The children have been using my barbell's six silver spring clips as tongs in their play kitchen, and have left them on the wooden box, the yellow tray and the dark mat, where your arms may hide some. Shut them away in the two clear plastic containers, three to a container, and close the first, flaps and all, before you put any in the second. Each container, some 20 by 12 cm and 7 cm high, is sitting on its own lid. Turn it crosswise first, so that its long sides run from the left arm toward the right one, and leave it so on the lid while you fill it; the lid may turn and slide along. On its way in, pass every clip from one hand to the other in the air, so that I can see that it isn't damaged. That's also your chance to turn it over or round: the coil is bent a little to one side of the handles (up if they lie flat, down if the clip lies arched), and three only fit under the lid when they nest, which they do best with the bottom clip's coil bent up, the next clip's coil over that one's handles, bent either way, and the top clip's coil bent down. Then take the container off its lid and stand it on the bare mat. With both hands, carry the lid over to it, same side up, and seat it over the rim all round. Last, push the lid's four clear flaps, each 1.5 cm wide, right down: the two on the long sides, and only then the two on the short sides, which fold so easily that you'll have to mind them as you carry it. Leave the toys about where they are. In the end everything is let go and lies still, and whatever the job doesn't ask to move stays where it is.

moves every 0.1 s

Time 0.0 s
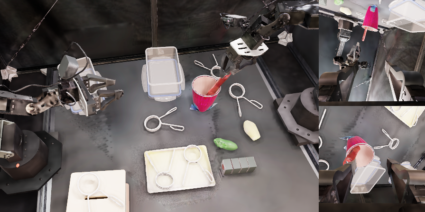C553 R548652395456590498426462444053 L469647378587522544451521585053

R500493500 L510502488501507503500
R500486500 L519503476501513507500
R499485500 L519502478502512507500
R493483507500501500500 L521501474502513507500
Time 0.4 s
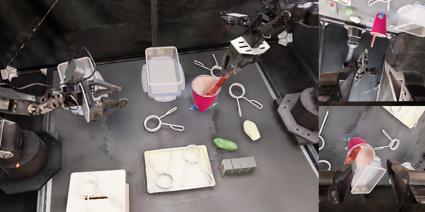C553 R549651395457590497425463444053 L472649372589528535459518590053

R489482514499503499500 L523501471502515508500
R489485514499503499500 L519500475502513507500
R486492520499504498500 L518501473502513508500
R482496524499505497500 L518501469502515509500
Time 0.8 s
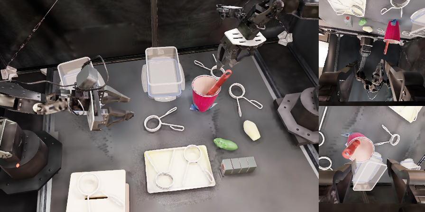C553 R546647400460592497422464449053 L479652361591538519474513596053

R485497521499504497500 L515500474501512507500
R484500523499504497493 L514500473502513508500
R482503526498505497493 L515501469503516509500
R485502521499504498500 L512500475503513507500
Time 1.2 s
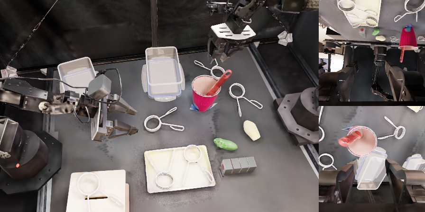C553 R541649407465594497417468455047 L482654350587548505490507599053

R485503523499504497500 L510501472502513507495
R482505524499505497500 L510502468502514509495
R480508530499507496500 L509504461504518511495
R480510532499508495500 L507504460505519512500
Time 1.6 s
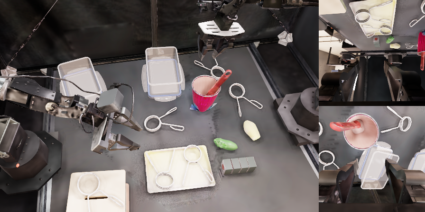C553 R535654415471596497412472462047 L484657339580560491508504600047

R480512532499508495494 L504504462505518512500
R480512531499508495494 L502504463506518512500
R481513531499508496494 L500503465507518512500
R481513530499507496500 L498503466507517512500
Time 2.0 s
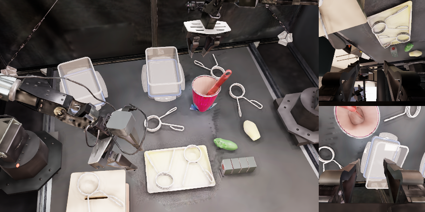C553 R529660424478597497407478471040 L483661326565574480530500595047

R482514530500508496500 L496503468507517511500
R482515529500508496500 L494503470508517511500
R482516528500508496495 L493503472509516512495
R483517527500508496495 L491502473509517512495
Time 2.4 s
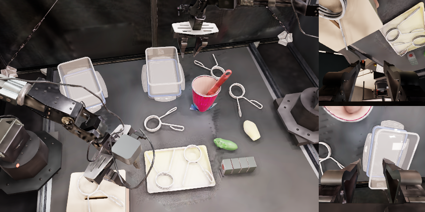C553 R523669433485599497403485480036 L480665316547585477549497587044

R485518527501508496495 L490500475510516511500
R485519525501508496500 L489500477510516511500
R487520523501508496500 L489499479511516511500
R488522521501508496500 L488498480511515511500
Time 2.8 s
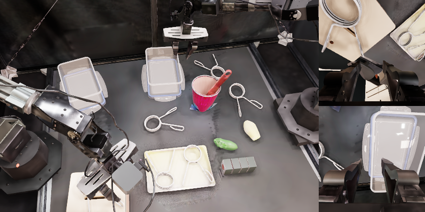C553 R519679439492600497401492490033 L474668308528594482566495575042

R492510515501505498500 L487497483512515510500
R495498510 L486497484512515510500
R497491506 L486495486513515510495
R498489505 L487493488513514510495
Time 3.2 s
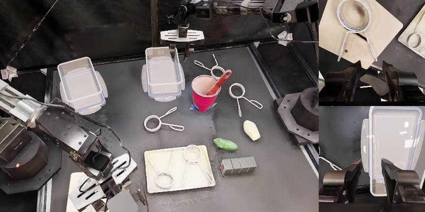C553 R518683441495600497400495493033 L468669304511599494579495561039

R498489505 L487492489514514510500
R498490505 L487491490515514509500
R498490504 L487488491515513509500
R499492503 L486486491515513509500
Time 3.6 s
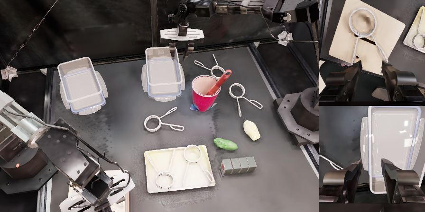C553 R517682442494600497400494493033 L463668301499599511588496548038

R499494501 L487485493516512508495
R499494501 L487483493517512508495
R500495500 L487481493518511507500
R500497500 L487479493518511507500
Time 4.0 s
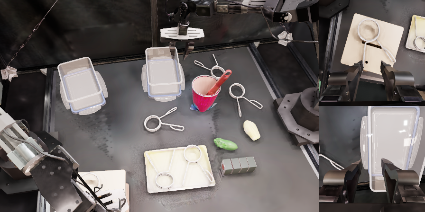C553 R517681442494600498400494493033 L458664299490594533594498534034

R500498500 L487477492518510506500
L486475492518510505500
L491488494512506503500
L496501497505503501500
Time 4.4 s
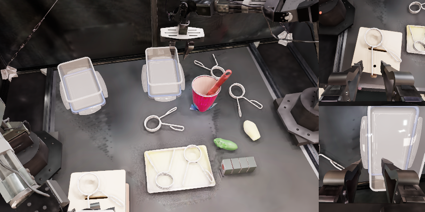C553 R517681442493600498400493493033 L453660297488583555598499522033

L500507499
L501507501500500499500
L499506502
L499505502
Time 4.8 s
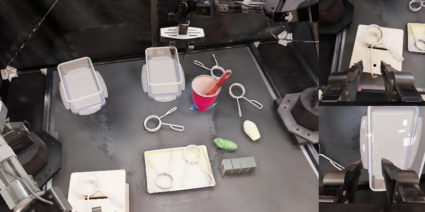C553 R517681442493600498400493493033 L453664296488582555598500521033

L499504501
L499503501500500499500
L499504501
hold
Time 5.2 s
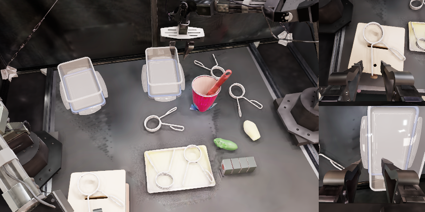C553 R517681442493600498400493493033 L453667296489582556598500521033

L499498501
L499496501
L499496500
L499496501
L499495501
L499496501
L500496501
L500496500
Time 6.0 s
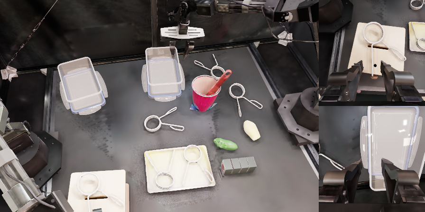C553 R517681442493600498400493493033 L453667297489582556598499521033

L500497500
L500498500
hold
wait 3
R499508499 L501511499
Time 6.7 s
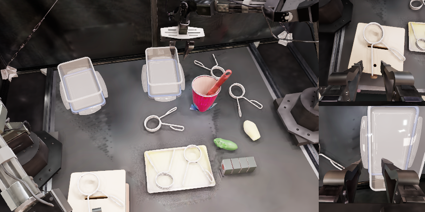C553 R517681442493600498400493493033 L453666297489582556598499521033

R499514499 L502521497
R501519498 L503525497
R503522497 L502526497
R503519497 L501520498
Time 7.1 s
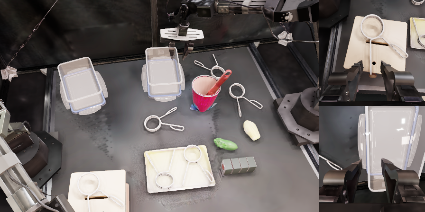C553 R516683443491600500401491493033 L454673296490583555598498521033

R504521496499499497500 L500517499
R504523496498499497500 L499516499
R503523496498499497500 L499515499
R504522496498500497500 L499514500
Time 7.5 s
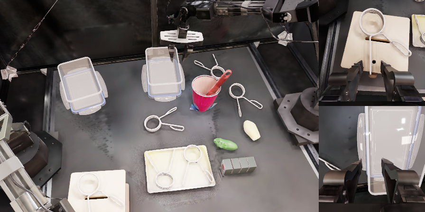C553 R516685443491600500401491493033 L454676296490583555598498521033

R504522496499499497500 L499514500
R504522496499499497500 L499514500
R504522496498500496500 L499515500
R505519495498500496483 L499514500
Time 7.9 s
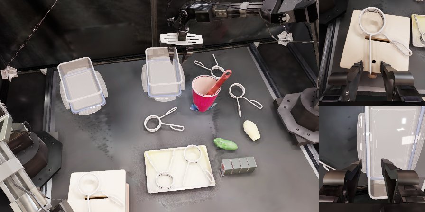C553 R516688443491600499401491494029 L454677296491583555598497521033

R505516496498499497483 L499513500
R504513496499499497491 L499513500
R504513496499499497500 L500513499
R504513496498500497500 L500513499
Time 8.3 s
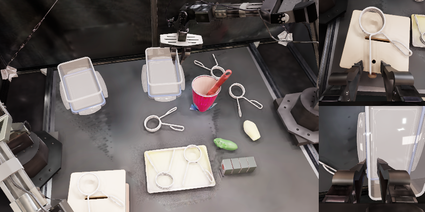C553 R516689443491600499401491494017 L454677296491583555598496521033

R504513495498500497500 L500513499
R503510496499500498483 L499513500
R502506497499499499483 L499513500
R500503499500500500495 L500513499
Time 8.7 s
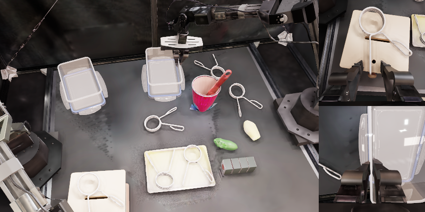C553 R517691442493600499400493494001 L454677296491583555598496521033

R501502499 L499513500
R501502499 L499513500
R501502498 L499513500
R500503499 L499513500
R501503498 L500513499
R501502499 L500513499
R501503498 L499513500
R501503498 L499513500
R500502499 L500513499
R500502499 L500513499
R500502499 L499513500
R500492497499501501499 L500506499
R500481495499502504499 L500499498501499502500
R500481491499510504499 L499500499501499502484
R500482489500518503499 L500501498501499502484
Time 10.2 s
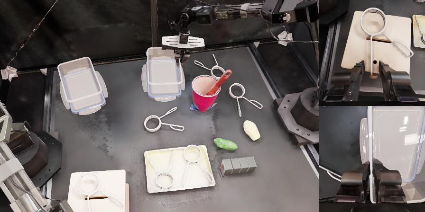C553 R518690440492600497400492502001 L453677296490582556598498522022

R497483488501522502499 L501503499500500501491
R495484486502522502499 L502503498
R494485486502521502499 L502503498
R494484487502521502499 L501503499
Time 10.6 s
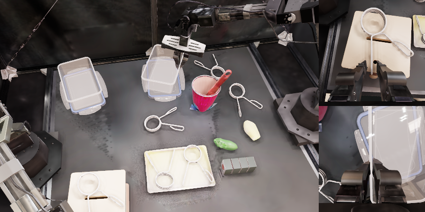C553 R518688436493600499404493528001 L453677295489582556598498522018

R494485488502521502499 L501502499
R493485488502522502499 L502502499
R493486487502521502499 L501501499500500501482
R492486487502521502499 L501502500500500501483
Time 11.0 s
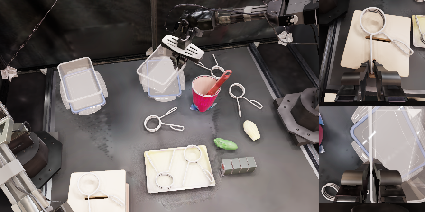C553 R516687431493600503418493557001 L454677295490582556598498522005

R491487488502521502499 L499501500500500500494
R491488489502521502499
R489490490502521502499
R487491491502521502499
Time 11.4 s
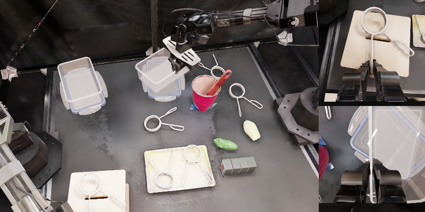C553 R514686426495600505438493578001 L454677295490582556598498522004

R485493492502521502499
R486497492501521501499
R485498493501522501499
R485498494501522501499
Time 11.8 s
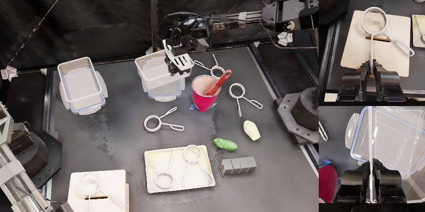C553 R509687423497600507463492593001 L454677295490582556598498522004

R485498494501521501499
R486497495501518501499
R488496497501513501499
R492498498501506501499
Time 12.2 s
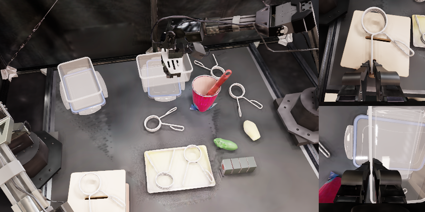C553 R506688422499600508483492598001 L454677295490582556598498522004

R494501499
R495502499
R496503499
R496501499
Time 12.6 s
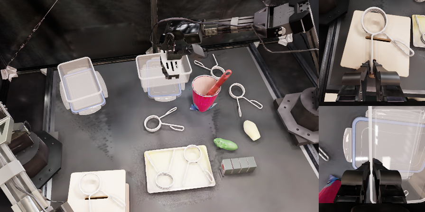C553 R505689422498600508484492598001 L454677295490582556598498522004

R498500499
R498498498
R499498498
R499497498
R499497498
R499498499
R499498499
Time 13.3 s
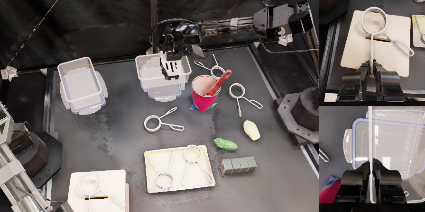C553 R505690422498600508484491598001 L454677295490582556598498522004

hold
R499498500
R499498500
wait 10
R499499502500500500517 L500489500
R499500502500500500517 L500477500
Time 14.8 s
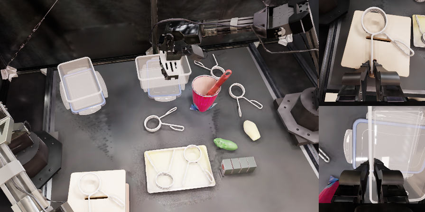C553 R504689421498600509484491598010 L454676295489582556598498522004

R500489501500500500515 L507471511498505501497
R501479501500500499505 L515470521496510501497
R501480500 L516477521496508500497
R501476500500500500505 L518485527496508500497
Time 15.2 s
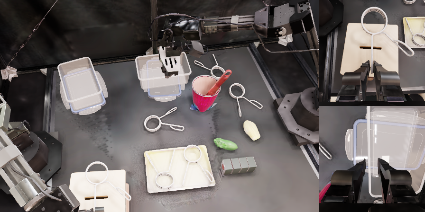C553 R504684422499600508485492598020 L458669300492584554599502511004

R501473501 L520490531496511501497
R500473501 L519491531496511500497
R500473489497495502500 L520493532497511500497
R502473476495490502500 L520494533497512500497
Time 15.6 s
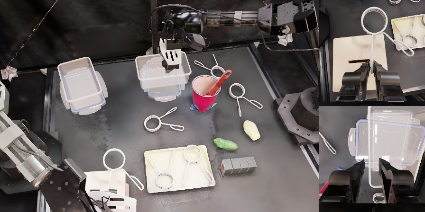C553 R504676420498600507483493598024 L465667309498586550600504496004

R501472470494488503500 L520495533497512500497
R502474464493488503500 L520496534497512500497
R503477462492487503500 L520497534498512500497
R505481463492488503500 L520496533498512500497
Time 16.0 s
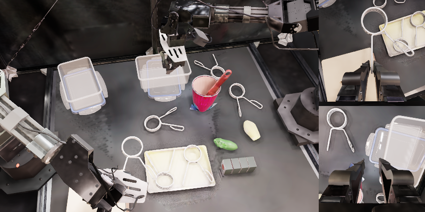C553 R504666409493600499469499595024 L472667320505588547598506479004

R506485461492488502500 L520497534498512500497
R506486459492487502500 L521498534498513500497
R506487460493487502500 L520498533498512499497
R506489459493488503500 L520498533499512499497
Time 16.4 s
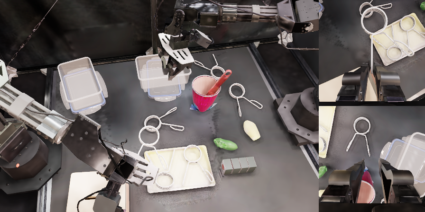C553 R505660396489599489455505589024 L480668330511590543593506463004

R506490458493488504500 L520499534499513499497
R505492459493488504500 L519499533499513499497
R506495458493487504505 L519499534499513499497
R505497458493488504505 L519499532500512499497
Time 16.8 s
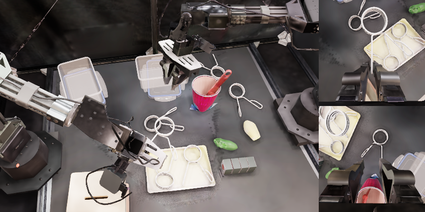C553 R507656383485597480443508582027 L487668341518591538585505448004

R505499461494489504500 L518499530500511499497
R505501472496492502500 L512499522500507499497
R504506478496493502500 L509499518500506500497
R504509481496494502500 L508500516500507500497
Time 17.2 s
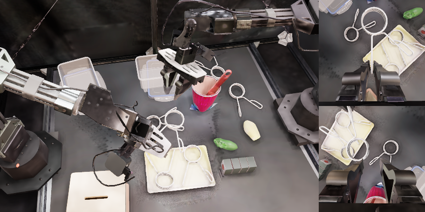C553 R507656373483595474435509575028 L492668348523591536579505439004

R503511482497494502500 L509500516501506500497
R503510484497495501500 L508500514501505499497
R504509486498496501500 L507500512500504499497
R504508489498497501500 L505500510500503500497
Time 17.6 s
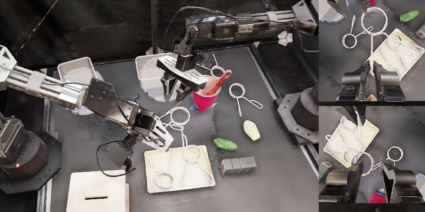C553 R508658369482594471431509572028 L495668352526590534575504434004

R504507489498496501500 L504501510500502500497
R504508490498496500500 L505500509501503500497
R504508490498497500500 L506500508501503500497
R503507491498497500500 L505499507
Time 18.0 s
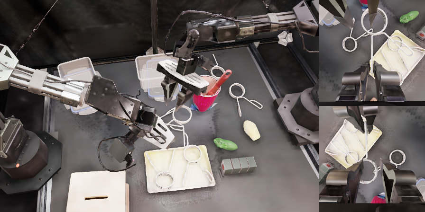C553 R508659366481593469429509570028 L496669354526590534572505431004

R503506494 L503499506
R503505496 L502498504
R504505498 L502498502
R504505498 L502498502
R504505498 L502498502
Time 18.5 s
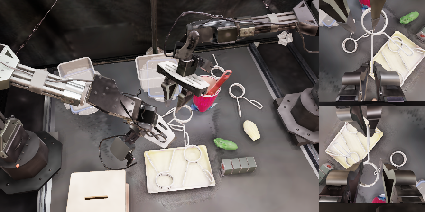C553 R508659365481593468428509569028 L497669355526590534572504431004

R503504498 L501499502
R502503498 L501498501
R501502499
R501502499
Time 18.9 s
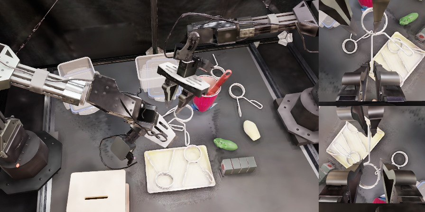C553 R509660365482593468428510568028 L497669355527590534572504431004

hold
hold
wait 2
R498508497499501499500
R497515495
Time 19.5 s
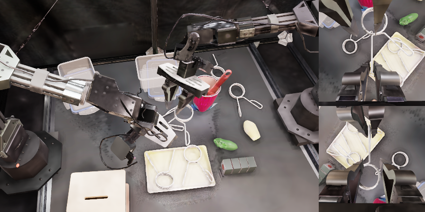C553 R508660365481593467428510569028 L497668355527590534572504431004

R498520493
R499520494499501498500
R499518494
R499516496
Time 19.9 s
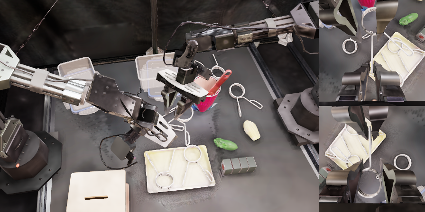C553 R508665362481592467428510569028 L497668356527590534572504431004

R499515496
R499515497
R499515498
R499514498
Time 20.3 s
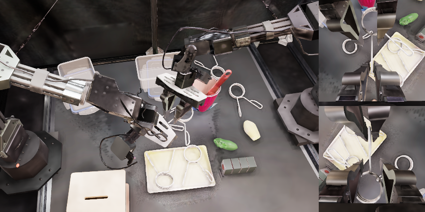C553 R507668362481592467429510569028 L497668356527590534572504431004

R499512498
R501509498
R501507499
R501507500500500498487
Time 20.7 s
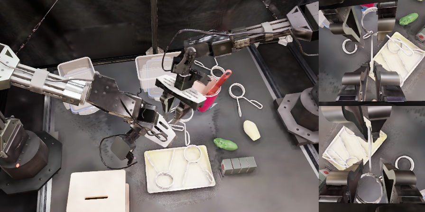C553 R507669361481592467429511569025 L497668356527590534572504431004

R500506500500500498487
R500506500500500498492
R500503500
hold
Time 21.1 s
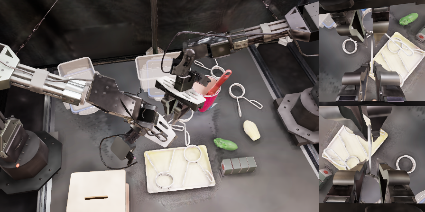C553 R507670361483593467429512569016 L497668356527590534572504431004

hold
R499501500499500500484
R499500500499500500484
R499499501500500500495
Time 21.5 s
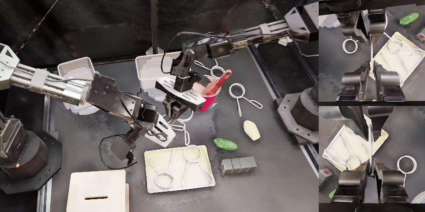C553 R507670361483593466428512569005 L497669356527590534572504431004

R499499501500500500495
R499499501500500501495
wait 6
L500501500500501500515
L500500500500501500515
L500501500500500500511
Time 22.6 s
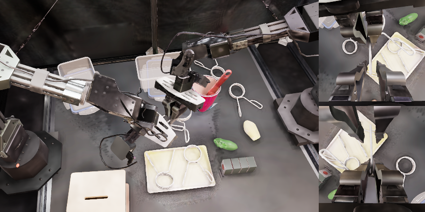C553 R507670361482592466428512569004 L497668356527590534572504431017

R502500500
R502500500
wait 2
R501500501 L496491497
R501501501 L494483493
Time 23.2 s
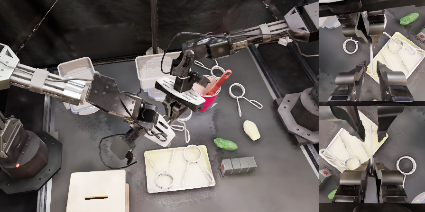C553 R507671361483592466428512569004 L496668356526590534572505431018

R501503502 L492470488499500500506
R502506503 L493461483499501498506
R500504517500505499497 L495469484500501498500
R498502532501511497497 L497479487500500498500
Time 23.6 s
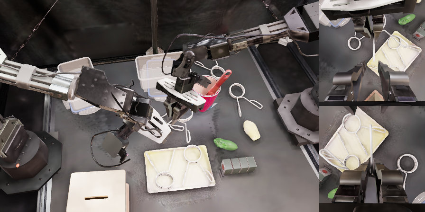C553 R508672363483593467430513570004 L493659353525590534573505432023

R496500540501514497497 L498488491500498498500
R496500543501515497497 L500495494500495497500
R496499542501515497497 L501502495501493496500
R496500539501514497497 L501505496501494496500
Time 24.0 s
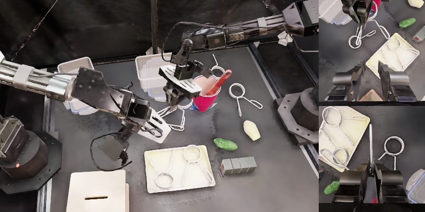C553 R507673377483594471444515582003 L493658352526589537578503438023

R495500541501514498497 L500510496501494497500
R494500542501514498497 L499513496501493498500
R493501540501514498497 L499514496501493498500
R493502541500515498497 L499514496501493498500
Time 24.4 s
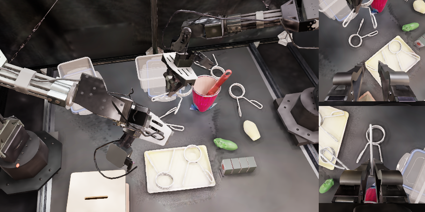C553 R506673390481595475459516590003 L492661352526588540584500446023

R493502542500515498497 L500514496501493498500
R494502540501514498497 L500513496502494498500
R494503541501514498497 L500514496502493498505
R494504542501515498497 L500514496501493497505
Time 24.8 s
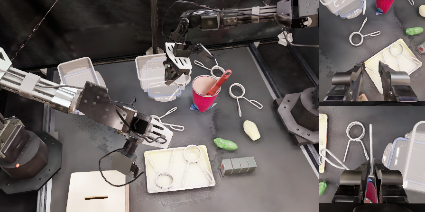C553 R505674403480595478476516596003 L492665351524587544589497455026

R495504540501514498497 L500513497501494497500
R495504542501514498497 L500513497502494497500
R494504543500515498497 L500514497502493497500
R495503541500514499497 L499514496501494498500
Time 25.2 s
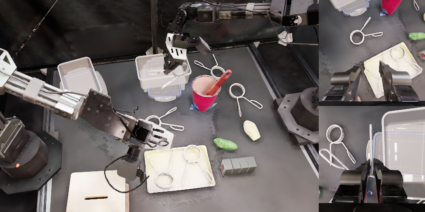C553 R503675415479596482491517598003 L492668352524585547593494464028

R495504542501515499497 L500513496501494497500
R494504541501515499497 L500513497501493497500
R495504538500514499497 L500512496502494497500
R495502527501509500497 L500509496502497498500
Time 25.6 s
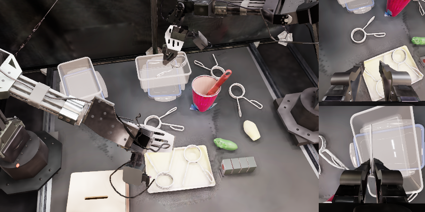C553 R502677429478597486509516598003 L492672352523584550596490473028

R496503522501507500497 L500506496
R495502520500507500497 L499504497
R496503519500507500497 L500503497
R497502520500507500497 L500502497
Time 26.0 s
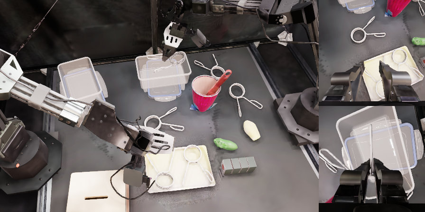C553 R501678435478597488517516597003 L492673351523583551596490473028

R498502517501506500497 L500502496
R497501514501505501497 L500501497
R497501512500504501497
R496501512500504501497
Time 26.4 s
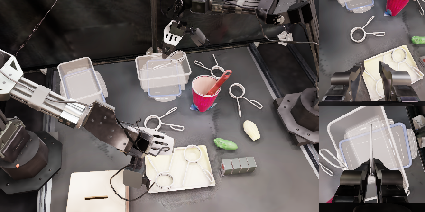C553 R501679438477597489521516597003 L492673351523583551596490473028

R496501513500504500497
R497501511500504500497
R498500508
R498498506
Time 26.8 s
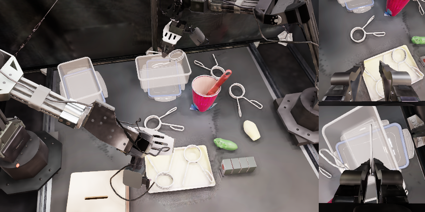C553 R501679441477597489524516596003 L492673351523583551596490473028

R498499505
R497499504
R497499504
R498499503
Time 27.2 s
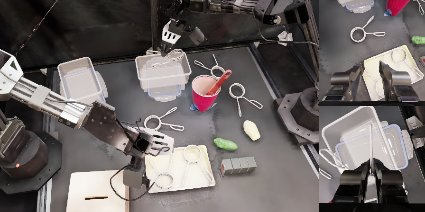C553 R500679441477597490525516596003 L492673351523583551596490473028

R499499502
R500499501
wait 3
R500502499505500499497 L508507494
R500504498510500497497 L516515488
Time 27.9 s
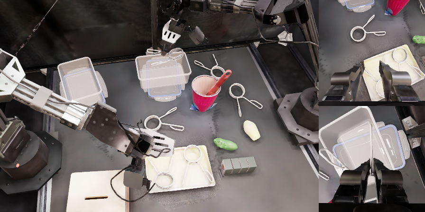C553 R500680443478597493527513596003 L493675350522583551596491473028

R500506495512500496497 L523521484499500499500
R499503490513499496497 L525522483
R499499490509499497497 L522524485498500497500
R500495492504498499497 L520526487499501497500
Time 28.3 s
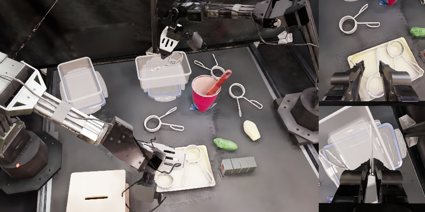C553 R500683442482598504528501596003 L499683345522583551596491473028

R500494495 L518528489
R501494496 L516529490
R501505496 L512526493499500498500
R501516497 L509522496
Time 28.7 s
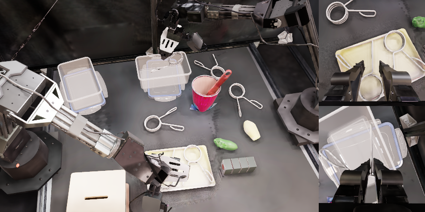C553 R500684442482598505528500596003 L503695342523583550596490473028

R501526497 L506517497
R501533497 L504515498
R502539496 L503514498
R502539496 L502514499
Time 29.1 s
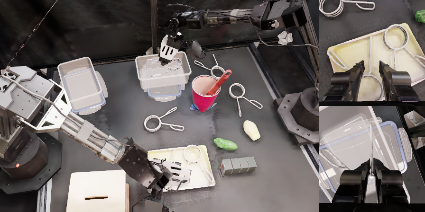C553 R500693442481598506528500596003 L505701342524583550596488473028

R502532496 L501509499499501499489
R502524496 L500504500499501500489
R503516497 L500500500500500500493
R503512496
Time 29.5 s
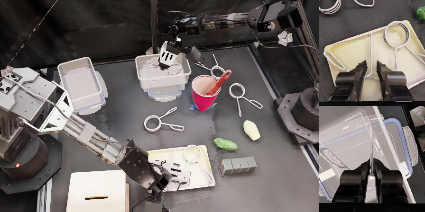C553 R499698442481598506528499596003 L505703342525583550595488472017

R503509496
R503508496
R503508496500499499514
R503508497500499499509
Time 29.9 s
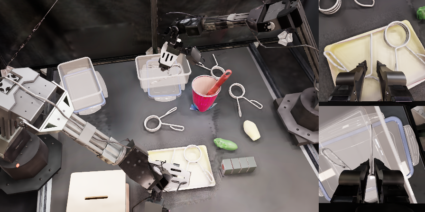C553 R500699442481598506528499596009 L505703342525583550595488472017

R502506497500499499505
R501504497
R501503497
R500502497
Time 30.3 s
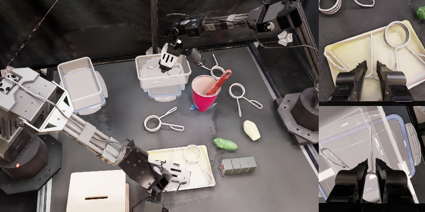C553 R500701442482598506528499596012 L505703342525583550595488472017

R499500497 L501500500500500499483
L501499500500500499483
L500500500500500500494
hold
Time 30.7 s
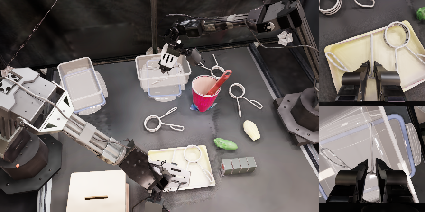C553 R500701442482598506527499596012 L505703342525583550595488472005

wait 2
R500492498
R502486499
R503473499
R501464501
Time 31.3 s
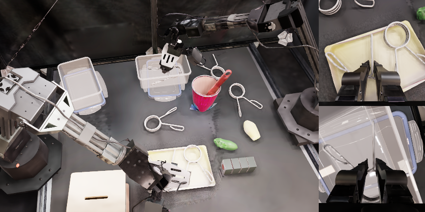C553 R502698440484599505527499596012 L505703342525583550595488472005

R499462503
R496463505
R495466505501501503500
R496469505501501503500
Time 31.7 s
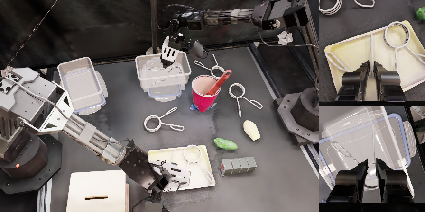C553 R502691440485599504526500596012 L505703342525583550595488472005

R496472505501501503500
R496474505501501503500
R495474505502501504500
R496476505502501504500
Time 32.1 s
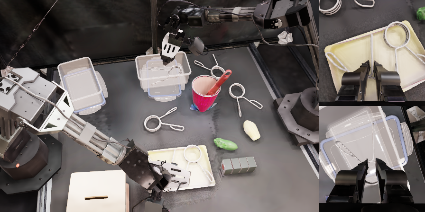C553 R502687440485599504526500596012 L505703342525583550595488472005

R496476506501501503500
R496477505501501503500
R496480506501501503500
R496483506502501503500
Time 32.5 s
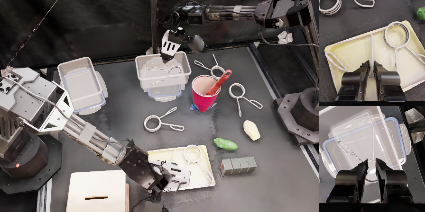C553 R502685440485599504526500596012 L505703342525583550595488472005

R497484505502501503500
R497484505501501503500
R497484506501501503500
R497485506502501503500
R498488505501501503500
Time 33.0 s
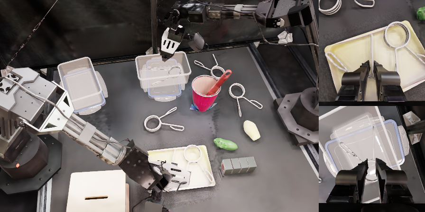C553 R501682440483598505526500597012 L505703342525583550595488473005

R499494505
R500497504
R500498503
R500498503
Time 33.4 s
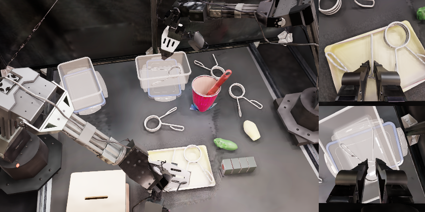C553 R501681440482598506526499596012 L505703342525583550595488473005

R501500502
hold
hold
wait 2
R502493487500494500500 L500494500
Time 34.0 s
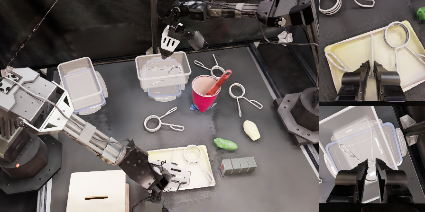C553 R501681441482598506527499596012 L505703342525583550595488473005

R504486474500489500500 L500488500
R505485468499487499500 L500484500
R505489458499485499504 L503479500
R505492453499484499500 L504476501499502499496
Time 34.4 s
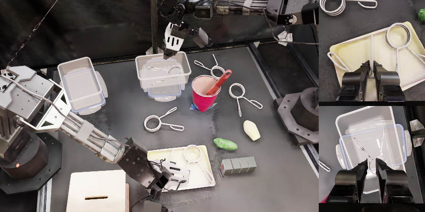C553 R502674434480598504514499599012 L503701342523584550596489474004

R505493456499485499500 L505475500499503498497
R506495456499484499500 L506473503498505499497
R507497455499484499500 L506471505498508500497
R506498457499485499500 L504472507498508500497
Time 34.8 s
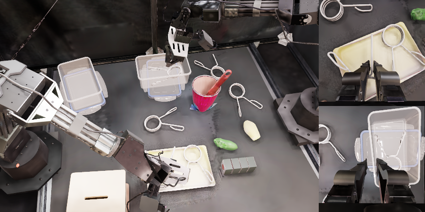C553 R505670418478598499494500600015 L503694341524586545594491467004

R506499456499485499506 L504472509497507500497
R506499454499484499506 L502473510497508500497
R507500457499485499500 L502475511497508500497
R506501455499484500500 L501476512497508500497
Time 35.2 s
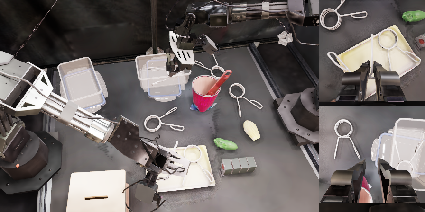C553 R506667407477597495478500598020 L504688342526588540591491460004

R507502455499484500500 L500477513497508501497
R507502457499485500500 L500478513497508501497
R507502456500485500505 L499479513498508501497
R507502455500484500505 L499478514498508500497
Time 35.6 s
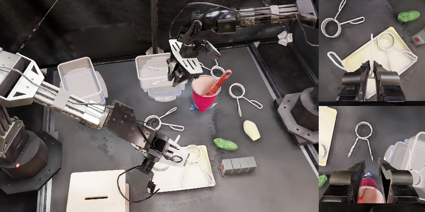C553 R508664392476597491460499591023 L503682345527591532586492449004

R508503456500485499500 L499479514498508500497
R508504455500485500500 L499480516497508500497
R508505456500485500500 L499481516497508500497
R507505459500485500500 L499482516498507499497
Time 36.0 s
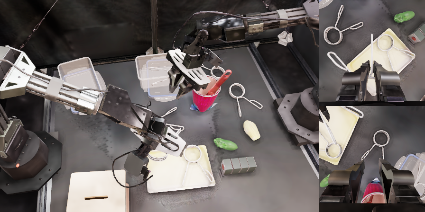C553 R510663380475596487446497584024 L503677348529592526581491442004

R506507471500490499500 L499486512499505499497
R506508476500492499505 L499489511499504499497
R506508478500492499505 L499490510499504500497
R506508477500492499500 L499490512500504499497
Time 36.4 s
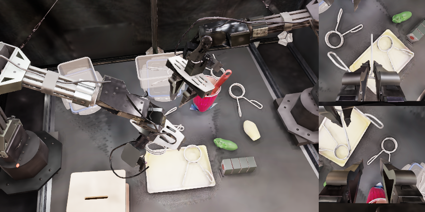C553 R511662372475595484437496578028 L503674351530593522577490437004

R506508479500493499500 L499491512500503499497
R505509482501494499500 L500491510500503499497
R505509485501495498500 L499493509
R505509486501495498500 L500493508500502499497
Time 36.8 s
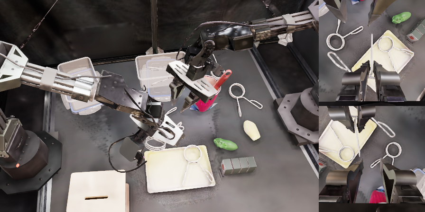C553 R512661367474595483433495574028 L502673353530593520575489435004

R505509487500495498500 L500493509500502499497
R504509487500495498500 L500493508500502499497
R504509488500496498500 L500493508
R504510490501497498500 L500494506
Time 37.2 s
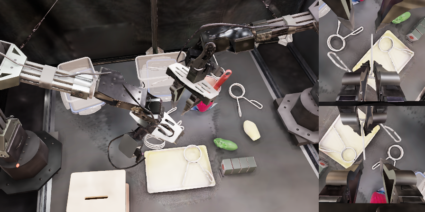C553 R512661365474595482431495572028 L502672354531593518574489434004

R504509493501498498500 L501494506
R504509494501498498500 L501495506
R504509495 L501495505
R504510495500498498500 L501495505
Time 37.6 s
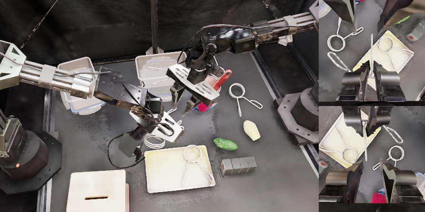C553 R513662364475595482430495571028 L502672354531593518574488434004

R502508496 L501495505
R501507498 L501497503
R501505498 L501498502
R501505499
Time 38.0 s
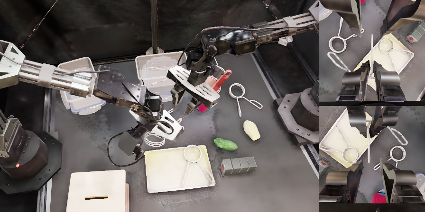C553 R513663364475595482429495570029 L502671355531593519574489434004

R501504499
R500502500
hold
hold
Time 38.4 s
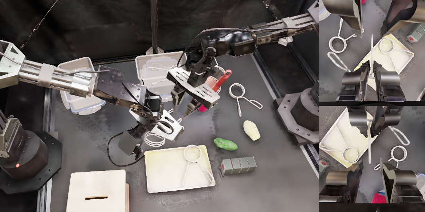C553 R513663363476595482429496570029 L502671355531593519574489433004

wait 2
R498506499499500494500
R496511497497499489500
R495512497497500490500
R493509498498500494500
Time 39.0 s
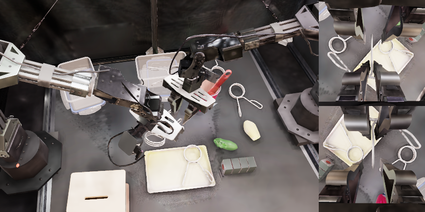C553 R513668361487597479428505569029 L502671355532593519574488433004

R493507501498501497500
R494503502
R495501503
R495502503
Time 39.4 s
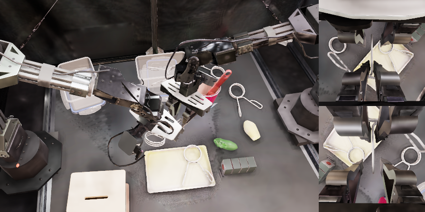C553 R513671360490597478428509569029 L502671355532593519574488433004

R495503503
R496504502
R497504502
R499503502
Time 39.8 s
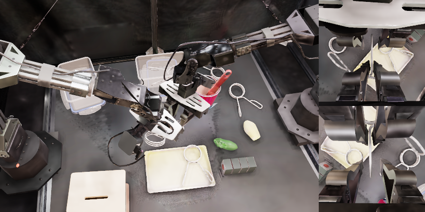C553 R511673360489597478428508569029 L502671355532593519574488433004

R500501503
R501501503500501499487
R501500503500501499487
R500499503500501500492
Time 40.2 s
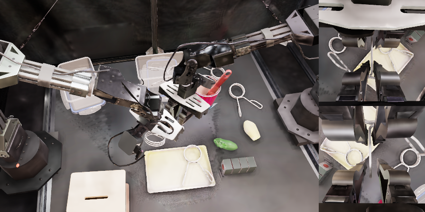C553 R511673360489597478428508569017 L502671355532593519574488433004

R500499503
R500499503
R499499503
R500499502500500500484
R500499500500500500484
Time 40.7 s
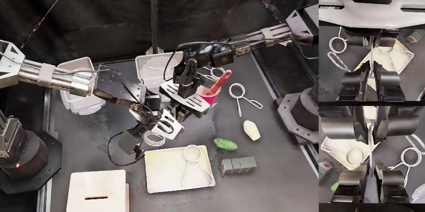C553 R512673360490597477428509569005 L502671355531593519574489434004

R499499501500500500495
R498499501 L501500498
R499498500 L501500498
R499498500
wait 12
L499500499500501500515
L500500499500501500515
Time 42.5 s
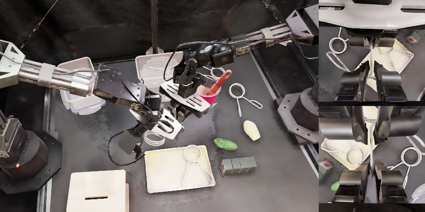C553 R512673361490597478428509569003 L503671355532593519574488433011

R499501500 L496492497500501501515
R502503500 L491483496500500501506
R503505500 L488471494500500501505
R504508501 L487464493
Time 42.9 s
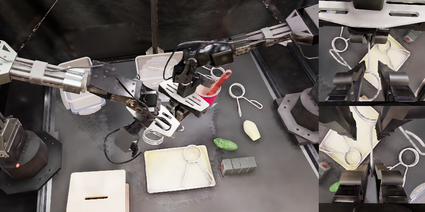C553 R511673361488597478428507570003 L500664354533593519574488433023

R505508501 L490476494
R506507510500504497497 L494482499499496502500
R506506519501508496497 L496484503497491502500
R506506526501511496497 L500489509496484502500
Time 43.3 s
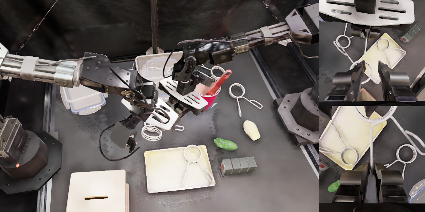C553 R510674364488597479431507572003 L499657353531593519576487436024

R506505528501512496497 L504497514495480502500
R507503527501512496497 L506506518494478503500
R506502527501512497497 L506511520494477504500
R507502527500512497497 L506513519495477504500
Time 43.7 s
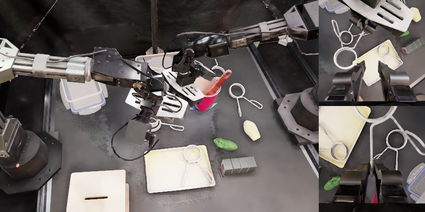C553 R510675374488598482443508582003 L501656356526594520589484458024

R507501527500512497497 L506514517495477504500
R506501527500512497497 L505515517496477504500
R506501527501512497497 L505515517496477503500
R506500526501512498497 L505515517497477503500
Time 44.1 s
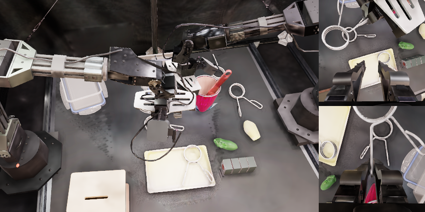C553 R510675383488598484456509589003 L504659361518596521598484485024

R505500526501512498497 L505515516497477503500
R505501526500512498497 L505515516497477503500
R505501526500512498497 L504515516498477503500
R504501526500512498497 L504516517498477503500
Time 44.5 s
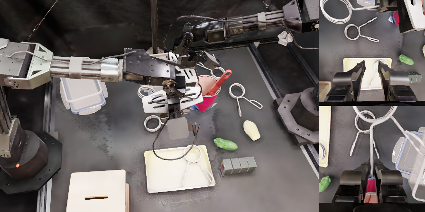C553 R510676394487598487472509596003 L507664365510597523598486517024

R503501526501512498497 L504516516498477503500
R502502526501512498497 L504516516499477503500
R502503526500512498497 L503517516499477503500
R503505526500512498497 L503517515500477503500
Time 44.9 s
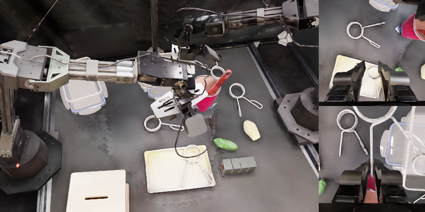C553 R510676404486599490486508599003 L509670368502597523589488544024

R502504526500512498497 L503516515501477503500
R502505526500512498497 L502516515501477503500
R502505526500512498497 L502516514501477502500
R502505527500512498497 L501516515502477502505
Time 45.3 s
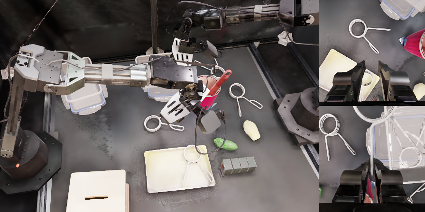C553 R510676413486599493501507600003 L511675372494597524573488567025

R502506526500512499497 L501516514502477502505
R502505526500512499497 L501516514502477502500
R501506526500513499497 L501516514503477503500
R501507525500512499497 L500516513503478503500
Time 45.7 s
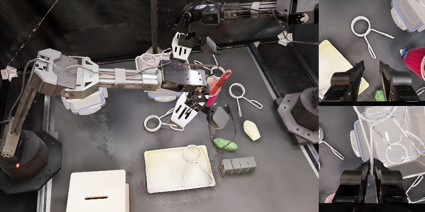C553 R510677422485599495515507599003 L513680374487596524555487583028

R501507523500511499497 L499515512503480502500
R501506516500508499497 L498510511503485502500
R501504507500504499497 L499509510503486501500
R501503501 L499509510503485501500
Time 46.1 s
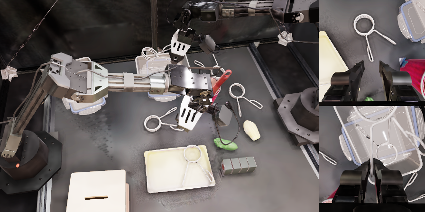C553 R509678429485599498525506597003 L514686376480595524535484592028

R501503498 L498510510503486502500
R501503498 L497506509502490502500
R501503498 L497504508502492501500
R500502498 L497505507502490501500
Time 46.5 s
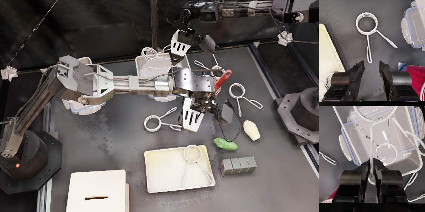C553 R509679429485599498525506597003 L514688377477594524524481595028

R500501498 L497506508503489501500
R500501498 L497506509503489502500
L497504508502491502500
L497501507501495501500
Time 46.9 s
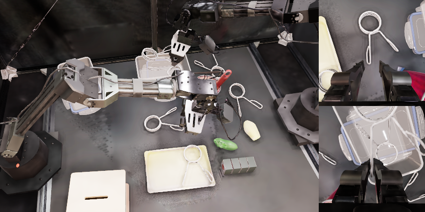C553 R510679429485599497525506597003 L514691377473593524514479597028

L497499506
L497499506
L496499506
L496498506
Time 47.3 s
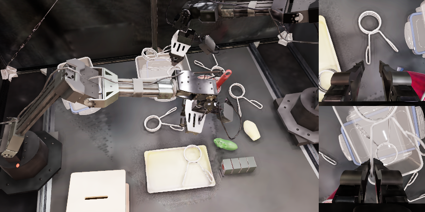C553 R510679429485599497525506597003 L514691378473593524513479597028

L496498505
L497498503
L498498501
hold
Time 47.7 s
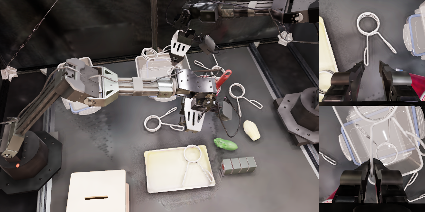C553 R510679429485599497525506597003 L513691379473593524512479597028

L500498499
hold
L501498499
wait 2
R501506498493500498497 L499509500
R501513496487501496497 L498519500
R503524498489501496497 L498521500
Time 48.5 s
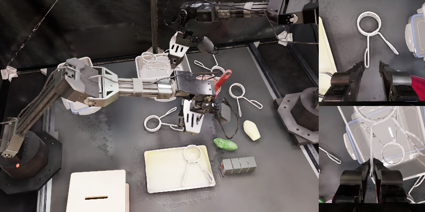C553 R509680426488599490525513596003 L513693379472593524512479597028

R503530503493501498497 L499519500
R502531504497501499497 L500519500
R503532502 L499521500
R505527501 L498522499
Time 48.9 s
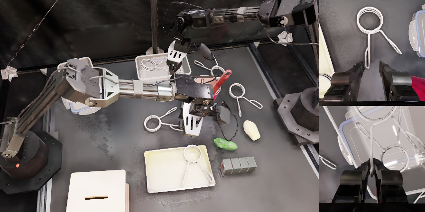C553 R508690427488598485526517595003 L513698379474594524512478597028

R506521501 L498523499
R507513501 L498518499500500502488
R507508501 L498514499500500502488
R506506501 L498510500500500502493
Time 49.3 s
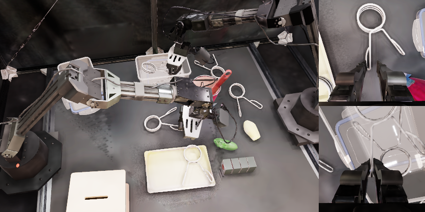C553 R508693427488598485527517595003 L513701379474593524512478597017

R506505502 L498509500
R506505501 L498509500
R505504501 L498509499
R504503500 L499507499
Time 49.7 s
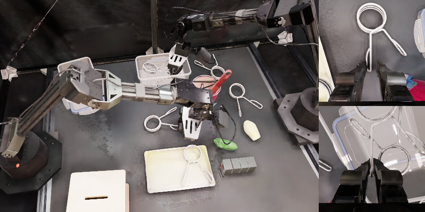C553 R509694428489598485527518595003 L513702379473593524512478597017

R502502500 L500504500
R500500500500499500514 L500501500
R500500501500499500509
R500500501500500500505
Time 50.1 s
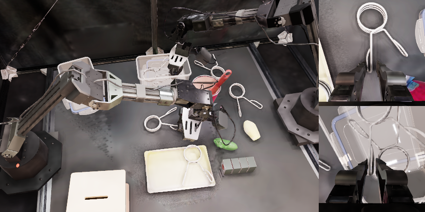C553 R510695428489598485526518595012 L513703379472593524512478597017

R500500502
R501491503 L500500500500500500483
R502482504 L500500500500500500483
R501474504 L500500500500500500494
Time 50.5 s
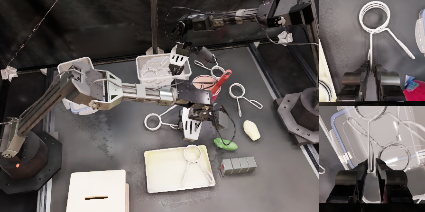C553 R511694427492598483527518595012 L513703379472593524512478597004

R497469504
R495468505502500503500
R495471506502501503500
R495474505502501503500
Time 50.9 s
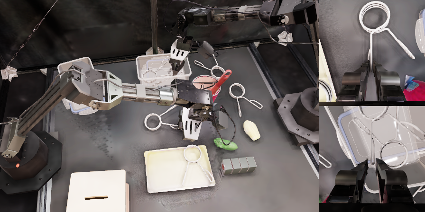C553 R511688427492598483526519595012 L513703379472593524512478597004

R496477505502501503500
R496478505502501502500
R496478505502501502500
R496478505502501503500
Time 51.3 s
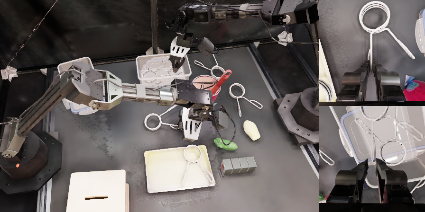C553 R511685428492598483525518595012 L513703379472593524512478597004

R496480504502501503500
R495482505502502503500
R496485505502502503500
R496486504502501503500
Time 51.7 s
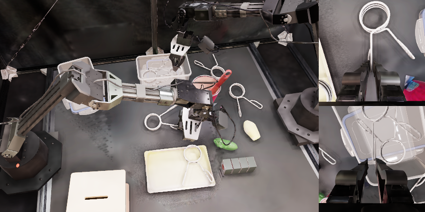C553 R511683428492598483526518595012 L513703379472593524512478597004

R496487504502501503500
R496488504502501502500
R497490504
R498493502
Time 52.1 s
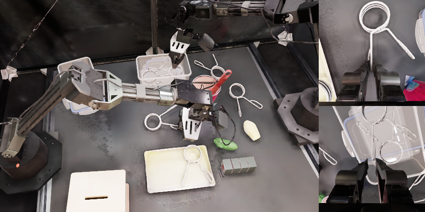C553 R510681429490598485526517595012 L513703379472593524512478597004

R499497501
hold
hold
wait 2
R500494495500496502500 L500486500
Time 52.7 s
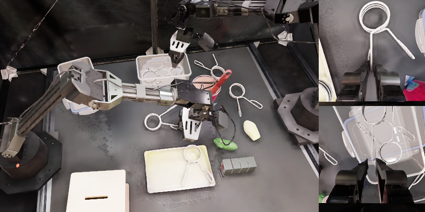C553 R510680429490598485526517595012 L512703379472593524512478597004

R499488491500492503500 L500472500
R499486485500489503500 L501468499497508499497
R499488481500488503500 L503468498495515497497
R499490476500487503500 L502472498494520496497
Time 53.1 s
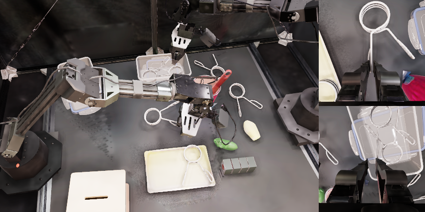C553 R510674427487598485517517597012 L512697379473593524520481596004

R499492473500486503500 L500476497494521497497
R499494473500486502504 L499478496495522497497
R499495474500487502500 L498478496495522497497
R500495474500487502500 L498479495495523497497
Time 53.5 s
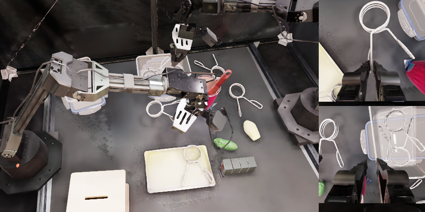C553 R509670420484597484500516599014 L511692378482595523549488587004

R500496473500487502500 L497480495496523497497
R500497473500487503500 L496480494496523497497
R500497472501486503500 L496480493496523497497
R500498473501486503505 L496481492497523497497
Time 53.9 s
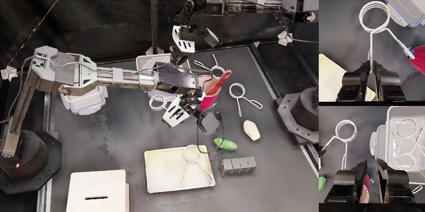C553 R509666413482597483486514598016 L510687377490597523571491570004

R499499473501487502505 L496482492497523497497
R499500473501487502500 L496482491498524497497
R500500472501487502500 L496483490498524497497
R500499473501487503500 L495484489498524497497
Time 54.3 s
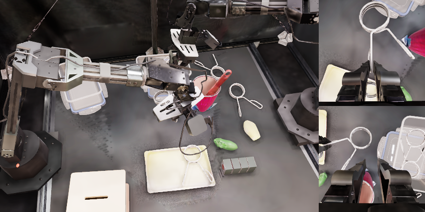C553 R509664405480596483472511595019 L508683376498598522588491547004

R500499473501487503500 L494485488499524497497
R500501473501487502500 L494485488500524497497
R500501472501487502500 L494486488500524498497
R500501472501486502505 L493486488500524498497
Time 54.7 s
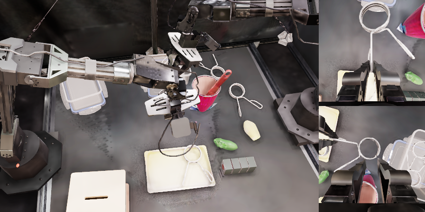C553 R509662398478596482459508591020 L505679374506598521598489519004

R500501473501487503505 L492487488500523498497
R500502473502487503500 L492487489501523497497
R500502473502487503500 L493488488501524497497
R500503472502487502500 L492489488502524497497
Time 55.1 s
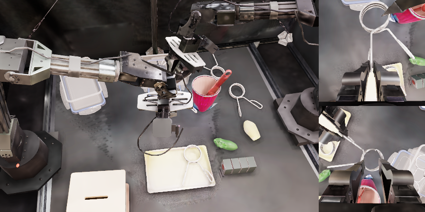C553 R508660391476595481446503584023 L503675371515597520599487490004

R500503473502487502500 L492490488502524498497
R500503473502487503500 L492491488503523498497
R500503474502487503500 L491492488503523498497
R501505481502490501500 L494495490502515499497
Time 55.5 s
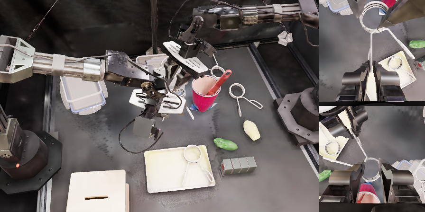C553 R508658384474594480436499577023 L500672369522596519592486464004

R501505482502491501505 L495496491502514499497
R501506483502491501505 L494497491502515499497
R501505482501491501500 L494497491502515499497
R502506486501493500500 L496498493501509499497
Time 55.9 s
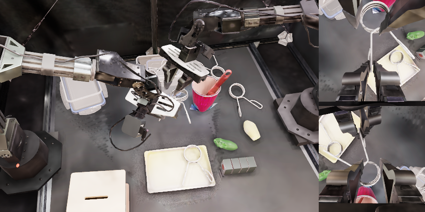C553 R507658380473594479430496572028 L498670368526595518585486450004

R502507487501494500500 L496500493501508499497
R502507488501494500500 L496500492501509500497
R502507487501494500500 L496500492501510500497
R502507486502493500500 L496500492502510500497
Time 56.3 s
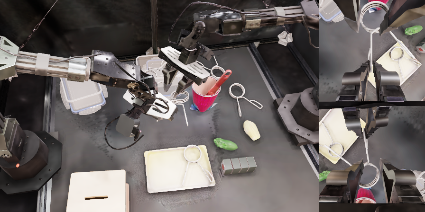C553 R507657377472594479428494569028 L497669367529594517580486441004

R502507486502493500500 L496500493502510499497
R502507488501494500500 L497501494501507500497
R502508492501496500500 L498501496500504500497
R502508495 L499502496
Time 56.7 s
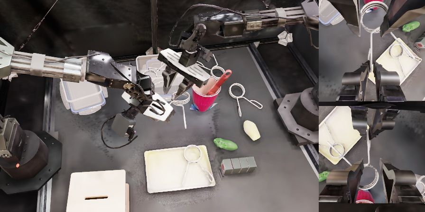C553 R507657376472593479425492566028 L497669366531594517576486436004

R502508495 L499503496
R503508494500497498500 L499503496
R503508494500497498500 L499503496
R502507495 L499502497
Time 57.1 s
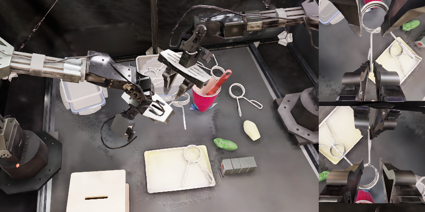C553 R507658375472594479424492565028 L496669365531594516575487436004

R501506497 L500501498
R501506498
R500505500
R500504500
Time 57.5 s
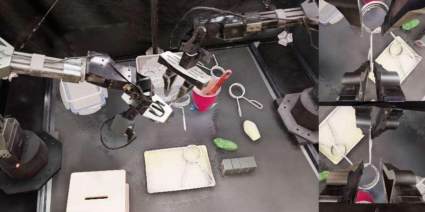C553 R508659374473594478424493564028 L496669365531594516575486435004

R500502500
hold
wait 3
R499504500496502494500
R498508500491503488500
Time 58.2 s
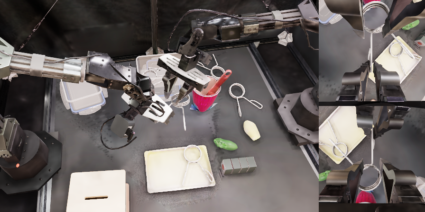C553 R508661373478594476423499564028 L496669365531594516575487435004

R495510500489504486500
R494509504490505487500
R494505504492504492500
R495503502496503496500
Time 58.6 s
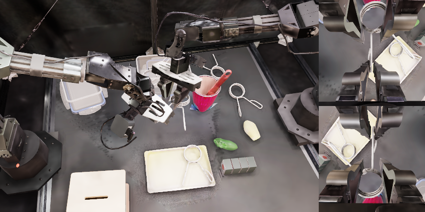C553 R507665372492594466426517565028 L496669365531594516575487435004

R495503502498503499500
R496502501
R496503501
R497504500
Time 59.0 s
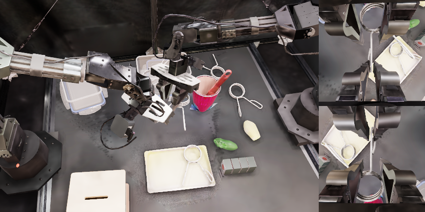C553 R506667372492593465426518565028 L496669365531594516575487435004

R498506500
R499505500
R500503501
R500502501500501499487
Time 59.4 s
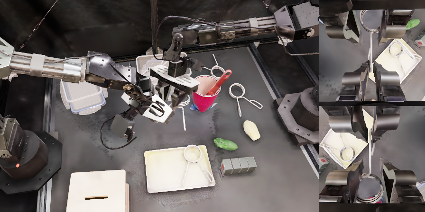C553 R506668371491593465427518565026 L496669365531594516575487435004

R501502502500501499487
R500500503500502500492
R500500503
R501499503
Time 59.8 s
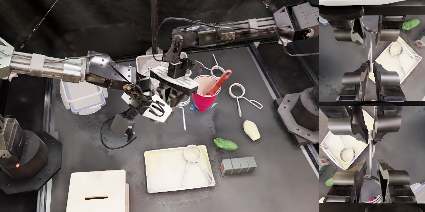C553 R505668371491593464427518566016 L496669365531594516575487435004

R501498503
R501499503500501500484
R501499503500500500484
R501498503501500500495
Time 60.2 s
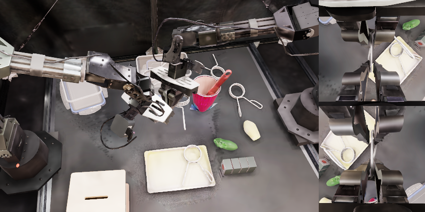C553 R506668371491593464427519566004 L496669365531594516575487435004

R500498504
R500498504
R500499503
R500499503
R500499502
R499499502
R499499502
R499499502
hold
R499499502
hold
L500500498500500500515
L500500498500500500515
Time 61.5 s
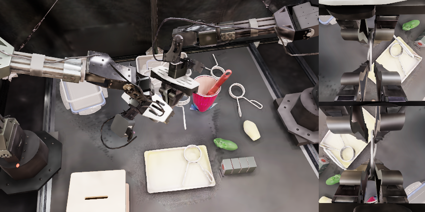C553 R506669372492594466427518566004 L496669365531594516575487435011

R499500501 L497491497500500500515
R499500496 L494481497500500500506
R500502496 L491469496500500500505
R501505495 L489463496
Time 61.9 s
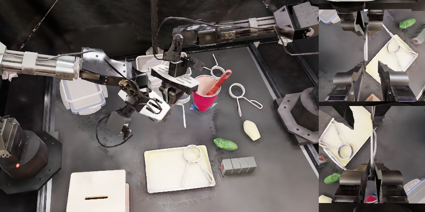C553 R506670374492594466428518567004 L494662363531594516575486435023

R501503494 L492474499
R499501508500505500497 L493482500499494500500
R498500522502511500497 L494484501497489500500
R497499520502510500497 L495488501497491500500
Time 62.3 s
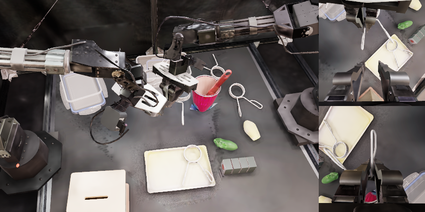C553 R506671377491594468433517572004 L492656362530594515578485439024

R497498524502511501497 L495491502496488499500
R497498526503513501497 L493493502495482499500
R497497517502510501497 L495495503496486499500
R497498522502511502497 L494496503496485499500
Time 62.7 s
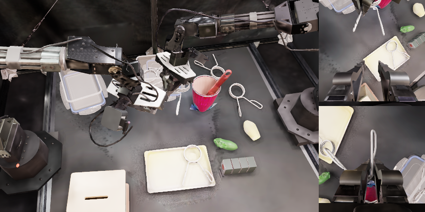C553 R505672389486596475446514583004 L490653361528595515587481454024

R496499526503513502497 L493497502494482499500
R496498519502510502497 L494498503496486500500
R496499522502511502497 L493499503496485500500
R496499526502513502497 L492499504495481500500
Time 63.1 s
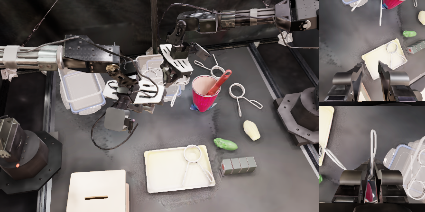C553 R504673399482597481460510591004 L487652360526595514593478472024

R496499518501510502497 L493499504496485500500
R496500523502511502497 L492500504496485500500
R495501526502513503497 L491501504495481500500
R495500518501510503497 L492502505496485501500
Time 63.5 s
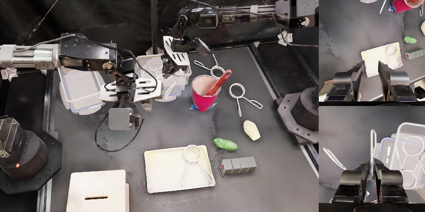C553 R503673408479597487473507596004 L486651359525596513596476489024

R496501522501511503497 L491503505496484501500
R495503526501513503497 L489504505495480501500
R496504519501509502497 L490505506496484501500
R495506523501511502497 L489505507496484502505
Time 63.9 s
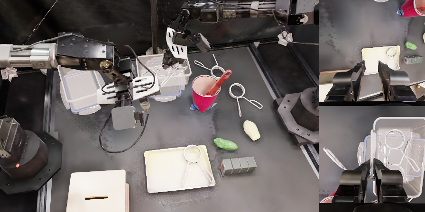C553 R502673420474596494489504599004 L483651358523596512597475509025

R493508526501513503497 L488506506495481502505
R493506519501510503497 L490505506496484502500
R493506521501509503497 L490505506497485502500
R492505520500510504497 L490505506497484502500
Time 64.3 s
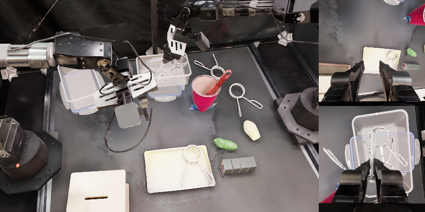C553 R502675429471596499504502600004 L481651358521597511593477527028

R490505520500510504497 L490506507496484502500
R491503512500506503497 L493505507498489501500
R491504508500504503497 L493505507498490501500
R491504506500504503497 L494505506498490501500
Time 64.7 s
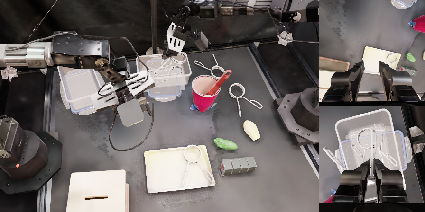C553 R501676435470595502512501599004 L479651358520598510590478538028

R491504508500505503497 L494505507498490502500
R492503507500504503497 L494506507499492502500
R492502505500503503497 L494506507499492502500
R492502504500503503497 L494505506499492502500
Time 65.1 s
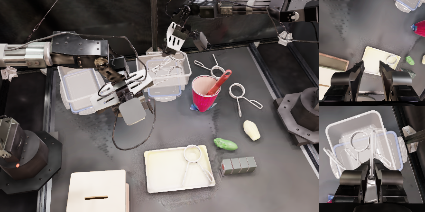C553 R501677439468595505518501598004 L478651358519598510587479545028

R492503503500503503497 L495505506499493502500
R492503503500503502497 L495505506499493502500
R493503500 L495505507500494501500
R493502498 L496505507500495501500
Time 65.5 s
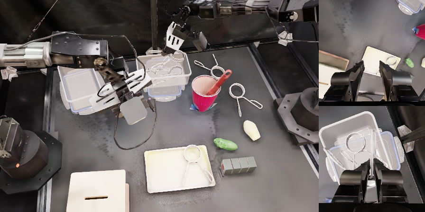C553 R500678442467594507523501597004 L477651358518598510584480550028

R493500497 L497505507500496501500
R493500496 L498505507500497501500
R493501496 L498505507500497501500
R492500495 L498504505
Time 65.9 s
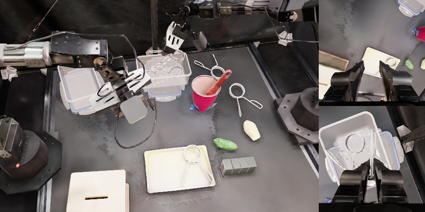C553 R500679442467594507523501597004 L477652359517598510583480551028

R492500495 L499502503
R493499494 L500501502
R496499496
R497500496
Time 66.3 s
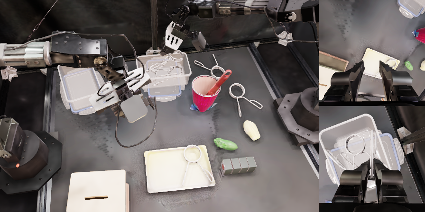C553 R499678442466594507523501597004 L476652359517598510583480552028

R497500496
R498501497
R499500497
hold
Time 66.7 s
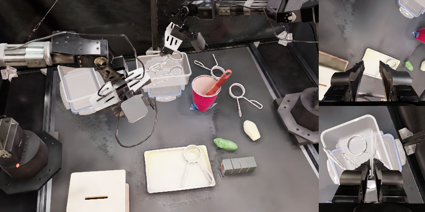C553 R499679441466594506522501597004 L476652359517598510583480552028

hold
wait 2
R499509500499501500497 L499495504500496500500
R496519500499502499497 L499489508499492500500
R497532500 L501488515499487499500
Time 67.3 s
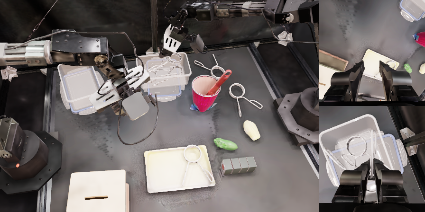C553 R497682441466594506524502597004 L476651361515598510580482558028

R499539499 L502488518499485498500
R501529499 L502492513499490499500
R503522498 L502493513499490499500
R504518498 L502493516499487498500
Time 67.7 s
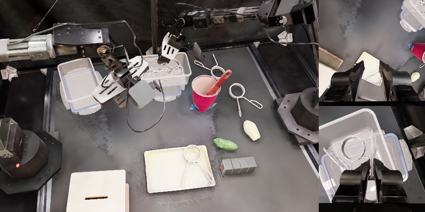C553 R496689442466594507525502597004 L476650366514598511570482569028

R504515498 L502494519499484498500
R504511498 L502493521499484498500
R504507498 L503494514499490498500
R504507498 L502495513499491498500
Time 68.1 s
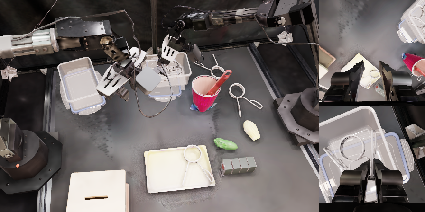C553 R496691442466594507525502597004 L476649372513598512557483581028

R505507498 L503495511499491498500
R505507498 L502495512500490498500
R504506498 L502496508500494498500
R503503499500499498514 L503495508500495498500
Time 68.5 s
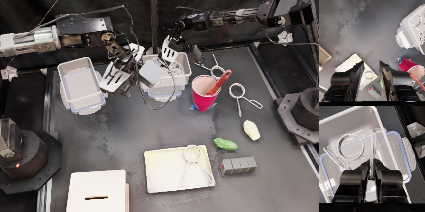C553 R497692441466594506525502597005 L476649375512599512548483586028

R503502500500499499509 L503495508500494498500
R502502500500500499505 L503495509500493498500
L502495510500493498500
L502496509500494498500
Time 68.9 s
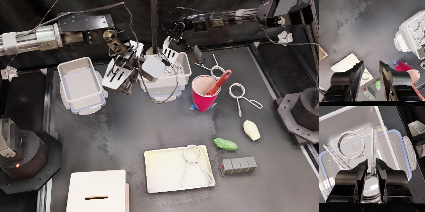C553 R497693441467594506524502597012 L476649377512599512541484590028

L502495506500496498500
L503495503
L504495501
L503495501
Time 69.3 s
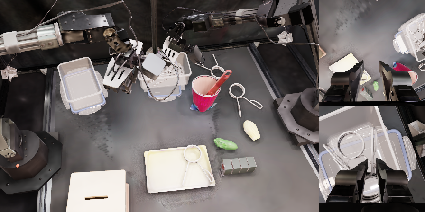C553 R497693441467594506524502597012 L476649378512599512539484591028

L503494501
L502496501
L502497500
hold
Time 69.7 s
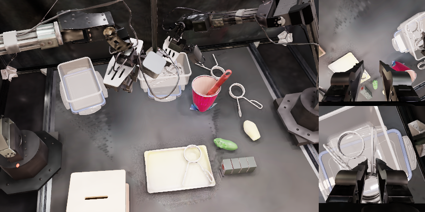C553 R497693441467594506524502597012 L477649378513598513538483591028

hold
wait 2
L499500507500494500500
L499501514499488499500
R502493500 L499502520499484499500
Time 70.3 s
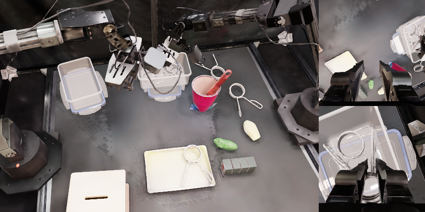C553 R497693441467594506524502597012 L477648381513598513530483594028

R504485500 L499504522499484499500
R504471500 L500504521499485499500
R503458500 L500504520499485499500
R500460501 L500503514500489500500
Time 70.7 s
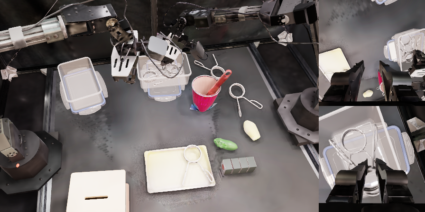C553 R500687440470595505524503597012 L477649388512598514511485598028

R511467498500494501506 L500503513500490500500
R524476493498488499506 L500504514499489499500
R526481493498489498500 L500503514499490499500
R532485493497489498507 L499503515499489499500
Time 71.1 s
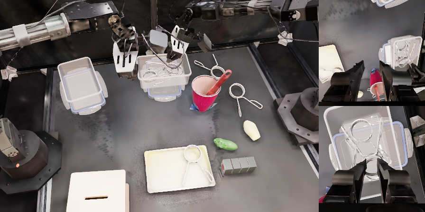C553 R507681437472596499512504599018 L477650392511598515498485599028

R536486490497487497507 L500504515499488499500
R531487492497488498500 L500504513500490499500
R533487492496488498507 L500505514500489500500
R536488490496486498506 L500504515500488499500
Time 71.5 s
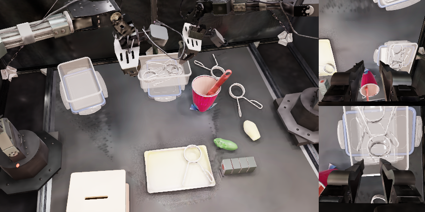C553 R518678433477597491495508600027 L477651396510598515484487598028

R531488491497489498500 L500504513499490499500
R518491496503472502500 L499505516499488499500
R507495498508453506500 L499506518499486499500
R503497501511443508500 L499506519500485499500
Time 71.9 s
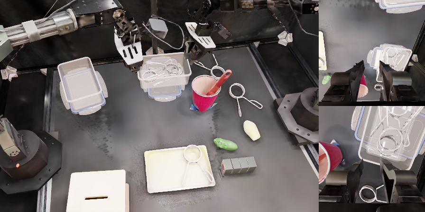C553 R525677431479597487452502588029 L477652401509598515468488594028

R502497502512441508500 L499506520500484498500
R501497503513441509500 L499507520500484498500
R500497503513441509500 L499507520500484498500
R499497504513441509500 L499507520500484499500
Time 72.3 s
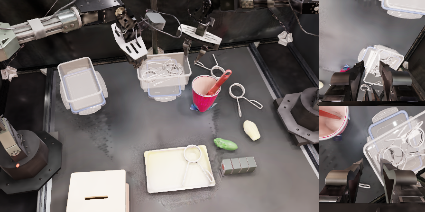C553 R527677432480597486405484528029 L477655408508598516448490585028

R499497504513440509500 L499507520500484499500
R498497505513440509500 L499508520500484498500
R497497505513440509500 L498508520500484498500
R496497505513440509500 L498508519500484498500
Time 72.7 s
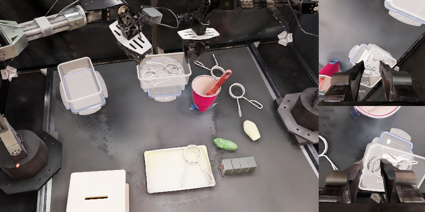C553 R527677435481597486417476450029 L477658414507598517432492572028

R496497504513440509500 L498509519500484498500
R496497503513440510500 L499509518500484498500
R496498502513440509500 L498509518500484498500
R495498501513440510500 L498510518501484498500
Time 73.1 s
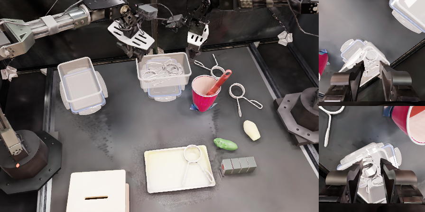C553 R526677437481597487480483404029 L476661420506598517418495557028

R495497501512440510500 L498511517501484498500
R494497500512439510500 L498511517500484498500
R495497498512439509500 L499511517500485498500
R495497498512440509500 L498511516501485498500
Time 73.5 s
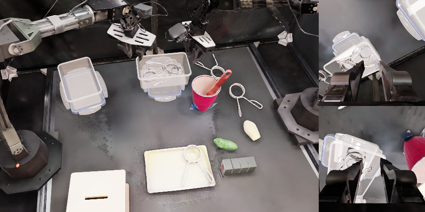C553 R524677437481597487548498412029 L476665425505598517409498541028

R495496497512440509500 L498512515501484498500
R496496497512439509500 L498513514501484498500
R497496497512439509500 L498513514500485498500
R498499499502457505500 L498513513501485498500
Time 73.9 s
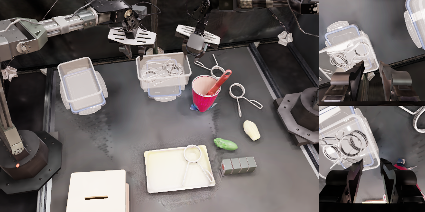C553 R522676435481597487597516480029 L476670430504598518402501518028

R499500500493474499500 L497515513501484498500
R498500502493489498500 L499509508501491498500
R499501508492493497500 L498509507501492499500
R498501509491492498500 L497510506500491499500
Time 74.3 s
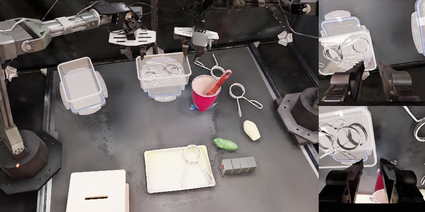C553 R522677435488596476599511498029 L476674433504598519400504503028

R500502508491492497500 L497511505500491499500
R499499507494495499500 L496507504500495500500
R499499506495496500500 L496508502500495501500
R498499506494495500500 L497508501500494501500
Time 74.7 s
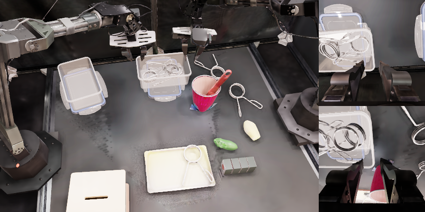C553 R522678436494595468600508505029 L476676435504598519400505494028

R499500506493494499500 L497509502501494500500
R500500507492494499500 L497509502501494500500
R499499506494495500500 L496508502500495500500
R499498505496498501500 L496507500
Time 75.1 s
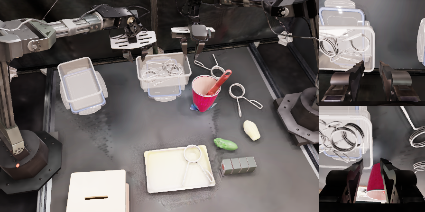C553 R523679438498592461599506511029 L477678436504598520401507487028

R498497503 L496504499
R498497502 L496503499
R498497502 L496503499
R498497502 L495503498
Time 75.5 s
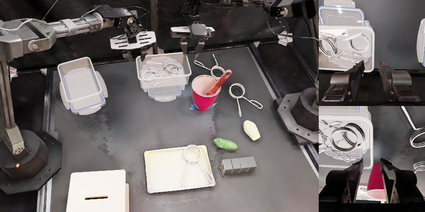C553 R522679438498592460599507511029 L476679436504598520401507486028

R499498502 L496502499
L498501499
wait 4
L500498501
L500498501
L501498500
L500498501
L501498500
hold
R500506500 L500505500
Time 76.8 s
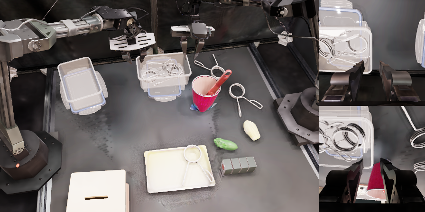C553 R522679439497592460599508511029 L475680435503598519401506486028

R500512500 L500512501
R500516499 L501516501
R501518498 L500519500
R502516497 L499518499
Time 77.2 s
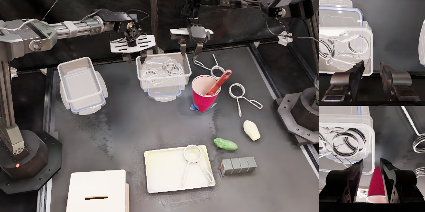C553 R521683439496592461599509511029 L476683436504598521401507487028

R503514497 L499517500
R503513497 L499517500
R503512497 L498517499
R503512497 L498516499
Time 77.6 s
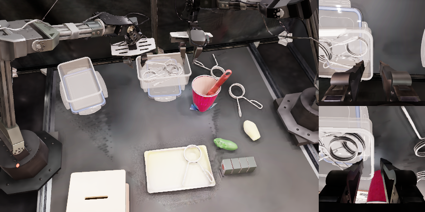C553 R521686439496592461599509511029 L476686436504598521401507487028

R502510497 L498514499
R501507496499500498485 L500511500499500501486
R499505496499500498485 L501509500499500501486
R499503496500500499477 L501507499499500501477
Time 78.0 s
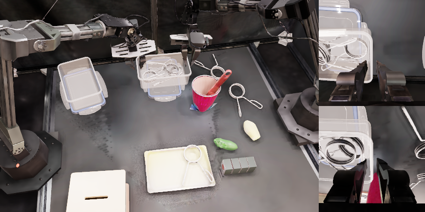C553 R522688439497591460599508511010 L476688436504598520401507487010

R499500497500500500484 L501506499499500501484
R499499498 L501505499
R500500498 L500505500
R500500498 L500505500
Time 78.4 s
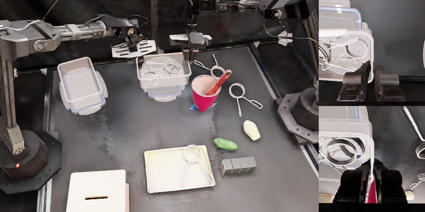C553 R521688439497591460599508511002 L476688436504598520401507487002

R500500498 L500505500
L500505499
L500505499
L500505499
L500504499
L499505499
L499505499
L499505499
L499505499
R500490499 L500493499
R500481499 L500481499
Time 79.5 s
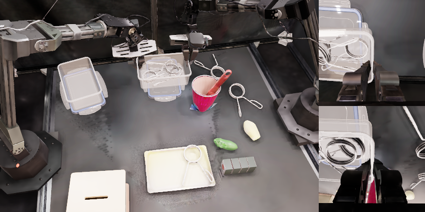C553 R521688438498591459599507511002 L477687436503598520401506487003

R493477486500504500499 L494478494500504501498
R487476476501508501499 L487477490501508500498
R483477468501511502499 L483477486501510499498
R487483476501507502499 L488483489501507499498
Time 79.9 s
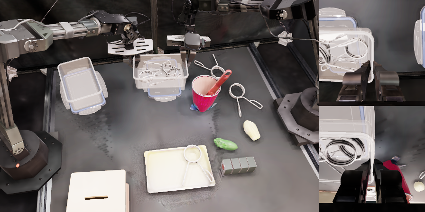C553 R518683432496591459600506503002 L474683432504598519400505495003

R487488476501507502499 L488488488501507499498
R484490471501509502499 L486491485501508499498
R481489464500511502499 L484490482501510499498
R486490476500507502499 L489491487500507498498
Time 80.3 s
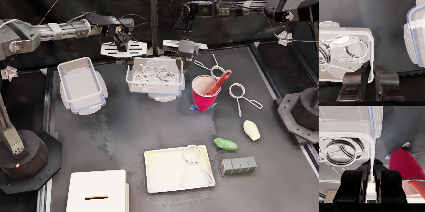C553 R513681421492592461599505491002 L469681427505598518400504506003

R486492475500507502499 L489493487500507498498
R483492471500509502499 L487493485501508498498
R480492464501511502498 L485493481501510499498
R486494475500507502498 L490494487501507499498
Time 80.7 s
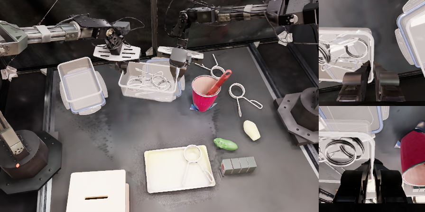C553 R508681412488592462598505482002 L465680422508598518401505516003

R486495475500507502498 L490496487500507499498
R483495471500509501498 L489497484500508498498
R479495464500511501498 L487496481501510499498
R486495476500507502498 L491496487501506499498
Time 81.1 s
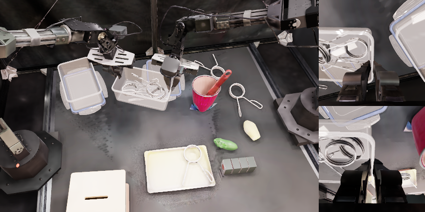C553 R503681401484592464596505471002 L460680416509598516404505527003

R486496476500507502498 L492497487501506498498
R482496471500509502498 L490498484500509498498
R479497464500511501498 L488498481500511499498
R484497476500507502498 L492498487501507499498
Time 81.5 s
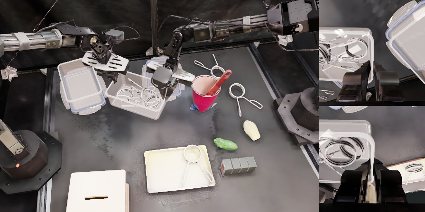C553 R498680391480592466592505461002 L457680411512598515407505537003

R483498476500507502498 L491499487501506499498
R479500471500508501498 L490501484501508499498
R475501464500510501498 L488502480500511499498
R482501475500507501498 L492501486500507500498
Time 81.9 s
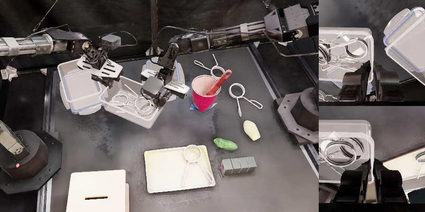C553 R492681382477592468587505451002 L454680405514598514411506546003

R482502475500507501498 L492502485500507500498
R478502471500508501498 L490503483500508500498
R475503464499510501498 L489504479500511499498
R482501475499506501498 L493503485500508499498
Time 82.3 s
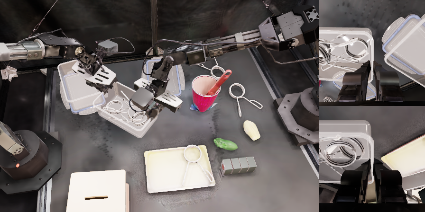C553 R486682373474592471582505443002 L450681400515598513416506554003

R482502475500506501498 L493503485500507500498
R478503471500508501498 L492504483500509500498
R474504464500510501498 L490506478500511500498
R482502474499507501498 L494505484500508500498
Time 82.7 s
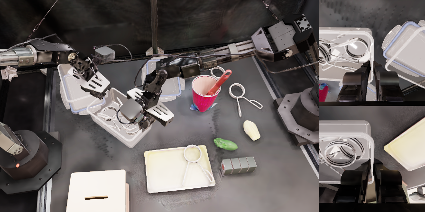C553 R480684364471592474576505435002 L447682394516598512422505562003

R482503474499507501498 L495505484500507499498
R478504470499508501498 L493506481500509499498
R475504467500509502498 L492507479500510499498
R481502474500507502498 L495506484499508500498
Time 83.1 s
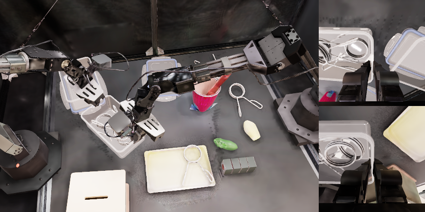C553 R474686355469592477569505428002 L444684389517598510428505570003

R484504479499506501498 L498506487500507500498
R485504480499505501498 L498508487499506500498
R486504480499504501498 L498508487499506499498
R488503483500504501498 L499507489499505499498
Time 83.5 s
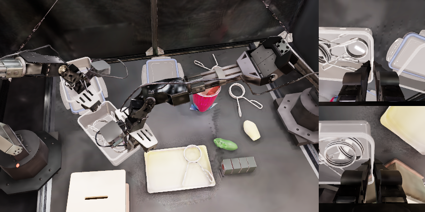C553 R470688350468592479564505423002 L442686385518598509433505574003

R490501486500503502498 L500506490499504499498
R492501488 L500505492500503499498
R493499491 L501504493
R494500493 L502506495
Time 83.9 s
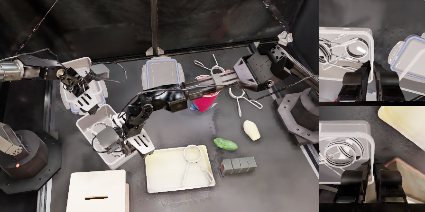C553 R469690348468593481562506422002 L441688383518598509435505576003

R496502494 L502507497
R496504496499501502498 L502509497
R496504495 L503510497
R497502495 L503507498
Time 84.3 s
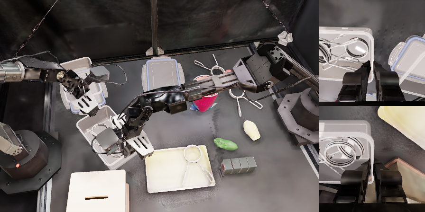C553 R468691347467592481562506422002 L441689383519598509436505576003

R498502496 L502505498
R498502496 L502504497
R498502496 L502504497
R498502496 L502504497
R498502496 L502504497
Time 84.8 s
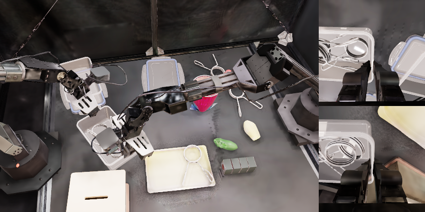C553 R468691347466592481561506421002 L442690383519598510436505577003

R499502496 L502503497
R499502496 L501502497
R499502498 L501501497
R500501498 L501500498
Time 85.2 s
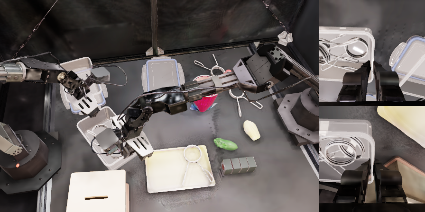C553 R468691347466592480561506421002 L442691383519598509436505577003

hold
R499501499499500500521 L501500498499500500520
R500501499500499500521 L501500499499500500520
R499487500500500500518 L500489499500501501518
R499472501500500501506 L499477502501501501507
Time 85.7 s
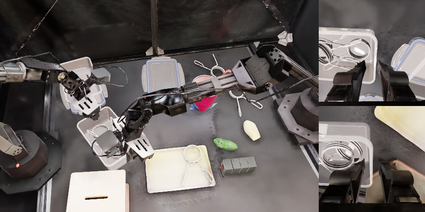C553 R468693346468593480562505421023 L442690382519598507436507577023

R497461501500500502507 L500467503501501500507
R495454500499500503505 L500464504501500500505
R498448506498506502500 L504469510501497499500
R502447514497512501500 L508475515500494499500
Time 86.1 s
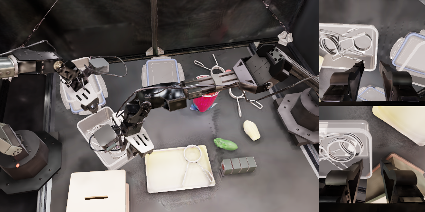C553 R469686346470594481560503420029 L443680382519598507436507576029

R506450525496517501500 L514483523499491499500
R509453532496520501500 L517490528498488499500
R512463541496522499500 L518496532497487498500
R513471545496522498500 L518498533497486498500
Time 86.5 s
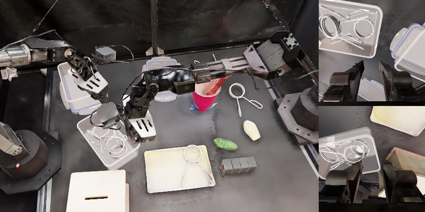C553 R474676353470594483542497409029 L449677388519598505428510568030

R515476545496522499500 L519500534498486498500
R516479545496522499500 L519501534498486498500
R516481544497522500500 L519502534498487498500
R517484544497523499500 L518502534498487498500
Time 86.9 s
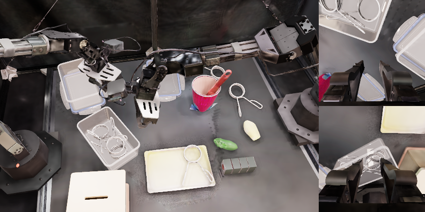C553 R482673368470595487512490401029 L457679399520598503417515553030

R517486544497523500500 L518503533499486498500
R518488544497522500500 L517504533499486498500
R517490544497522500500 L517505533498487497500
R517491544497522500500 L517505534498487497500
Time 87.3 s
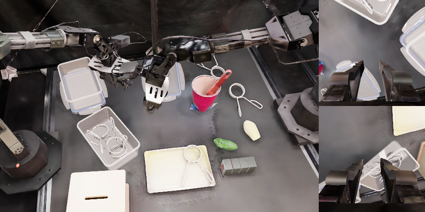C553 R489673380471595491485486402029 L465682407521598502410519539030

R518494544497523500500 L517506534498486498500
R519495544497523500500 L517505534498486498500
R519496544498522500500 L517505533498487498500
R519498544498522500500 L516505534499487498500
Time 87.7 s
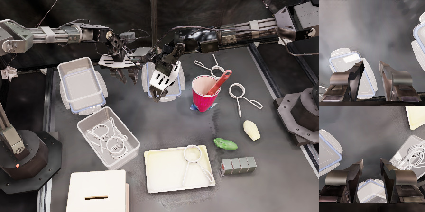C553 R496675393471596495458482411029 L472687416522598501405521523030

R519500544498522500500 L515507533498487498500
R518501543498522501500 L515507533499487497500
R519503543498523501500 L515508532499486497505
R519504542498523501500 L515508532499487498505
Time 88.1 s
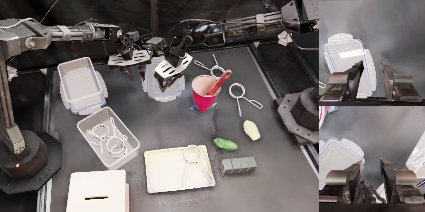C553 R503678405471596499435480426029 L479693425523597500403523506033

R519505541498522501500 L514510531498487498500
R519506541498522501500 L512512530498487498500
R520508542498522501505 L505505522500491498500
R519509541498522501505 L500496515502496498500
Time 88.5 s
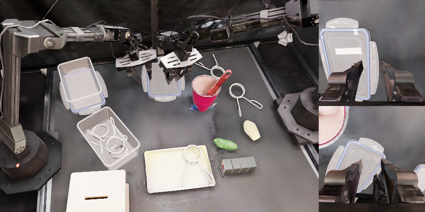C553 R510682416472596503418477447032 L483699430524597499403524493034

R519511540498522502500 L498491512502498498500
R519513539498523502500 L498489511
R513507528500515501500 L497489511
R512507525500513501500 L496489510
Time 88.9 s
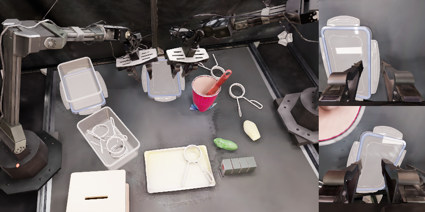C553 R515687425472596506409475468033 L483699431525597499403524492034

R511510523500513501500 L497490508
R512512523499513501500 L499491506
R510508519500509500500 L501492503
R509510515500507500500 L501494502
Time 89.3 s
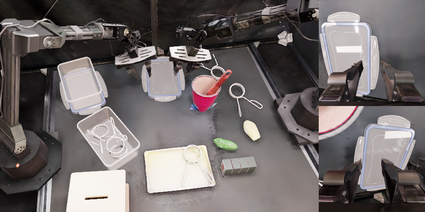C553 R518690430471595509406473481033 L483697433525597500404525491034

R507511513500507500500 L500496501
R508512514500507499500
R508512513500506499500
R508511512500506499500
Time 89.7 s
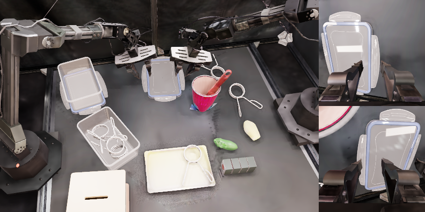C553 R519693432471595510405472488033 L483697433525597501404525492034

R508510512500506499500
R508510512500505499500
R508510512500505499500
R506507510500504499500
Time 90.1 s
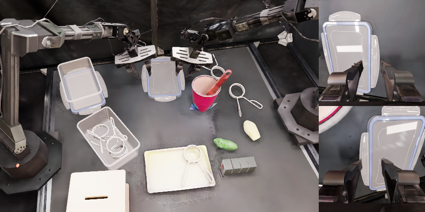C553 R520695433471595511404471493033 L483697433525597501404525491034

R505505507
R505504506
R505503507
R505503507
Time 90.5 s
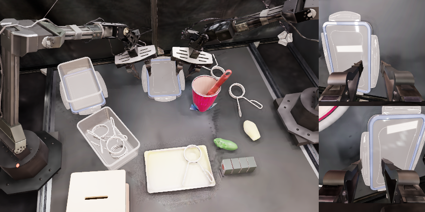C553 R520696434471595512404471495033 L483697433525597501404525491034

R504504506
R504503505
R502501503
R501500501
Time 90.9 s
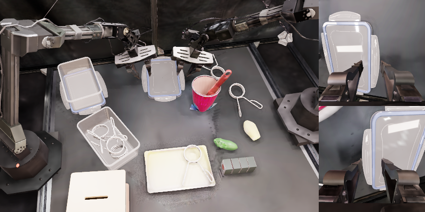C553 R521696435472595512404472495033 L483697433525597501404525491034

R501500501
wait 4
R500507500 L500507500
R499511500 L500512501500501501500
R499513500 L499515501
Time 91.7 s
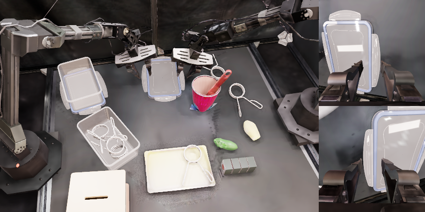C553 R521699435472595512404473496033 L483697434526597501404526493034

R500511500 L499518499
R499510500 L499518499
R499509500 L498518498
R500505500 L498515498
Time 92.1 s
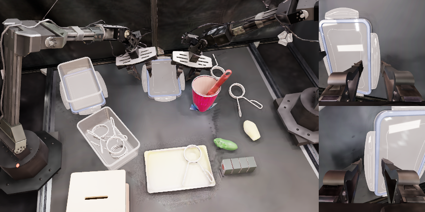C553 R521702435472595512404473495033 L483699434526597502404526493034

R500505500 L497517497
R500507500 L497518496
R500508501 L497519497
R501506500 L496517496
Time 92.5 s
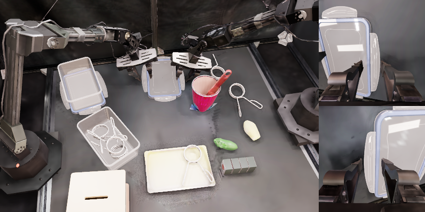C553 R521703436472595512404472495034 L483701435526597502404526493034

R501505500 L496513496
R502505500 L496512496
R502505499 L496511496
R502505500 L496511496
R502505499 L496511496
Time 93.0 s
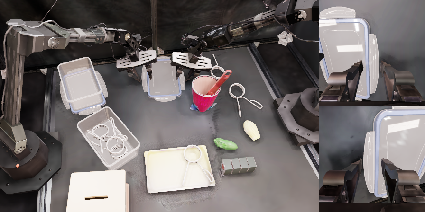C553 R520703436471595512404472495034 L483703434525597502404526493034

R502505499 L497508498
R502505499 L498505499
R502505499 L499504498
R502505499 L499504498
R502503499499501499492 L499503498499500500492
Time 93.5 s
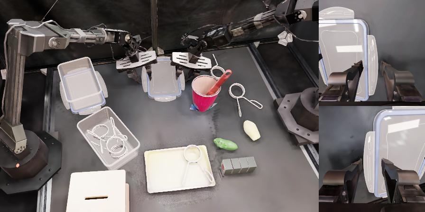C553 R520703436471595512404472495034 L483704434525597501404525493034

R501501499499501499492 L500501498499500500492
R501502499499500499488 L500501499500500500488
R499502499500500500492 L500501499500501501492
R499501499500500500477 L500501499500500501476
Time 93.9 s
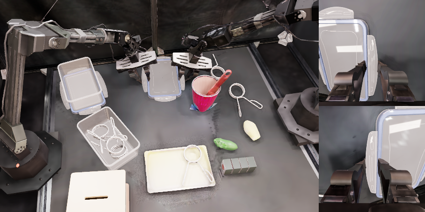C553 R521703436472595512404473496017 L483704434526597501404526493018

R498501499500500500480 L500501500500500500479
R499501499500500500487 L500502499499500500486
R499501498500500500487 L500502499499500500486
R499502498500500500487 L500502499500500501486
R499502498
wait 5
R500489500500500500505 L500489500500500500505
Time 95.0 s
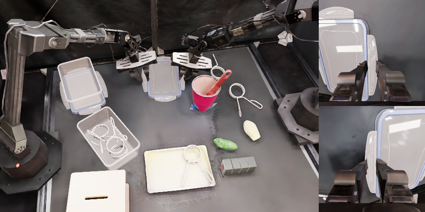C553 R521703436472595512404473496013 L483704434525597501404525493015

R500477500 L500477500
R492464489500496500500 L493464484500496500500
R483453481501492501500 L486452472501493499500
R479458477501491502500 L482457466502492499500
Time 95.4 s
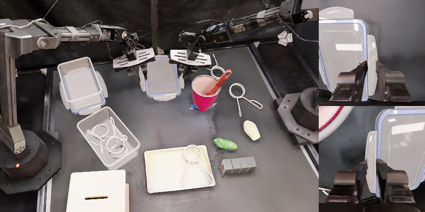C553 R519697432474596510404474492013 L481697428524597500404524488015

R478466475500492502500 L482467465502492499500
R479472475501492502500 L483475465501493499500
R485478483501494502500 L487482476501495499500
R484480483501494502500 L487484476502495499500
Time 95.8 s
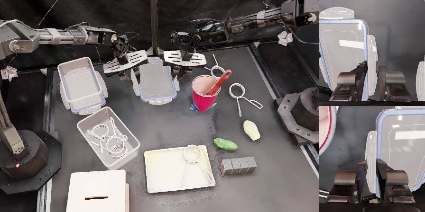C553 R513689423473596507405474483013 L475688416525597503405525479015

R481480479501494502500 L484486471502494500500
R478480474501493502500 L482485465501493500500
R484486481500494502500 L486489474501495500500
R483488481500494501500 L487491473501495500500
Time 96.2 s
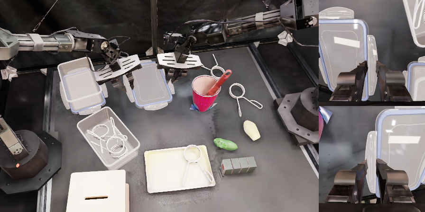C553 R507685416471596505407473476013 L470684406524597505407525472015

R481489477500493501500 L484492469501494500500
R478488473501493501500 L482491464500494500500
R483490480501494501500 L486494473500496500500
R483490479501494501500 L486496473500495500500
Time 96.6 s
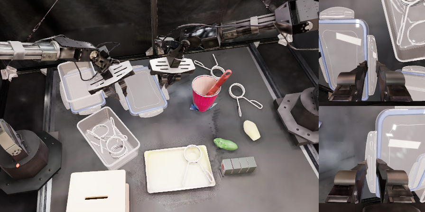C553 R501683408471596503409473470013 L465682395524597507410525466015

R480490476501493501500 L484496468501494500500
R478490471500492501500 L482496463500493500500
R483490479500494501500 L486497472500496501500
R482491479500494501500 L486499472500496501500
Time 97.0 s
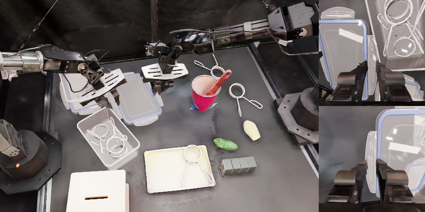C553 R496682401471596501411473464013 L461680386524597509412526459015

R479491475501493502500 L484500467500495501500
R477490470500492502500 L481500461500494501500
R482490478500494502500 L486500471499496501500
R481491478500494501500 L485501472499496501500
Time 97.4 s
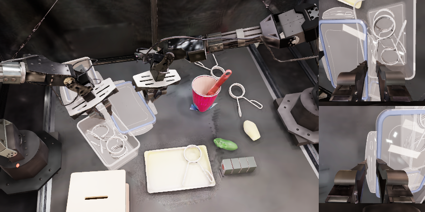C553 R489682392471596499414474457013 L455679374524596511416527452015

R478491475501493502500 L483503468500494502500
R476491470500492502500 L481503461500494502500
R482490476500493502500 L485504470500497502500
R482490479500493502500 L486504473500497502500
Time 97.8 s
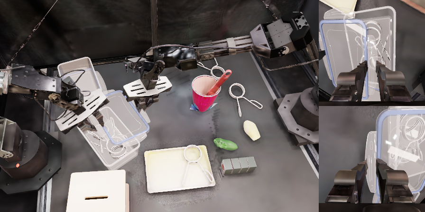C553 R483682383472596496417474450013 L450679363524596513420527446015

R482491480501494502500 L485505474500496503500
R482492478500494502500 L485506473500496503500
R484491481500495502500 L487506477500497503500
R487490486500496502500 L489506482500498503500
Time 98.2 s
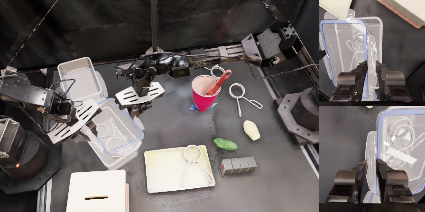C553 R478683377473596495420474445013 L447679355523596514424527441015

R489489489500496503500 L490505486500499503500
R491491491500497503500 L492507490
R493494493501497503500 L494510492500500503500
R493495494501497503500 L495511493500500503500
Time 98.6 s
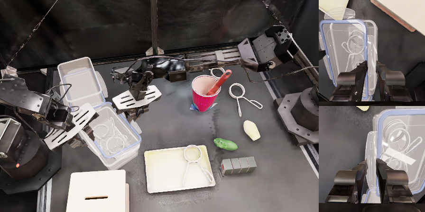C553 R476684374472596494421474444013 L445680352523596514425526440015

R493495496501498503500 L495511493500500502500
R494495497501498502500 L494512494501499503500
R494494497500498502500 L494512494501500503500
R495492498500498503500 L495509496500500503500
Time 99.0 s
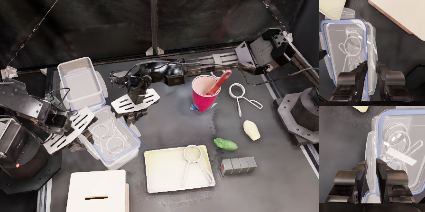C553 R475686373473596494422474443013 L444682350523596514425527439015

R496489499500499503500 L496507498500500503500
R496488499 L496506499500500503500
R497488499 L496506499500500503500
R497489499 L497505499500500503500
R497488499 L497505499500500503500
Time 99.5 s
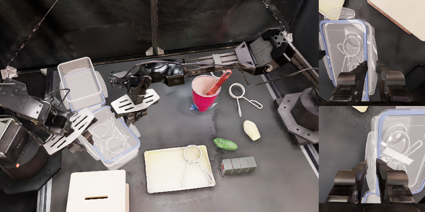C553 R474686373472596493422474443013 L444683350522596514425526439015

R497490499 L497505499
R497490500 L497503499
R498491500 L498502499
R499492500
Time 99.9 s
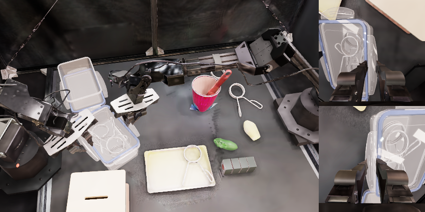C553 R474686373471596494423473442013 L444684350521597514425525439015

R499494500
R500495500
R499496500
R499497500
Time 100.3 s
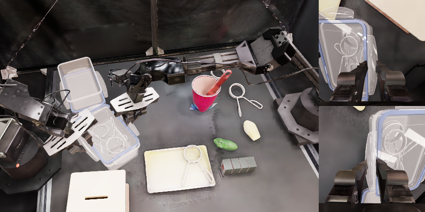C553 R474684373471595493423473442013 L443684350521597514425525439015

R500499500
hold
R500502501501499501500 L501504501501500501500
R501505502 L501508502
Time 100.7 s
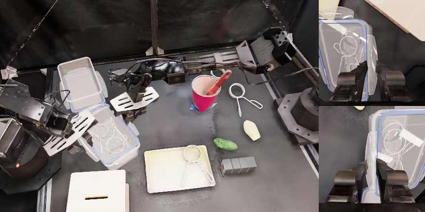C553 R474684373470595494424472442013 L443684350520597514425524439015

R502506502 L501507502
R503507501 L501503502
R503506500 L501501502
R503508500 L501503501
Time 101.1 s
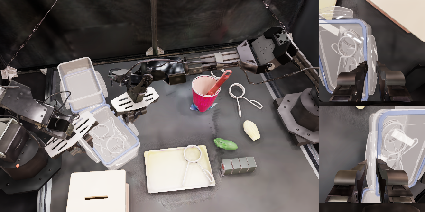C553 R474684373469595494424472441013 L443686350519597515425524439015

R502510500 L501505501
R502512500 L501507501
R502515500 L501506502
R503517501 L501506501
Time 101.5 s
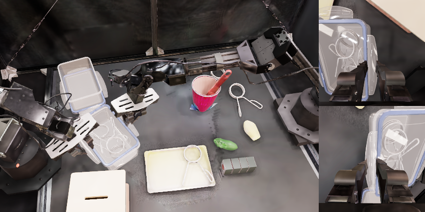C553 R473686373469595494424471441013 L443688350519597515424524439015

R503515501 L502504501
R503513501 L501504502
R502511500 L500503502
R502510500 L501503501
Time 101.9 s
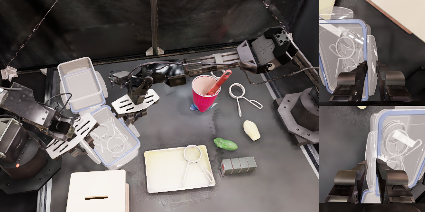C553 R474687373469595494425472441013 L444688350520597515425525439015

R502510500 L500503501
R502510500 L500503501
R501509500 L500503501
R501507500 L500503501
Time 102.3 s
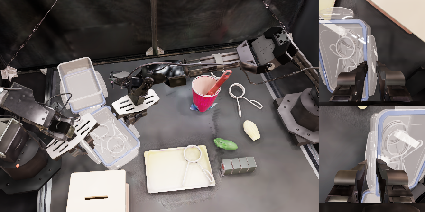C553 R474687373469595494425472441013 L444688350520597515425525439015

R501507500 L501502501
R501506500 L501502501
R501506500 L500503501
R501506500 L499503501
R501506500 L500503501
R502503500501501499525 L498502501501500501524
R503500501501501499525 L496500500501500500524
R503500501500500499516 L496500500501500500515
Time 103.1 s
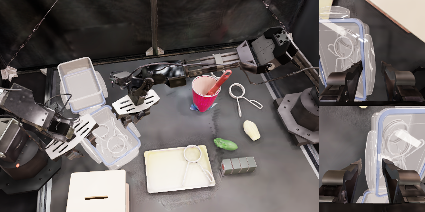C553 R474688374469595495424472441036 L443689350519597515424524440036

hold
R501498500
R501498500 L501499502
R505487500 L499487499
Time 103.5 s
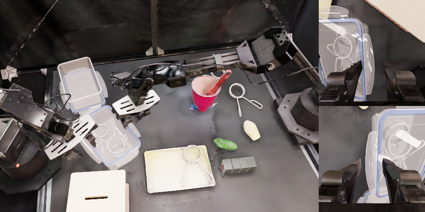C553 R474688374470595495424473441037 L442688350519597516424525440037

R508475501 L496476497
R506476501501492501500 L500478497502507500500
R501480502502485503500 L506484499504515500500
R499487503503481504500 L509489501505520500500
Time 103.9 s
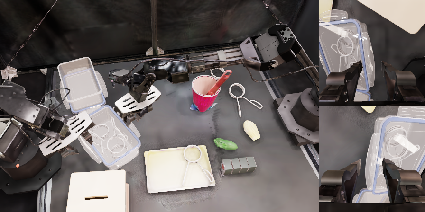C553 R476684374471595493432474431037 L441683349519597517417525449037

R498490505503480504500 L510490502506521500500
R497489505503480504496 L511490502506520500496
R496489504502480505500 L511490501507520500500
R496489503502480505495 L510490501507521500495
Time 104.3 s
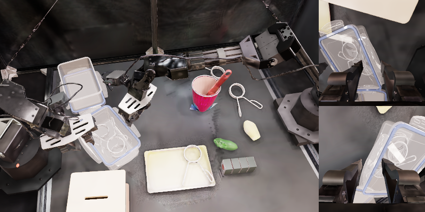C553 R475684375470595489454475415034 L443681350522596519407526474034

R496488503502480506500 L510490502507521501500
R496489503503480506500 L509489503507521501500
R496489503503480506500 L508490504507520500500
R496488503503481506500 L506491504507520500500
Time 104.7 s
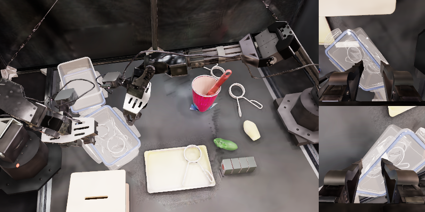C553 R474684376469594485477477406032 L444680351524595521403525498032

R496488503502481506500 L503493504508520500500
R496488503502481507495 L500496504508520501495
R496489504503481507495 L498499503508521502495
R496490503503480507495 L497500502509521502495
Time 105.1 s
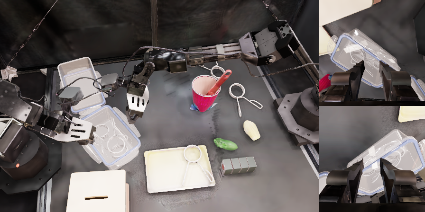C553 R473683377468593480506482402027 L444679352528593524406521528027

R497490503503480507500 L498500502509520502500
R497490503502481507500 L497501501509521503500
R497490502502481508500 L497502501509520503500
R497491502502481508500 L497502501509520502500
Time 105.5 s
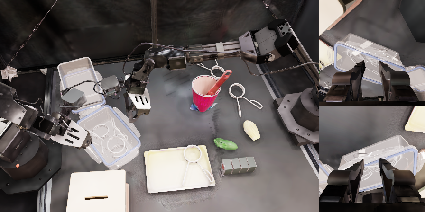C553 R471683377467591476533488407026 L442680352531591526416513552025

R498491502502482508500 L497502501509520502500
R498491503503482508494 L498502501510520503495
R498492502503481508494 L498502500510520503495
R498494502502487507500 L499504500507515502500
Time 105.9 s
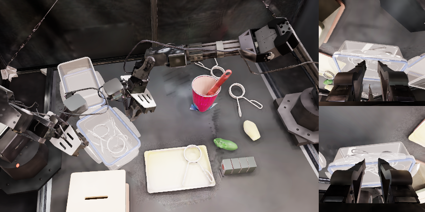C553 R471683377466590472556496417020 L441681352534590529430503572021

R498496501500493505500 L500506500505509501500
R498498501499497503500 L501506500503505500500
R498498500499497503500 L501507500503505500500
R499499500499498502500 L501506500502503501500
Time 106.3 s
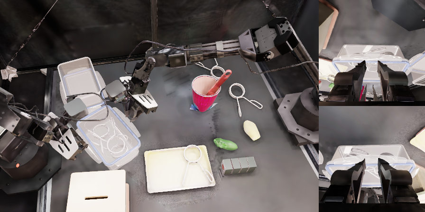C553 R470684377465589471561498421020 L440683352535589529436500577021

R499498501 L502504500
R499497500 L502502500
R499496501
R499495501
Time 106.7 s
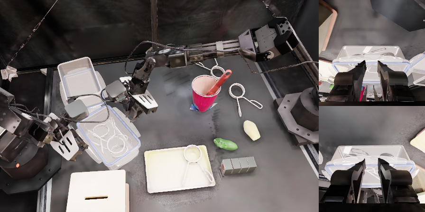C553 R470685377465589471561498421020 L440684352535589530436500577021

R499496501
R499495501
R499496501
R499497500
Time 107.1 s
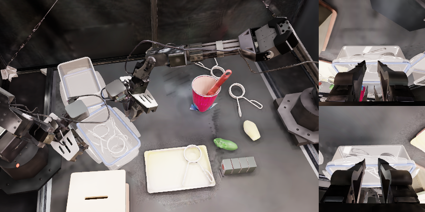C553 R470684378464589470561498421020 L440684352535589530437499577021

R499497500
R500497499
R499497499
R499497499
R499497499
R499497499
R499497499
R499497499
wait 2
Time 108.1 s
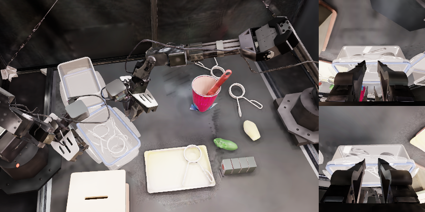C553 R470684378464588470561498421020 L440684352535589530437499577021

hold
hold
R499501500500500500485 L501500499500500499485
R500502501500500500485 L501501499500500499485
R500506501500500500494 L501505500500500500493
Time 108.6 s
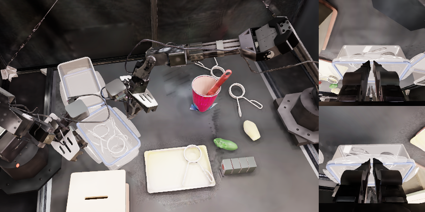C553 R470684378464588470561498421002 L441684352536589530436500577002

R500510501 L500510500
R501511500 L499510500
R502514500 L498509501
R504518500 L497510502
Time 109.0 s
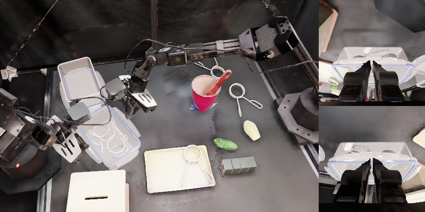C553 R469683378462587470561500421002 L442686351536589529437500577001

R505520500 L497511502
R505521500 L497509501
R503520499 L499507503
R503521498500500497500 L500507504
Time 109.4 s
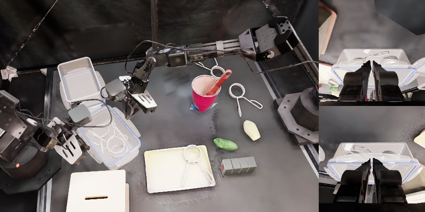C553 R468684378461587470561500421002 L442688351536589529437500577001

R503520498500500497500 L499506504
R504520498500500497500 L497504503
R504519499500500496500 L497503503
R505519499500500496500 L497503502
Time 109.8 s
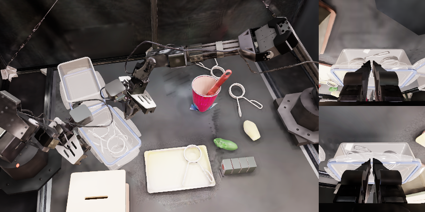C553 R468685378460587470561500421002 L442689352536589529436500577001

R505518499500500496500 L497503502
R504517499500499497500 L497502502
R504514499500500497500 L498502501
R504513499 L498501501
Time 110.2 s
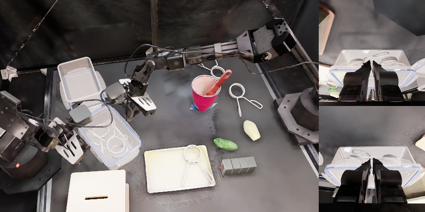C553 R468687378462588470561499421002 L442690352535589530436500577001

R503507499
R501502499
hold
hold
R498500497 L502500501
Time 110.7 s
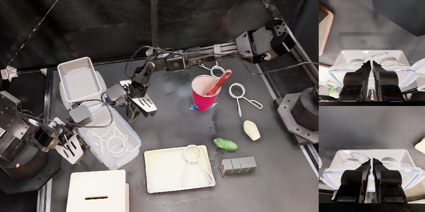C553 R469689378463588470561498421002 L442690352535589530436499577001

R495501495 L504501503
R495500494 L503501503
R495496496 L502501502
R496494497
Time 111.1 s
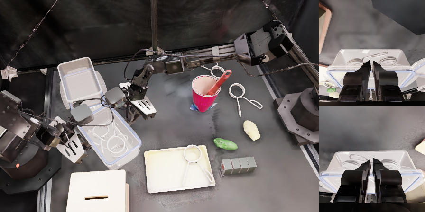C553 R469691377465589470561498421002 L442690353535589530436499577001

R495493499
R495493499
R496494499
R497496499
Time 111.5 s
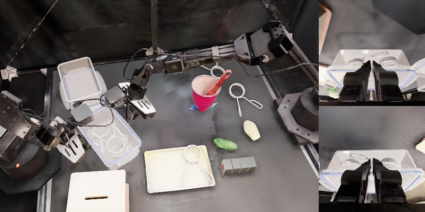C553 R468690377464589470561498421002 L442690353535589530436499577001

R498496499
R498497499
R498497499
R498497499
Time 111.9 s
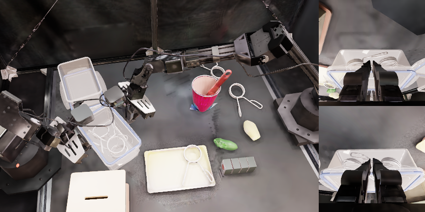C553 R468690377464589470561498421002 L442690353535589530436499577001

R499498498
R499499498
R499499498
R502499500 L499499498
R504499503 L496500496500501499500
R505500503 L495500495
R508499505 L494499495
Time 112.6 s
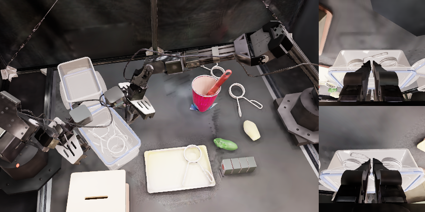C553 R468691377463588470560498420002 L441690352536588530437499578001

R510497507 L493500495
R508495507 L495500495
R506495507 L497501496
R505496507 L498501498
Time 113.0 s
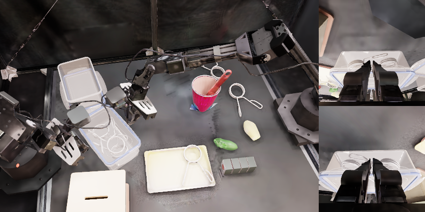C553 R469691377463588470561498420002 L441690352536588530437499578001

R504496507 L498501499
R504496507 L498501498
R504496507 L497501499
R504497506 L498500498
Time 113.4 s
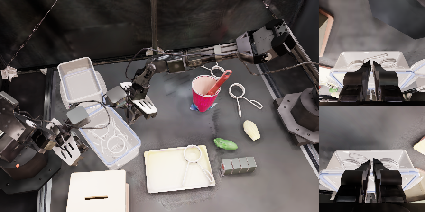C553 R470690377463588470561498421002 L440690351536588530437499578001

R503499506
R502500506
R501501504
hold
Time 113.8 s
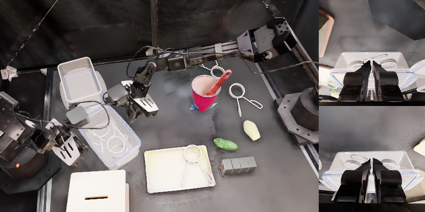C553 R470690378464588470561498421002 L440690351536589530437500578001

hold
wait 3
R502499501 L498499499
R504498503 L496499497
R503492502 L496494496
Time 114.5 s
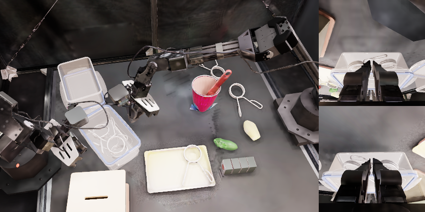C553 R471689378464588470561498421002 L439690351536589530437500578001

R502488503 L497489498
R501479502 L499479499
R500472501 L503470499
R507477500499509500500 L504476505499508502500
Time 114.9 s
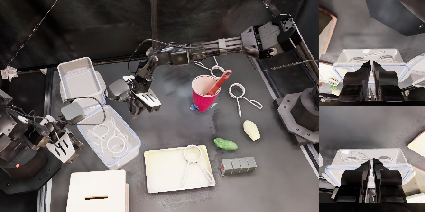C553 R473684379464589470560498420002 L438684351535589529439498579001

R515484498497517500500 L504485511498516504500
R522493494497521499500 L504490518497516504500
R524498489496522498500 L505492520497516503500
R523499480496521498500 L506491518497517502500
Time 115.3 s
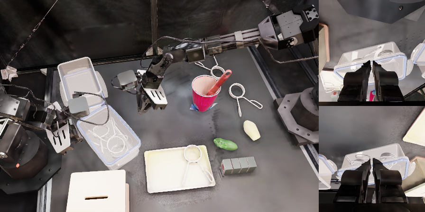C553 R480680380458588477536493407002 L437682356533592520462494592001

R521499477496520498500 L507491518497517501500
R518499475496520499500 L507491518497518501500
R515499474496520500500 L507492519497518501500
R511500472496520500500 L506492520497518500500
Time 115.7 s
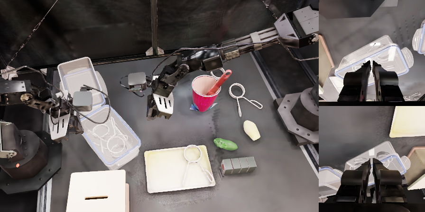C553 R487678373454587484509486401002 L438681362533594509489495599001

R508500471496520500500 L506492520496518500500
R504500470495519501500 L505492520496517499500
R501501470495519501500 L505493520496518499500
R498502470495519502500 L505493520497518498500
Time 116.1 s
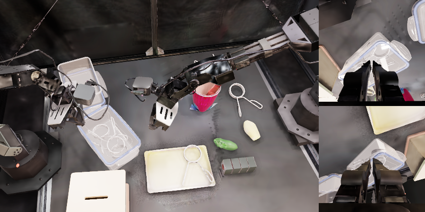C553 R489677364450586490481478404002 L438679368532595497515498599001

R495502470495519502500 L505493520497519498500
R491504471495518503500 L505494521497519497500
R487505472495518503500 L505494522497519496500
R482509473495518503500 L504495522497519495500
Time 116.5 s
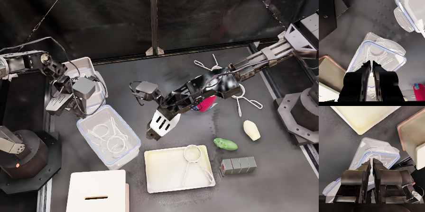C553 R489676356446584496460470413002 L438679373531594486539501592001

R481510474495518503500 L504495522497519495500
R479512476495518503500 L503497521497519494500
R478512477495518504500 L503497521498518494500
R484512484498511502500 L503497515499511495500
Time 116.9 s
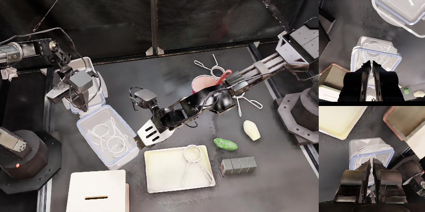C553 R482677348442581503440460431002 L438679380530592474563502578001

R485512487498509503500 L503498514499509495500
R484512488497509503500 L503499513499510494500
R484512489497510503500 L503499513499510494500
R488510489499506502500 L502498511499506496500
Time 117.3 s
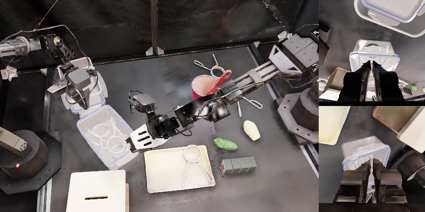C553 R478678346440580506434454441002 L438681382529590468572501569001

R492513491500503501500 L503499509500504496500
R494515492500502501500 L503501507500503496500
R494515493500502501500 L503503507500502497500
R494515492500502501500 L503503507501501497500
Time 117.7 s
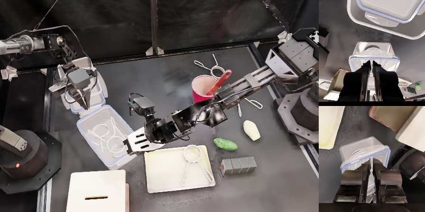C553 R477680345439579508431452446002 L438682384529589465576501565001

R494515491 L503503507501501496500
R495513491501501501500 L503502507501501497500
R496512492 L502500505
R497509493 L502497505
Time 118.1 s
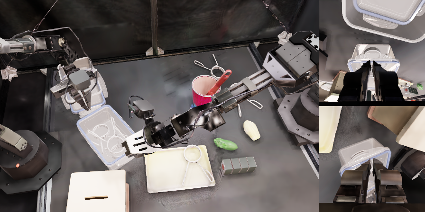C553 R475683344439578509430451448002 L438685384529589464578501563001

R498508494 L502496505501499497500
R498507494 L503496504502499497500
R498507494 L502496504
R499506494 L503496504
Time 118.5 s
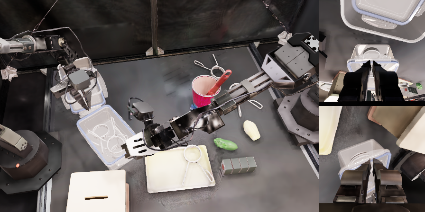C553 R475684343438578510430452447002 L438685385530589464578499563001

R499503496 L502496503
R499502499 L501497502
L501498502
hold
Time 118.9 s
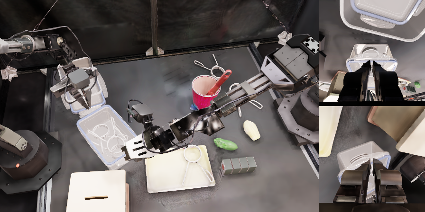C553 R475684343438578510430452447002 L438684385531589465577498564001

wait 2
R500504501 L500505501
R501509500 L500509501
R501510501 L500510499
R502511501 L499511497
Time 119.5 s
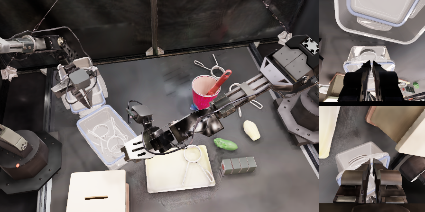C553 R474685342437577509431450447002 L439685387532589467577496564001

R503513502 L498511496
R504515502 L498512495497500502500
R504513502 L498511495497500501500
R503513504 L499509493
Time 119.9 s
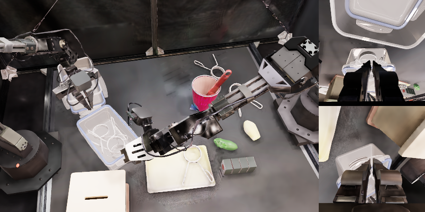C553 R474688342437577509431450447002 L439688387532589467577496564001

R502511505 L500509491
R503510505 L500507492
R503508505 L499506492
R503506504 L499504493
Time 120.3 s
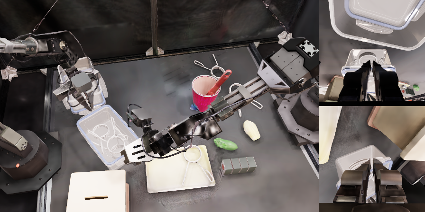C553 R474689342437577509431450447002 L439689387532589467577496564001

R504506505 L499504493
R504506505 L499504493
R504506505 L499504493
R502504504 L499503495
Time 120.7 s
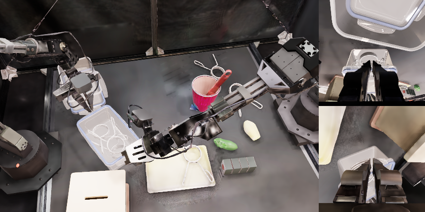C553 R474690342438578509431451447002 L439689386532589466577497564001

R501502503 L500502497
R501502503 L500501497
R500501503
R500500502
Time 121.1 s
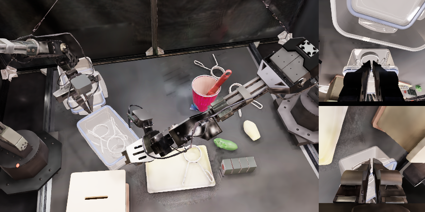C553 R475690343438578509431451447002 L439690385531588465577498564001

R500500502
hold
hold
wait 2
R498500502 L502500498
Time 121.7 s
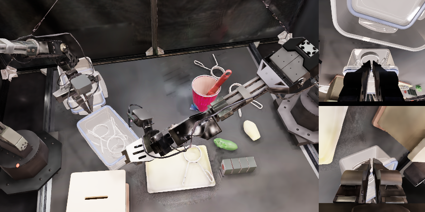C553 R475690343438578510430452447002 L439690385531588465577498564001

R496500504 L504500497
R495500505 L504500496
R496500503 L503499497
R496499503 L503499497
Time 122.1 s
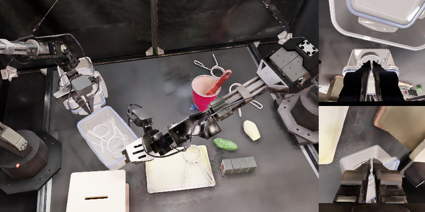C553 R475691343439578509430452447002 L439690384531589465577498564001

R495498503 L502499498
R495498503 L503499498
R496499503 L502499498
R496499503 L502499499
R495498503 L502499498
R496497504 L502499498
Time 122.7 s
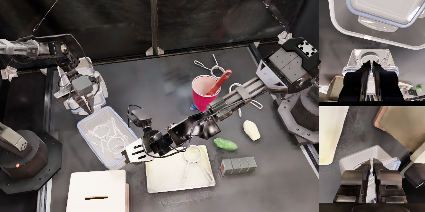C553 R474691343439579509430452447002 L439690384531589465577498564001

R497497503 L501499499
R497497503 L502499499
R498497504
R498499504
R499500504
R499499504
R502499500 L499500502
R505500495 L495501506
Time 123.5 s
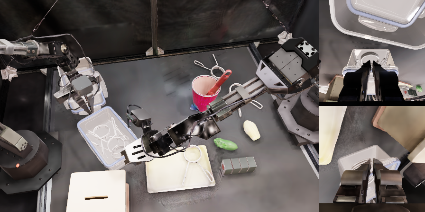C553 R474691343438578509431451447002 L439690384531589465577498564001

R507501493 L494501508
R510501490 L492501510
R511501489 L493500510
R510499486 L494499511
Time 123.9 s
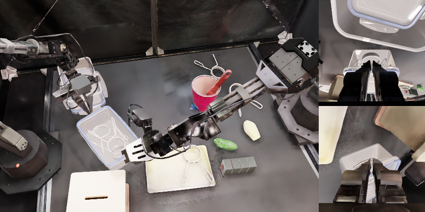C553 R474691344438578511430452447002 L438690385531588464578499563001

R510492484 L494493510
R510486483 L494488510
R509474483 L495478510
R508464482498497500500 L496471510
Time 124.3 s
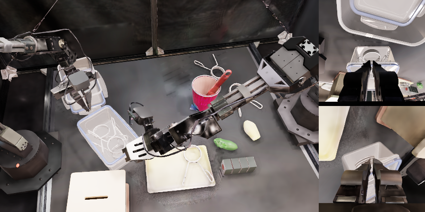C553 R475689345440579512429454448002 L438685385531588463578499562001

R507457481499495500500 L496472510503499501500
R507456482501494499500 L496476509
R510467483505490496505 L493478512504500501506
R513477484508485494505 L490479515506501502506
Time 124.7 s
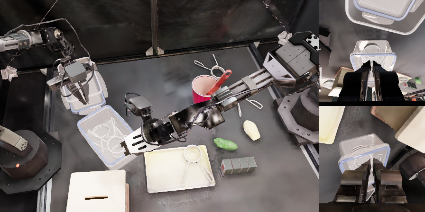C553 R476679345442581513431460439002 L437677386530589464579498561002

R516484485510483492505 L484484521509502503507
R517486486510482491505 L479489525511502503505
R517487487509482491505 L475495529512503504506
R517487488509482491500 L475497530512504504505
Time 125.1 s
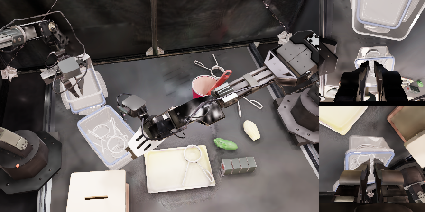C553 R480676347450585514442479421005 L431674391525593472582495557009

R517489488509482491500 L475500530512504504507
R517490488508481491500 L474501531512504504500
R517490487508481491505 L473503531512503504506
R517491488508481491505 L473503531512503505500
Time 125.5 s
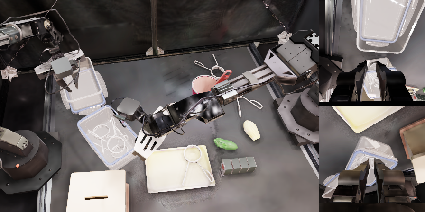C553 R483676349458589516460497408008 L424676399519596482586492550016

R518492488507481491500 L473504530512504505507
R518493487506481491500 L474505530512504505505
R518492488506481491500 L473506530512504506507
R517492488506480491500 L472508529511504506505
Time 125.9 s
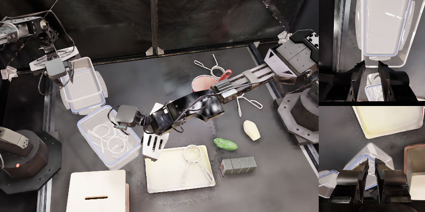C553 R487676351466593518482512402009 L418677407513599494590491543025

R517492488505480491505 L472510527510504506506
R517493488505480490505 L472511526510504506500
R517493488504480490505 L478508518507502505500
R518495489504480490500 L486504511504500503500
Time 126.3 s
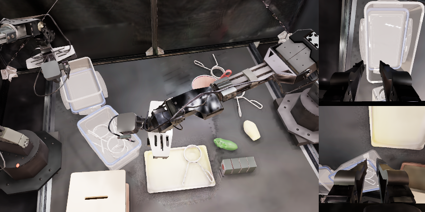C553 R491675353474595519509522403015 L412680414509600503592491538029

R518497488504480490500 L490502506
R518497488504480490500 L491502504
R518498488503480489500 L491502504
R518498488503480489500 L491501504
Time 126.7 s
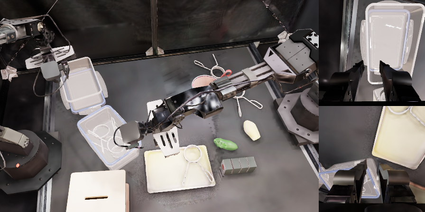C553 R494676354482596521531526409015 L411680414508600504592491538029

R518499489502480489506 L493501503
R518501489502479489506 L496500502
R518502489501479488505 L499500502
R519502489501480488500
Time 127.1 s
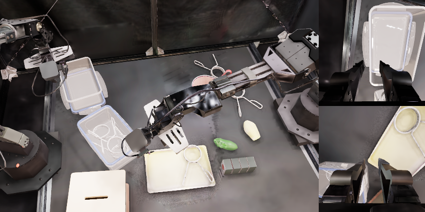C553 R498676356490597522559523423022 L410681414507600504592492538029

R520504489501480487500
R519504489501480487500
R520506489500479487500
R520507490500479487500
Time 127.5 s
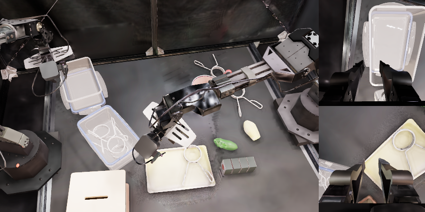C553 R501676357498597523578516440022 L410681414507600504592492538029

R515507488499486491500
R517508488499488490506
R517508488499487490506
R518509488499486489500
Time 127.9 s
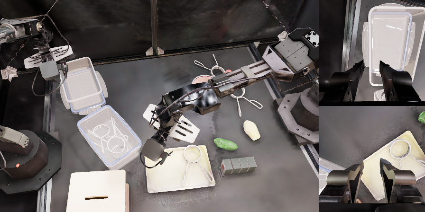C553 R503676358502597523587510451027 L410680415507600504592492538029

R518510489499487489500
R519511489499487489500
R518511489499486489500
R516510488499489491500
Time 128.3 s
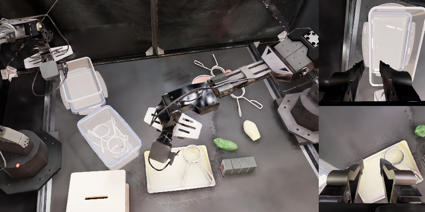C553 R506678359508597524594501466027 L410680415507600504592492538029

R514509487499494493500
R512509486499497495500
R511509486499498496500
R511508485499497497500
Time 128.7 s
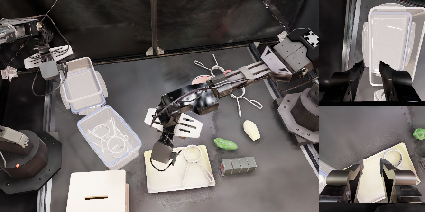C553 R506678359509596525595499468027 L410680415507600504592492538029

R511508485499497497500
R508505487499498498500
R506503488
R504502492
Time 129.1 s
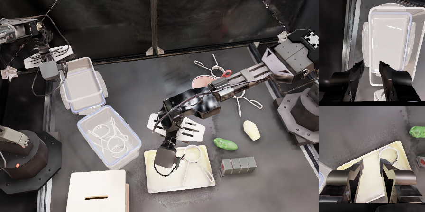C553 R509680356511596524595497469028 L410680415507600504592492538029

R502501497
hold
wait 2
R502503486 L499508500
R504507472 L500517500
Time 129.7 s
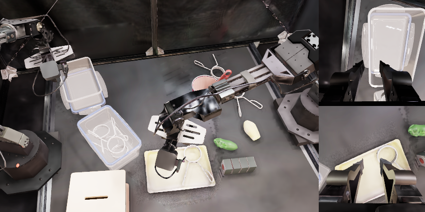C553 R509681354512596524595496469028 L410681415507600505592491538029

R506510460 L499523499
R504505468 L499518497
R503507471 L499517496
R502511470500500502500 L499519495
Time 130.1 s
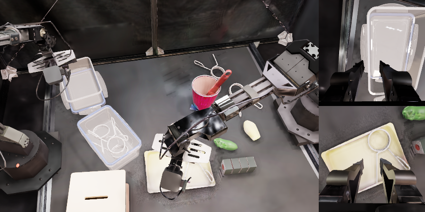C553 R512685343512596525595496469028 L410687416507600505592491538029

R501514466 L498520496
R501509472 L498515495
R500512478 L498509495498500500490
R498515484 L498505495498500500490
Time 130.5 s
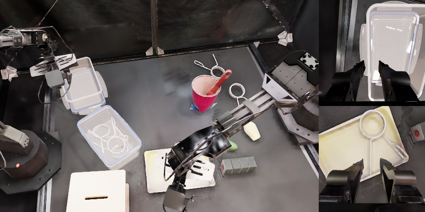C553 R514691334512596525595496470028 L410691416507600505592491538023

R497516488 L498503495498500500494
R497512488 L498503496
R498507491 L498503495
R497506493 L498502496
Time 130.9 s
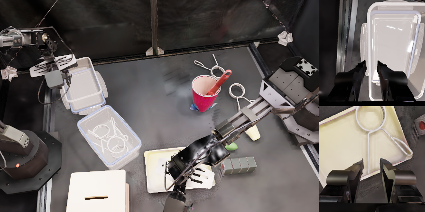C553 R514696331512596525595496470028 L410691416507600504592491538020

R496506496 L499501498
R497507497
R498507498
R498507498
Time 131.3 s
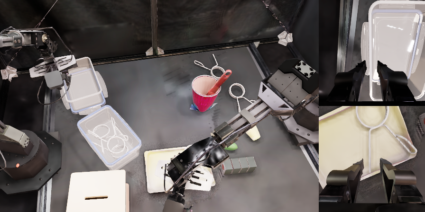C553 R513698331511596525595497470028 L410692415507600504592492538020

R499508499
R501507500
R501503500500500501489
R500501500500500501489
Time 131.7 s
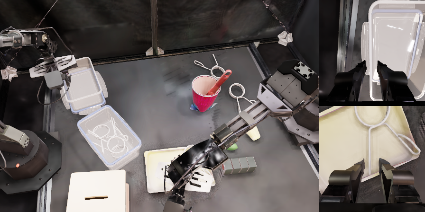C553 R513700331511596524595497470021 L410692415507600504592492538020

R500499499500500501493
R500498499
R499498499
R499498499
R499498500500500500483 L500500500500500500480
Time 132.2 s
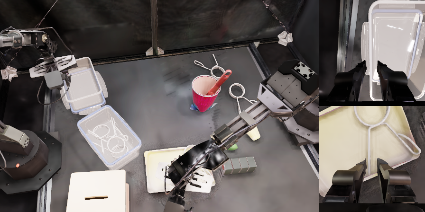C553 R513701331510596525595497470012 L410692415507600504592492538014

R499498500500500500483 L500500500501500500480
R499498499500500501494 L500500500500500500493
R499498500
R499498499
hold
R499498499
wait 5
L505501502
L511501504500501500499
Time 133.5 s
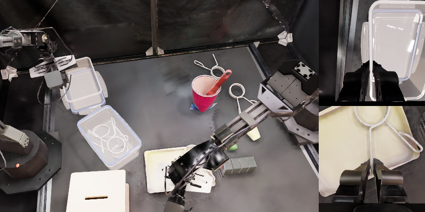C553 R513701331510596525595498470004 L410692415507600504592492538002

L521501507500503500499
L529501509501505500499
L534501509501506500499
L536501510501506500499
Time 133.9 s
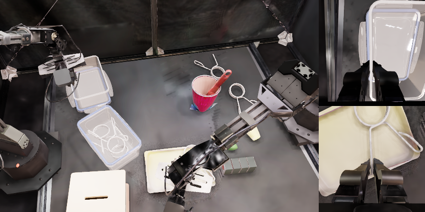C553 R513701331510596525595498470004 L416692418507600504593492535002

L536501510500506500499
L535501509500506500499
L535500509500506500499
L535500509500506499499
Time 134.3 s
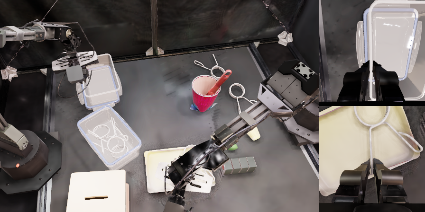C553 R513701331510596525595498470004 L428692422507600503595493529002

L537501509501506499499
L537501509501506499499
L535500508501505499499
L531500507500505500499
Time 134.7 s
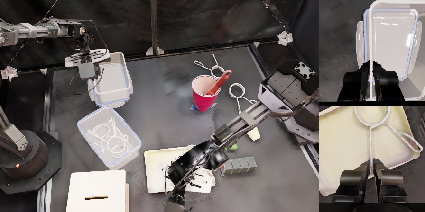C553 R513701331510596525595498470004 L438692425507600502597492524002

L527500504500504500499
L519500502501503499499
L517500501
L516500501500503499499
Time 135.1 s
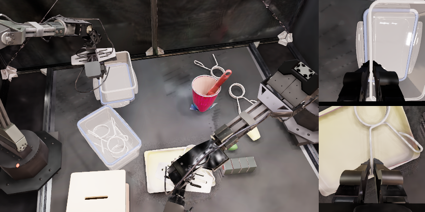C553 R513701331510596525595498470004 L442692427507600502597493521002

L517500502
L517500501
L517500501
L516500501501503499499
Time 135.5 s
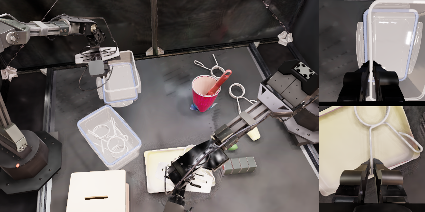C553 R513701331510596525595498470004 L445692428507600501598493520002

L515500501
L512500499
L510500499
L509500498
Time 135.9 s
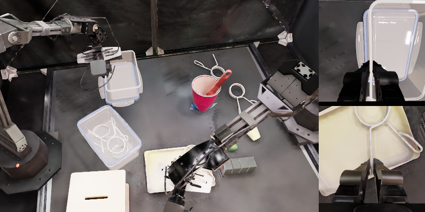C553 R513701331510596525595498470004 L446692428507600502598492519002

L509500499
L509500499
L509500498
L509500498
L509500498
L509500498
L513500499
L517500499
L520500499
L521500499
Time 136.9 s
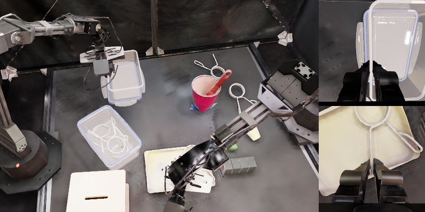C553 R513701331510596525595498470004 L449692429507600502598492519002

L517500498
L512500497
L504489497501499497499
L498478498501498495499
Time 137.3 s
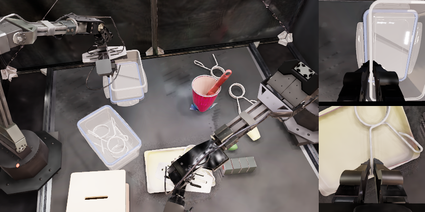C553 R513701331510596525595498470004 L451692429508600502598492519002

L500478494502490496499
L502481493502482497499
L505486492503479498499
L509488490503479498499
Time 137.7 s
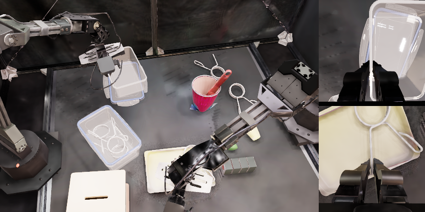C553 R513700331510596525595498470004 L449688426509600503592490538002

L512488490503480498499
L512488491503480499499
L512488491503480499499
L512488491503480498499
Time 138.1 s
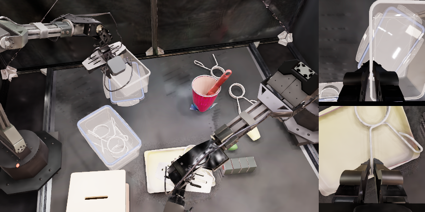C553 R513700331510596525595498470004 L452687423507600506576491564002

L512489491502480498499
L513488493503480498499
L512489493502480499499
L512490493503480498499
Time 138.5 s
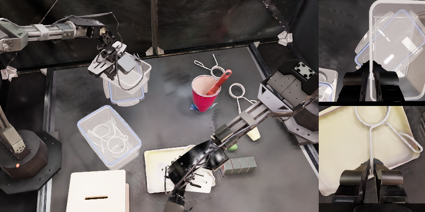C553 R513700331510596525595498470004 L454686420504600508555491583002

L513491495503480498499
L514492496503480498499
L514494497503480498499
L515495498503480498499
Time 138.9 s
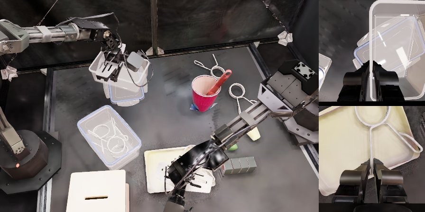C553 R513700331510596525595498470004 L457686418502600509530491595002

L517496500502480498499
L518496501502480498499
L519496502503480498499
L519497502503480499499
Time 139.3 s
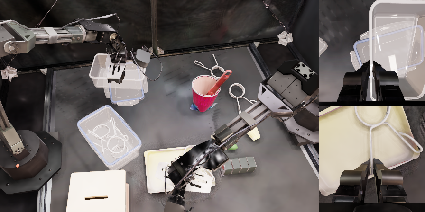C553 R513700331510596525595498470004 L460687417498600509503491600002

L519497503503481499499
L517496504503483498499
L514495504503488498499
L511497503503495498499
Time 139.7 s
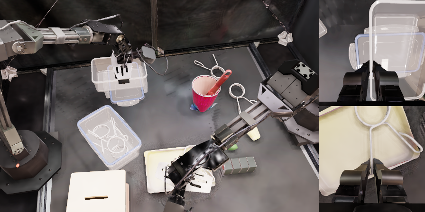C553 R513700331510596525595498470004 L463688417496599509483490598002

L510499503502499498499
L509500502502501497499
L509500502503501497499
L508497503503501497499
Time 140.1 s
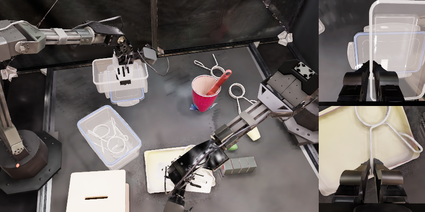C553 R513700331510596525595498470004 L464690418496599509482490598002

L506497501
L505496500
L505496500
L505496500
L505496500
L505496500
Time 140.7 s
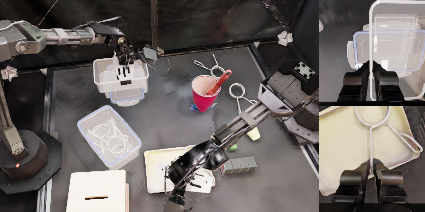C553 R513700331510596525595498470004 L465690418497599510482489598002

L504496499
L502496500
L501497501
L501497501
L500497501
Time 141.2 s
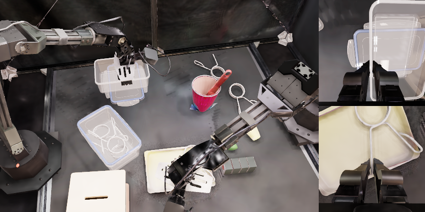C553 R513700331510596525595498470004 L466690418498599511483489598002

L499498501
hold
hold
hold
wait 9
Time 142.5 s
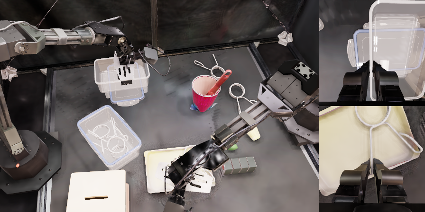C553 R513700331510596525595498470004 L466689418498599511483489598002

R500492500 L500500500500500500516
R500484501 L500500500500500500516
R500477501 L500487500500500500515
R499475501500499500497 L500475500500500500506
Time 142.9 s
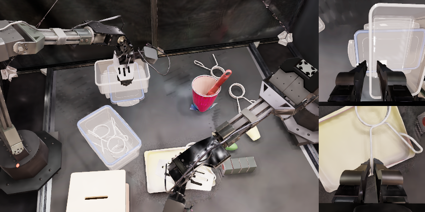C553 R513697331510596525595498469004 L465689418498599511483489598018

R499475505499493500497 L502466501500500500506
R499475510499489500497 L503462502
R498476517500487501497 L505467499499492498500
R499480523501487500497 L508470497498485497500
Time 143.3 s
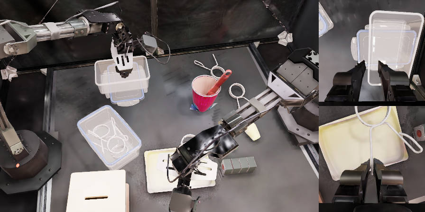C553 R513686332505597524599499483004 L465676418497599510476490597023

R498484527501488500497 L511473495497480496500
R497486530502488500497 L512475494496479496500
R498488531502488500497 L514477492496480496500
R498489531502488499497 L515478490496480496500
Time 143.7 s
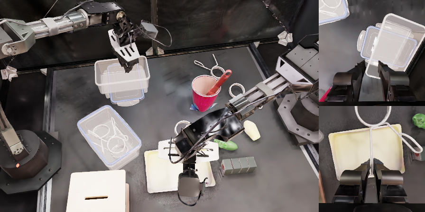C553 R512679340499597525600501500004 L468669415499600504450496587023

R498490531502488499497 L517478489496480496500
R498492532502488499497 L518479488496480497500
R498492532502488499497 L519481487496480497500
R498493532503488499497 L519483487496480497500
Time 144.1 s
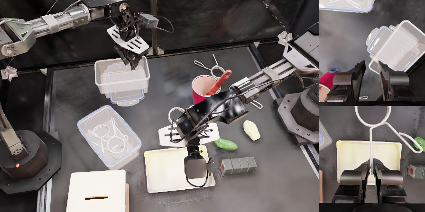C553 R511674348494596526599502516004 L473662411502600500428501570023

R498495533503488499497 L520486486495480498500
R498496533503488499497 L520487486495480498500
R499497534503488499497 L520490485494480499500
R498497533503488499497 L520493485494480499500
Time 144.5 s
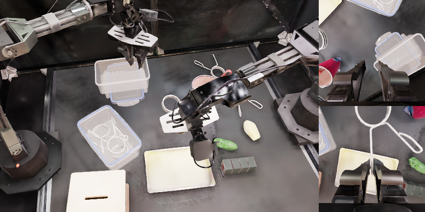C553 R510670356489596526595503530004 L478657407505600495414506550023

R498498534504488499497 L521494484494481500500
R499499534504488499497 L522496484494481500500
R499501534504488499497 L522497483493481501505
R499503535504488498497 L522498483493480501505
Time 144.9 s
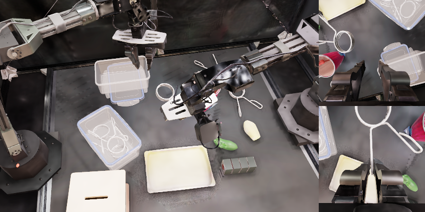C553 R509666367482595527588503547004 L485654401507599489403510521026

R500506525503493498497 L522500483493480501500
R501508514502497498497 L522500482493481501500
R502509507502499497497 L522501482493481501500
R502510505502500497497 L522503482493481502500
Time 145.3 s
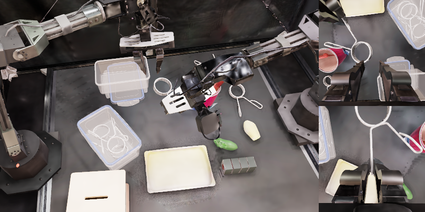C553 R508666371481594527586503551004 L492653395510598483401509493028

R502510504 L522505482493481502500
R502510504501500497497 L522507482493481502500
R503509503 L520509483493482502500
R502509502 L518510486494485502500
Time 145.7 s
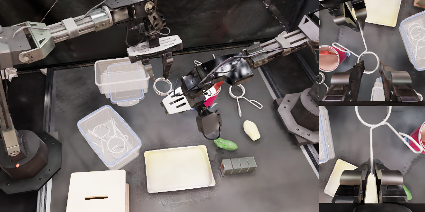C553 R508666371481594528586502551004 L497654390512597478405505470028

R501508502 L515510489495488502500
R500505502 L510507493497494501500
R500503502 L508507495498495501500
R500500501 L508508495497494501500
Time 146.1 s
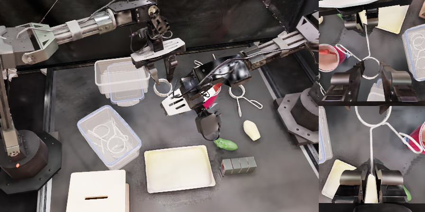C553 R509668371482594528586501551004 L500656387514596476410503457028

L507510494497494502500
L507512493497494502500
L506512493497494502500
L505513493496495503500
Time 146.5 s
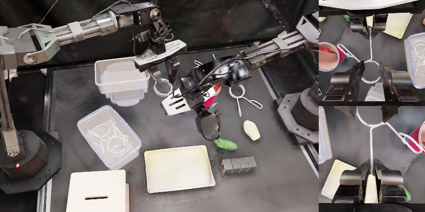C553 R509668371483594528586500551004 L502657386516596475414501449028

L504510495497497502500
L502509496
L501507496
L501507497
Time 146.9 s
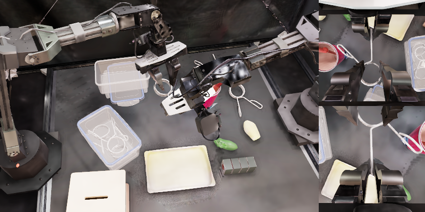C553 R509668371483594528586500551004 L503659386516595474415500448028

L501506497
L501505497
L501505497
L500503498
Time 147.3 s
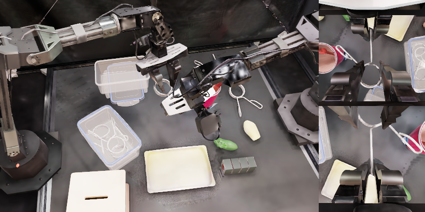C553 R509668371483594528586500551004 L503660385515595474415499448028

hold
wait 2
L501508498
L503514496
L504517494501500500500
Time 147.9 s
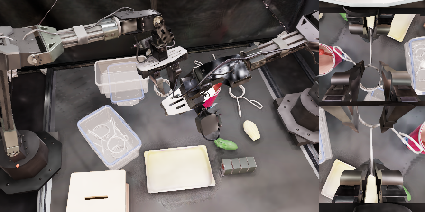C553 R509668371483594528586500551004 L503662385515595473415498448028

L503514495
L503511496
L502509498
L501509499
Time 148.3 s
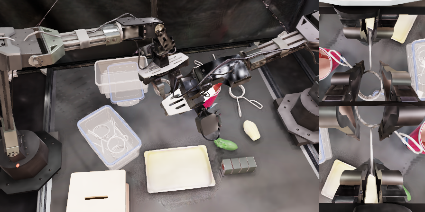C553 R509668371483594528586500551004 L504666383515595474415499448028

L501508499
L502508499
L502508498
L501505499
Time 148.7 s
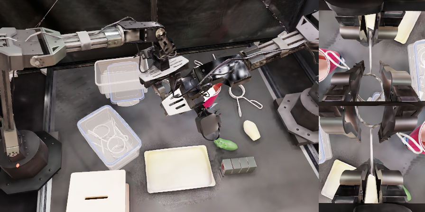C553 R509668371483594528586500551004 L505669382515595474415499448028

L500502500
L501500500501500500488
L501499500501500500488
L501499500500500499493
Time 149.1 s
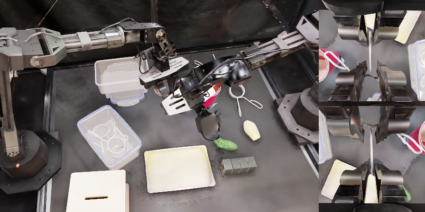C553 R509668371483594528586500551004 L505670382514595474415499447017

hold
hold
hold
L499500501500500500484
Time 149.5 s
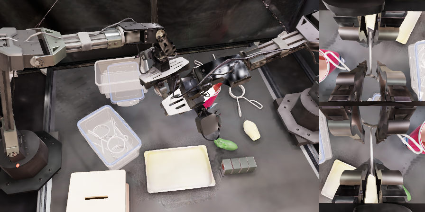C553 R509668371483594528586501551003 L505670382515595474415499447011

L499500501500500500484
L499500500500500500495
hold
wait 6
R501500501500500500515
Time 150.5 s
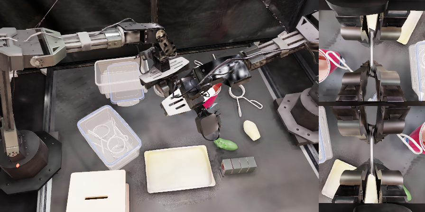C553 R509668371482594528586501551005 L505670382515595474415499447004

R501500501500500500515
R503491498500500500515 L499500500
R504482494500500500506 L502499502
R505469490500500501505 L501501503
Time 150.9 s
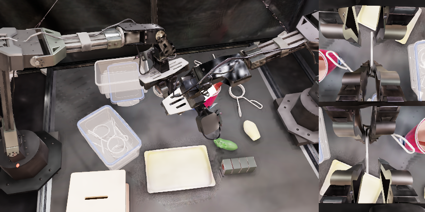C553 R510667372485594529586499550021 L504671382514595474415498447004

R505458485 L500504503
R503466486499498503500 L501503503
R513474489499500502500 L490502513501494501497
R524477492498503501500 L480502524502489502497
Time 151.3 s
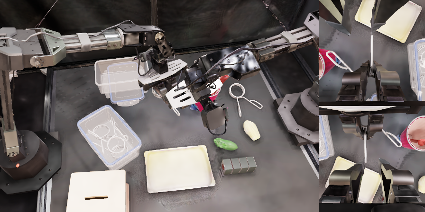C553 R513656370484594529587499549023 L502673383513596474416497446004

R524480494498503501500 L479500526502488501497
R530493496498504501500 L480498526502488500497
R537503500499506500500 L479499524501488500497
R541508501498507500500 L478499524501487501497
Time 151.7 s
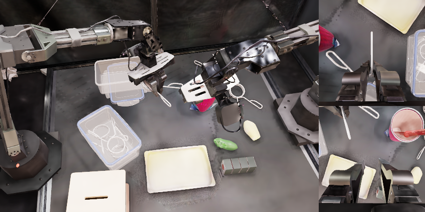C553 R523654371487595529591500542023 L494673391515596477424497435004

R541512501498507500500 L477500526501487501497
R541515502498507500500 L477501526502487501497
R540517502499507500500 L477501526502486501497
R539519502499507500500 L478500526502486501497
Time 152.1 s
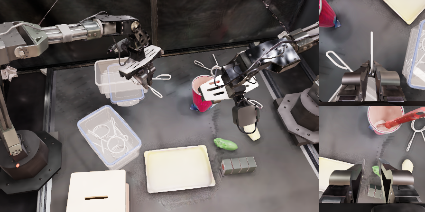C553 R537658373489595529595501531023 L486674400516597481434496425004

R539522502499507499500 L477501526501487501497
R538523502499506499500 L477502525501487500497
R537525502499506499505 L477503526502487500497
R536527502499507499505 L477502526502486500497
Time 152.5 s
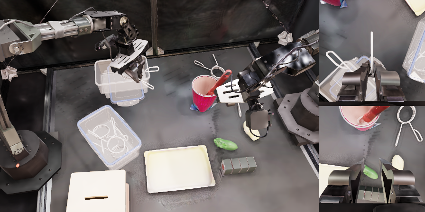C553 R549665376492595529598501521026 L478675408517597485446496416004

R536528502499507499500 L477503525502487501497
R534531502499507499500 L477503526501487500497
R533533502499507499500 L477505526501487500497
R530532502499507498500 L478504524501487500497
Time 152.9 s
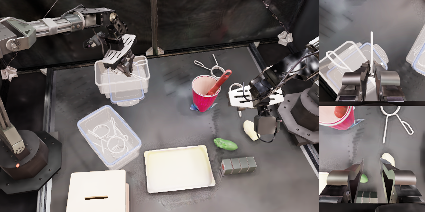C553 R560675378495596529599501511027 L470677416518598488459497409004

R522523501500504498500 L485503517501490500497
R517521500500503498500 L488503513501492500497
R515521500500503499500 L490503512501493500497
R514522500500503499500 L490503512501493500497
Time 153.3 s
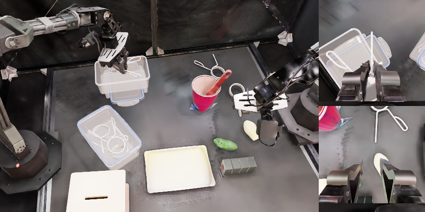C553 R565680379497596529600501505027 L466678420519598490465497406004

R512519499 L490503512501494500497
R510516499500501498500 L492503510501495500497
R510515500501501498500 L494503508501495500497
R509514499501501498500 L495503507500495500497
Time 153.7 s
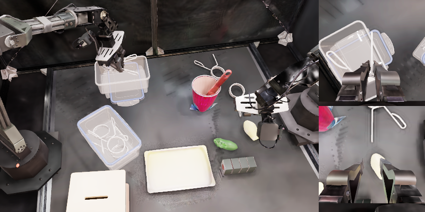C553 R567684379498596528600502502027 L463679423519598492470498405004

R509514499501501498500 L495502508500496500497
R509514499501501498500 L495503508500496500497
R509513500 L496504507500496500497
R508511500 L497504505500497500497
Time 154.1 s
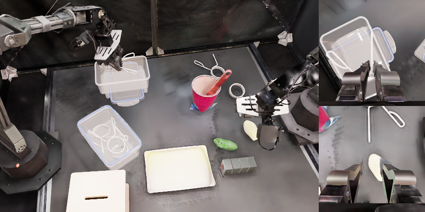C553 R568687379498596529600502500027 L461679425519598493473498404004

R506508500 L498504504
R506507499 L499503503
R506506499 L499503503
R505506499 L499503503
R505506499 L500503502
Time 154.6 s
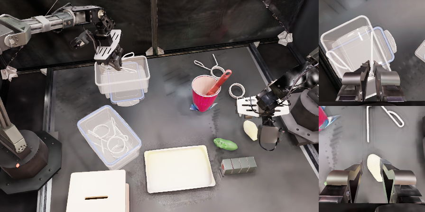C553 R569688379499596529600501500027 L461679425520598493474498403004

R504505499 L500502502
R502503500 L500502501
L500502501
hold
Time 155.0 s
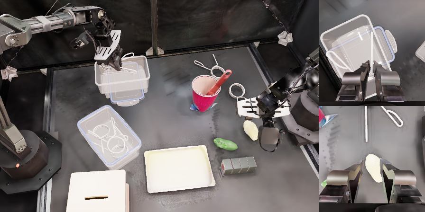C553 R570689379499596529600500501027 L461680425519598493475498403004

hold
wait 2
R498502511 L501510501500500498497
R496505522 L502521502500500496497
R495509530 L500533501499500497497
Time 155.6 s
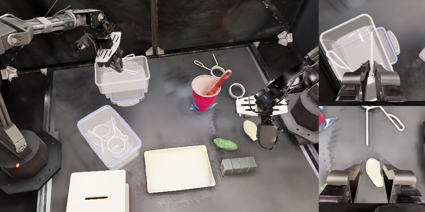C553 R569690382499596529600500502027 L461682426522597493476499403004

R494511532 L499538499
R495515529 L499539497
R495518527 L500537497
R497518517 L500528496
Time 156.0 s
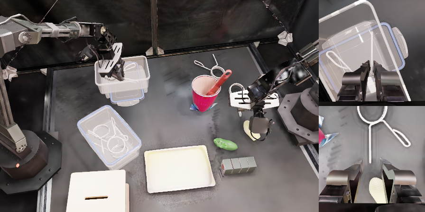C553 R567695392499596529600501500027 L462696427523597493476499403004

R499516509 L499520497
R500515503 L499511497
R501515502 L499506497
R501515502 L499503497
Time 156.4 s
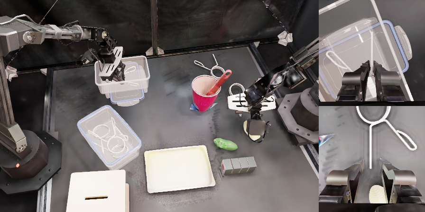C553 R567701393499596529600500501027 L462699427523597493476499403004

R501514502 L498502496
R501509502500501500489 L498502496499501500514
R501504502500501500489 L499501497499501500508
R501501503500501500493 L499501498500501500505
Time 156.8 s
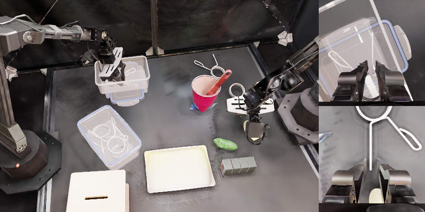C553 R567703393499596529600501501017 L461700426523597493476498403013

R501500503 L499501498
R501500503
hold
hold
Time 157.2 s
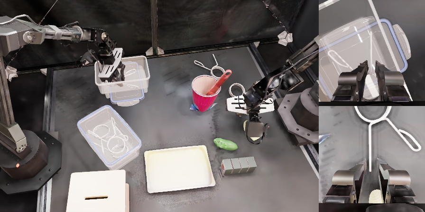C553 R567703394499596529600500501017 L461700426523597492475498403012

hold
L499492500
L498485501
L498473501
L498466503
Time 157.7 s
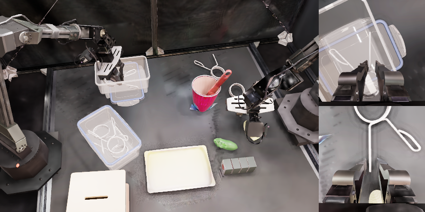C553 R567703394500596529600500500017 L460697425522597491474497403012

L500467505
R500500499500500500483 L500472505
R500500500500500500483 L501475505
R500500500500500500495 L501478505
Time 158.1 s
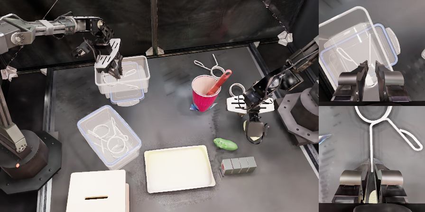C553 R567703394500596529600500500003 L460688425522597491474497403012

L501481504
L501483505
L501485505
L501486504
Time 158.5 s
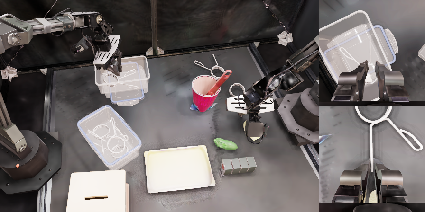C553 R567703394500596529600500500003 L460684425522597491474497403012

L501486505
L502486505
L501489504
L501491504
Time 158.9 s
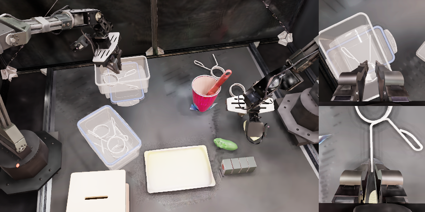C553 R567703394500596529600500500003 L460682425522597491474497403012

L501494504
L501495504
L501495504
L501495504
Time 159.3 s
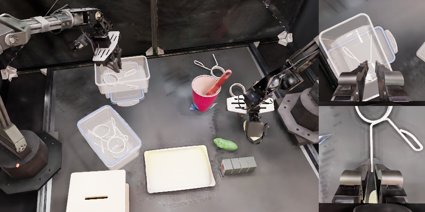C553 R567703394500596529600500500003 L460681426523597492475498403012

L501497502
L500499501
hold
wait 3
R500486500 L505487494499504500500
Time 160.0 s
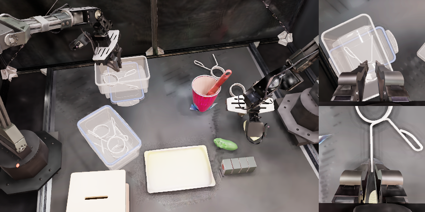C553 R567703394500596529600500500003 L460680426523597492475498403012

R500473500 L511474487499508500500
R506463499499499501497 L514470484500510500500
R510460498499497502497 L517474481500511500500
R514460497499495502497 L517477481500510500500
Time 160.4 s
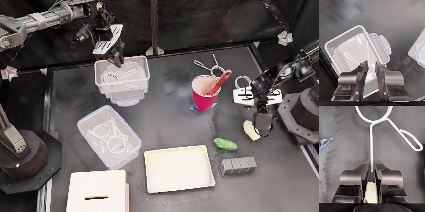C553 R571692394499596529600500502003 L464671422522597490467497406012

R510474497500496501497 L512486487500507500500
R513475496500496500497 L511487487500507500504
R515470495500494500497 L513485485500508500500
R518464494500493500497 L516482482500509500500
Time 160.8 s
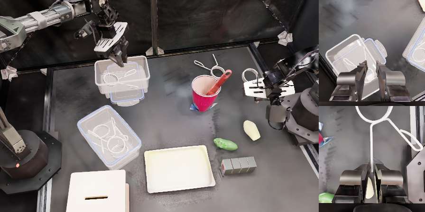C553 R576682393498596529600501507003 L467666417521597488461497408015

R512473495500495500497 L513487485500507500500
R508471492500495500497 L513487485500507499500
R505464488499494501497 L514487483499508499500
R505458486499493501497 L517484481499509499500
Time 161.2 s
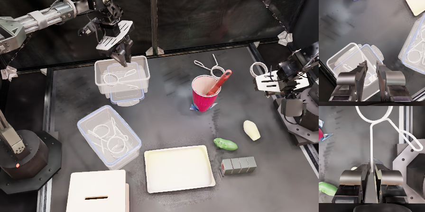C553 R581672391497596529599500512003 L471661413521597486454497411015

R502468489499495501497 L514488484500508500500
R493470484500495501497 L514489483500508500505
R485469479500494501497 L516487481499508499505
R481465474499493501497 L518485479499509499500
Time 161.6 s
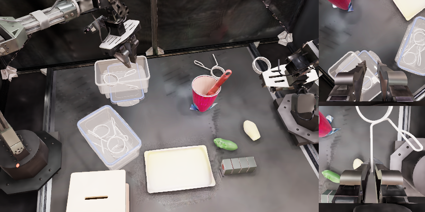C553 R580662386495596528598500519003 L475656408520597484447496415020

R485475481499496501497 L514490484500507499500
R478481481500496501497 L514490483500507499500
R470485478500496501497 L515489482500507499500
R463484475500494501497 L518487479499508499500
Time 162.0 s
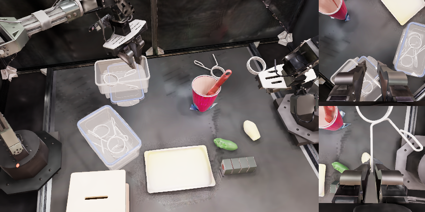C553 R573657380494596528597499523003 L479653403519596482442497419020

R472487481500495501497 L514490483499507499500
R470490482499495502497 L514492482499507500500
R464492481499494502497 L515493481499507500500
R458492478499493502497 L519493477499509500500
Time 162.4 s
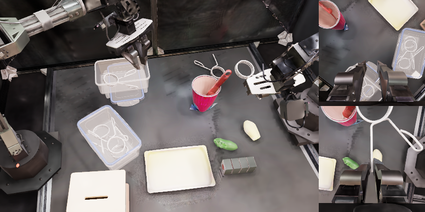C553 R564655374493596528596499529003 L484648397520596481436498423020

R468493483500495502497 L515496482499507500500
R467494485500496502497 L516497482498506500505
R462495484500495502497 L517497481498507500505
R456495482499494502497 L519496477498508500500
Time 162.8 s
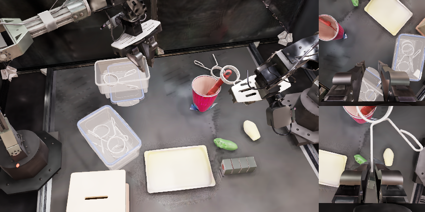C553 R553655369492596528594498534003 L488645392519596478430498428024

R466494487499495502497 L515498481499507500500
R466494489499496503497 L516499481499507500500
R462495488500496503497 L517500480498507500500
R456495486500495503497 L519499476498508500500
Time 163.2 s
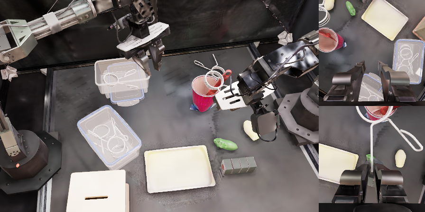C553 R543656365490596527592498538003 L492643387519595477426498433024

R466494490500496503497 L516500481499506500500
R465493491499496503497 L516501480499506500500
R460493490499495503497 L517502479498507500500
R457493490499495503497 L519503477498508500500
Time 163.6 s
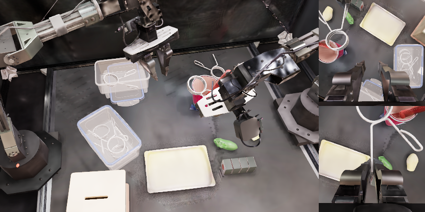C553 R530657361488596527590498544003 L498642380518595475421499438024

R466492493499496503497 L515503480499507500500
R470491494500497503497 L513506482499506500506
R472491495500497503497 L511508486499505500506
R475490495499497503497 L511510487499505500500
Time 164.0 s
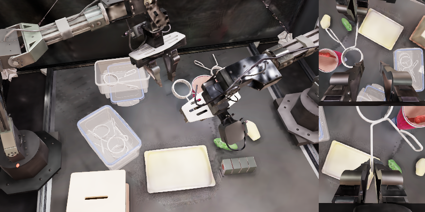C553 R521657358487595527588498548003 L501642375517595473418499442029

R478490497499498503497 L510509487499505500500
R481489498499499503497 L509509489499505500500
R484489497499499503497 L508508490499504500500
R486489498499498503497 L507507492499504500500
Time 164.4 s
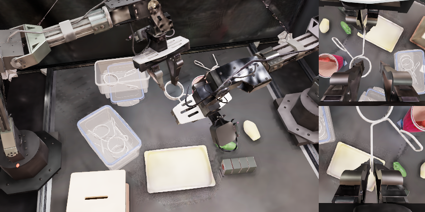C553 R516657357487595527587498550003 L503644373517594472417499445030

R487489498499498503497 L507506492499503500500
R487489498500499503497 L507506491499503500500
R487489498 L507507491500504501500
R489489499 L506506492500503501500
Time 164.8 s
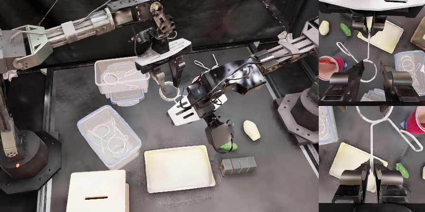C553 R513658357487595527586498550003 L504644372517594471416499446030

R492488500499499503497 L504505493
R495488500499499503497 L503504494
R495488500499499503497 L503504496
R495488500499499503497 L503504496
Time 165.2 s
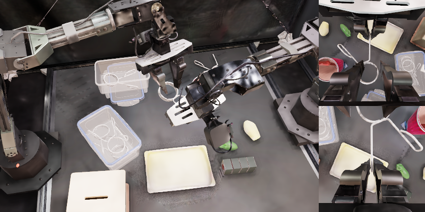C553 R512658357486595527586498551003 L505644371517594471416499446030

R495488500499500503497 L503505496
R497491500 L502503496
R498493500 L501502497
R499495500
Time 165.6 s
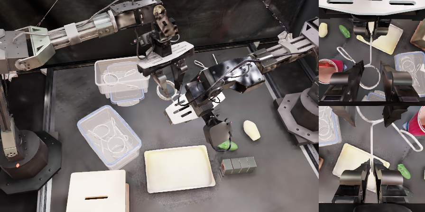C553 R511656356485595526586499551003 L505645370516594471415498447030

R500496500
R500497501
R500497501
R500497500
hold
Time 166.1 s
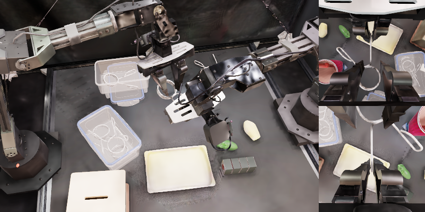C553 R511655357484595526586500551003 L505646370516594471415498448030

hold
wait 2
L501508499499501499500
L501514497499501498500
L501517495499501498500
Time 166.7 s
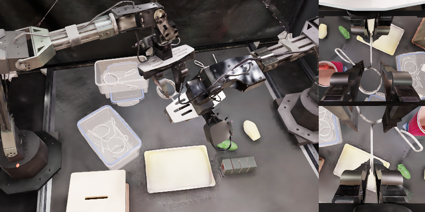C553 R511655357484595526586500551003 L506649370517594470414499449030

L499514496
L499510496
L500507496
L500505496
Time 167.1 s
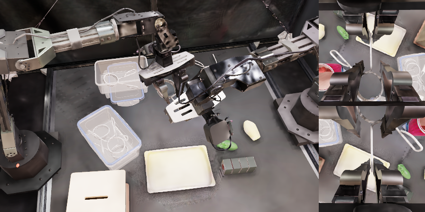C553 R511655357484595526586500551003 L507653369517594470414499449030

L500505496
L499507497
L500506497
L499503498
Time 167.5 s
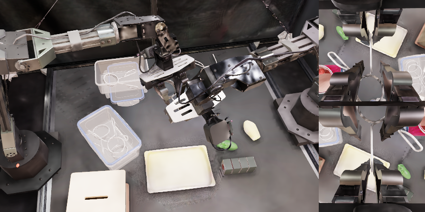C553 R511655357484595526586500551003 L507655368518594470414500449030

L499501498
L498500498499500500486
L498500499499500500486
L498500499499500500491
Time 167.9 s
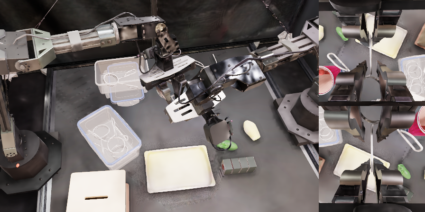C553 R511655357484595526586500551003 L507655368518594469414500449017

L498500500
L498500500
L499499501
hold
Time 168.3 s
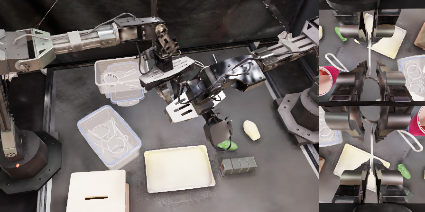C553 R511655357484595526586500551003 L507656367517593469414499449016

L499499501500500500484
L499499501500500500484
L499499500500500500495
L498499500
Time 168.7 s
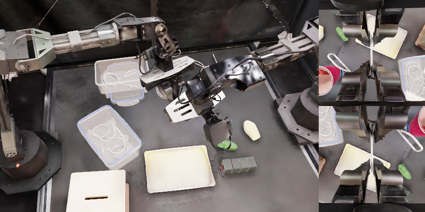C553 R511655357483595526586501552003 L507656368518593469414500449004

L499498500
L499498500
L498499500
hold
hold
hold
R502501500
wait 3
R501501501500500499515
R501501501500500499515
R503492497500500499515 L499501500
R503482494500500500506
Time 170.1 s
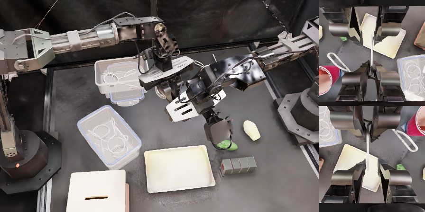C553 R512654357485595527586500551019 L507656367517593469414499449004

R504471491499500500505 L501504502
R505463487 L500507503
R504474488 L501505502
R510481493 L496503511503507499497
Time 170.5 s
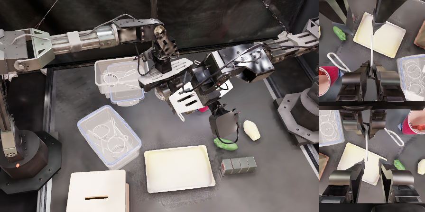C553 R514643355485595527587500549023 L506657367516594469413499451004

R516484498500499501500 L491502520506515498497
R525486506499500502500 L488502526507517498497
R532492513499501501500 L488502528507517499497
R524497512 L492501520505512499497
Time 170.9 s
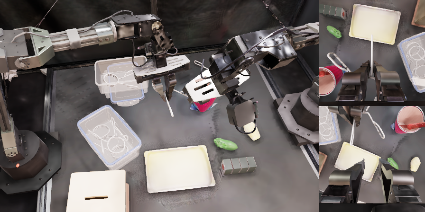C553 R522637358483595526587502549023 L501659374511595472404503472004

R523501516499502500500 L494501520504512499497
R525504522499503499500 L493501522505515499497
R520504520499503499500 L495501520504511499497
R519505524499503499500 L494503521504512499497
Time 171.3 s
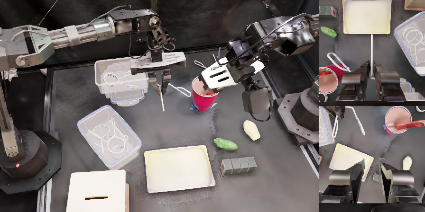C553 R530635363483595525588504546023 L498658379508597475401505487004

R521506527499504500500 L493505523505515500497
R516506523 L495505520504512500497
R516508526499503499500 L495505521504512500497
R517510529499503499500 L494506523504515500497
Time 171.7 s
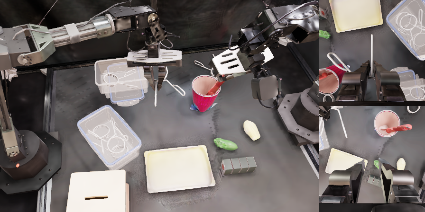C553 R537634373482595524591507542023 L494659385504598479400505508004

R514510525 L496505520503512500497
R514511526500502498500 L494505521503512500497
R515513529499502498500 L493506522504515501497
R512512526 L495505520504512500497
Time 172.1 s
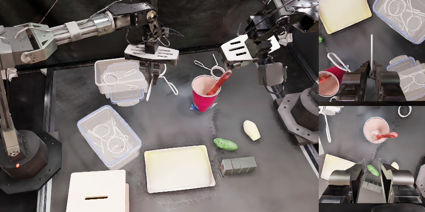C553 R543634383481595523592508539023 L490660391499598482404504526004

R511513528499502498500 L494506521503512501497
R513515530499502498500 L493506523503515501497
R510514526499503498500 L494506520503512501497
R510516528499503498500 L494506521503512501497
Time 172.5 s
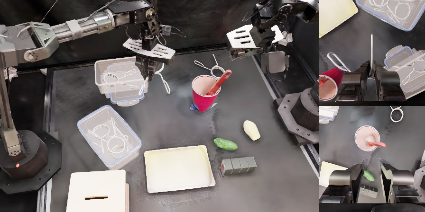C553 R548636393481596523593510535023 L487662397495599485410502543004

R511519531499502498500 L493506522503515501497
R509517527499502498500 L495505519502512501497
R508518528499503498500 L494506521502513501497
R508521530498503497500 L493507523502516501497
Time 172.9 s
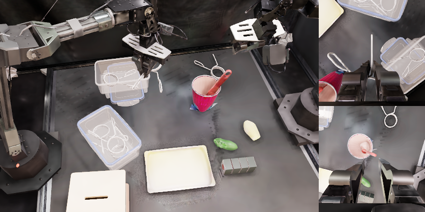C553 R552638403481595522594511532023 L483663402491599488420500560004

R506520527499503497500 L495506520502512501497
R507522528498503498500 L494506520502512501497
R507525530498502498500 L492507522502515502497
R506522527498503497500 L494506519502512501497
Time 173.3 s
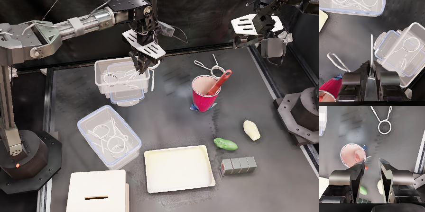C553 R555642413481595522595513528023 L480665408487599492432497573004

R505524528498503497500 L494506521502512502497
R504528530498502498500 L493507523502515502497
R503527526498502498500 L495506519501513502497
R503529527497503497505 L493507520501513502497
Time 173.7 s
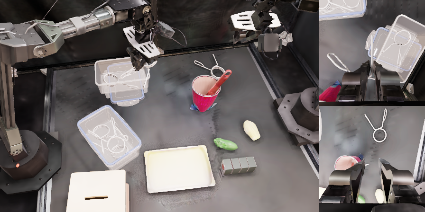C553 R557646423480595523596514525024 L476666413483598495447495584004

R502534528497503497505 L492508522501515502497
R502531525497503497500 L494507519501512502497
R502532526497503498500 L494507521501512502497
R501537526496503498500 L493508522501515502497
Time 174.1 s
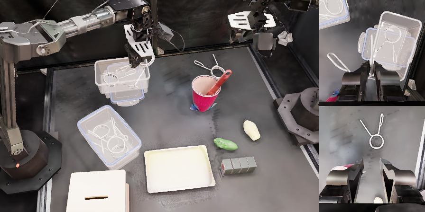C553 R557653432480596522596515522028 L473668418479598498463494593004

R501533522497503498500 L494508519501512502497
R500535522497503497500 L494508521501512502497
R498540522496502497500 L492509522500515503497
R499536519497502498500 L494509519500512502497
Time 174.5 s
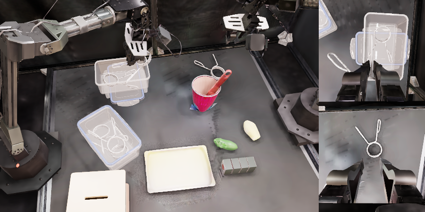C553 R557661440481596522597515518028 L469671424475597501481494598004

R499538518497503498500 L493509520500513503497
R497543519496503498500 L493510522500515503497
R499539515496503498500 L494509518500512502497
R499539514497503498500 L494510518500512502497
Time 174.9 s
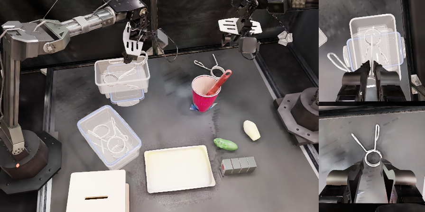C553 R555670446481596521598516514028 L466673429472596505499495600004

R497539512497502498500 L494511518500513503497
R497539511497502498500 L494512517500512503497
R500529507497502498500 L497509512500507502497
R500526504497502498500 L497509510500506502497
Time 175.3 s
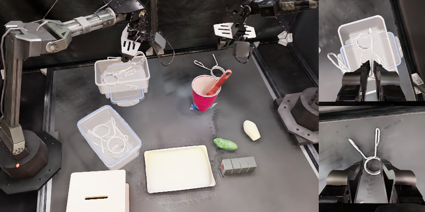C553 R554677450481596521598516512028 L464675432470595507511496599004

R500527503497502498500 L498509509500506502497
R500527503497502499500 L497510509499506502497
R501524502497502499500 L498509508499505501497
R502522502497502498500 L498509508500504501497
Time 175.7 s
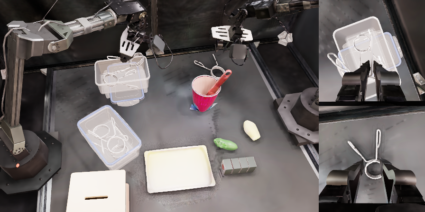C553 R552682452481596520598517511028 L463677434468594509520497598004

R502522501497501498500 L498508507500503501497
R502521501497502498500 L498508506500503501497
R501520502498502499500 L498509505499503502497
R502518502 L498509505499503502497
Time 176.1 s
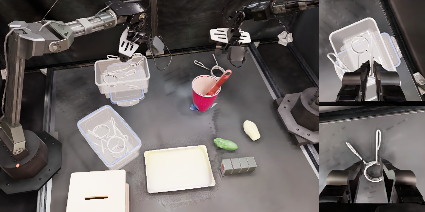C553 R552685453481596520598517510028 L462678436468594510523498597004

R502516500498501498500 L498507504
R504514499498501498500 L499505504
R504513499498501498500 L500504503
R504512499498501498500 L500504503
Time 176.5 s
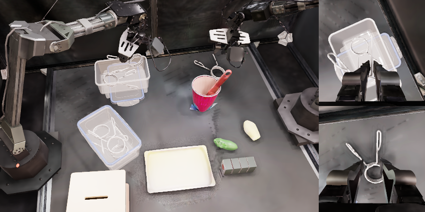C553 R551686453481596520598517510028 L462679436467594510525499597004

R504512499498501498500 L500504503
R503509499 L500504503
R503506499 L501503503
R502504499 L501502503
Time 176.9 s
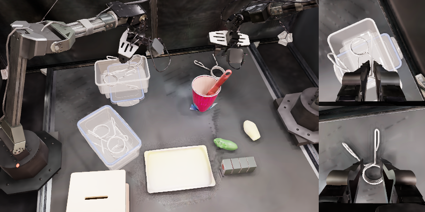C553 R552688453483597519598516509028 L461680436466594509525499597004

R501502499 L501499503
L501499501
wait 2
R500510500 L497511501502500500497
R499520501 L494523501504499500497
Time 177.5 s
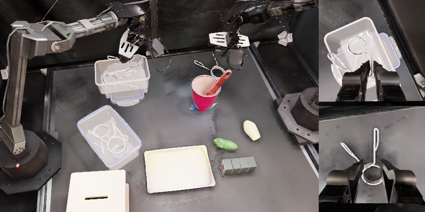C553 R552691453483597518598516508028 L462682437467594511525497597004

R499522501 L494535500503499501497
R500517501 L496541498
R500510501 L497532498
R500509501 L497522497
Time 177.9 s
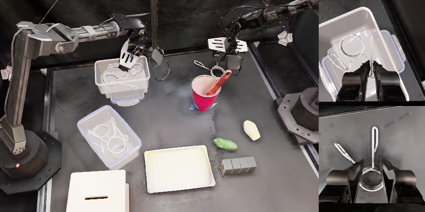C553 R552696453483597518598516508028 L461692438467593514525495597004

R500511501 L497517496
R500513500 L497512496
R500514500 L497508496
R500509500500499500489 L497505497
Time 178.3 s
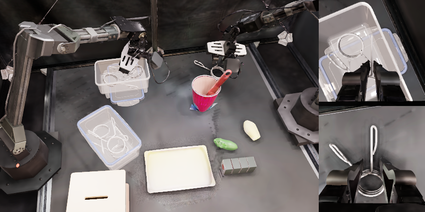C553 R552701453483597518598516508026 L461695438467593514525495597004

R500504500500499500489 L497504497
R500500500500499500493 L497504497
L497503497
L497503497
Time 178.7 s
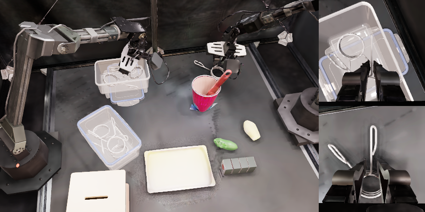C553 R552701453483597518598516508017 L461696437467593513525495597004

L498502498
L499501499500500500514
L499500500500500500508
L500500500500500500505
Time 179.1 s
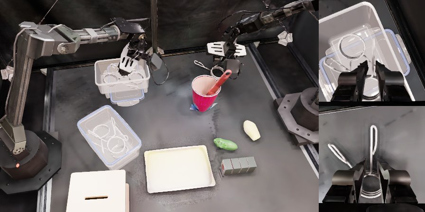C553 R552701453483597518598516509017 L460696437466593513525496597013

hold
hold
hold
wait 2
L503491499
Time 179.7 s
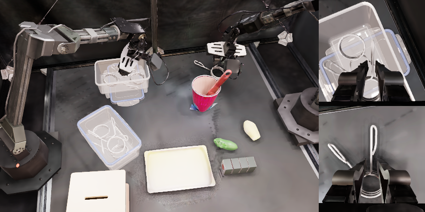C553 R552701453483597518598516509017 L460696437466593513525496597012

L506481498
R500500500500500500483 L507474499
R500500500500500500483 L507470500
R499500500500500500494 L506470500
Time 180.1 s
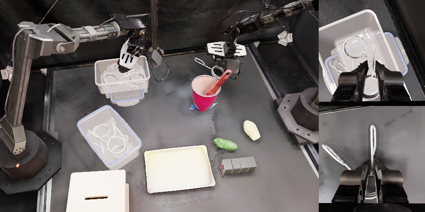C553 R552701453483597518598516509004 L460691437464593511523497597012

L506473500501502498500
L507476500501502498500
L507479500502502498500
L506481500502502498500
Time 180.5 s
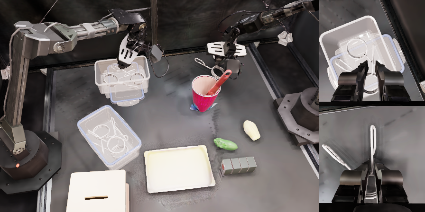C553 R552701453483597518598516509004 L460687437464593511523497597012

L506481500502502498500
L507481500501502498500
L507481500
L507484500502502498500
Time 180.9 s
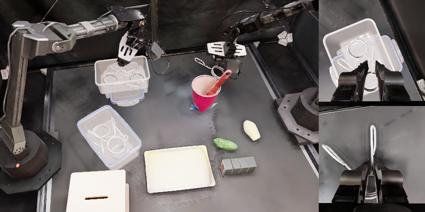C553 R552701453483597518598516509004 L460683437464593511523498597012

L506487500502502498500
L506489500502502498500
L506490499
L506490499
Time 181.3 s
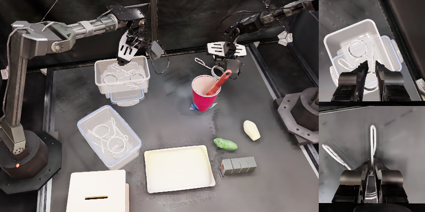C553 R552701453483597518598515509003 L460683437464593511523497597012

L506490499
L505493499
L504496500
L502497501
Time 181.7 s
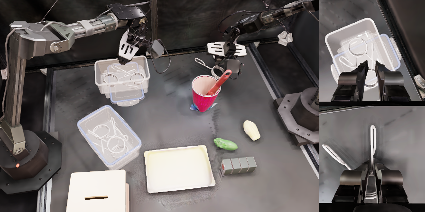C553 R552701453483597518598515509003 L461681437466593513524496597012

L501498501
hold
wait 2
R500487500 L502491499501492496500
R500474500 L504483499502485493500
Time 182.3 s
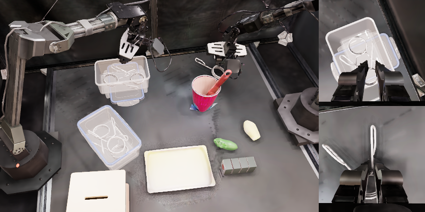C553 R553700453484597517599514509003 L462679436468594512520494598012

R487467504 L504478500502481491500
R473465509502500503497 L502480501501481492500
R471471508502500504497 L499484502501484493500
R467474503501500504497 L499485502501485494500
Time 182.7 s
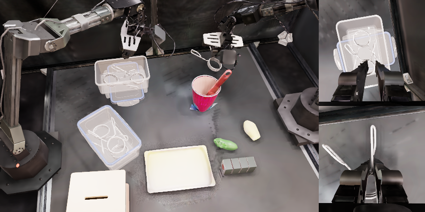C553 R547692455483597518598515508003 L465673435474596509502492600012

R463476500501500503497 L501485501501485493500
R460477498501500503497 L502485501501484493500
R460478492501499503497 L502485501500484494505
R461478488501499503497 L503485501500484494505
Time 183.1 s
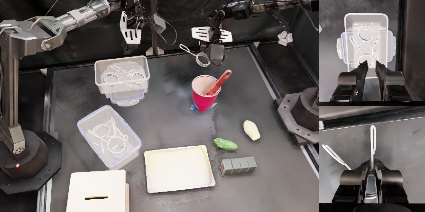C553 R534684454481596518598518507003 L467667434481598505482491598015

R462480486 L503485501500484494500
R462480482501500503497 L505486500499484494500
R464481479501500503497 L506487500499484494500
R464481477501499504497 L506487500499484494500
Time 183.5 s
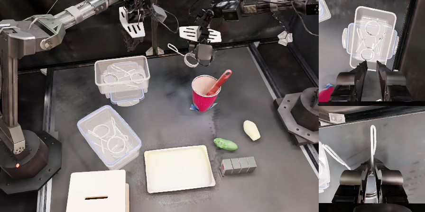C553 R522679447479596518598520507003 L470662433487599502465494593016

R466481474501499504497 L507489500499484494500
R468482472501500503497 L508490499498483494500
R469482470501500503497 L508490499498483494500
R472483467501499503497 L509492499498484495505
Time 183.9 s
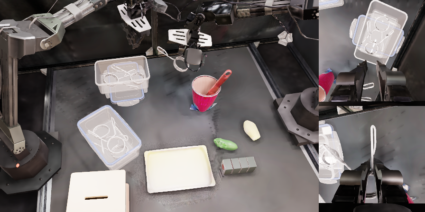C553 R512675437477596519597522506003 L474658432494600498448499585017

R474484465501499504497 L510494498498484495500
R476484465501499504497 L511496498497484495500
R480484463501499504497 L512499498496484495500
R485486460501500504497 L513501497496484496500
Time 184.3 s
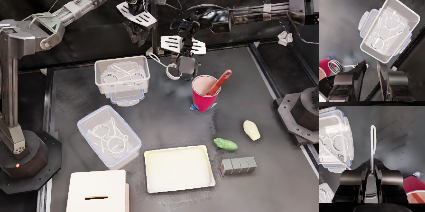C553 R506672427475595519597524507003 L478655430501600496434504575021

R487486459501500504497 L513503497496485496500
R494485458501499504497 L514507496495485496500
R502485459501499504497 L516509496495485496500
R507486459501499504497 L517510496495485497500
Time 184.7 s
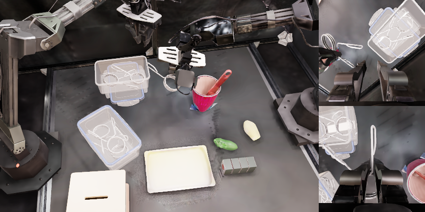C553 R504671413474595520597525506003 L483653429508599492422511561021

R506488473501499504497 L520511494494483496500
R503490488501499503497 L523512492492481495500
R501491498 L523513491491480495505
R500492501 L523516491490479496505
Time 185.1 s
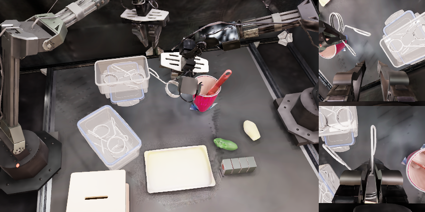C553 R506670406473594520596527507003 L491654426518598488410522538024

R501492501 L522518490490479496505
R501492501 L522520490489479496500
R500493501 L521520490489481497500
R499496500 L518520491490484498500
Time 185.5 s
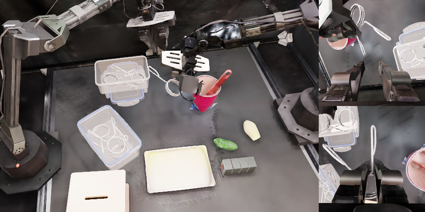C553 R506668406471594520596528507003 L498655423527595484405529514027

R500498500 L514519493491487499500
L508517495493492500500
L507516495494493500500
L506515496494493500500
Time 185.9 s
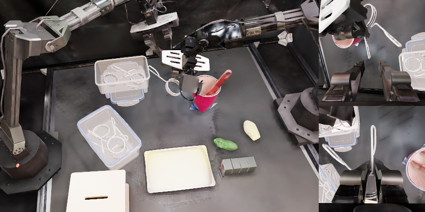C553 R506668406471593520596529507003 L502657421533593481406533499027

L507516496494493501500
L507515495494493501500
L508516494493493500500
L507515495494493500500
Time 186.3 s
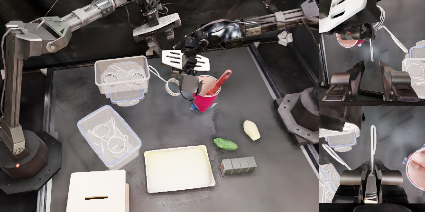C553 R506668406471593520596529507003 L504658420536591479407535490027

L504515497495496501500
L501514498497498502500
L500513499497499502500
L500512499498499502500
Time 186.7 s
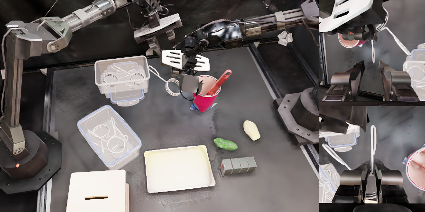C553 R506668406471593520596529507003 L505659420537591479407535488027

L499512499498499502500
L499510499
L500506499
L500503499
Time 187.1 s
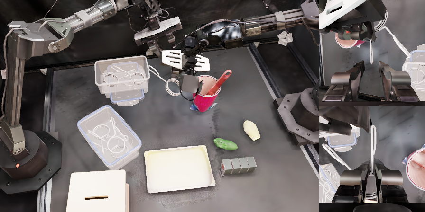C553 R506668406471593520596529507003 L505661420535591478407533487027

hold
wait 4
L502504499499500507500
L505508498498499513500
L507510497498500513500
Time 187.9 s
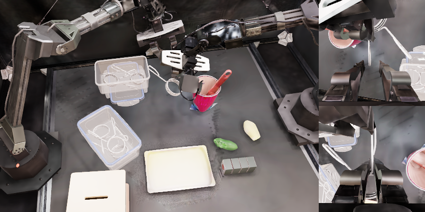C553 R506668406471593520596529507003 L506665419526593475404523484027

L507509496500501510500
L505507498500501507500
L503503501500500504500
L502502501
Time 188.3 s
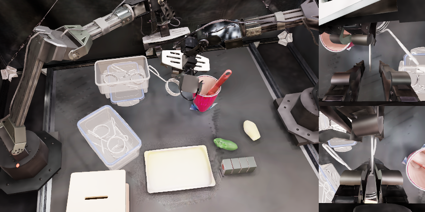C553 R506668406471593520596529507003 L507668418518595474402514485027

L502501501
L503502500
L502504499
L502507498
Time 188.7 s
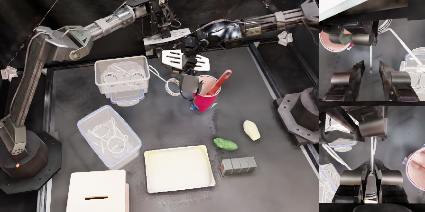C553 R506668406471593520596529507003 L508670418518595475402515485027

L501505499
hold
hold
L499499500501500500488
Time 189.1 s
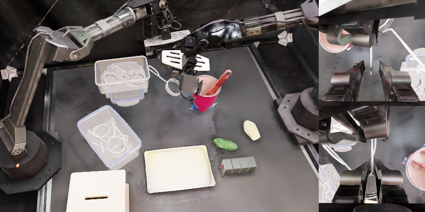C553 R506668406471593520596529507003 L508671417518595475402515485027

L499499500501500500488
L500498500501501500493
L500496500
L500496500
L501496500
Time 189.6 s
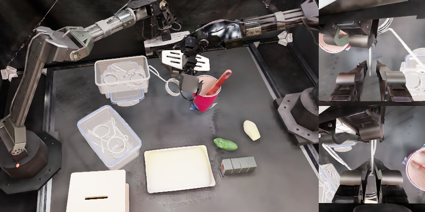C553 R506668406471593520596529507003 L508672417517595475402514485016

L501496501500500499484
L500496500500500499484
L502496500500500499493
L502497500500500499493
L501497500500500499493
L501497501
L501498500
L501497500
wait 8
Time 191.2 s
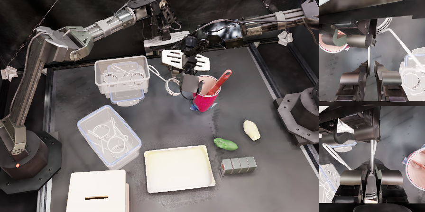C553 R506667406470593520596529507003 L508672417517595475402513485008

R500501499500500500515
R500501499500500500515
R503492498500500500515 L500501501
R506483496500500500506 L497505502
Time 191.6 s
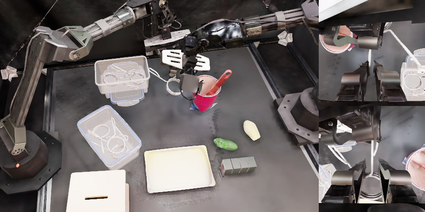C553 R506667406471593520596528507020 L509670417519595474402516485005

R510469494500500500505 L496508503
R511459490 L495510503
R505467491 L495510502
R503473492 L488511502501508503496
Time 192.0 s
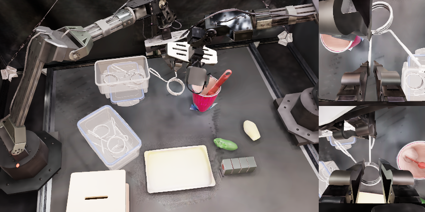C553 R510659404472594520596527506023 L509671417520595475402517487005

R504476493500498500500 L483510503502517504496
R512475493498496498500 L479509504501521504496
R519477492497495495500 L479509505501522504496
R525483493496495494505 L479511507500521505496
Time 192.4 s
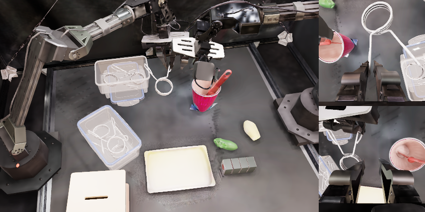C553 R516653402476596517597522510024 L505670417513596474402517514005

R528488495496496494505 L479513507499521505496
R530494496495496493505 L479516506498522505496
R533499497495496492500 L479517507498522505496
R522500499497498494500 L479517507498521505496
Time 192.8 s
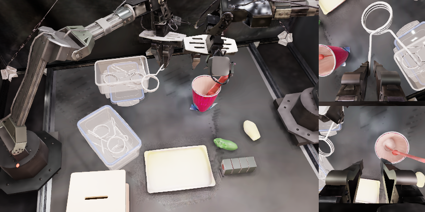C553 R525651400483598511598515514029 L499670418504596472410516541005

R511500501 L479517506497521505496
R504501501 L479517506496521504496
R503500501 L479517506496522504496
R502500501 L479516506496521504496
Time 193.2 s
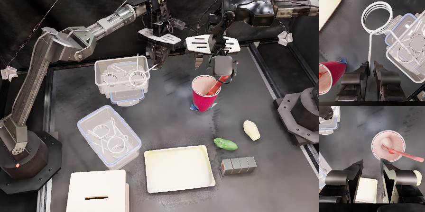C553 R526651399485598510598514514029 L494671419495595470426517565005

R502500501 L479515506495521504496
R501500501 L479516505494521504496
L478517505494521504496
L479517504493521503496
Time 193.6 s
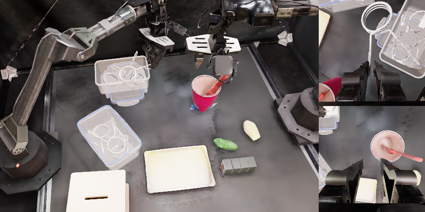C553 R527651400485598510598514514029 L489672420487594468447521582005

L479515504493521503496
L479515504492520503496
L478516504492520503496
L478517504491520503496
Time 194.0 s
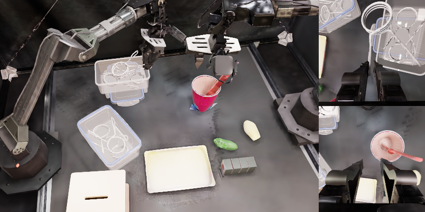C553 R527651400485598510598514514029 L483674420479592466472528592005

L478517504491520503496
L479517503491519503496
L482516503492516503496
L483515502492513503496
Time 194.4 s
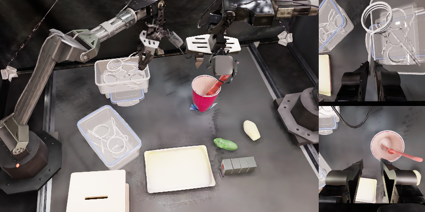C553 R527651400485598510598514514029 L479675421472589464495536593005

L487514502494507504496
L488514502495506504496
L487515502494508503496
L486516501493511503496
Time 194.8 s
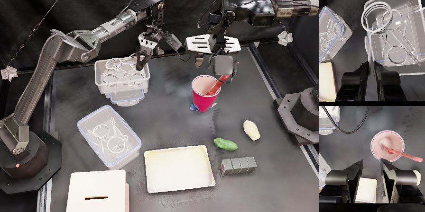C553 R527651400485598510598514514029 L477676422469588464506540592005

L486516501493509504496
L488515500494505504496
L490513500496501504496
L491511501497500504496
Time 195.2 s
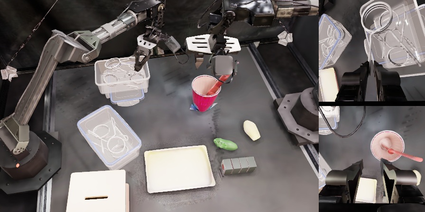C553 R527651400485598510598514514029 L475677422467587463512542590005

L492511501497500504496
L492511500497500504496
L492512500498500505496
L494509500498500504496
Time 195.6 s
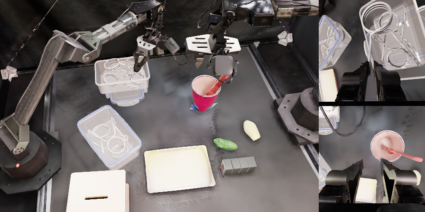C553 R527651400485598510598514514029 L474679422465586462511544589005

L496506499
L498504499
hold
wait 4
L499502501507500499496
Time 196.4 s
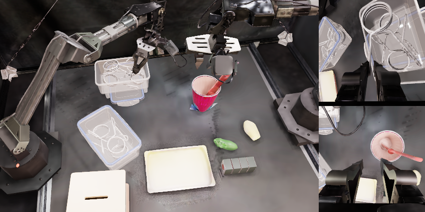C553 R527651400485598510598514514029 L473681422463584461510545589005

L498504502514501499496
L499499504519501498496
L501495502521502498496
L503494500514502498496
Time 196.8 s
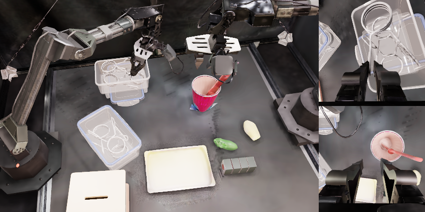C553 R527651400485598510598514514029 L471684423463590477511529595005

L504493499507501498496
L502492500504500499496
L502492500503499499496
L503501500503499499496
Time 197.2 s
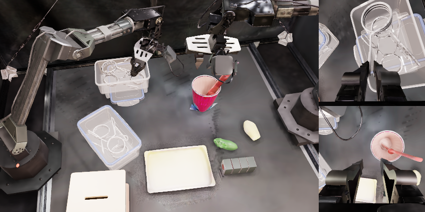C553 R527651400485598510598514514029 L471685423463591480511526596005

L503511500
L503518499
L503521499
L502518498
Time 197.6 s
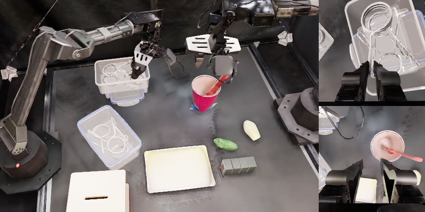C553 R527651400485598510598514514029 L472689424465592482511523597005

L502517497
L501512497
L502508498
L502506498
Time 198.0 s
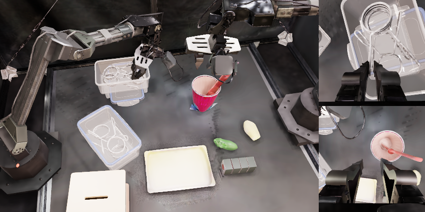C553 R527651400485598510598514514029 L472692424464592482511523597005

L502505498
L502504498500500500514
L502504499500500500507
L502503499
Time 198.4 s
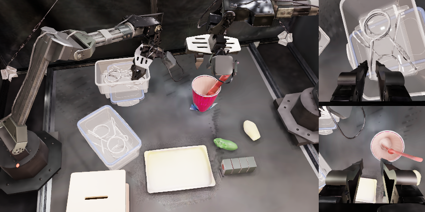C553 R527651400485598510598514514029 L472692424464592482511523597013

L502503499
L504495501
L507487503
L507472503
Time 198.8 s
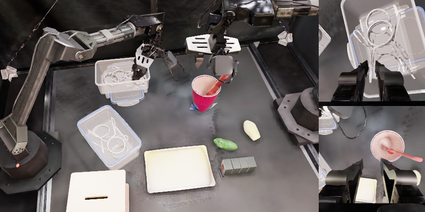C553 R527651400485598510598514514029 L473690424464591482511524597012

L504462503
L503469502
L498472503500506496500
L494472503499511492500
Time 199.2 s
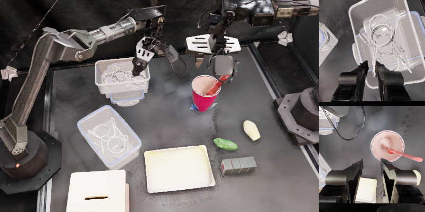C553 R527651400485598510598514514029 L473683424463591481515526595012

L487474503499515489500
L481479504499517488500
R490506510502500500500 L477486505499517488505
R480512519504500500500 L475489505500517488505
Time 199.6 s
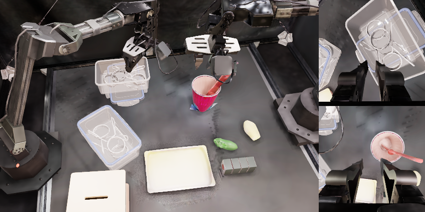C553 R526652400485598510598513514029 L469679423470594485537526589013

R481511518504500500500 L482492505500511492500
R478511520504500501500 L483493504500511492500
R473512522505500501500 L481495503500514491500
R478509518504500501500 L484494504501510492500
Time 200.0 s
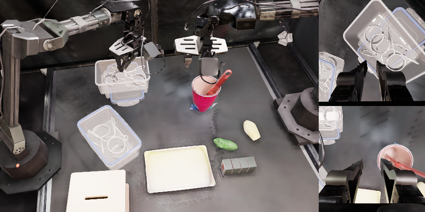C553 R520657407486598515598512514029 L463678423477597488555523581016

R476510520504500500500 L483495504501510492500
R472511522505500501500 L480496504501514492500
R478508518504500501500 L484496504501511493500
R476509520505500501500 L482497504501511493506
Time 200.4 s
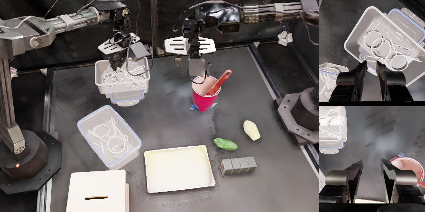C553 R512662413486597520598511514029 L458678424485598492569517570017

R472511522505500501500 L480498503501514492506
R478509518504500501500 L484498503501510494500
R477510519505500501500 L482499504501510494500
R472511522506500501500 L479500502502514492500
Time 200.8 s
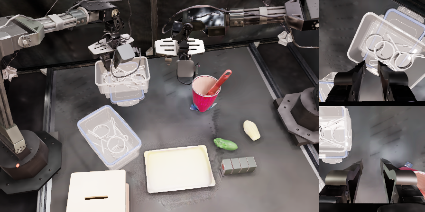C553 R505667419487596525598510515029 L453678424491599494581511557021

R477508516504499501500 L483499503502511494500
R477509518504500501500 L482499504502511494505
R472511521505500501500 L480501502502514493505
R478508517504500501500 L483501502502510494500
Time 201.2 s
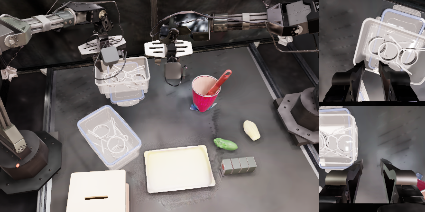C553 R497672425488595529599508515029 L447679425498600497590503542026

R479507516505500501500 L482501503502509495500
R478506516505500501500 L484501502502511495500
R478507516504500501500 L483502502502511495500
R485503511503500501500 L487501503502506497500
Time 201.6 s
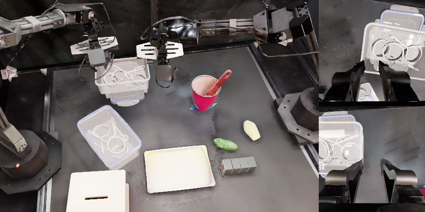C553 R491676429488594532599507515029 L443679425503600500595497530026

R487500511503500502500 L489501502501504497500
R487500510503500502500 L490501501501505498500
R487500510503499501500 L489501502501505498500
R488499509 L490501502501504498500
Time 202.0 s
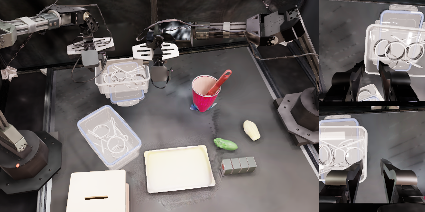C553 R487679431488593534599507515029 L441679425506600501597494522026

R490498508 L490501502501503498500
R490497507502500502500 L491501502501502498500
R491497507503500502500 L491501502501502498500
R491497507503500502500 L491501502501503498500
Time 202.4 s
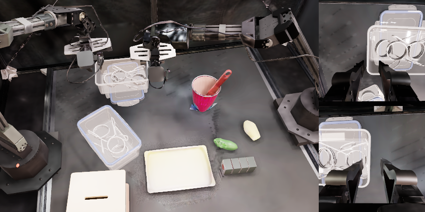C553 R485680433488593535599507515029 L439679425508600502598492518026

R492496507 L493501501
R494494504 L494501501
R496493504 L495501501
R496493503 L495501501
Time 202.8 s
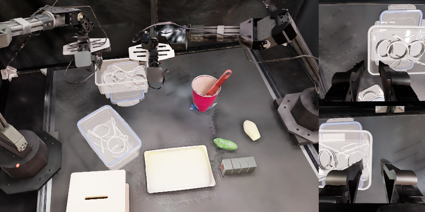C553 R484681433488593536599507515029 L439680425509600502598491516026

R496493503 L495501501
R496493503 L496501501
R498495503 L496501501
R499497502 L498500501
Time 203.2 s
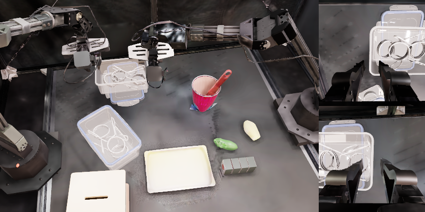C553 R484680434487592537599508515029 L438680426509600502598491517026

R500497501
R499497500
R499498499
R499498500
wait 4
R501506498500501500500 L500506501500501500500
R501512497 L501513500500502500500
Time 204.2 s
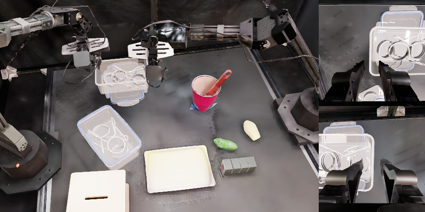C553 R483679435486592537599509515029 L438680426510600503598490516026

R502517496500502499500 L500518500
R503521495 L499521498
R503521495 L499518498
R503520495 L499516497
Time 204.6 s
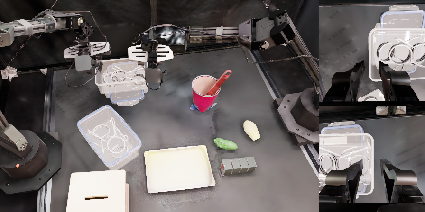C553 R483683435486592538599509513029 L438684427510599503598490515026

R503519495 L498515497
R503519495 L498514497
R503518495 L498514497
R503517494 L498513497
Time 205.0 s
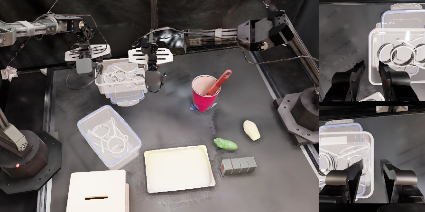C553 R483686435486592538599509513029 L438687427510599503598490515026

R502514494499500498484 L500510497498501501488
R500512494499500498484 L501508497498501501488
R500510494499500498477 L501506497498500501479
R500507495500500499485 L501505498499500501485
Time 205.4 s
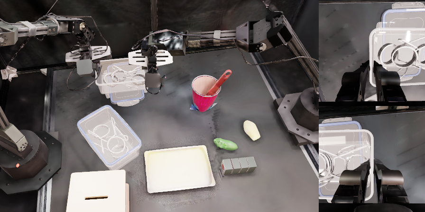C553 R483688435487592538599508513004 L438689426510600503598490515005

R500505495 L501504498
R500504494 L500504498
R500505494 L500504498
R500505494 L501504498
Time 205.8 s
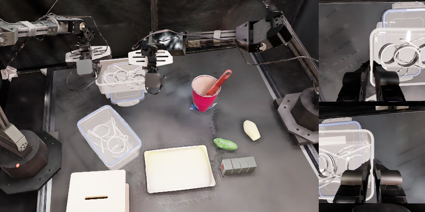C553 R483688435487592538599508512002 L438689426509600503598490515003

R500505495 L500504498
R500504495 L501503498
R500504495 L501503499
R500504495 L501503498
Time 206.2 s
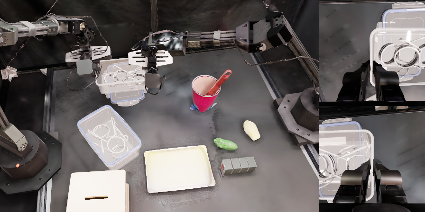C553 R483688435488592538599508512002 L438689426509600503598490515003

R500504496 L501503498
R500504496 L501503498
R500504496 L501503498
R500504496 L501503498
R500490498 L500490499
R500476500 L500476500
R500465501 L500466501
R499457504 L500460504
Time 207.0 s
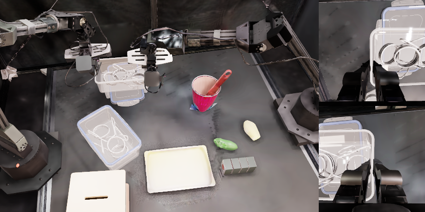C553 R483685433489592537599507512002 L438685425508600500599492514003

R507459494501503501498 L507463500502504499498
R515462482501507501498 L513467495503508498498
R518468475501509501498 L516473492503510498498
R521474472501510501498 L520480490502511498498
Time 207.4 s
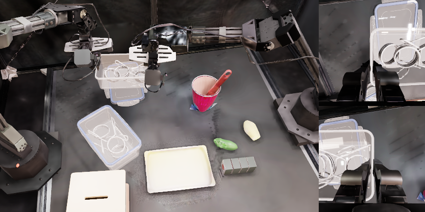C553 R487677428492592538600507505002 L441677423508600499599492507003

R522480469500510501498 L522484489502511498498
R523483468500510501498 L523487487502511498498
R522486467501510501498 L524490487503511498498
R523488467501511501498 L525492487503512498498
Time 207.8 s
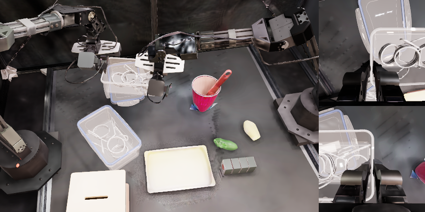C553 R495675415499592538599506489002 L449675417508600498599492491003

R522490468501510501498 L524494486502511499498
R521493467501510501498 L525497486502511498498
R522496466500511501498 L526499487502512498498
R522497467500511500498 L526502487501512498498
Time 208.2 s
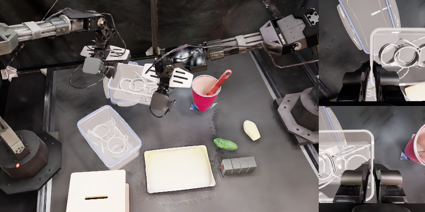C553 R502676403504592539596507475002 L457676411508600497597492477003

R521500466500511500498 L527504486501512499498
R521501467500511500498 L527506487501512499498
R520502468500511500498 L527507486501512499498
R519505468500511500498 L527509487501512498498
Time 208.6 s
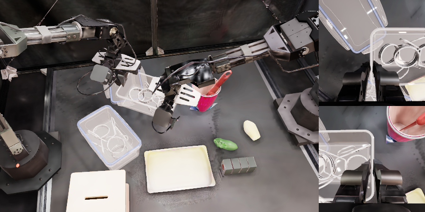C553 R509679390510592538592507460002 L466679405507600496593492463003

R518506469500511501498 L528511488501512498498
R516508471499510500498 L526512489501511499498
R511504481499507500498 L518507493501508499498
R507506486500506500498 L514508497501507499498
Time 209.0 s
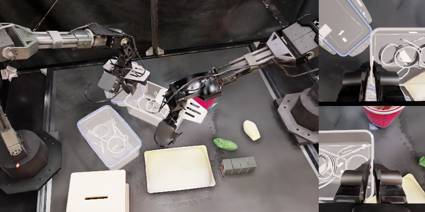C553 R514683381514592536586507450002 L473684401507600495587491452003

R505509490500506500498 L513509499501506499498
R504510491500505500498 L512510499501505499498
R504509491500504500498 L510508499501504499498
R503507494500503500498 L508506500501504499498
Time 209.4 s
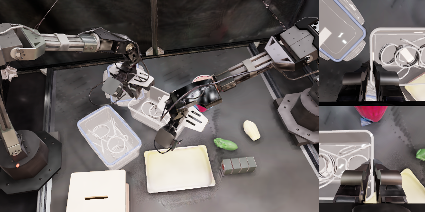C553 R516686377516592536583507445002 L476688400507600495584491447003

R502505495500503500498 L507504501501503499498
R501502497 L505502502
R501502500 L504502502
R500504500 L503503503
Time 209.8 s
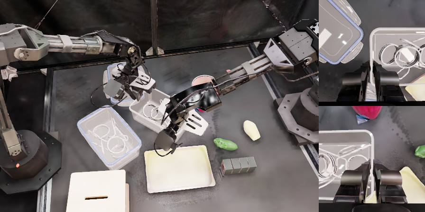C553 R517689376517592535582507443002 L477690399507600495583491445003

R500506502 L502505503
R499506501 L501505502
R499503501 L501503502
L501502502
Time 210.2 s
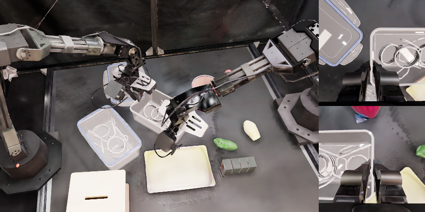C553 R517690376517592535582507443002 L478691400508600495583491444003

L500502502
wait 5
R499500501500500500521 L500501501500500500520
R499499501500500500521 L500500501500500500520
R500487501500500499518 L500487501500500499518
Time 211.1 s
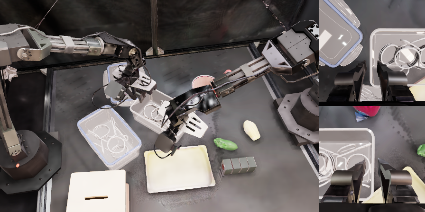C553 R516691375516592535582507443020 L478692400508600496583491444020

R500474502500500500506 L500475501500500500506
R499465501500501501507 L501465501500500499507
R497458501500501502505 L502460502501500498505
R504455506497498503500 L497465506501496498500
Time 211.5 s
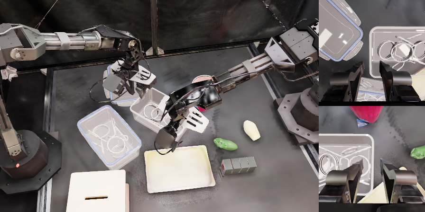C553 R517683376518592536583505444029 L477683399507600494583491444029

R511455512495494504500 L492472509501494497500
R515459517494494504500 L490478512502493497500
R510471529494494504500 L486485515502491497500
R504479540494493503500 L483491515501489497500
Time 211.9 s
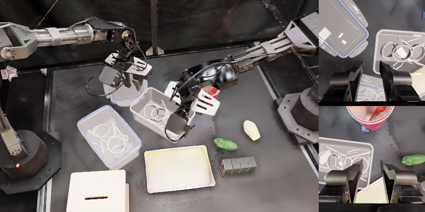C553 R520673378512594531588504453029 L475678402509599496586490450029

R501483547494493503500 L480495517501488497500
R501487534496497503500 L486496512500492497500
R496493531496497503500 L486498510500493497500
R491499532495493503500 L485500511500492497500
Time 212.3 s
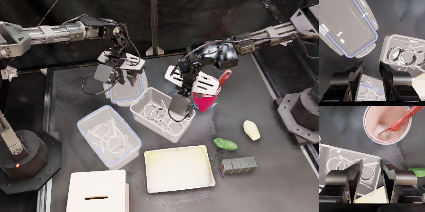C553 R519670390507596526592504461029 L470678407512599497591488460029

R487500540494492504500 L482501515501490497500
R491499534496497503500 L486500512501492497500
R489501532496497503500 L487501511500492497500
R484505531495493504500 L486503511500491497500
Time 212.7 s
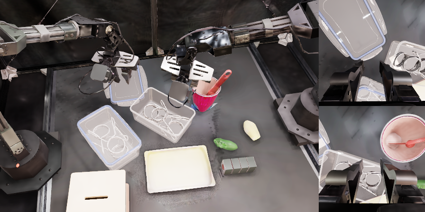C553 R514671401500598520596505472029 L465680411516599499594485470029

R478508535495492505500 L482504513500489497500
R484506530496496504500 L486502510500491498500
R483507529496496503500 L487502510500491497500
R479510529496494504500 L486504511500491497500
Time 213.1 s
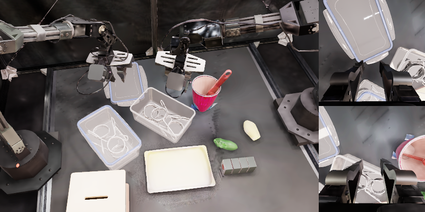C553 R508675409495599515598508482029 L460683415518598500596482480029

R475512533495493505500 L483506514500490497500
R482507528497496504500 L486504511500492497500
R482508526497496504500 L487505510500492497500
R477511527496494505500 L487507510499491497500
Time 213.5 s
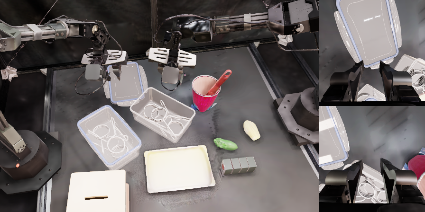C553 R501679417489599510599511492029 L456685419521598502597479489029

R474515529495492505500 L484510512499490497500
R482509526497496504500 L487507509499492498500
R481510524497496505505 L488510509499492498505
R476513523497494506505 L487512509498491497505
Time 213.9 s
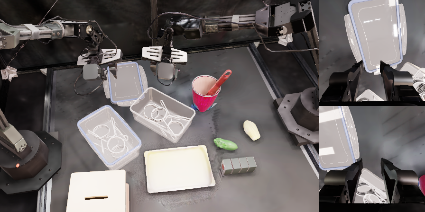C553 R493685424484599504599516502032 L452688423524597504597476499032

R473516524496493506500 L486514510498490497500
R481510522497496505500 L487512508499492498500
R484507520497497504500 L491510506499494498500
R483506516498497504500 L493510504498495498500
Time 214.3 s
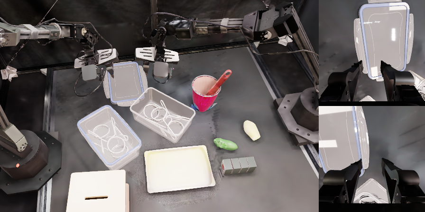C553 R486691429479598499597521510034 L449692426526596505596473509034

R485506514498497504500 L493510503498495499500
R488504513498498504500 L493509503499496499500
R490501513499499503500 L494507502499497499500
R492500511499500503500 L495505502499497499500
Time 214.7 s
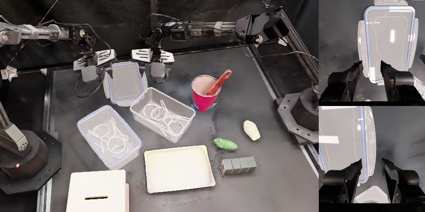C553 R482694431476597497596524515034 L447694427527596506595472514034

R493499510 L495505501499497499500
R494498510499500503500 L495505501
R493497511 L496505501499498500500
R494497512499500503500 L495505501499498500500
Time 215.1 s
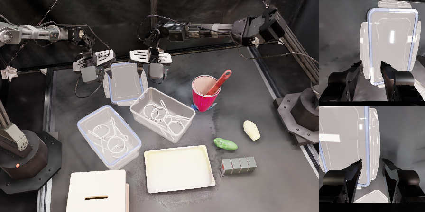C553 R479696432475597496595526517034 L446696428528596506595471516034

R496497510 L496504500
R498494509 L497502500
R499493508 L498501499
R499492507 L497501499
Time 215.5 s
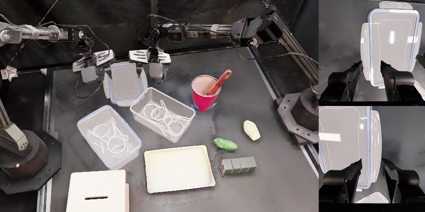C553 R479697432474596495595526518034 L446696428528596506594471517034

R500492507 L497501499
R500493507 L498501499
R500493506 L498500499
R500494504
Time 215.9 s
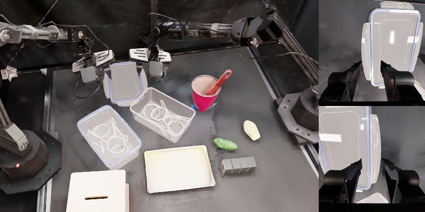C553 R479696434474596495595527517034 L446696428528596506594471517034

R499495502
R499496500
R500498500
R499497500
R500497500
R500498500
R500498500
R500498500
R500498500
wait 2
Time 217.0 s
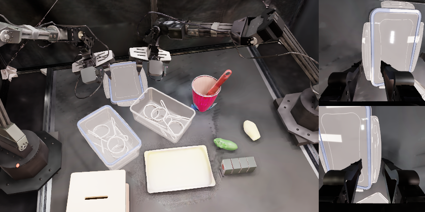C553 R479695434473596495595527516034 L445697428528596506594471517034

hold
hold
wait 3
R501508500 L500507500
R500513500 L500511501
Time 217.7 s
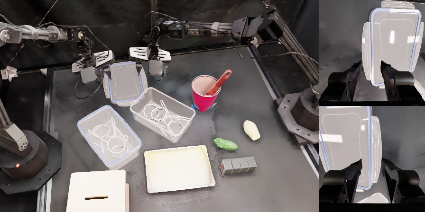C553 R478695434472596495595528516034 L445697428528596506594471517034

R501514499 L500513500
R502516499 L500514499
R503517498 L499514499
R503519498 L500513499
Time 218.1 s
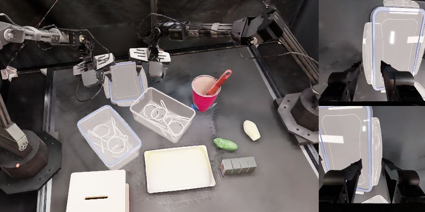C553 R478697435471596496594529516034 L446701428528596506594471517034

R503520498 L499512500
R503522498499499497500 L499512499
R504523498499499497500 L500512499
R504521498499499497500 L499509499
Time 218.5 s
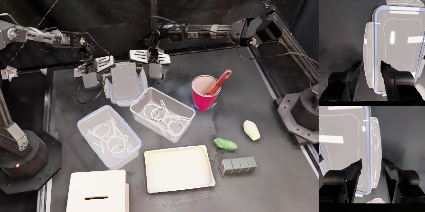C553 R478699435471596496594529516034 L446703428528596506594471517034

R503517498499499497500 L500506499
R504516498499499497500 L499504498
R503514498 L499504498
R503513498 L500503499
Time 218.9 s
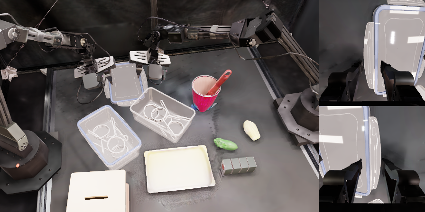C553 R478700435472596496595528516034 L445704428528596506594471517034

R503513498 L500503499
R502510499 L499503499
R502507499 L500502499
R501505499 L500502500
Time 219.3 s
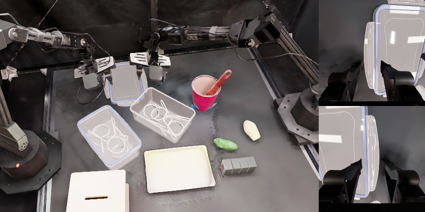C553 R478702434473596495595528516034 L445704428528596506594471517034

R501505499
R501503499499500499492 L500502499499499500492
R500501499499500499492 L500502499499499500492
R499501499500500500488 L501502499500500500488
R498501499500500500492 L501502500500500500492
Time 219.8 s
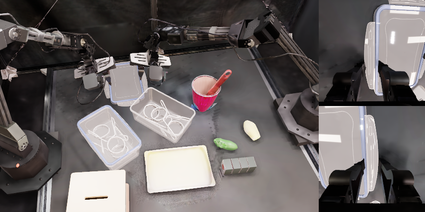C553 R479702434474596495595527516022 L445704428528596506594471518022

R498501499500500500476 L501501500500500500477
R499501500500500500480 L501502499500500500479
R499501499500500500487 L502502499500500500484
R499501499500500500487 L502502498500501500486
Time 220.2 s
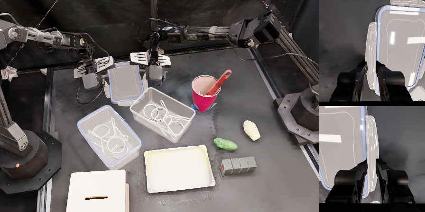C553 R479702435474596495595527516013 L445704428528596507594471518015

R499502499500500500487 L502502498500501500486
R499502499 L502502498500501500486
L503502499
L503502499
L502502498
L502502498
L503502499
L503502499
L503502499
L503502499
L503502499
L503502499
R500484499500499500505 L501484499500500500505
R501467500 L500467500
R500453501 L499452501
R499441503 L500446504
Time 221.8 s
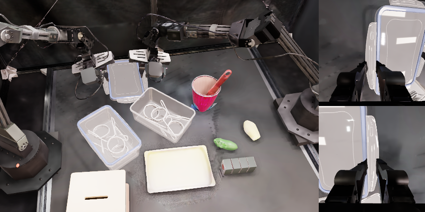C553 R479696433475597493595525517014 L445695427528596504594471520015

R503438501501498502500 L504447498502498500500
R506439498501495503500 L508449491502495500500
R512451492501491503500 L516460482502492500500
R515463488501489502500 L521472475502490500500
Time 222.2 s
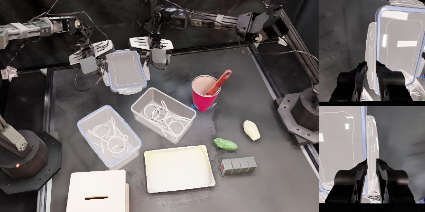C553 R481681432475596492593526524014 L448681422527596507592472527015

R519472484501488502500 L524480470502488499500
R513480489500492501500 L516488479502493499500
R513483488500493501500 L516491479502494500500
R515486485500491502500 L521493474501491500500
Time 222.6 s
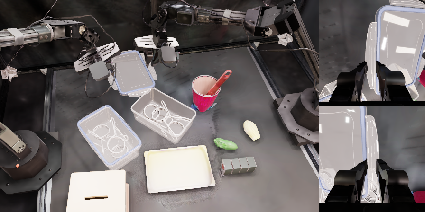C553 R486678427476596489590526535014 L454678414526596511588472538015

R519486481501488501500 L526493468501489500500
R513487488501493501500 L517495479501494499500
R513489487500493501500 L518496479501494499500
R515490485500490502500 L522496474501492499500
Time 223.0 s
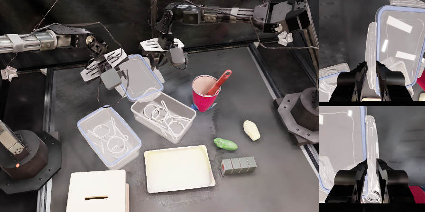C553 R490677423477596487586526543014 L460678406524596513584472546015

R519490481500488502500 L527496468501489499500
R513491486500492501500 L518496478502494499500
R513493487501493501500 L518498478501494499500
R515495484501491501500 L523498475501492499500
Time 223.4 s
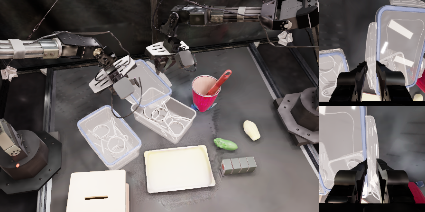C553 R496677416478596484579527555014 L468678396523596516577472557015

R518495480500488501500 L528499469501489499500
R513494487500492501500 L519499479501493500500
R513496487500492500500 L520499481501494500500
R515498486501491500500 L525499477501492499500
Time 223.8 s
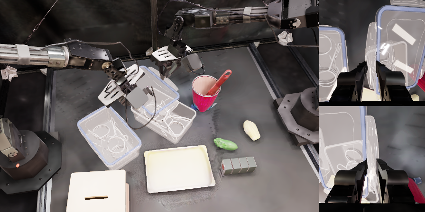C553 R499677411479596482573528562014 L473679388521596518571472565015

R519499481501488500500 L530501471501490499500
R514498486500492500500 L521500480501494499500
R513498489500493501500 L519500482501494500500
R512499489500493501500 L521500482501493499500
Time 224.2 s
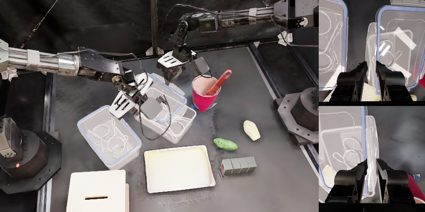C553 R504678405481596479565528571014 L481680379518596521563472573015

R513500487500492500500 L522500481501493499500
R512500489500494500500 L519500483501494499500
R510500491500495500500 L517498487501496499500
R508499493500496500500 L514498490500497499500
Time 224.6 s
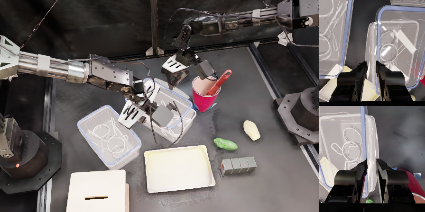C553 R507679401483596478559528576014 L486682374516596523557473577015

R507501495 L511499493
R507503497501498500500 L509501494501498498500
R506504497 L509502494
R506504497500498500500 L508503495
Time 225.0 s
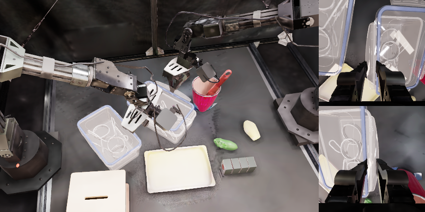C553 R507681400483596478558528577014 L487683373515596523556472578015

R505504498 L507504496500499499500
R504503498 L507503496
R504501498 L506500497
R505501499 L506496497
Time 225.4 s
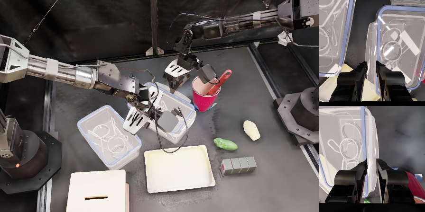C553 R508682400483596478557528577014 L488685372514596523555473579015

R505500499 L506495497
R504500499 L506495497
R504499499 L506495498
R504499500 L505496498
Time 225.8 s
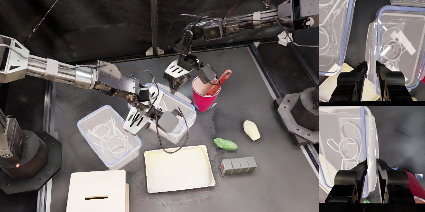C553 R508682400483596478557528577014 L488685372515596523555473579015

R503498501 L504497499
R502498500 L502498499
R501498500 L502499499
hold
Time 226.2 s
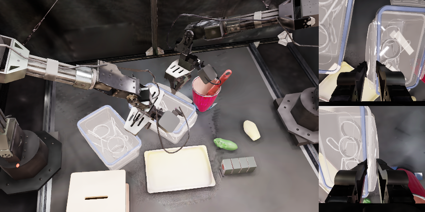C553 R509682399483596478557528577014 L489685371515596523554472579015

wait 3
R501504501500499500500 L501503501
R502507501 L502507501
R501506500 L502506501
R500504501 L501504501
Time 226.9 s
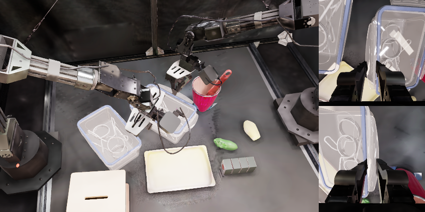C553 R509683399484596478556528578014 L490686371516596523554472579015

R499503501 L500502501
R499505501 L500504501
R499508501 L500507501
R499511500 L500508501
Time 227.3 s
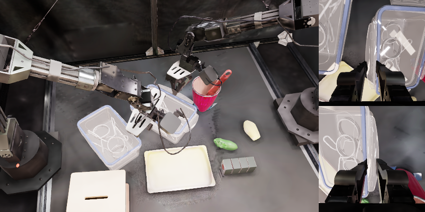C553 R510684399484596478556527578014 L490687371516596523554472579015

R499512501 L499510501
R498513501 L498511501
R498511500 L498508501
R498508500 L498505501
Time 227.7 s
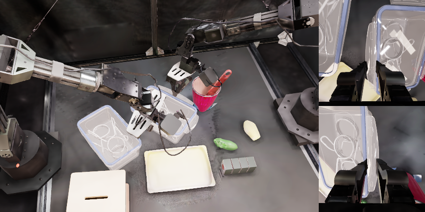C553 R510685400484596478555527579014 L490688371516596523554472579015

R498507500 L497504501
R498507500 L497505501
R498507500 L497505501
R498507500 L497505501
R498505499 L497505501
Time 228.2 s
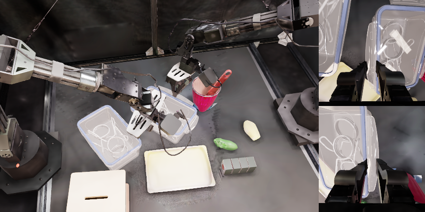C553 R510686400484596478556527579014 L491688371516596523554472579015

R498505500 L497505501
R498504499 L497505501
R498504499 L497505501
R499494499 L497496500
R499485499 L497487500
R500479498500501500500 L498481500
R502476498501502500500 L499478501500502500500
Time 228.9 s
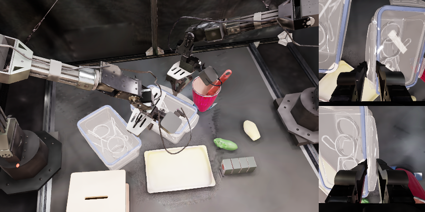C553 R510684399484596477557528578014 L491685371516596523555472579015

R501481499 L499485501
R499487500 L498492501
R498495501 L498499501
R499499501 L498502501
R498500501 L498505501
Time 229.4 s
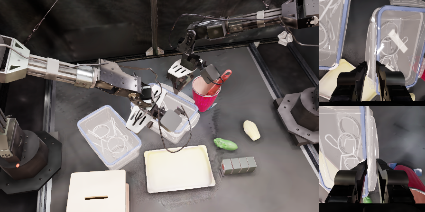C553 R511682399484596478558527577014 L491683371516596523555472578015

R499504501 L498508501
R498503501 L498507501
R499502501 L498505501
L498504501
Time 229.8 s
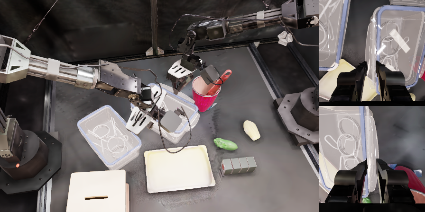C553 R510682399484596478558527577013 L491684371517596523555472578015

R500502500 L498504501
R500502500 L498504501
L498503501
L497503502
L498502502
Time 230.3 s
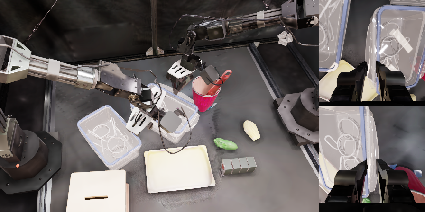C553 R510682399483596478558527577013 L491684371517596523555472578015

hold
L499500501
hold
R500504500 L498504501
R500506499499501500500 L497507501501501500500
R500506499 L498506500
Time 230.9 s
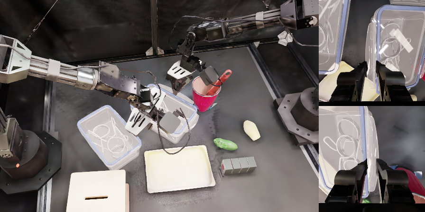C553 R510683399483596479558527577013 L490686371517596523556471578015

R500503499 L499503500
R501504499 L500504500
R501505499 L500506500
R500507499 L500507500
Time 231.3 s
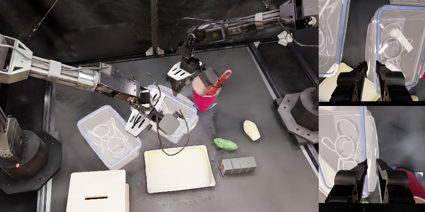C553 R510685399483596479558527577013 L490687371517596523556471577015

R500508499 L500507500
R500508500 L500507500
R500505499 L499505500
R501504499 L500504500
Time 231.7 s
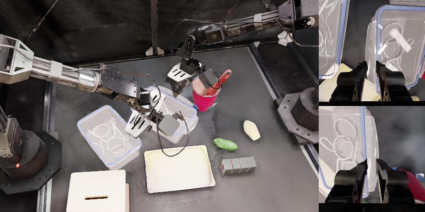C553 R510686399483596478558528577013 L490688371517596523556471577015

R500504499 L499505500
R500504500 L500504500
R501504500 L500504500
R500504500 L499504500
R501504500 L499504500
R501504500 L499504500
R501504500 L499504500
R501504499 L499504500
R502502499500500500525 L498502499500499501524
R503499500500500500525 L497500499500499501524
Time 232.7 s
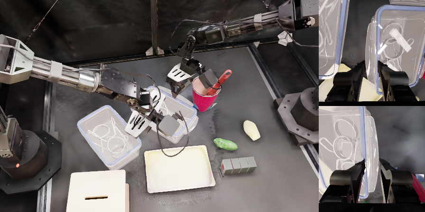C553 R510687399482596478558528576028 L490689371517596523557471577029

R503499500500500499516 L497500498499499501515
R503499500 L498500498
R503498501
R503498500
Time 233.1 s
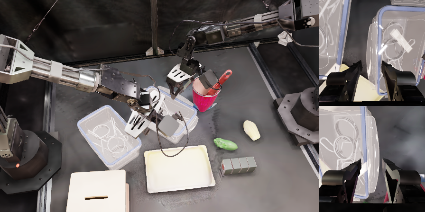C553 R510687399482596478558528577036 L489689371516596523557472578037

R505487503 L497488497
R507475506 L495476495
R506475505497507497500 L498477496500493497500
R502480504495515497500 L503483497500486493500
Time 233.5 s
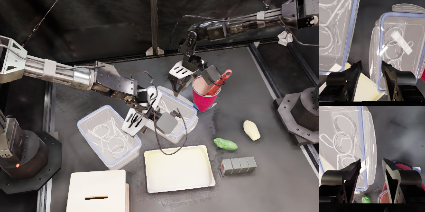C553 R512683399486596477560527576037 L487685370515596523555473579037

R498484503494520497500 L505490499499482492500
R497484501493521497500 L503493500499481492500
R497483500492520496496 L502494500499481492500
R496483501493520496500 L502495500499481492500
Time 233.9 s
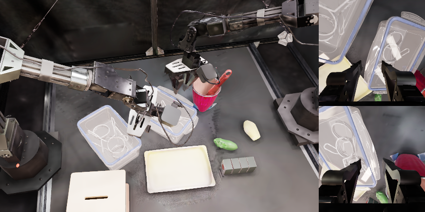C553 R512681400487595473580527554035 L488683370517595526529470591037

R496485502493520496495 L502495500499481492494
R496487501493520495500 L501495501499482492494
R496487501492520495500 L501495501499482492495
R496488501492520494500 L501495500499482492500
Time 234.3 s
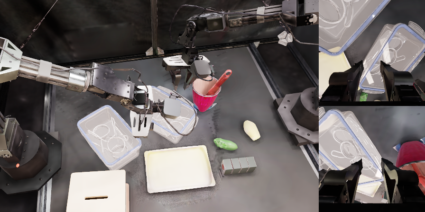C553 R512678400487594468592523531032 L489683371519594528504471595031

R496490502492520494500 L501495500499482492500
R496490501493520494500 L501495500499481491500
R496490501493519493495 L501495500499481491500
R496492501492519493495 L501495500499482491500
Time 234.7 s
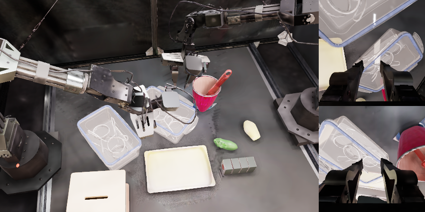C553 R511676401488592464599515507029 L489683371520593531478473594031

R496495501492520493500 L500495500498483491495
R496497502493520493500 L501495500498483491495
R496499501493519492500 L501495500498482491500
R496499501493519492500 L500496500498482491500
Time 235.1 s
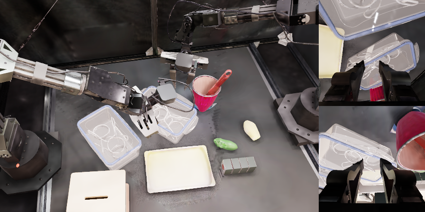C553 R511677402489591459598504483028 L489682371522592533454480586027

R496499502492519492495 L501495500499482491500
R496499502492519492495 L501495500499483491500
R496499502493519492495 L500496500498483491495
R495499501493519492500 L500496500498483490495
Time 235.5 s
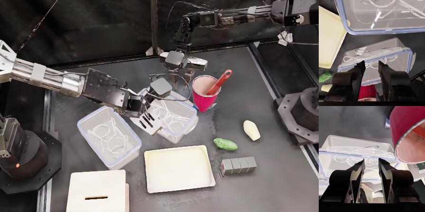C553 R511679402490588454591490461022 L489682372523590536433488574024

R495498500493518492500 L500496500498483490495
R495499501493518491500 L500497499498483490500
R495500502495513494500 L500499500499489493500
R496501502497508497500 L500502500500494496500
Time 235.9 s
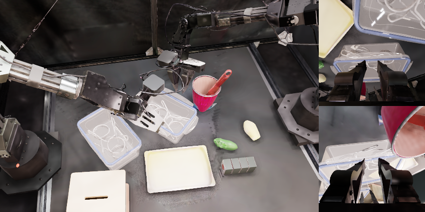C553 R511682403492586450581477446021 L489682372525589538420497560020

R495502502498505499500 L501504500500497497500
R495502502498505500500 L501506500500497498500
R495502501498504500500 L500506500
R497499502498503501500 L499505500
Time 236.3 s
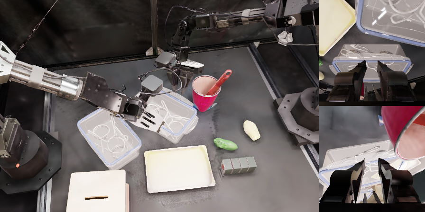C553 R511684403491586450579475444021 L489683372526589538418500558020

R497497501 L499503499
R497496501 L500502499
R498497501
R498497501 L499502500
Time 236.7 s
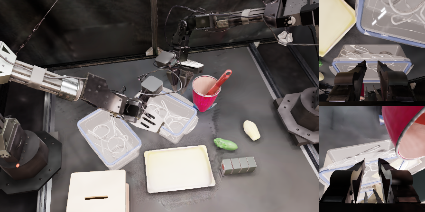C553 R511684403490586449578475443021 L489683372526589538418499558020

R499497501
R499498500
R499498500
hold
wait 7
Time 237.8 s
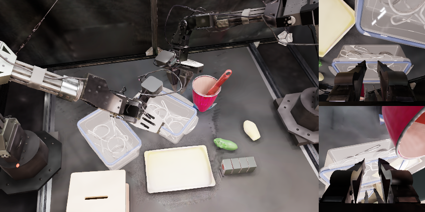C553 R510683403490585448578475443021 L489684372526589538418499558020

R499500500501500500484 L500501499500499500485
R499501499501500500484 L500502498500499500485
R499505500501500500493 L500507499500500500494
R499509500 L500510499
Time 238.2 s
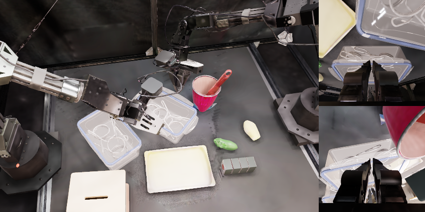C553 R510684404489585449578475442001 L489685371526589539418499557001

R500509500 L500508500500500500505
R501511499 L501506501500500500505
R503514498 L501507500
R503516498 L500508500
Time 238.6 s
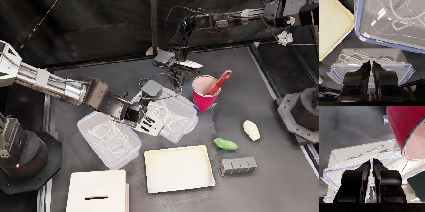C553 R509685404488586450578477441001 L489688371525589539418498557001

R504515498 L500507500
R503513496 L502505502
R502512494 L503504504
R503511494 L502503503
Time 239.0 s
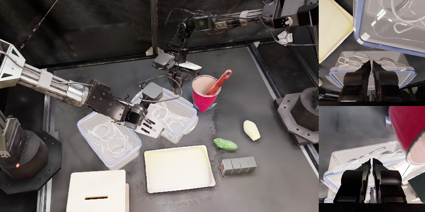C553 R509687404487586450577477441001 L489690371525589539419498558001

R503510494 L502500504
R504508494 L502499503
R504508494 L501499503
R504508494 L501499503
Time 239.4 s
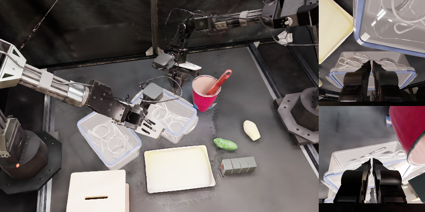C553 R509687404488586450577477441001 L489690371525589538419498558001

R504508494 L501499503
R503507495 L501499503
R501504497 L501499503
R501502498 L501499502
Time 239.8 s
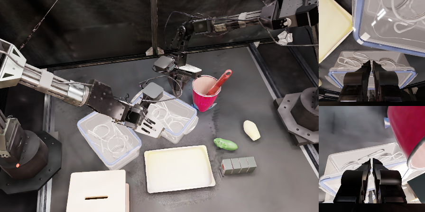C553 R509689403489586449577475442001 L489690372526589538418498558001

L501499501
hold
hold
hold
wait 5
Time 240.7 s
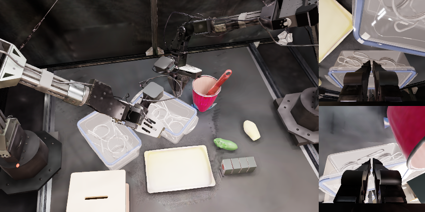C553 R509689403489586449578475442001 L489690372526589539418499558001

R498500498 L502500502
R497501495 L503500504
R496501495 L503499505
R496500496 L502499503
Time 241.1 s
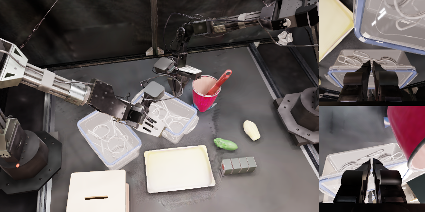C553 R509689402490586449578475442001 L490690372526589538418499557001

R497500497 L501499503
R497499497 L500499503
R497499497 L500499503
R497499497 L500499503
R497499497 L501499503
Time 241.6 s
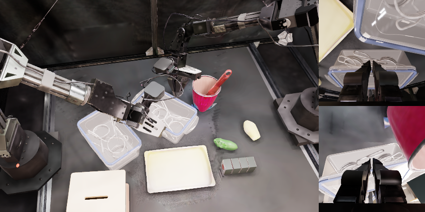C553 R509690402490586449577475442001 L490690372526589538418499558001

R497498497 L501499503
R497498497 L500499503
R498499497 L500499502
R501499502 L498500499
R504500506 L495500495
R506500507 L494501493
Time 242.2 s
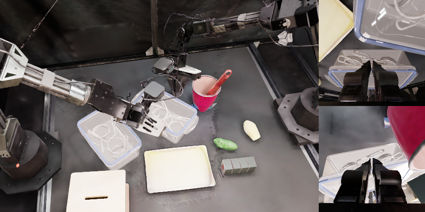C553 R509690402490586449578475442001 L490690373526589539418499557001

R507500510 L492501491
R507500511 L493500489
R508499513 L494499488
R508493512 L495494488
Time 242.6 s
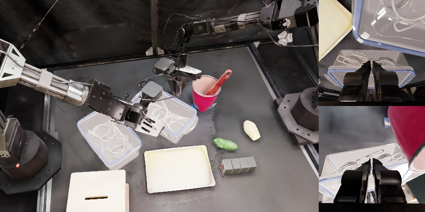C553 R509690402490585449579475443001 L489690372526588539417499556001

R508487512 L495489489
R507476513 L495480490
R506466514 L497473491
R505471509504509499500 L491474490498509502500
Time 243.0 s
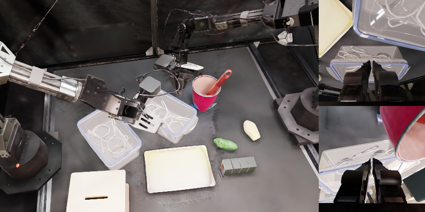C553 R511685401492585448579473445001 L487684372525589539417498556001

R505480503508517497500 L484480487497516504500
R507489496510520496500 L478485490496520504500
R508493490510520496500 L472491494496520506500
R509494490510520497500 L471493498496520505500
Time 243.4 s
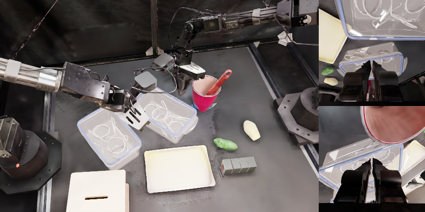C553 R512681397486590459560475424001 L481676370529591530436496577001

R509495492510521497500 L472493500496520505500
R509495493509521498500 L474495504496520504500
R509495493509521498500 L475498508495520504500
R509495493509521499500 L478501512495520503500
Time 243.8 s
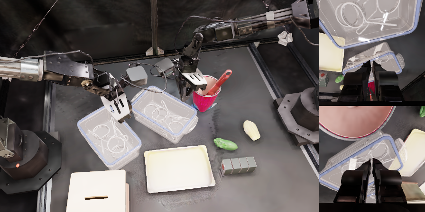C553 R515679392481594472537481409001 L472673374532593519460495592001

R508495493509521500500 L480503513495520502500
R508496494509521501500 L485504515495520501500
R508497494509521501500 L489505516495520501500
R507497495509521502500 L495507517495520500500
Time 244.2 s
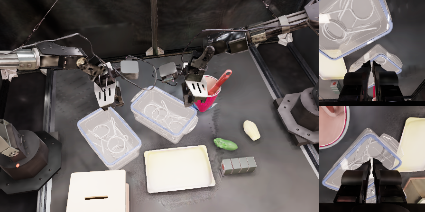C553 R517678385476596486510488401001 L467674382533594508487496599001

R507498495508521503500 L500507518495520499500
R507497495508521504500 L504507518495520498500
R507498495508521504500 L507507518495520498500
R506499494508520505500 L511508518496520497500
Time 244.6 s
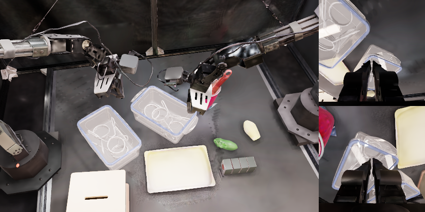C553 R520678379471596500482494402001 L467676391535594497514498599001

R506499495508520506500 L514508517496520496500
R506500495508520507500 L516508515496520495500
R505501497508519507500 L518508513496520495500
R503500502506511505500 L514505506496513496500
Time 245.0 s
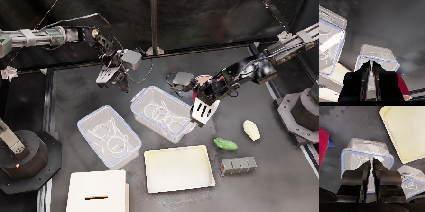C553 R523678373467593513459498409001 L470678399537592486538499592001

R503502504505510505500 L515503503496511496500
R503504506505512505500 L516503502496512495500
R503504504505512505500 L516504503497512495500
R502504505505507503500 L512502499497509497500
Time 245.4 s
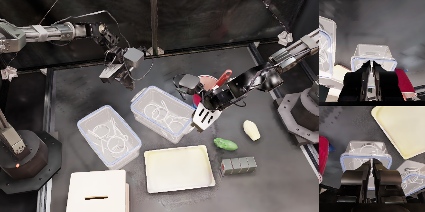C553 R524678370463591519447496415001 L474680403538590480551498586001

R502508509505505502500 L510503497497505498500
R501511512504504501500 L510504495498504497500
R501512511504503500500 L509505495498504497500
R501513510504503500500 L508505495498504498500
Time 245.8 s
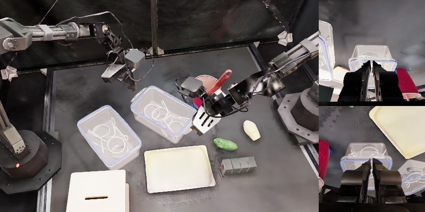C553 R524680369462590522443496418001 L475682404538590477555498583001

R501513510504503501500 L508505495498503498500
R501512511504503501500 L508504495498503498500
R501508511503501500500 L507502494498502498500
R501506512503500499500 L506500494
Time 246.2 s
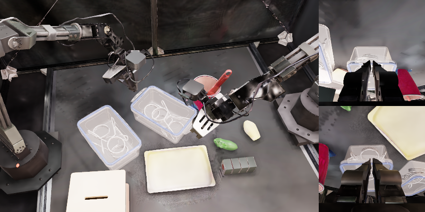C553 R525682369462589524441496420001 L476684404538589476557498582001

R500505512503500499500 L506498494
R501504513503500499500 L506498493
R501504513503500499500 L506498493
R500503511 L506498493
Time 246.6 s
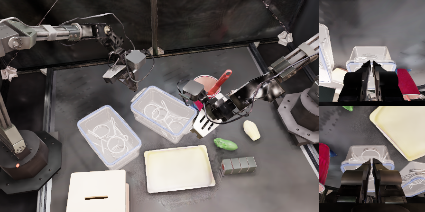C553 R525683370462589525441497419001 L476684404539589476557497582001

R499501508 L505498493
R499501506 L503499495
R500501503 L503500495
R500501502 L502500496
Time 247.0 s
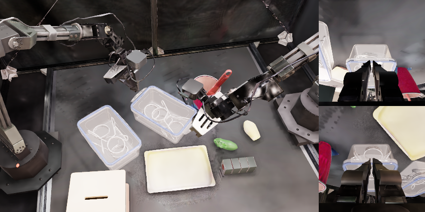C553 R525683371462589526441498420001 L477684403540588475557498582001

L501500497
hold
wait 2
R500505499 L499506499
R500509498500501500500 L499510499
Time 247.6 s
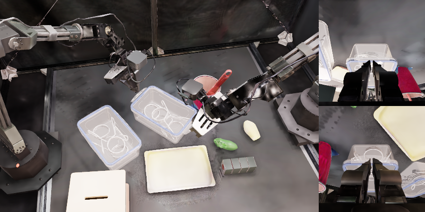C553 R525684371463589526441499419001 L477684403540588475557498582001

R500509499 L499511500
R500509499 L499511499
R500508498 L499510500
R499508498 L499511500
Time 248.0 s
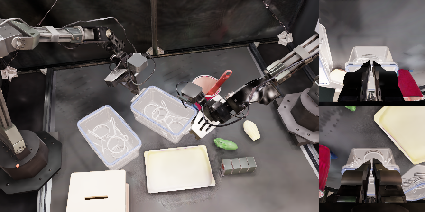C553 R525687371463589527441499420001 L478687403540588475557498582001

R500506498 L499509499
R499505499 L500507498
R497504501 L501507497
R498503501 L501507497
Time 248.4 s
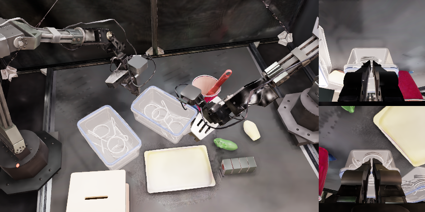C553 R524689371463589526441499419001 L478689403540588475557498582001

R498501501 L501505497
L500503497
L500502498
L499502498
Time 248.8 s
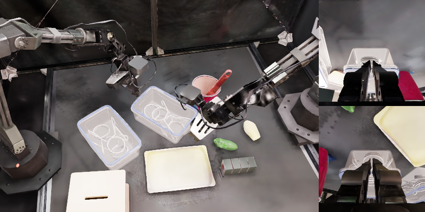C553 R524689372463589526441499419001 L478689403540588475557498582001

L499502498
L500502498
L499502498
hold
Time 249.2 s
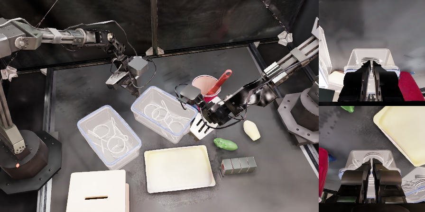C553 R524689372463589526440499420001 L478690402539588475557498582001

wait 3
R498500501 L501500500
R497500502 L502500500
R496499503 L504500498
R494498501 L506500496
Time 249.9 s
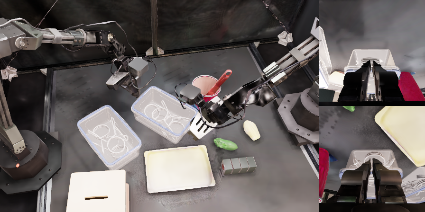C553 R524690373464589527439499420001 L478690402539588475558498582001

R495498500 L505500497
R495497499 L504500498
R496497500 L504500497
R496496500 L503499498
R496496500 L503499497
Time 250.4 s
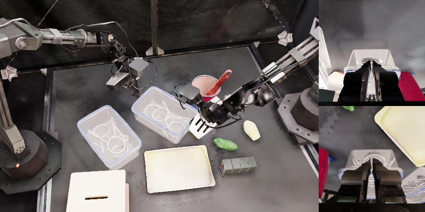C553 R524690373464589527439499420001 L478690402539589475558498582001

R495496500 L503499497
R496497499 L503499497
R497498500 L503499498
R498498501 L503499498
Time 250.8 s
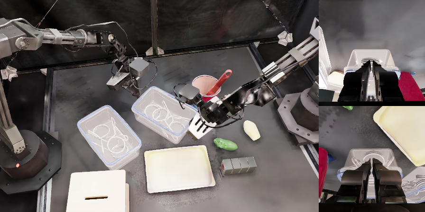C553 R523690372463589526440499420001 L479690402539589475557498582001

R498498501 L502499498
R498498501 L502499498
L502499498
L502499498
L502499498
R503500499 L498500501
R506501496 L495501504
R509501494 L492501506
R511501493 L490501507
R512501493 L489500509
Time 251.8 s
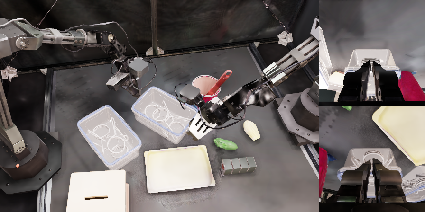C553 R523689372462589527439498420001 L478690402539588474559498581001

R512501492 L489500510
R512495493 L489494510
R511489494 L490488510
R510480495 L490477511
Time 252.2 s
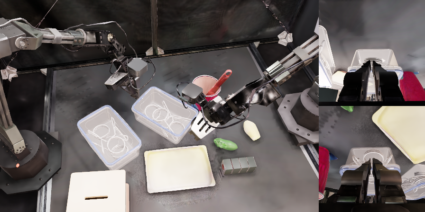C553 R525687371462589527439498421001 L477689401538588472560500580001

R509474494 L493466513
R521466496500499500514 L482459504502498499514
R535462498499500500514 L470457494502498499514
R538473498499499499523 L467468492502498499523
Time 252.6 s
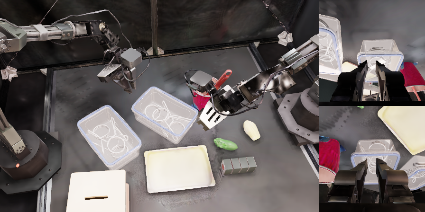C553 R529676372462588527439498421013 L474678399539588472560499580014

R534488499500499498516 L471482494501497500516
R528498499500499498509 L476491498501497501509
R523501498 L480494500
R520502497 L482495501
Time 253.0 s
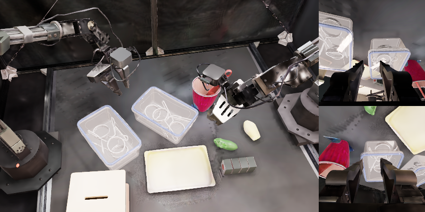C553 R537671373461588527439497421029 L467673394539588473560498580029

R518503497 L484496502
R517504497 L485497504
R517504498 L486497504
R517504498 L486497504
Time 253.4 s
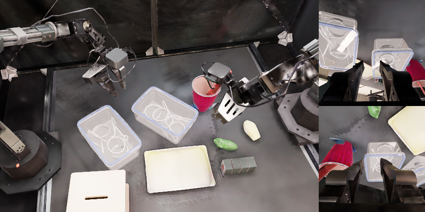C553 R540670374461588527439497421029 L465672392539588473560499580029

R515504497 L486498504
R512505496 L489499506
R510506496 L491499507
R509507496 L492500508
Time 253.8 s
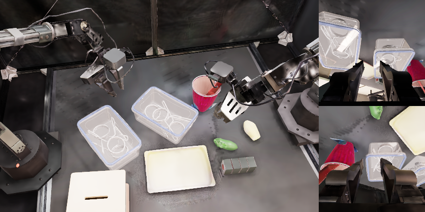C553 R542669374461588527439497421029 L464671391539588473560499580029

R509507496 L492500508
R508507496 L492500508
R508507496 L492501508
R506505497 L493500506
R504503498 L496500504
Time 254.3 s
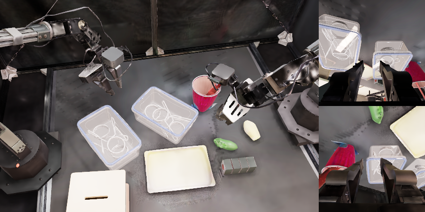C553 R543671373462589527440498420029 L462671393539588474558499582029

R502502500 L498500502
hold
hold
hold
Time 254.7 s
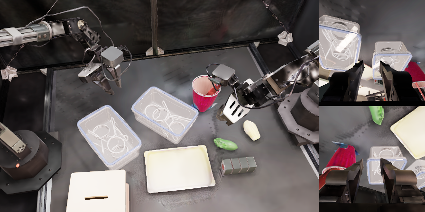C553 R544671373463589527440499420029 L461671393539588474558498582029

hold
hold
hold
hold
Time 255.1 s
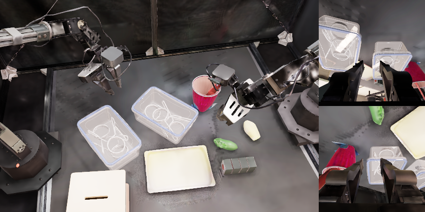C553 R544671373463589527440499420029 L461671393539588474558498581029

hold
hold
hold
hold
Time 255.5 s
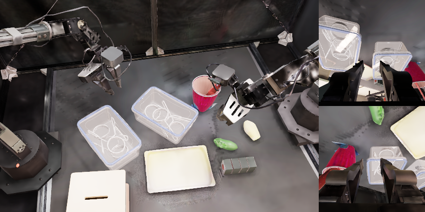C553 R544671373463589527440499420029 L461671393539588474558498581029

done
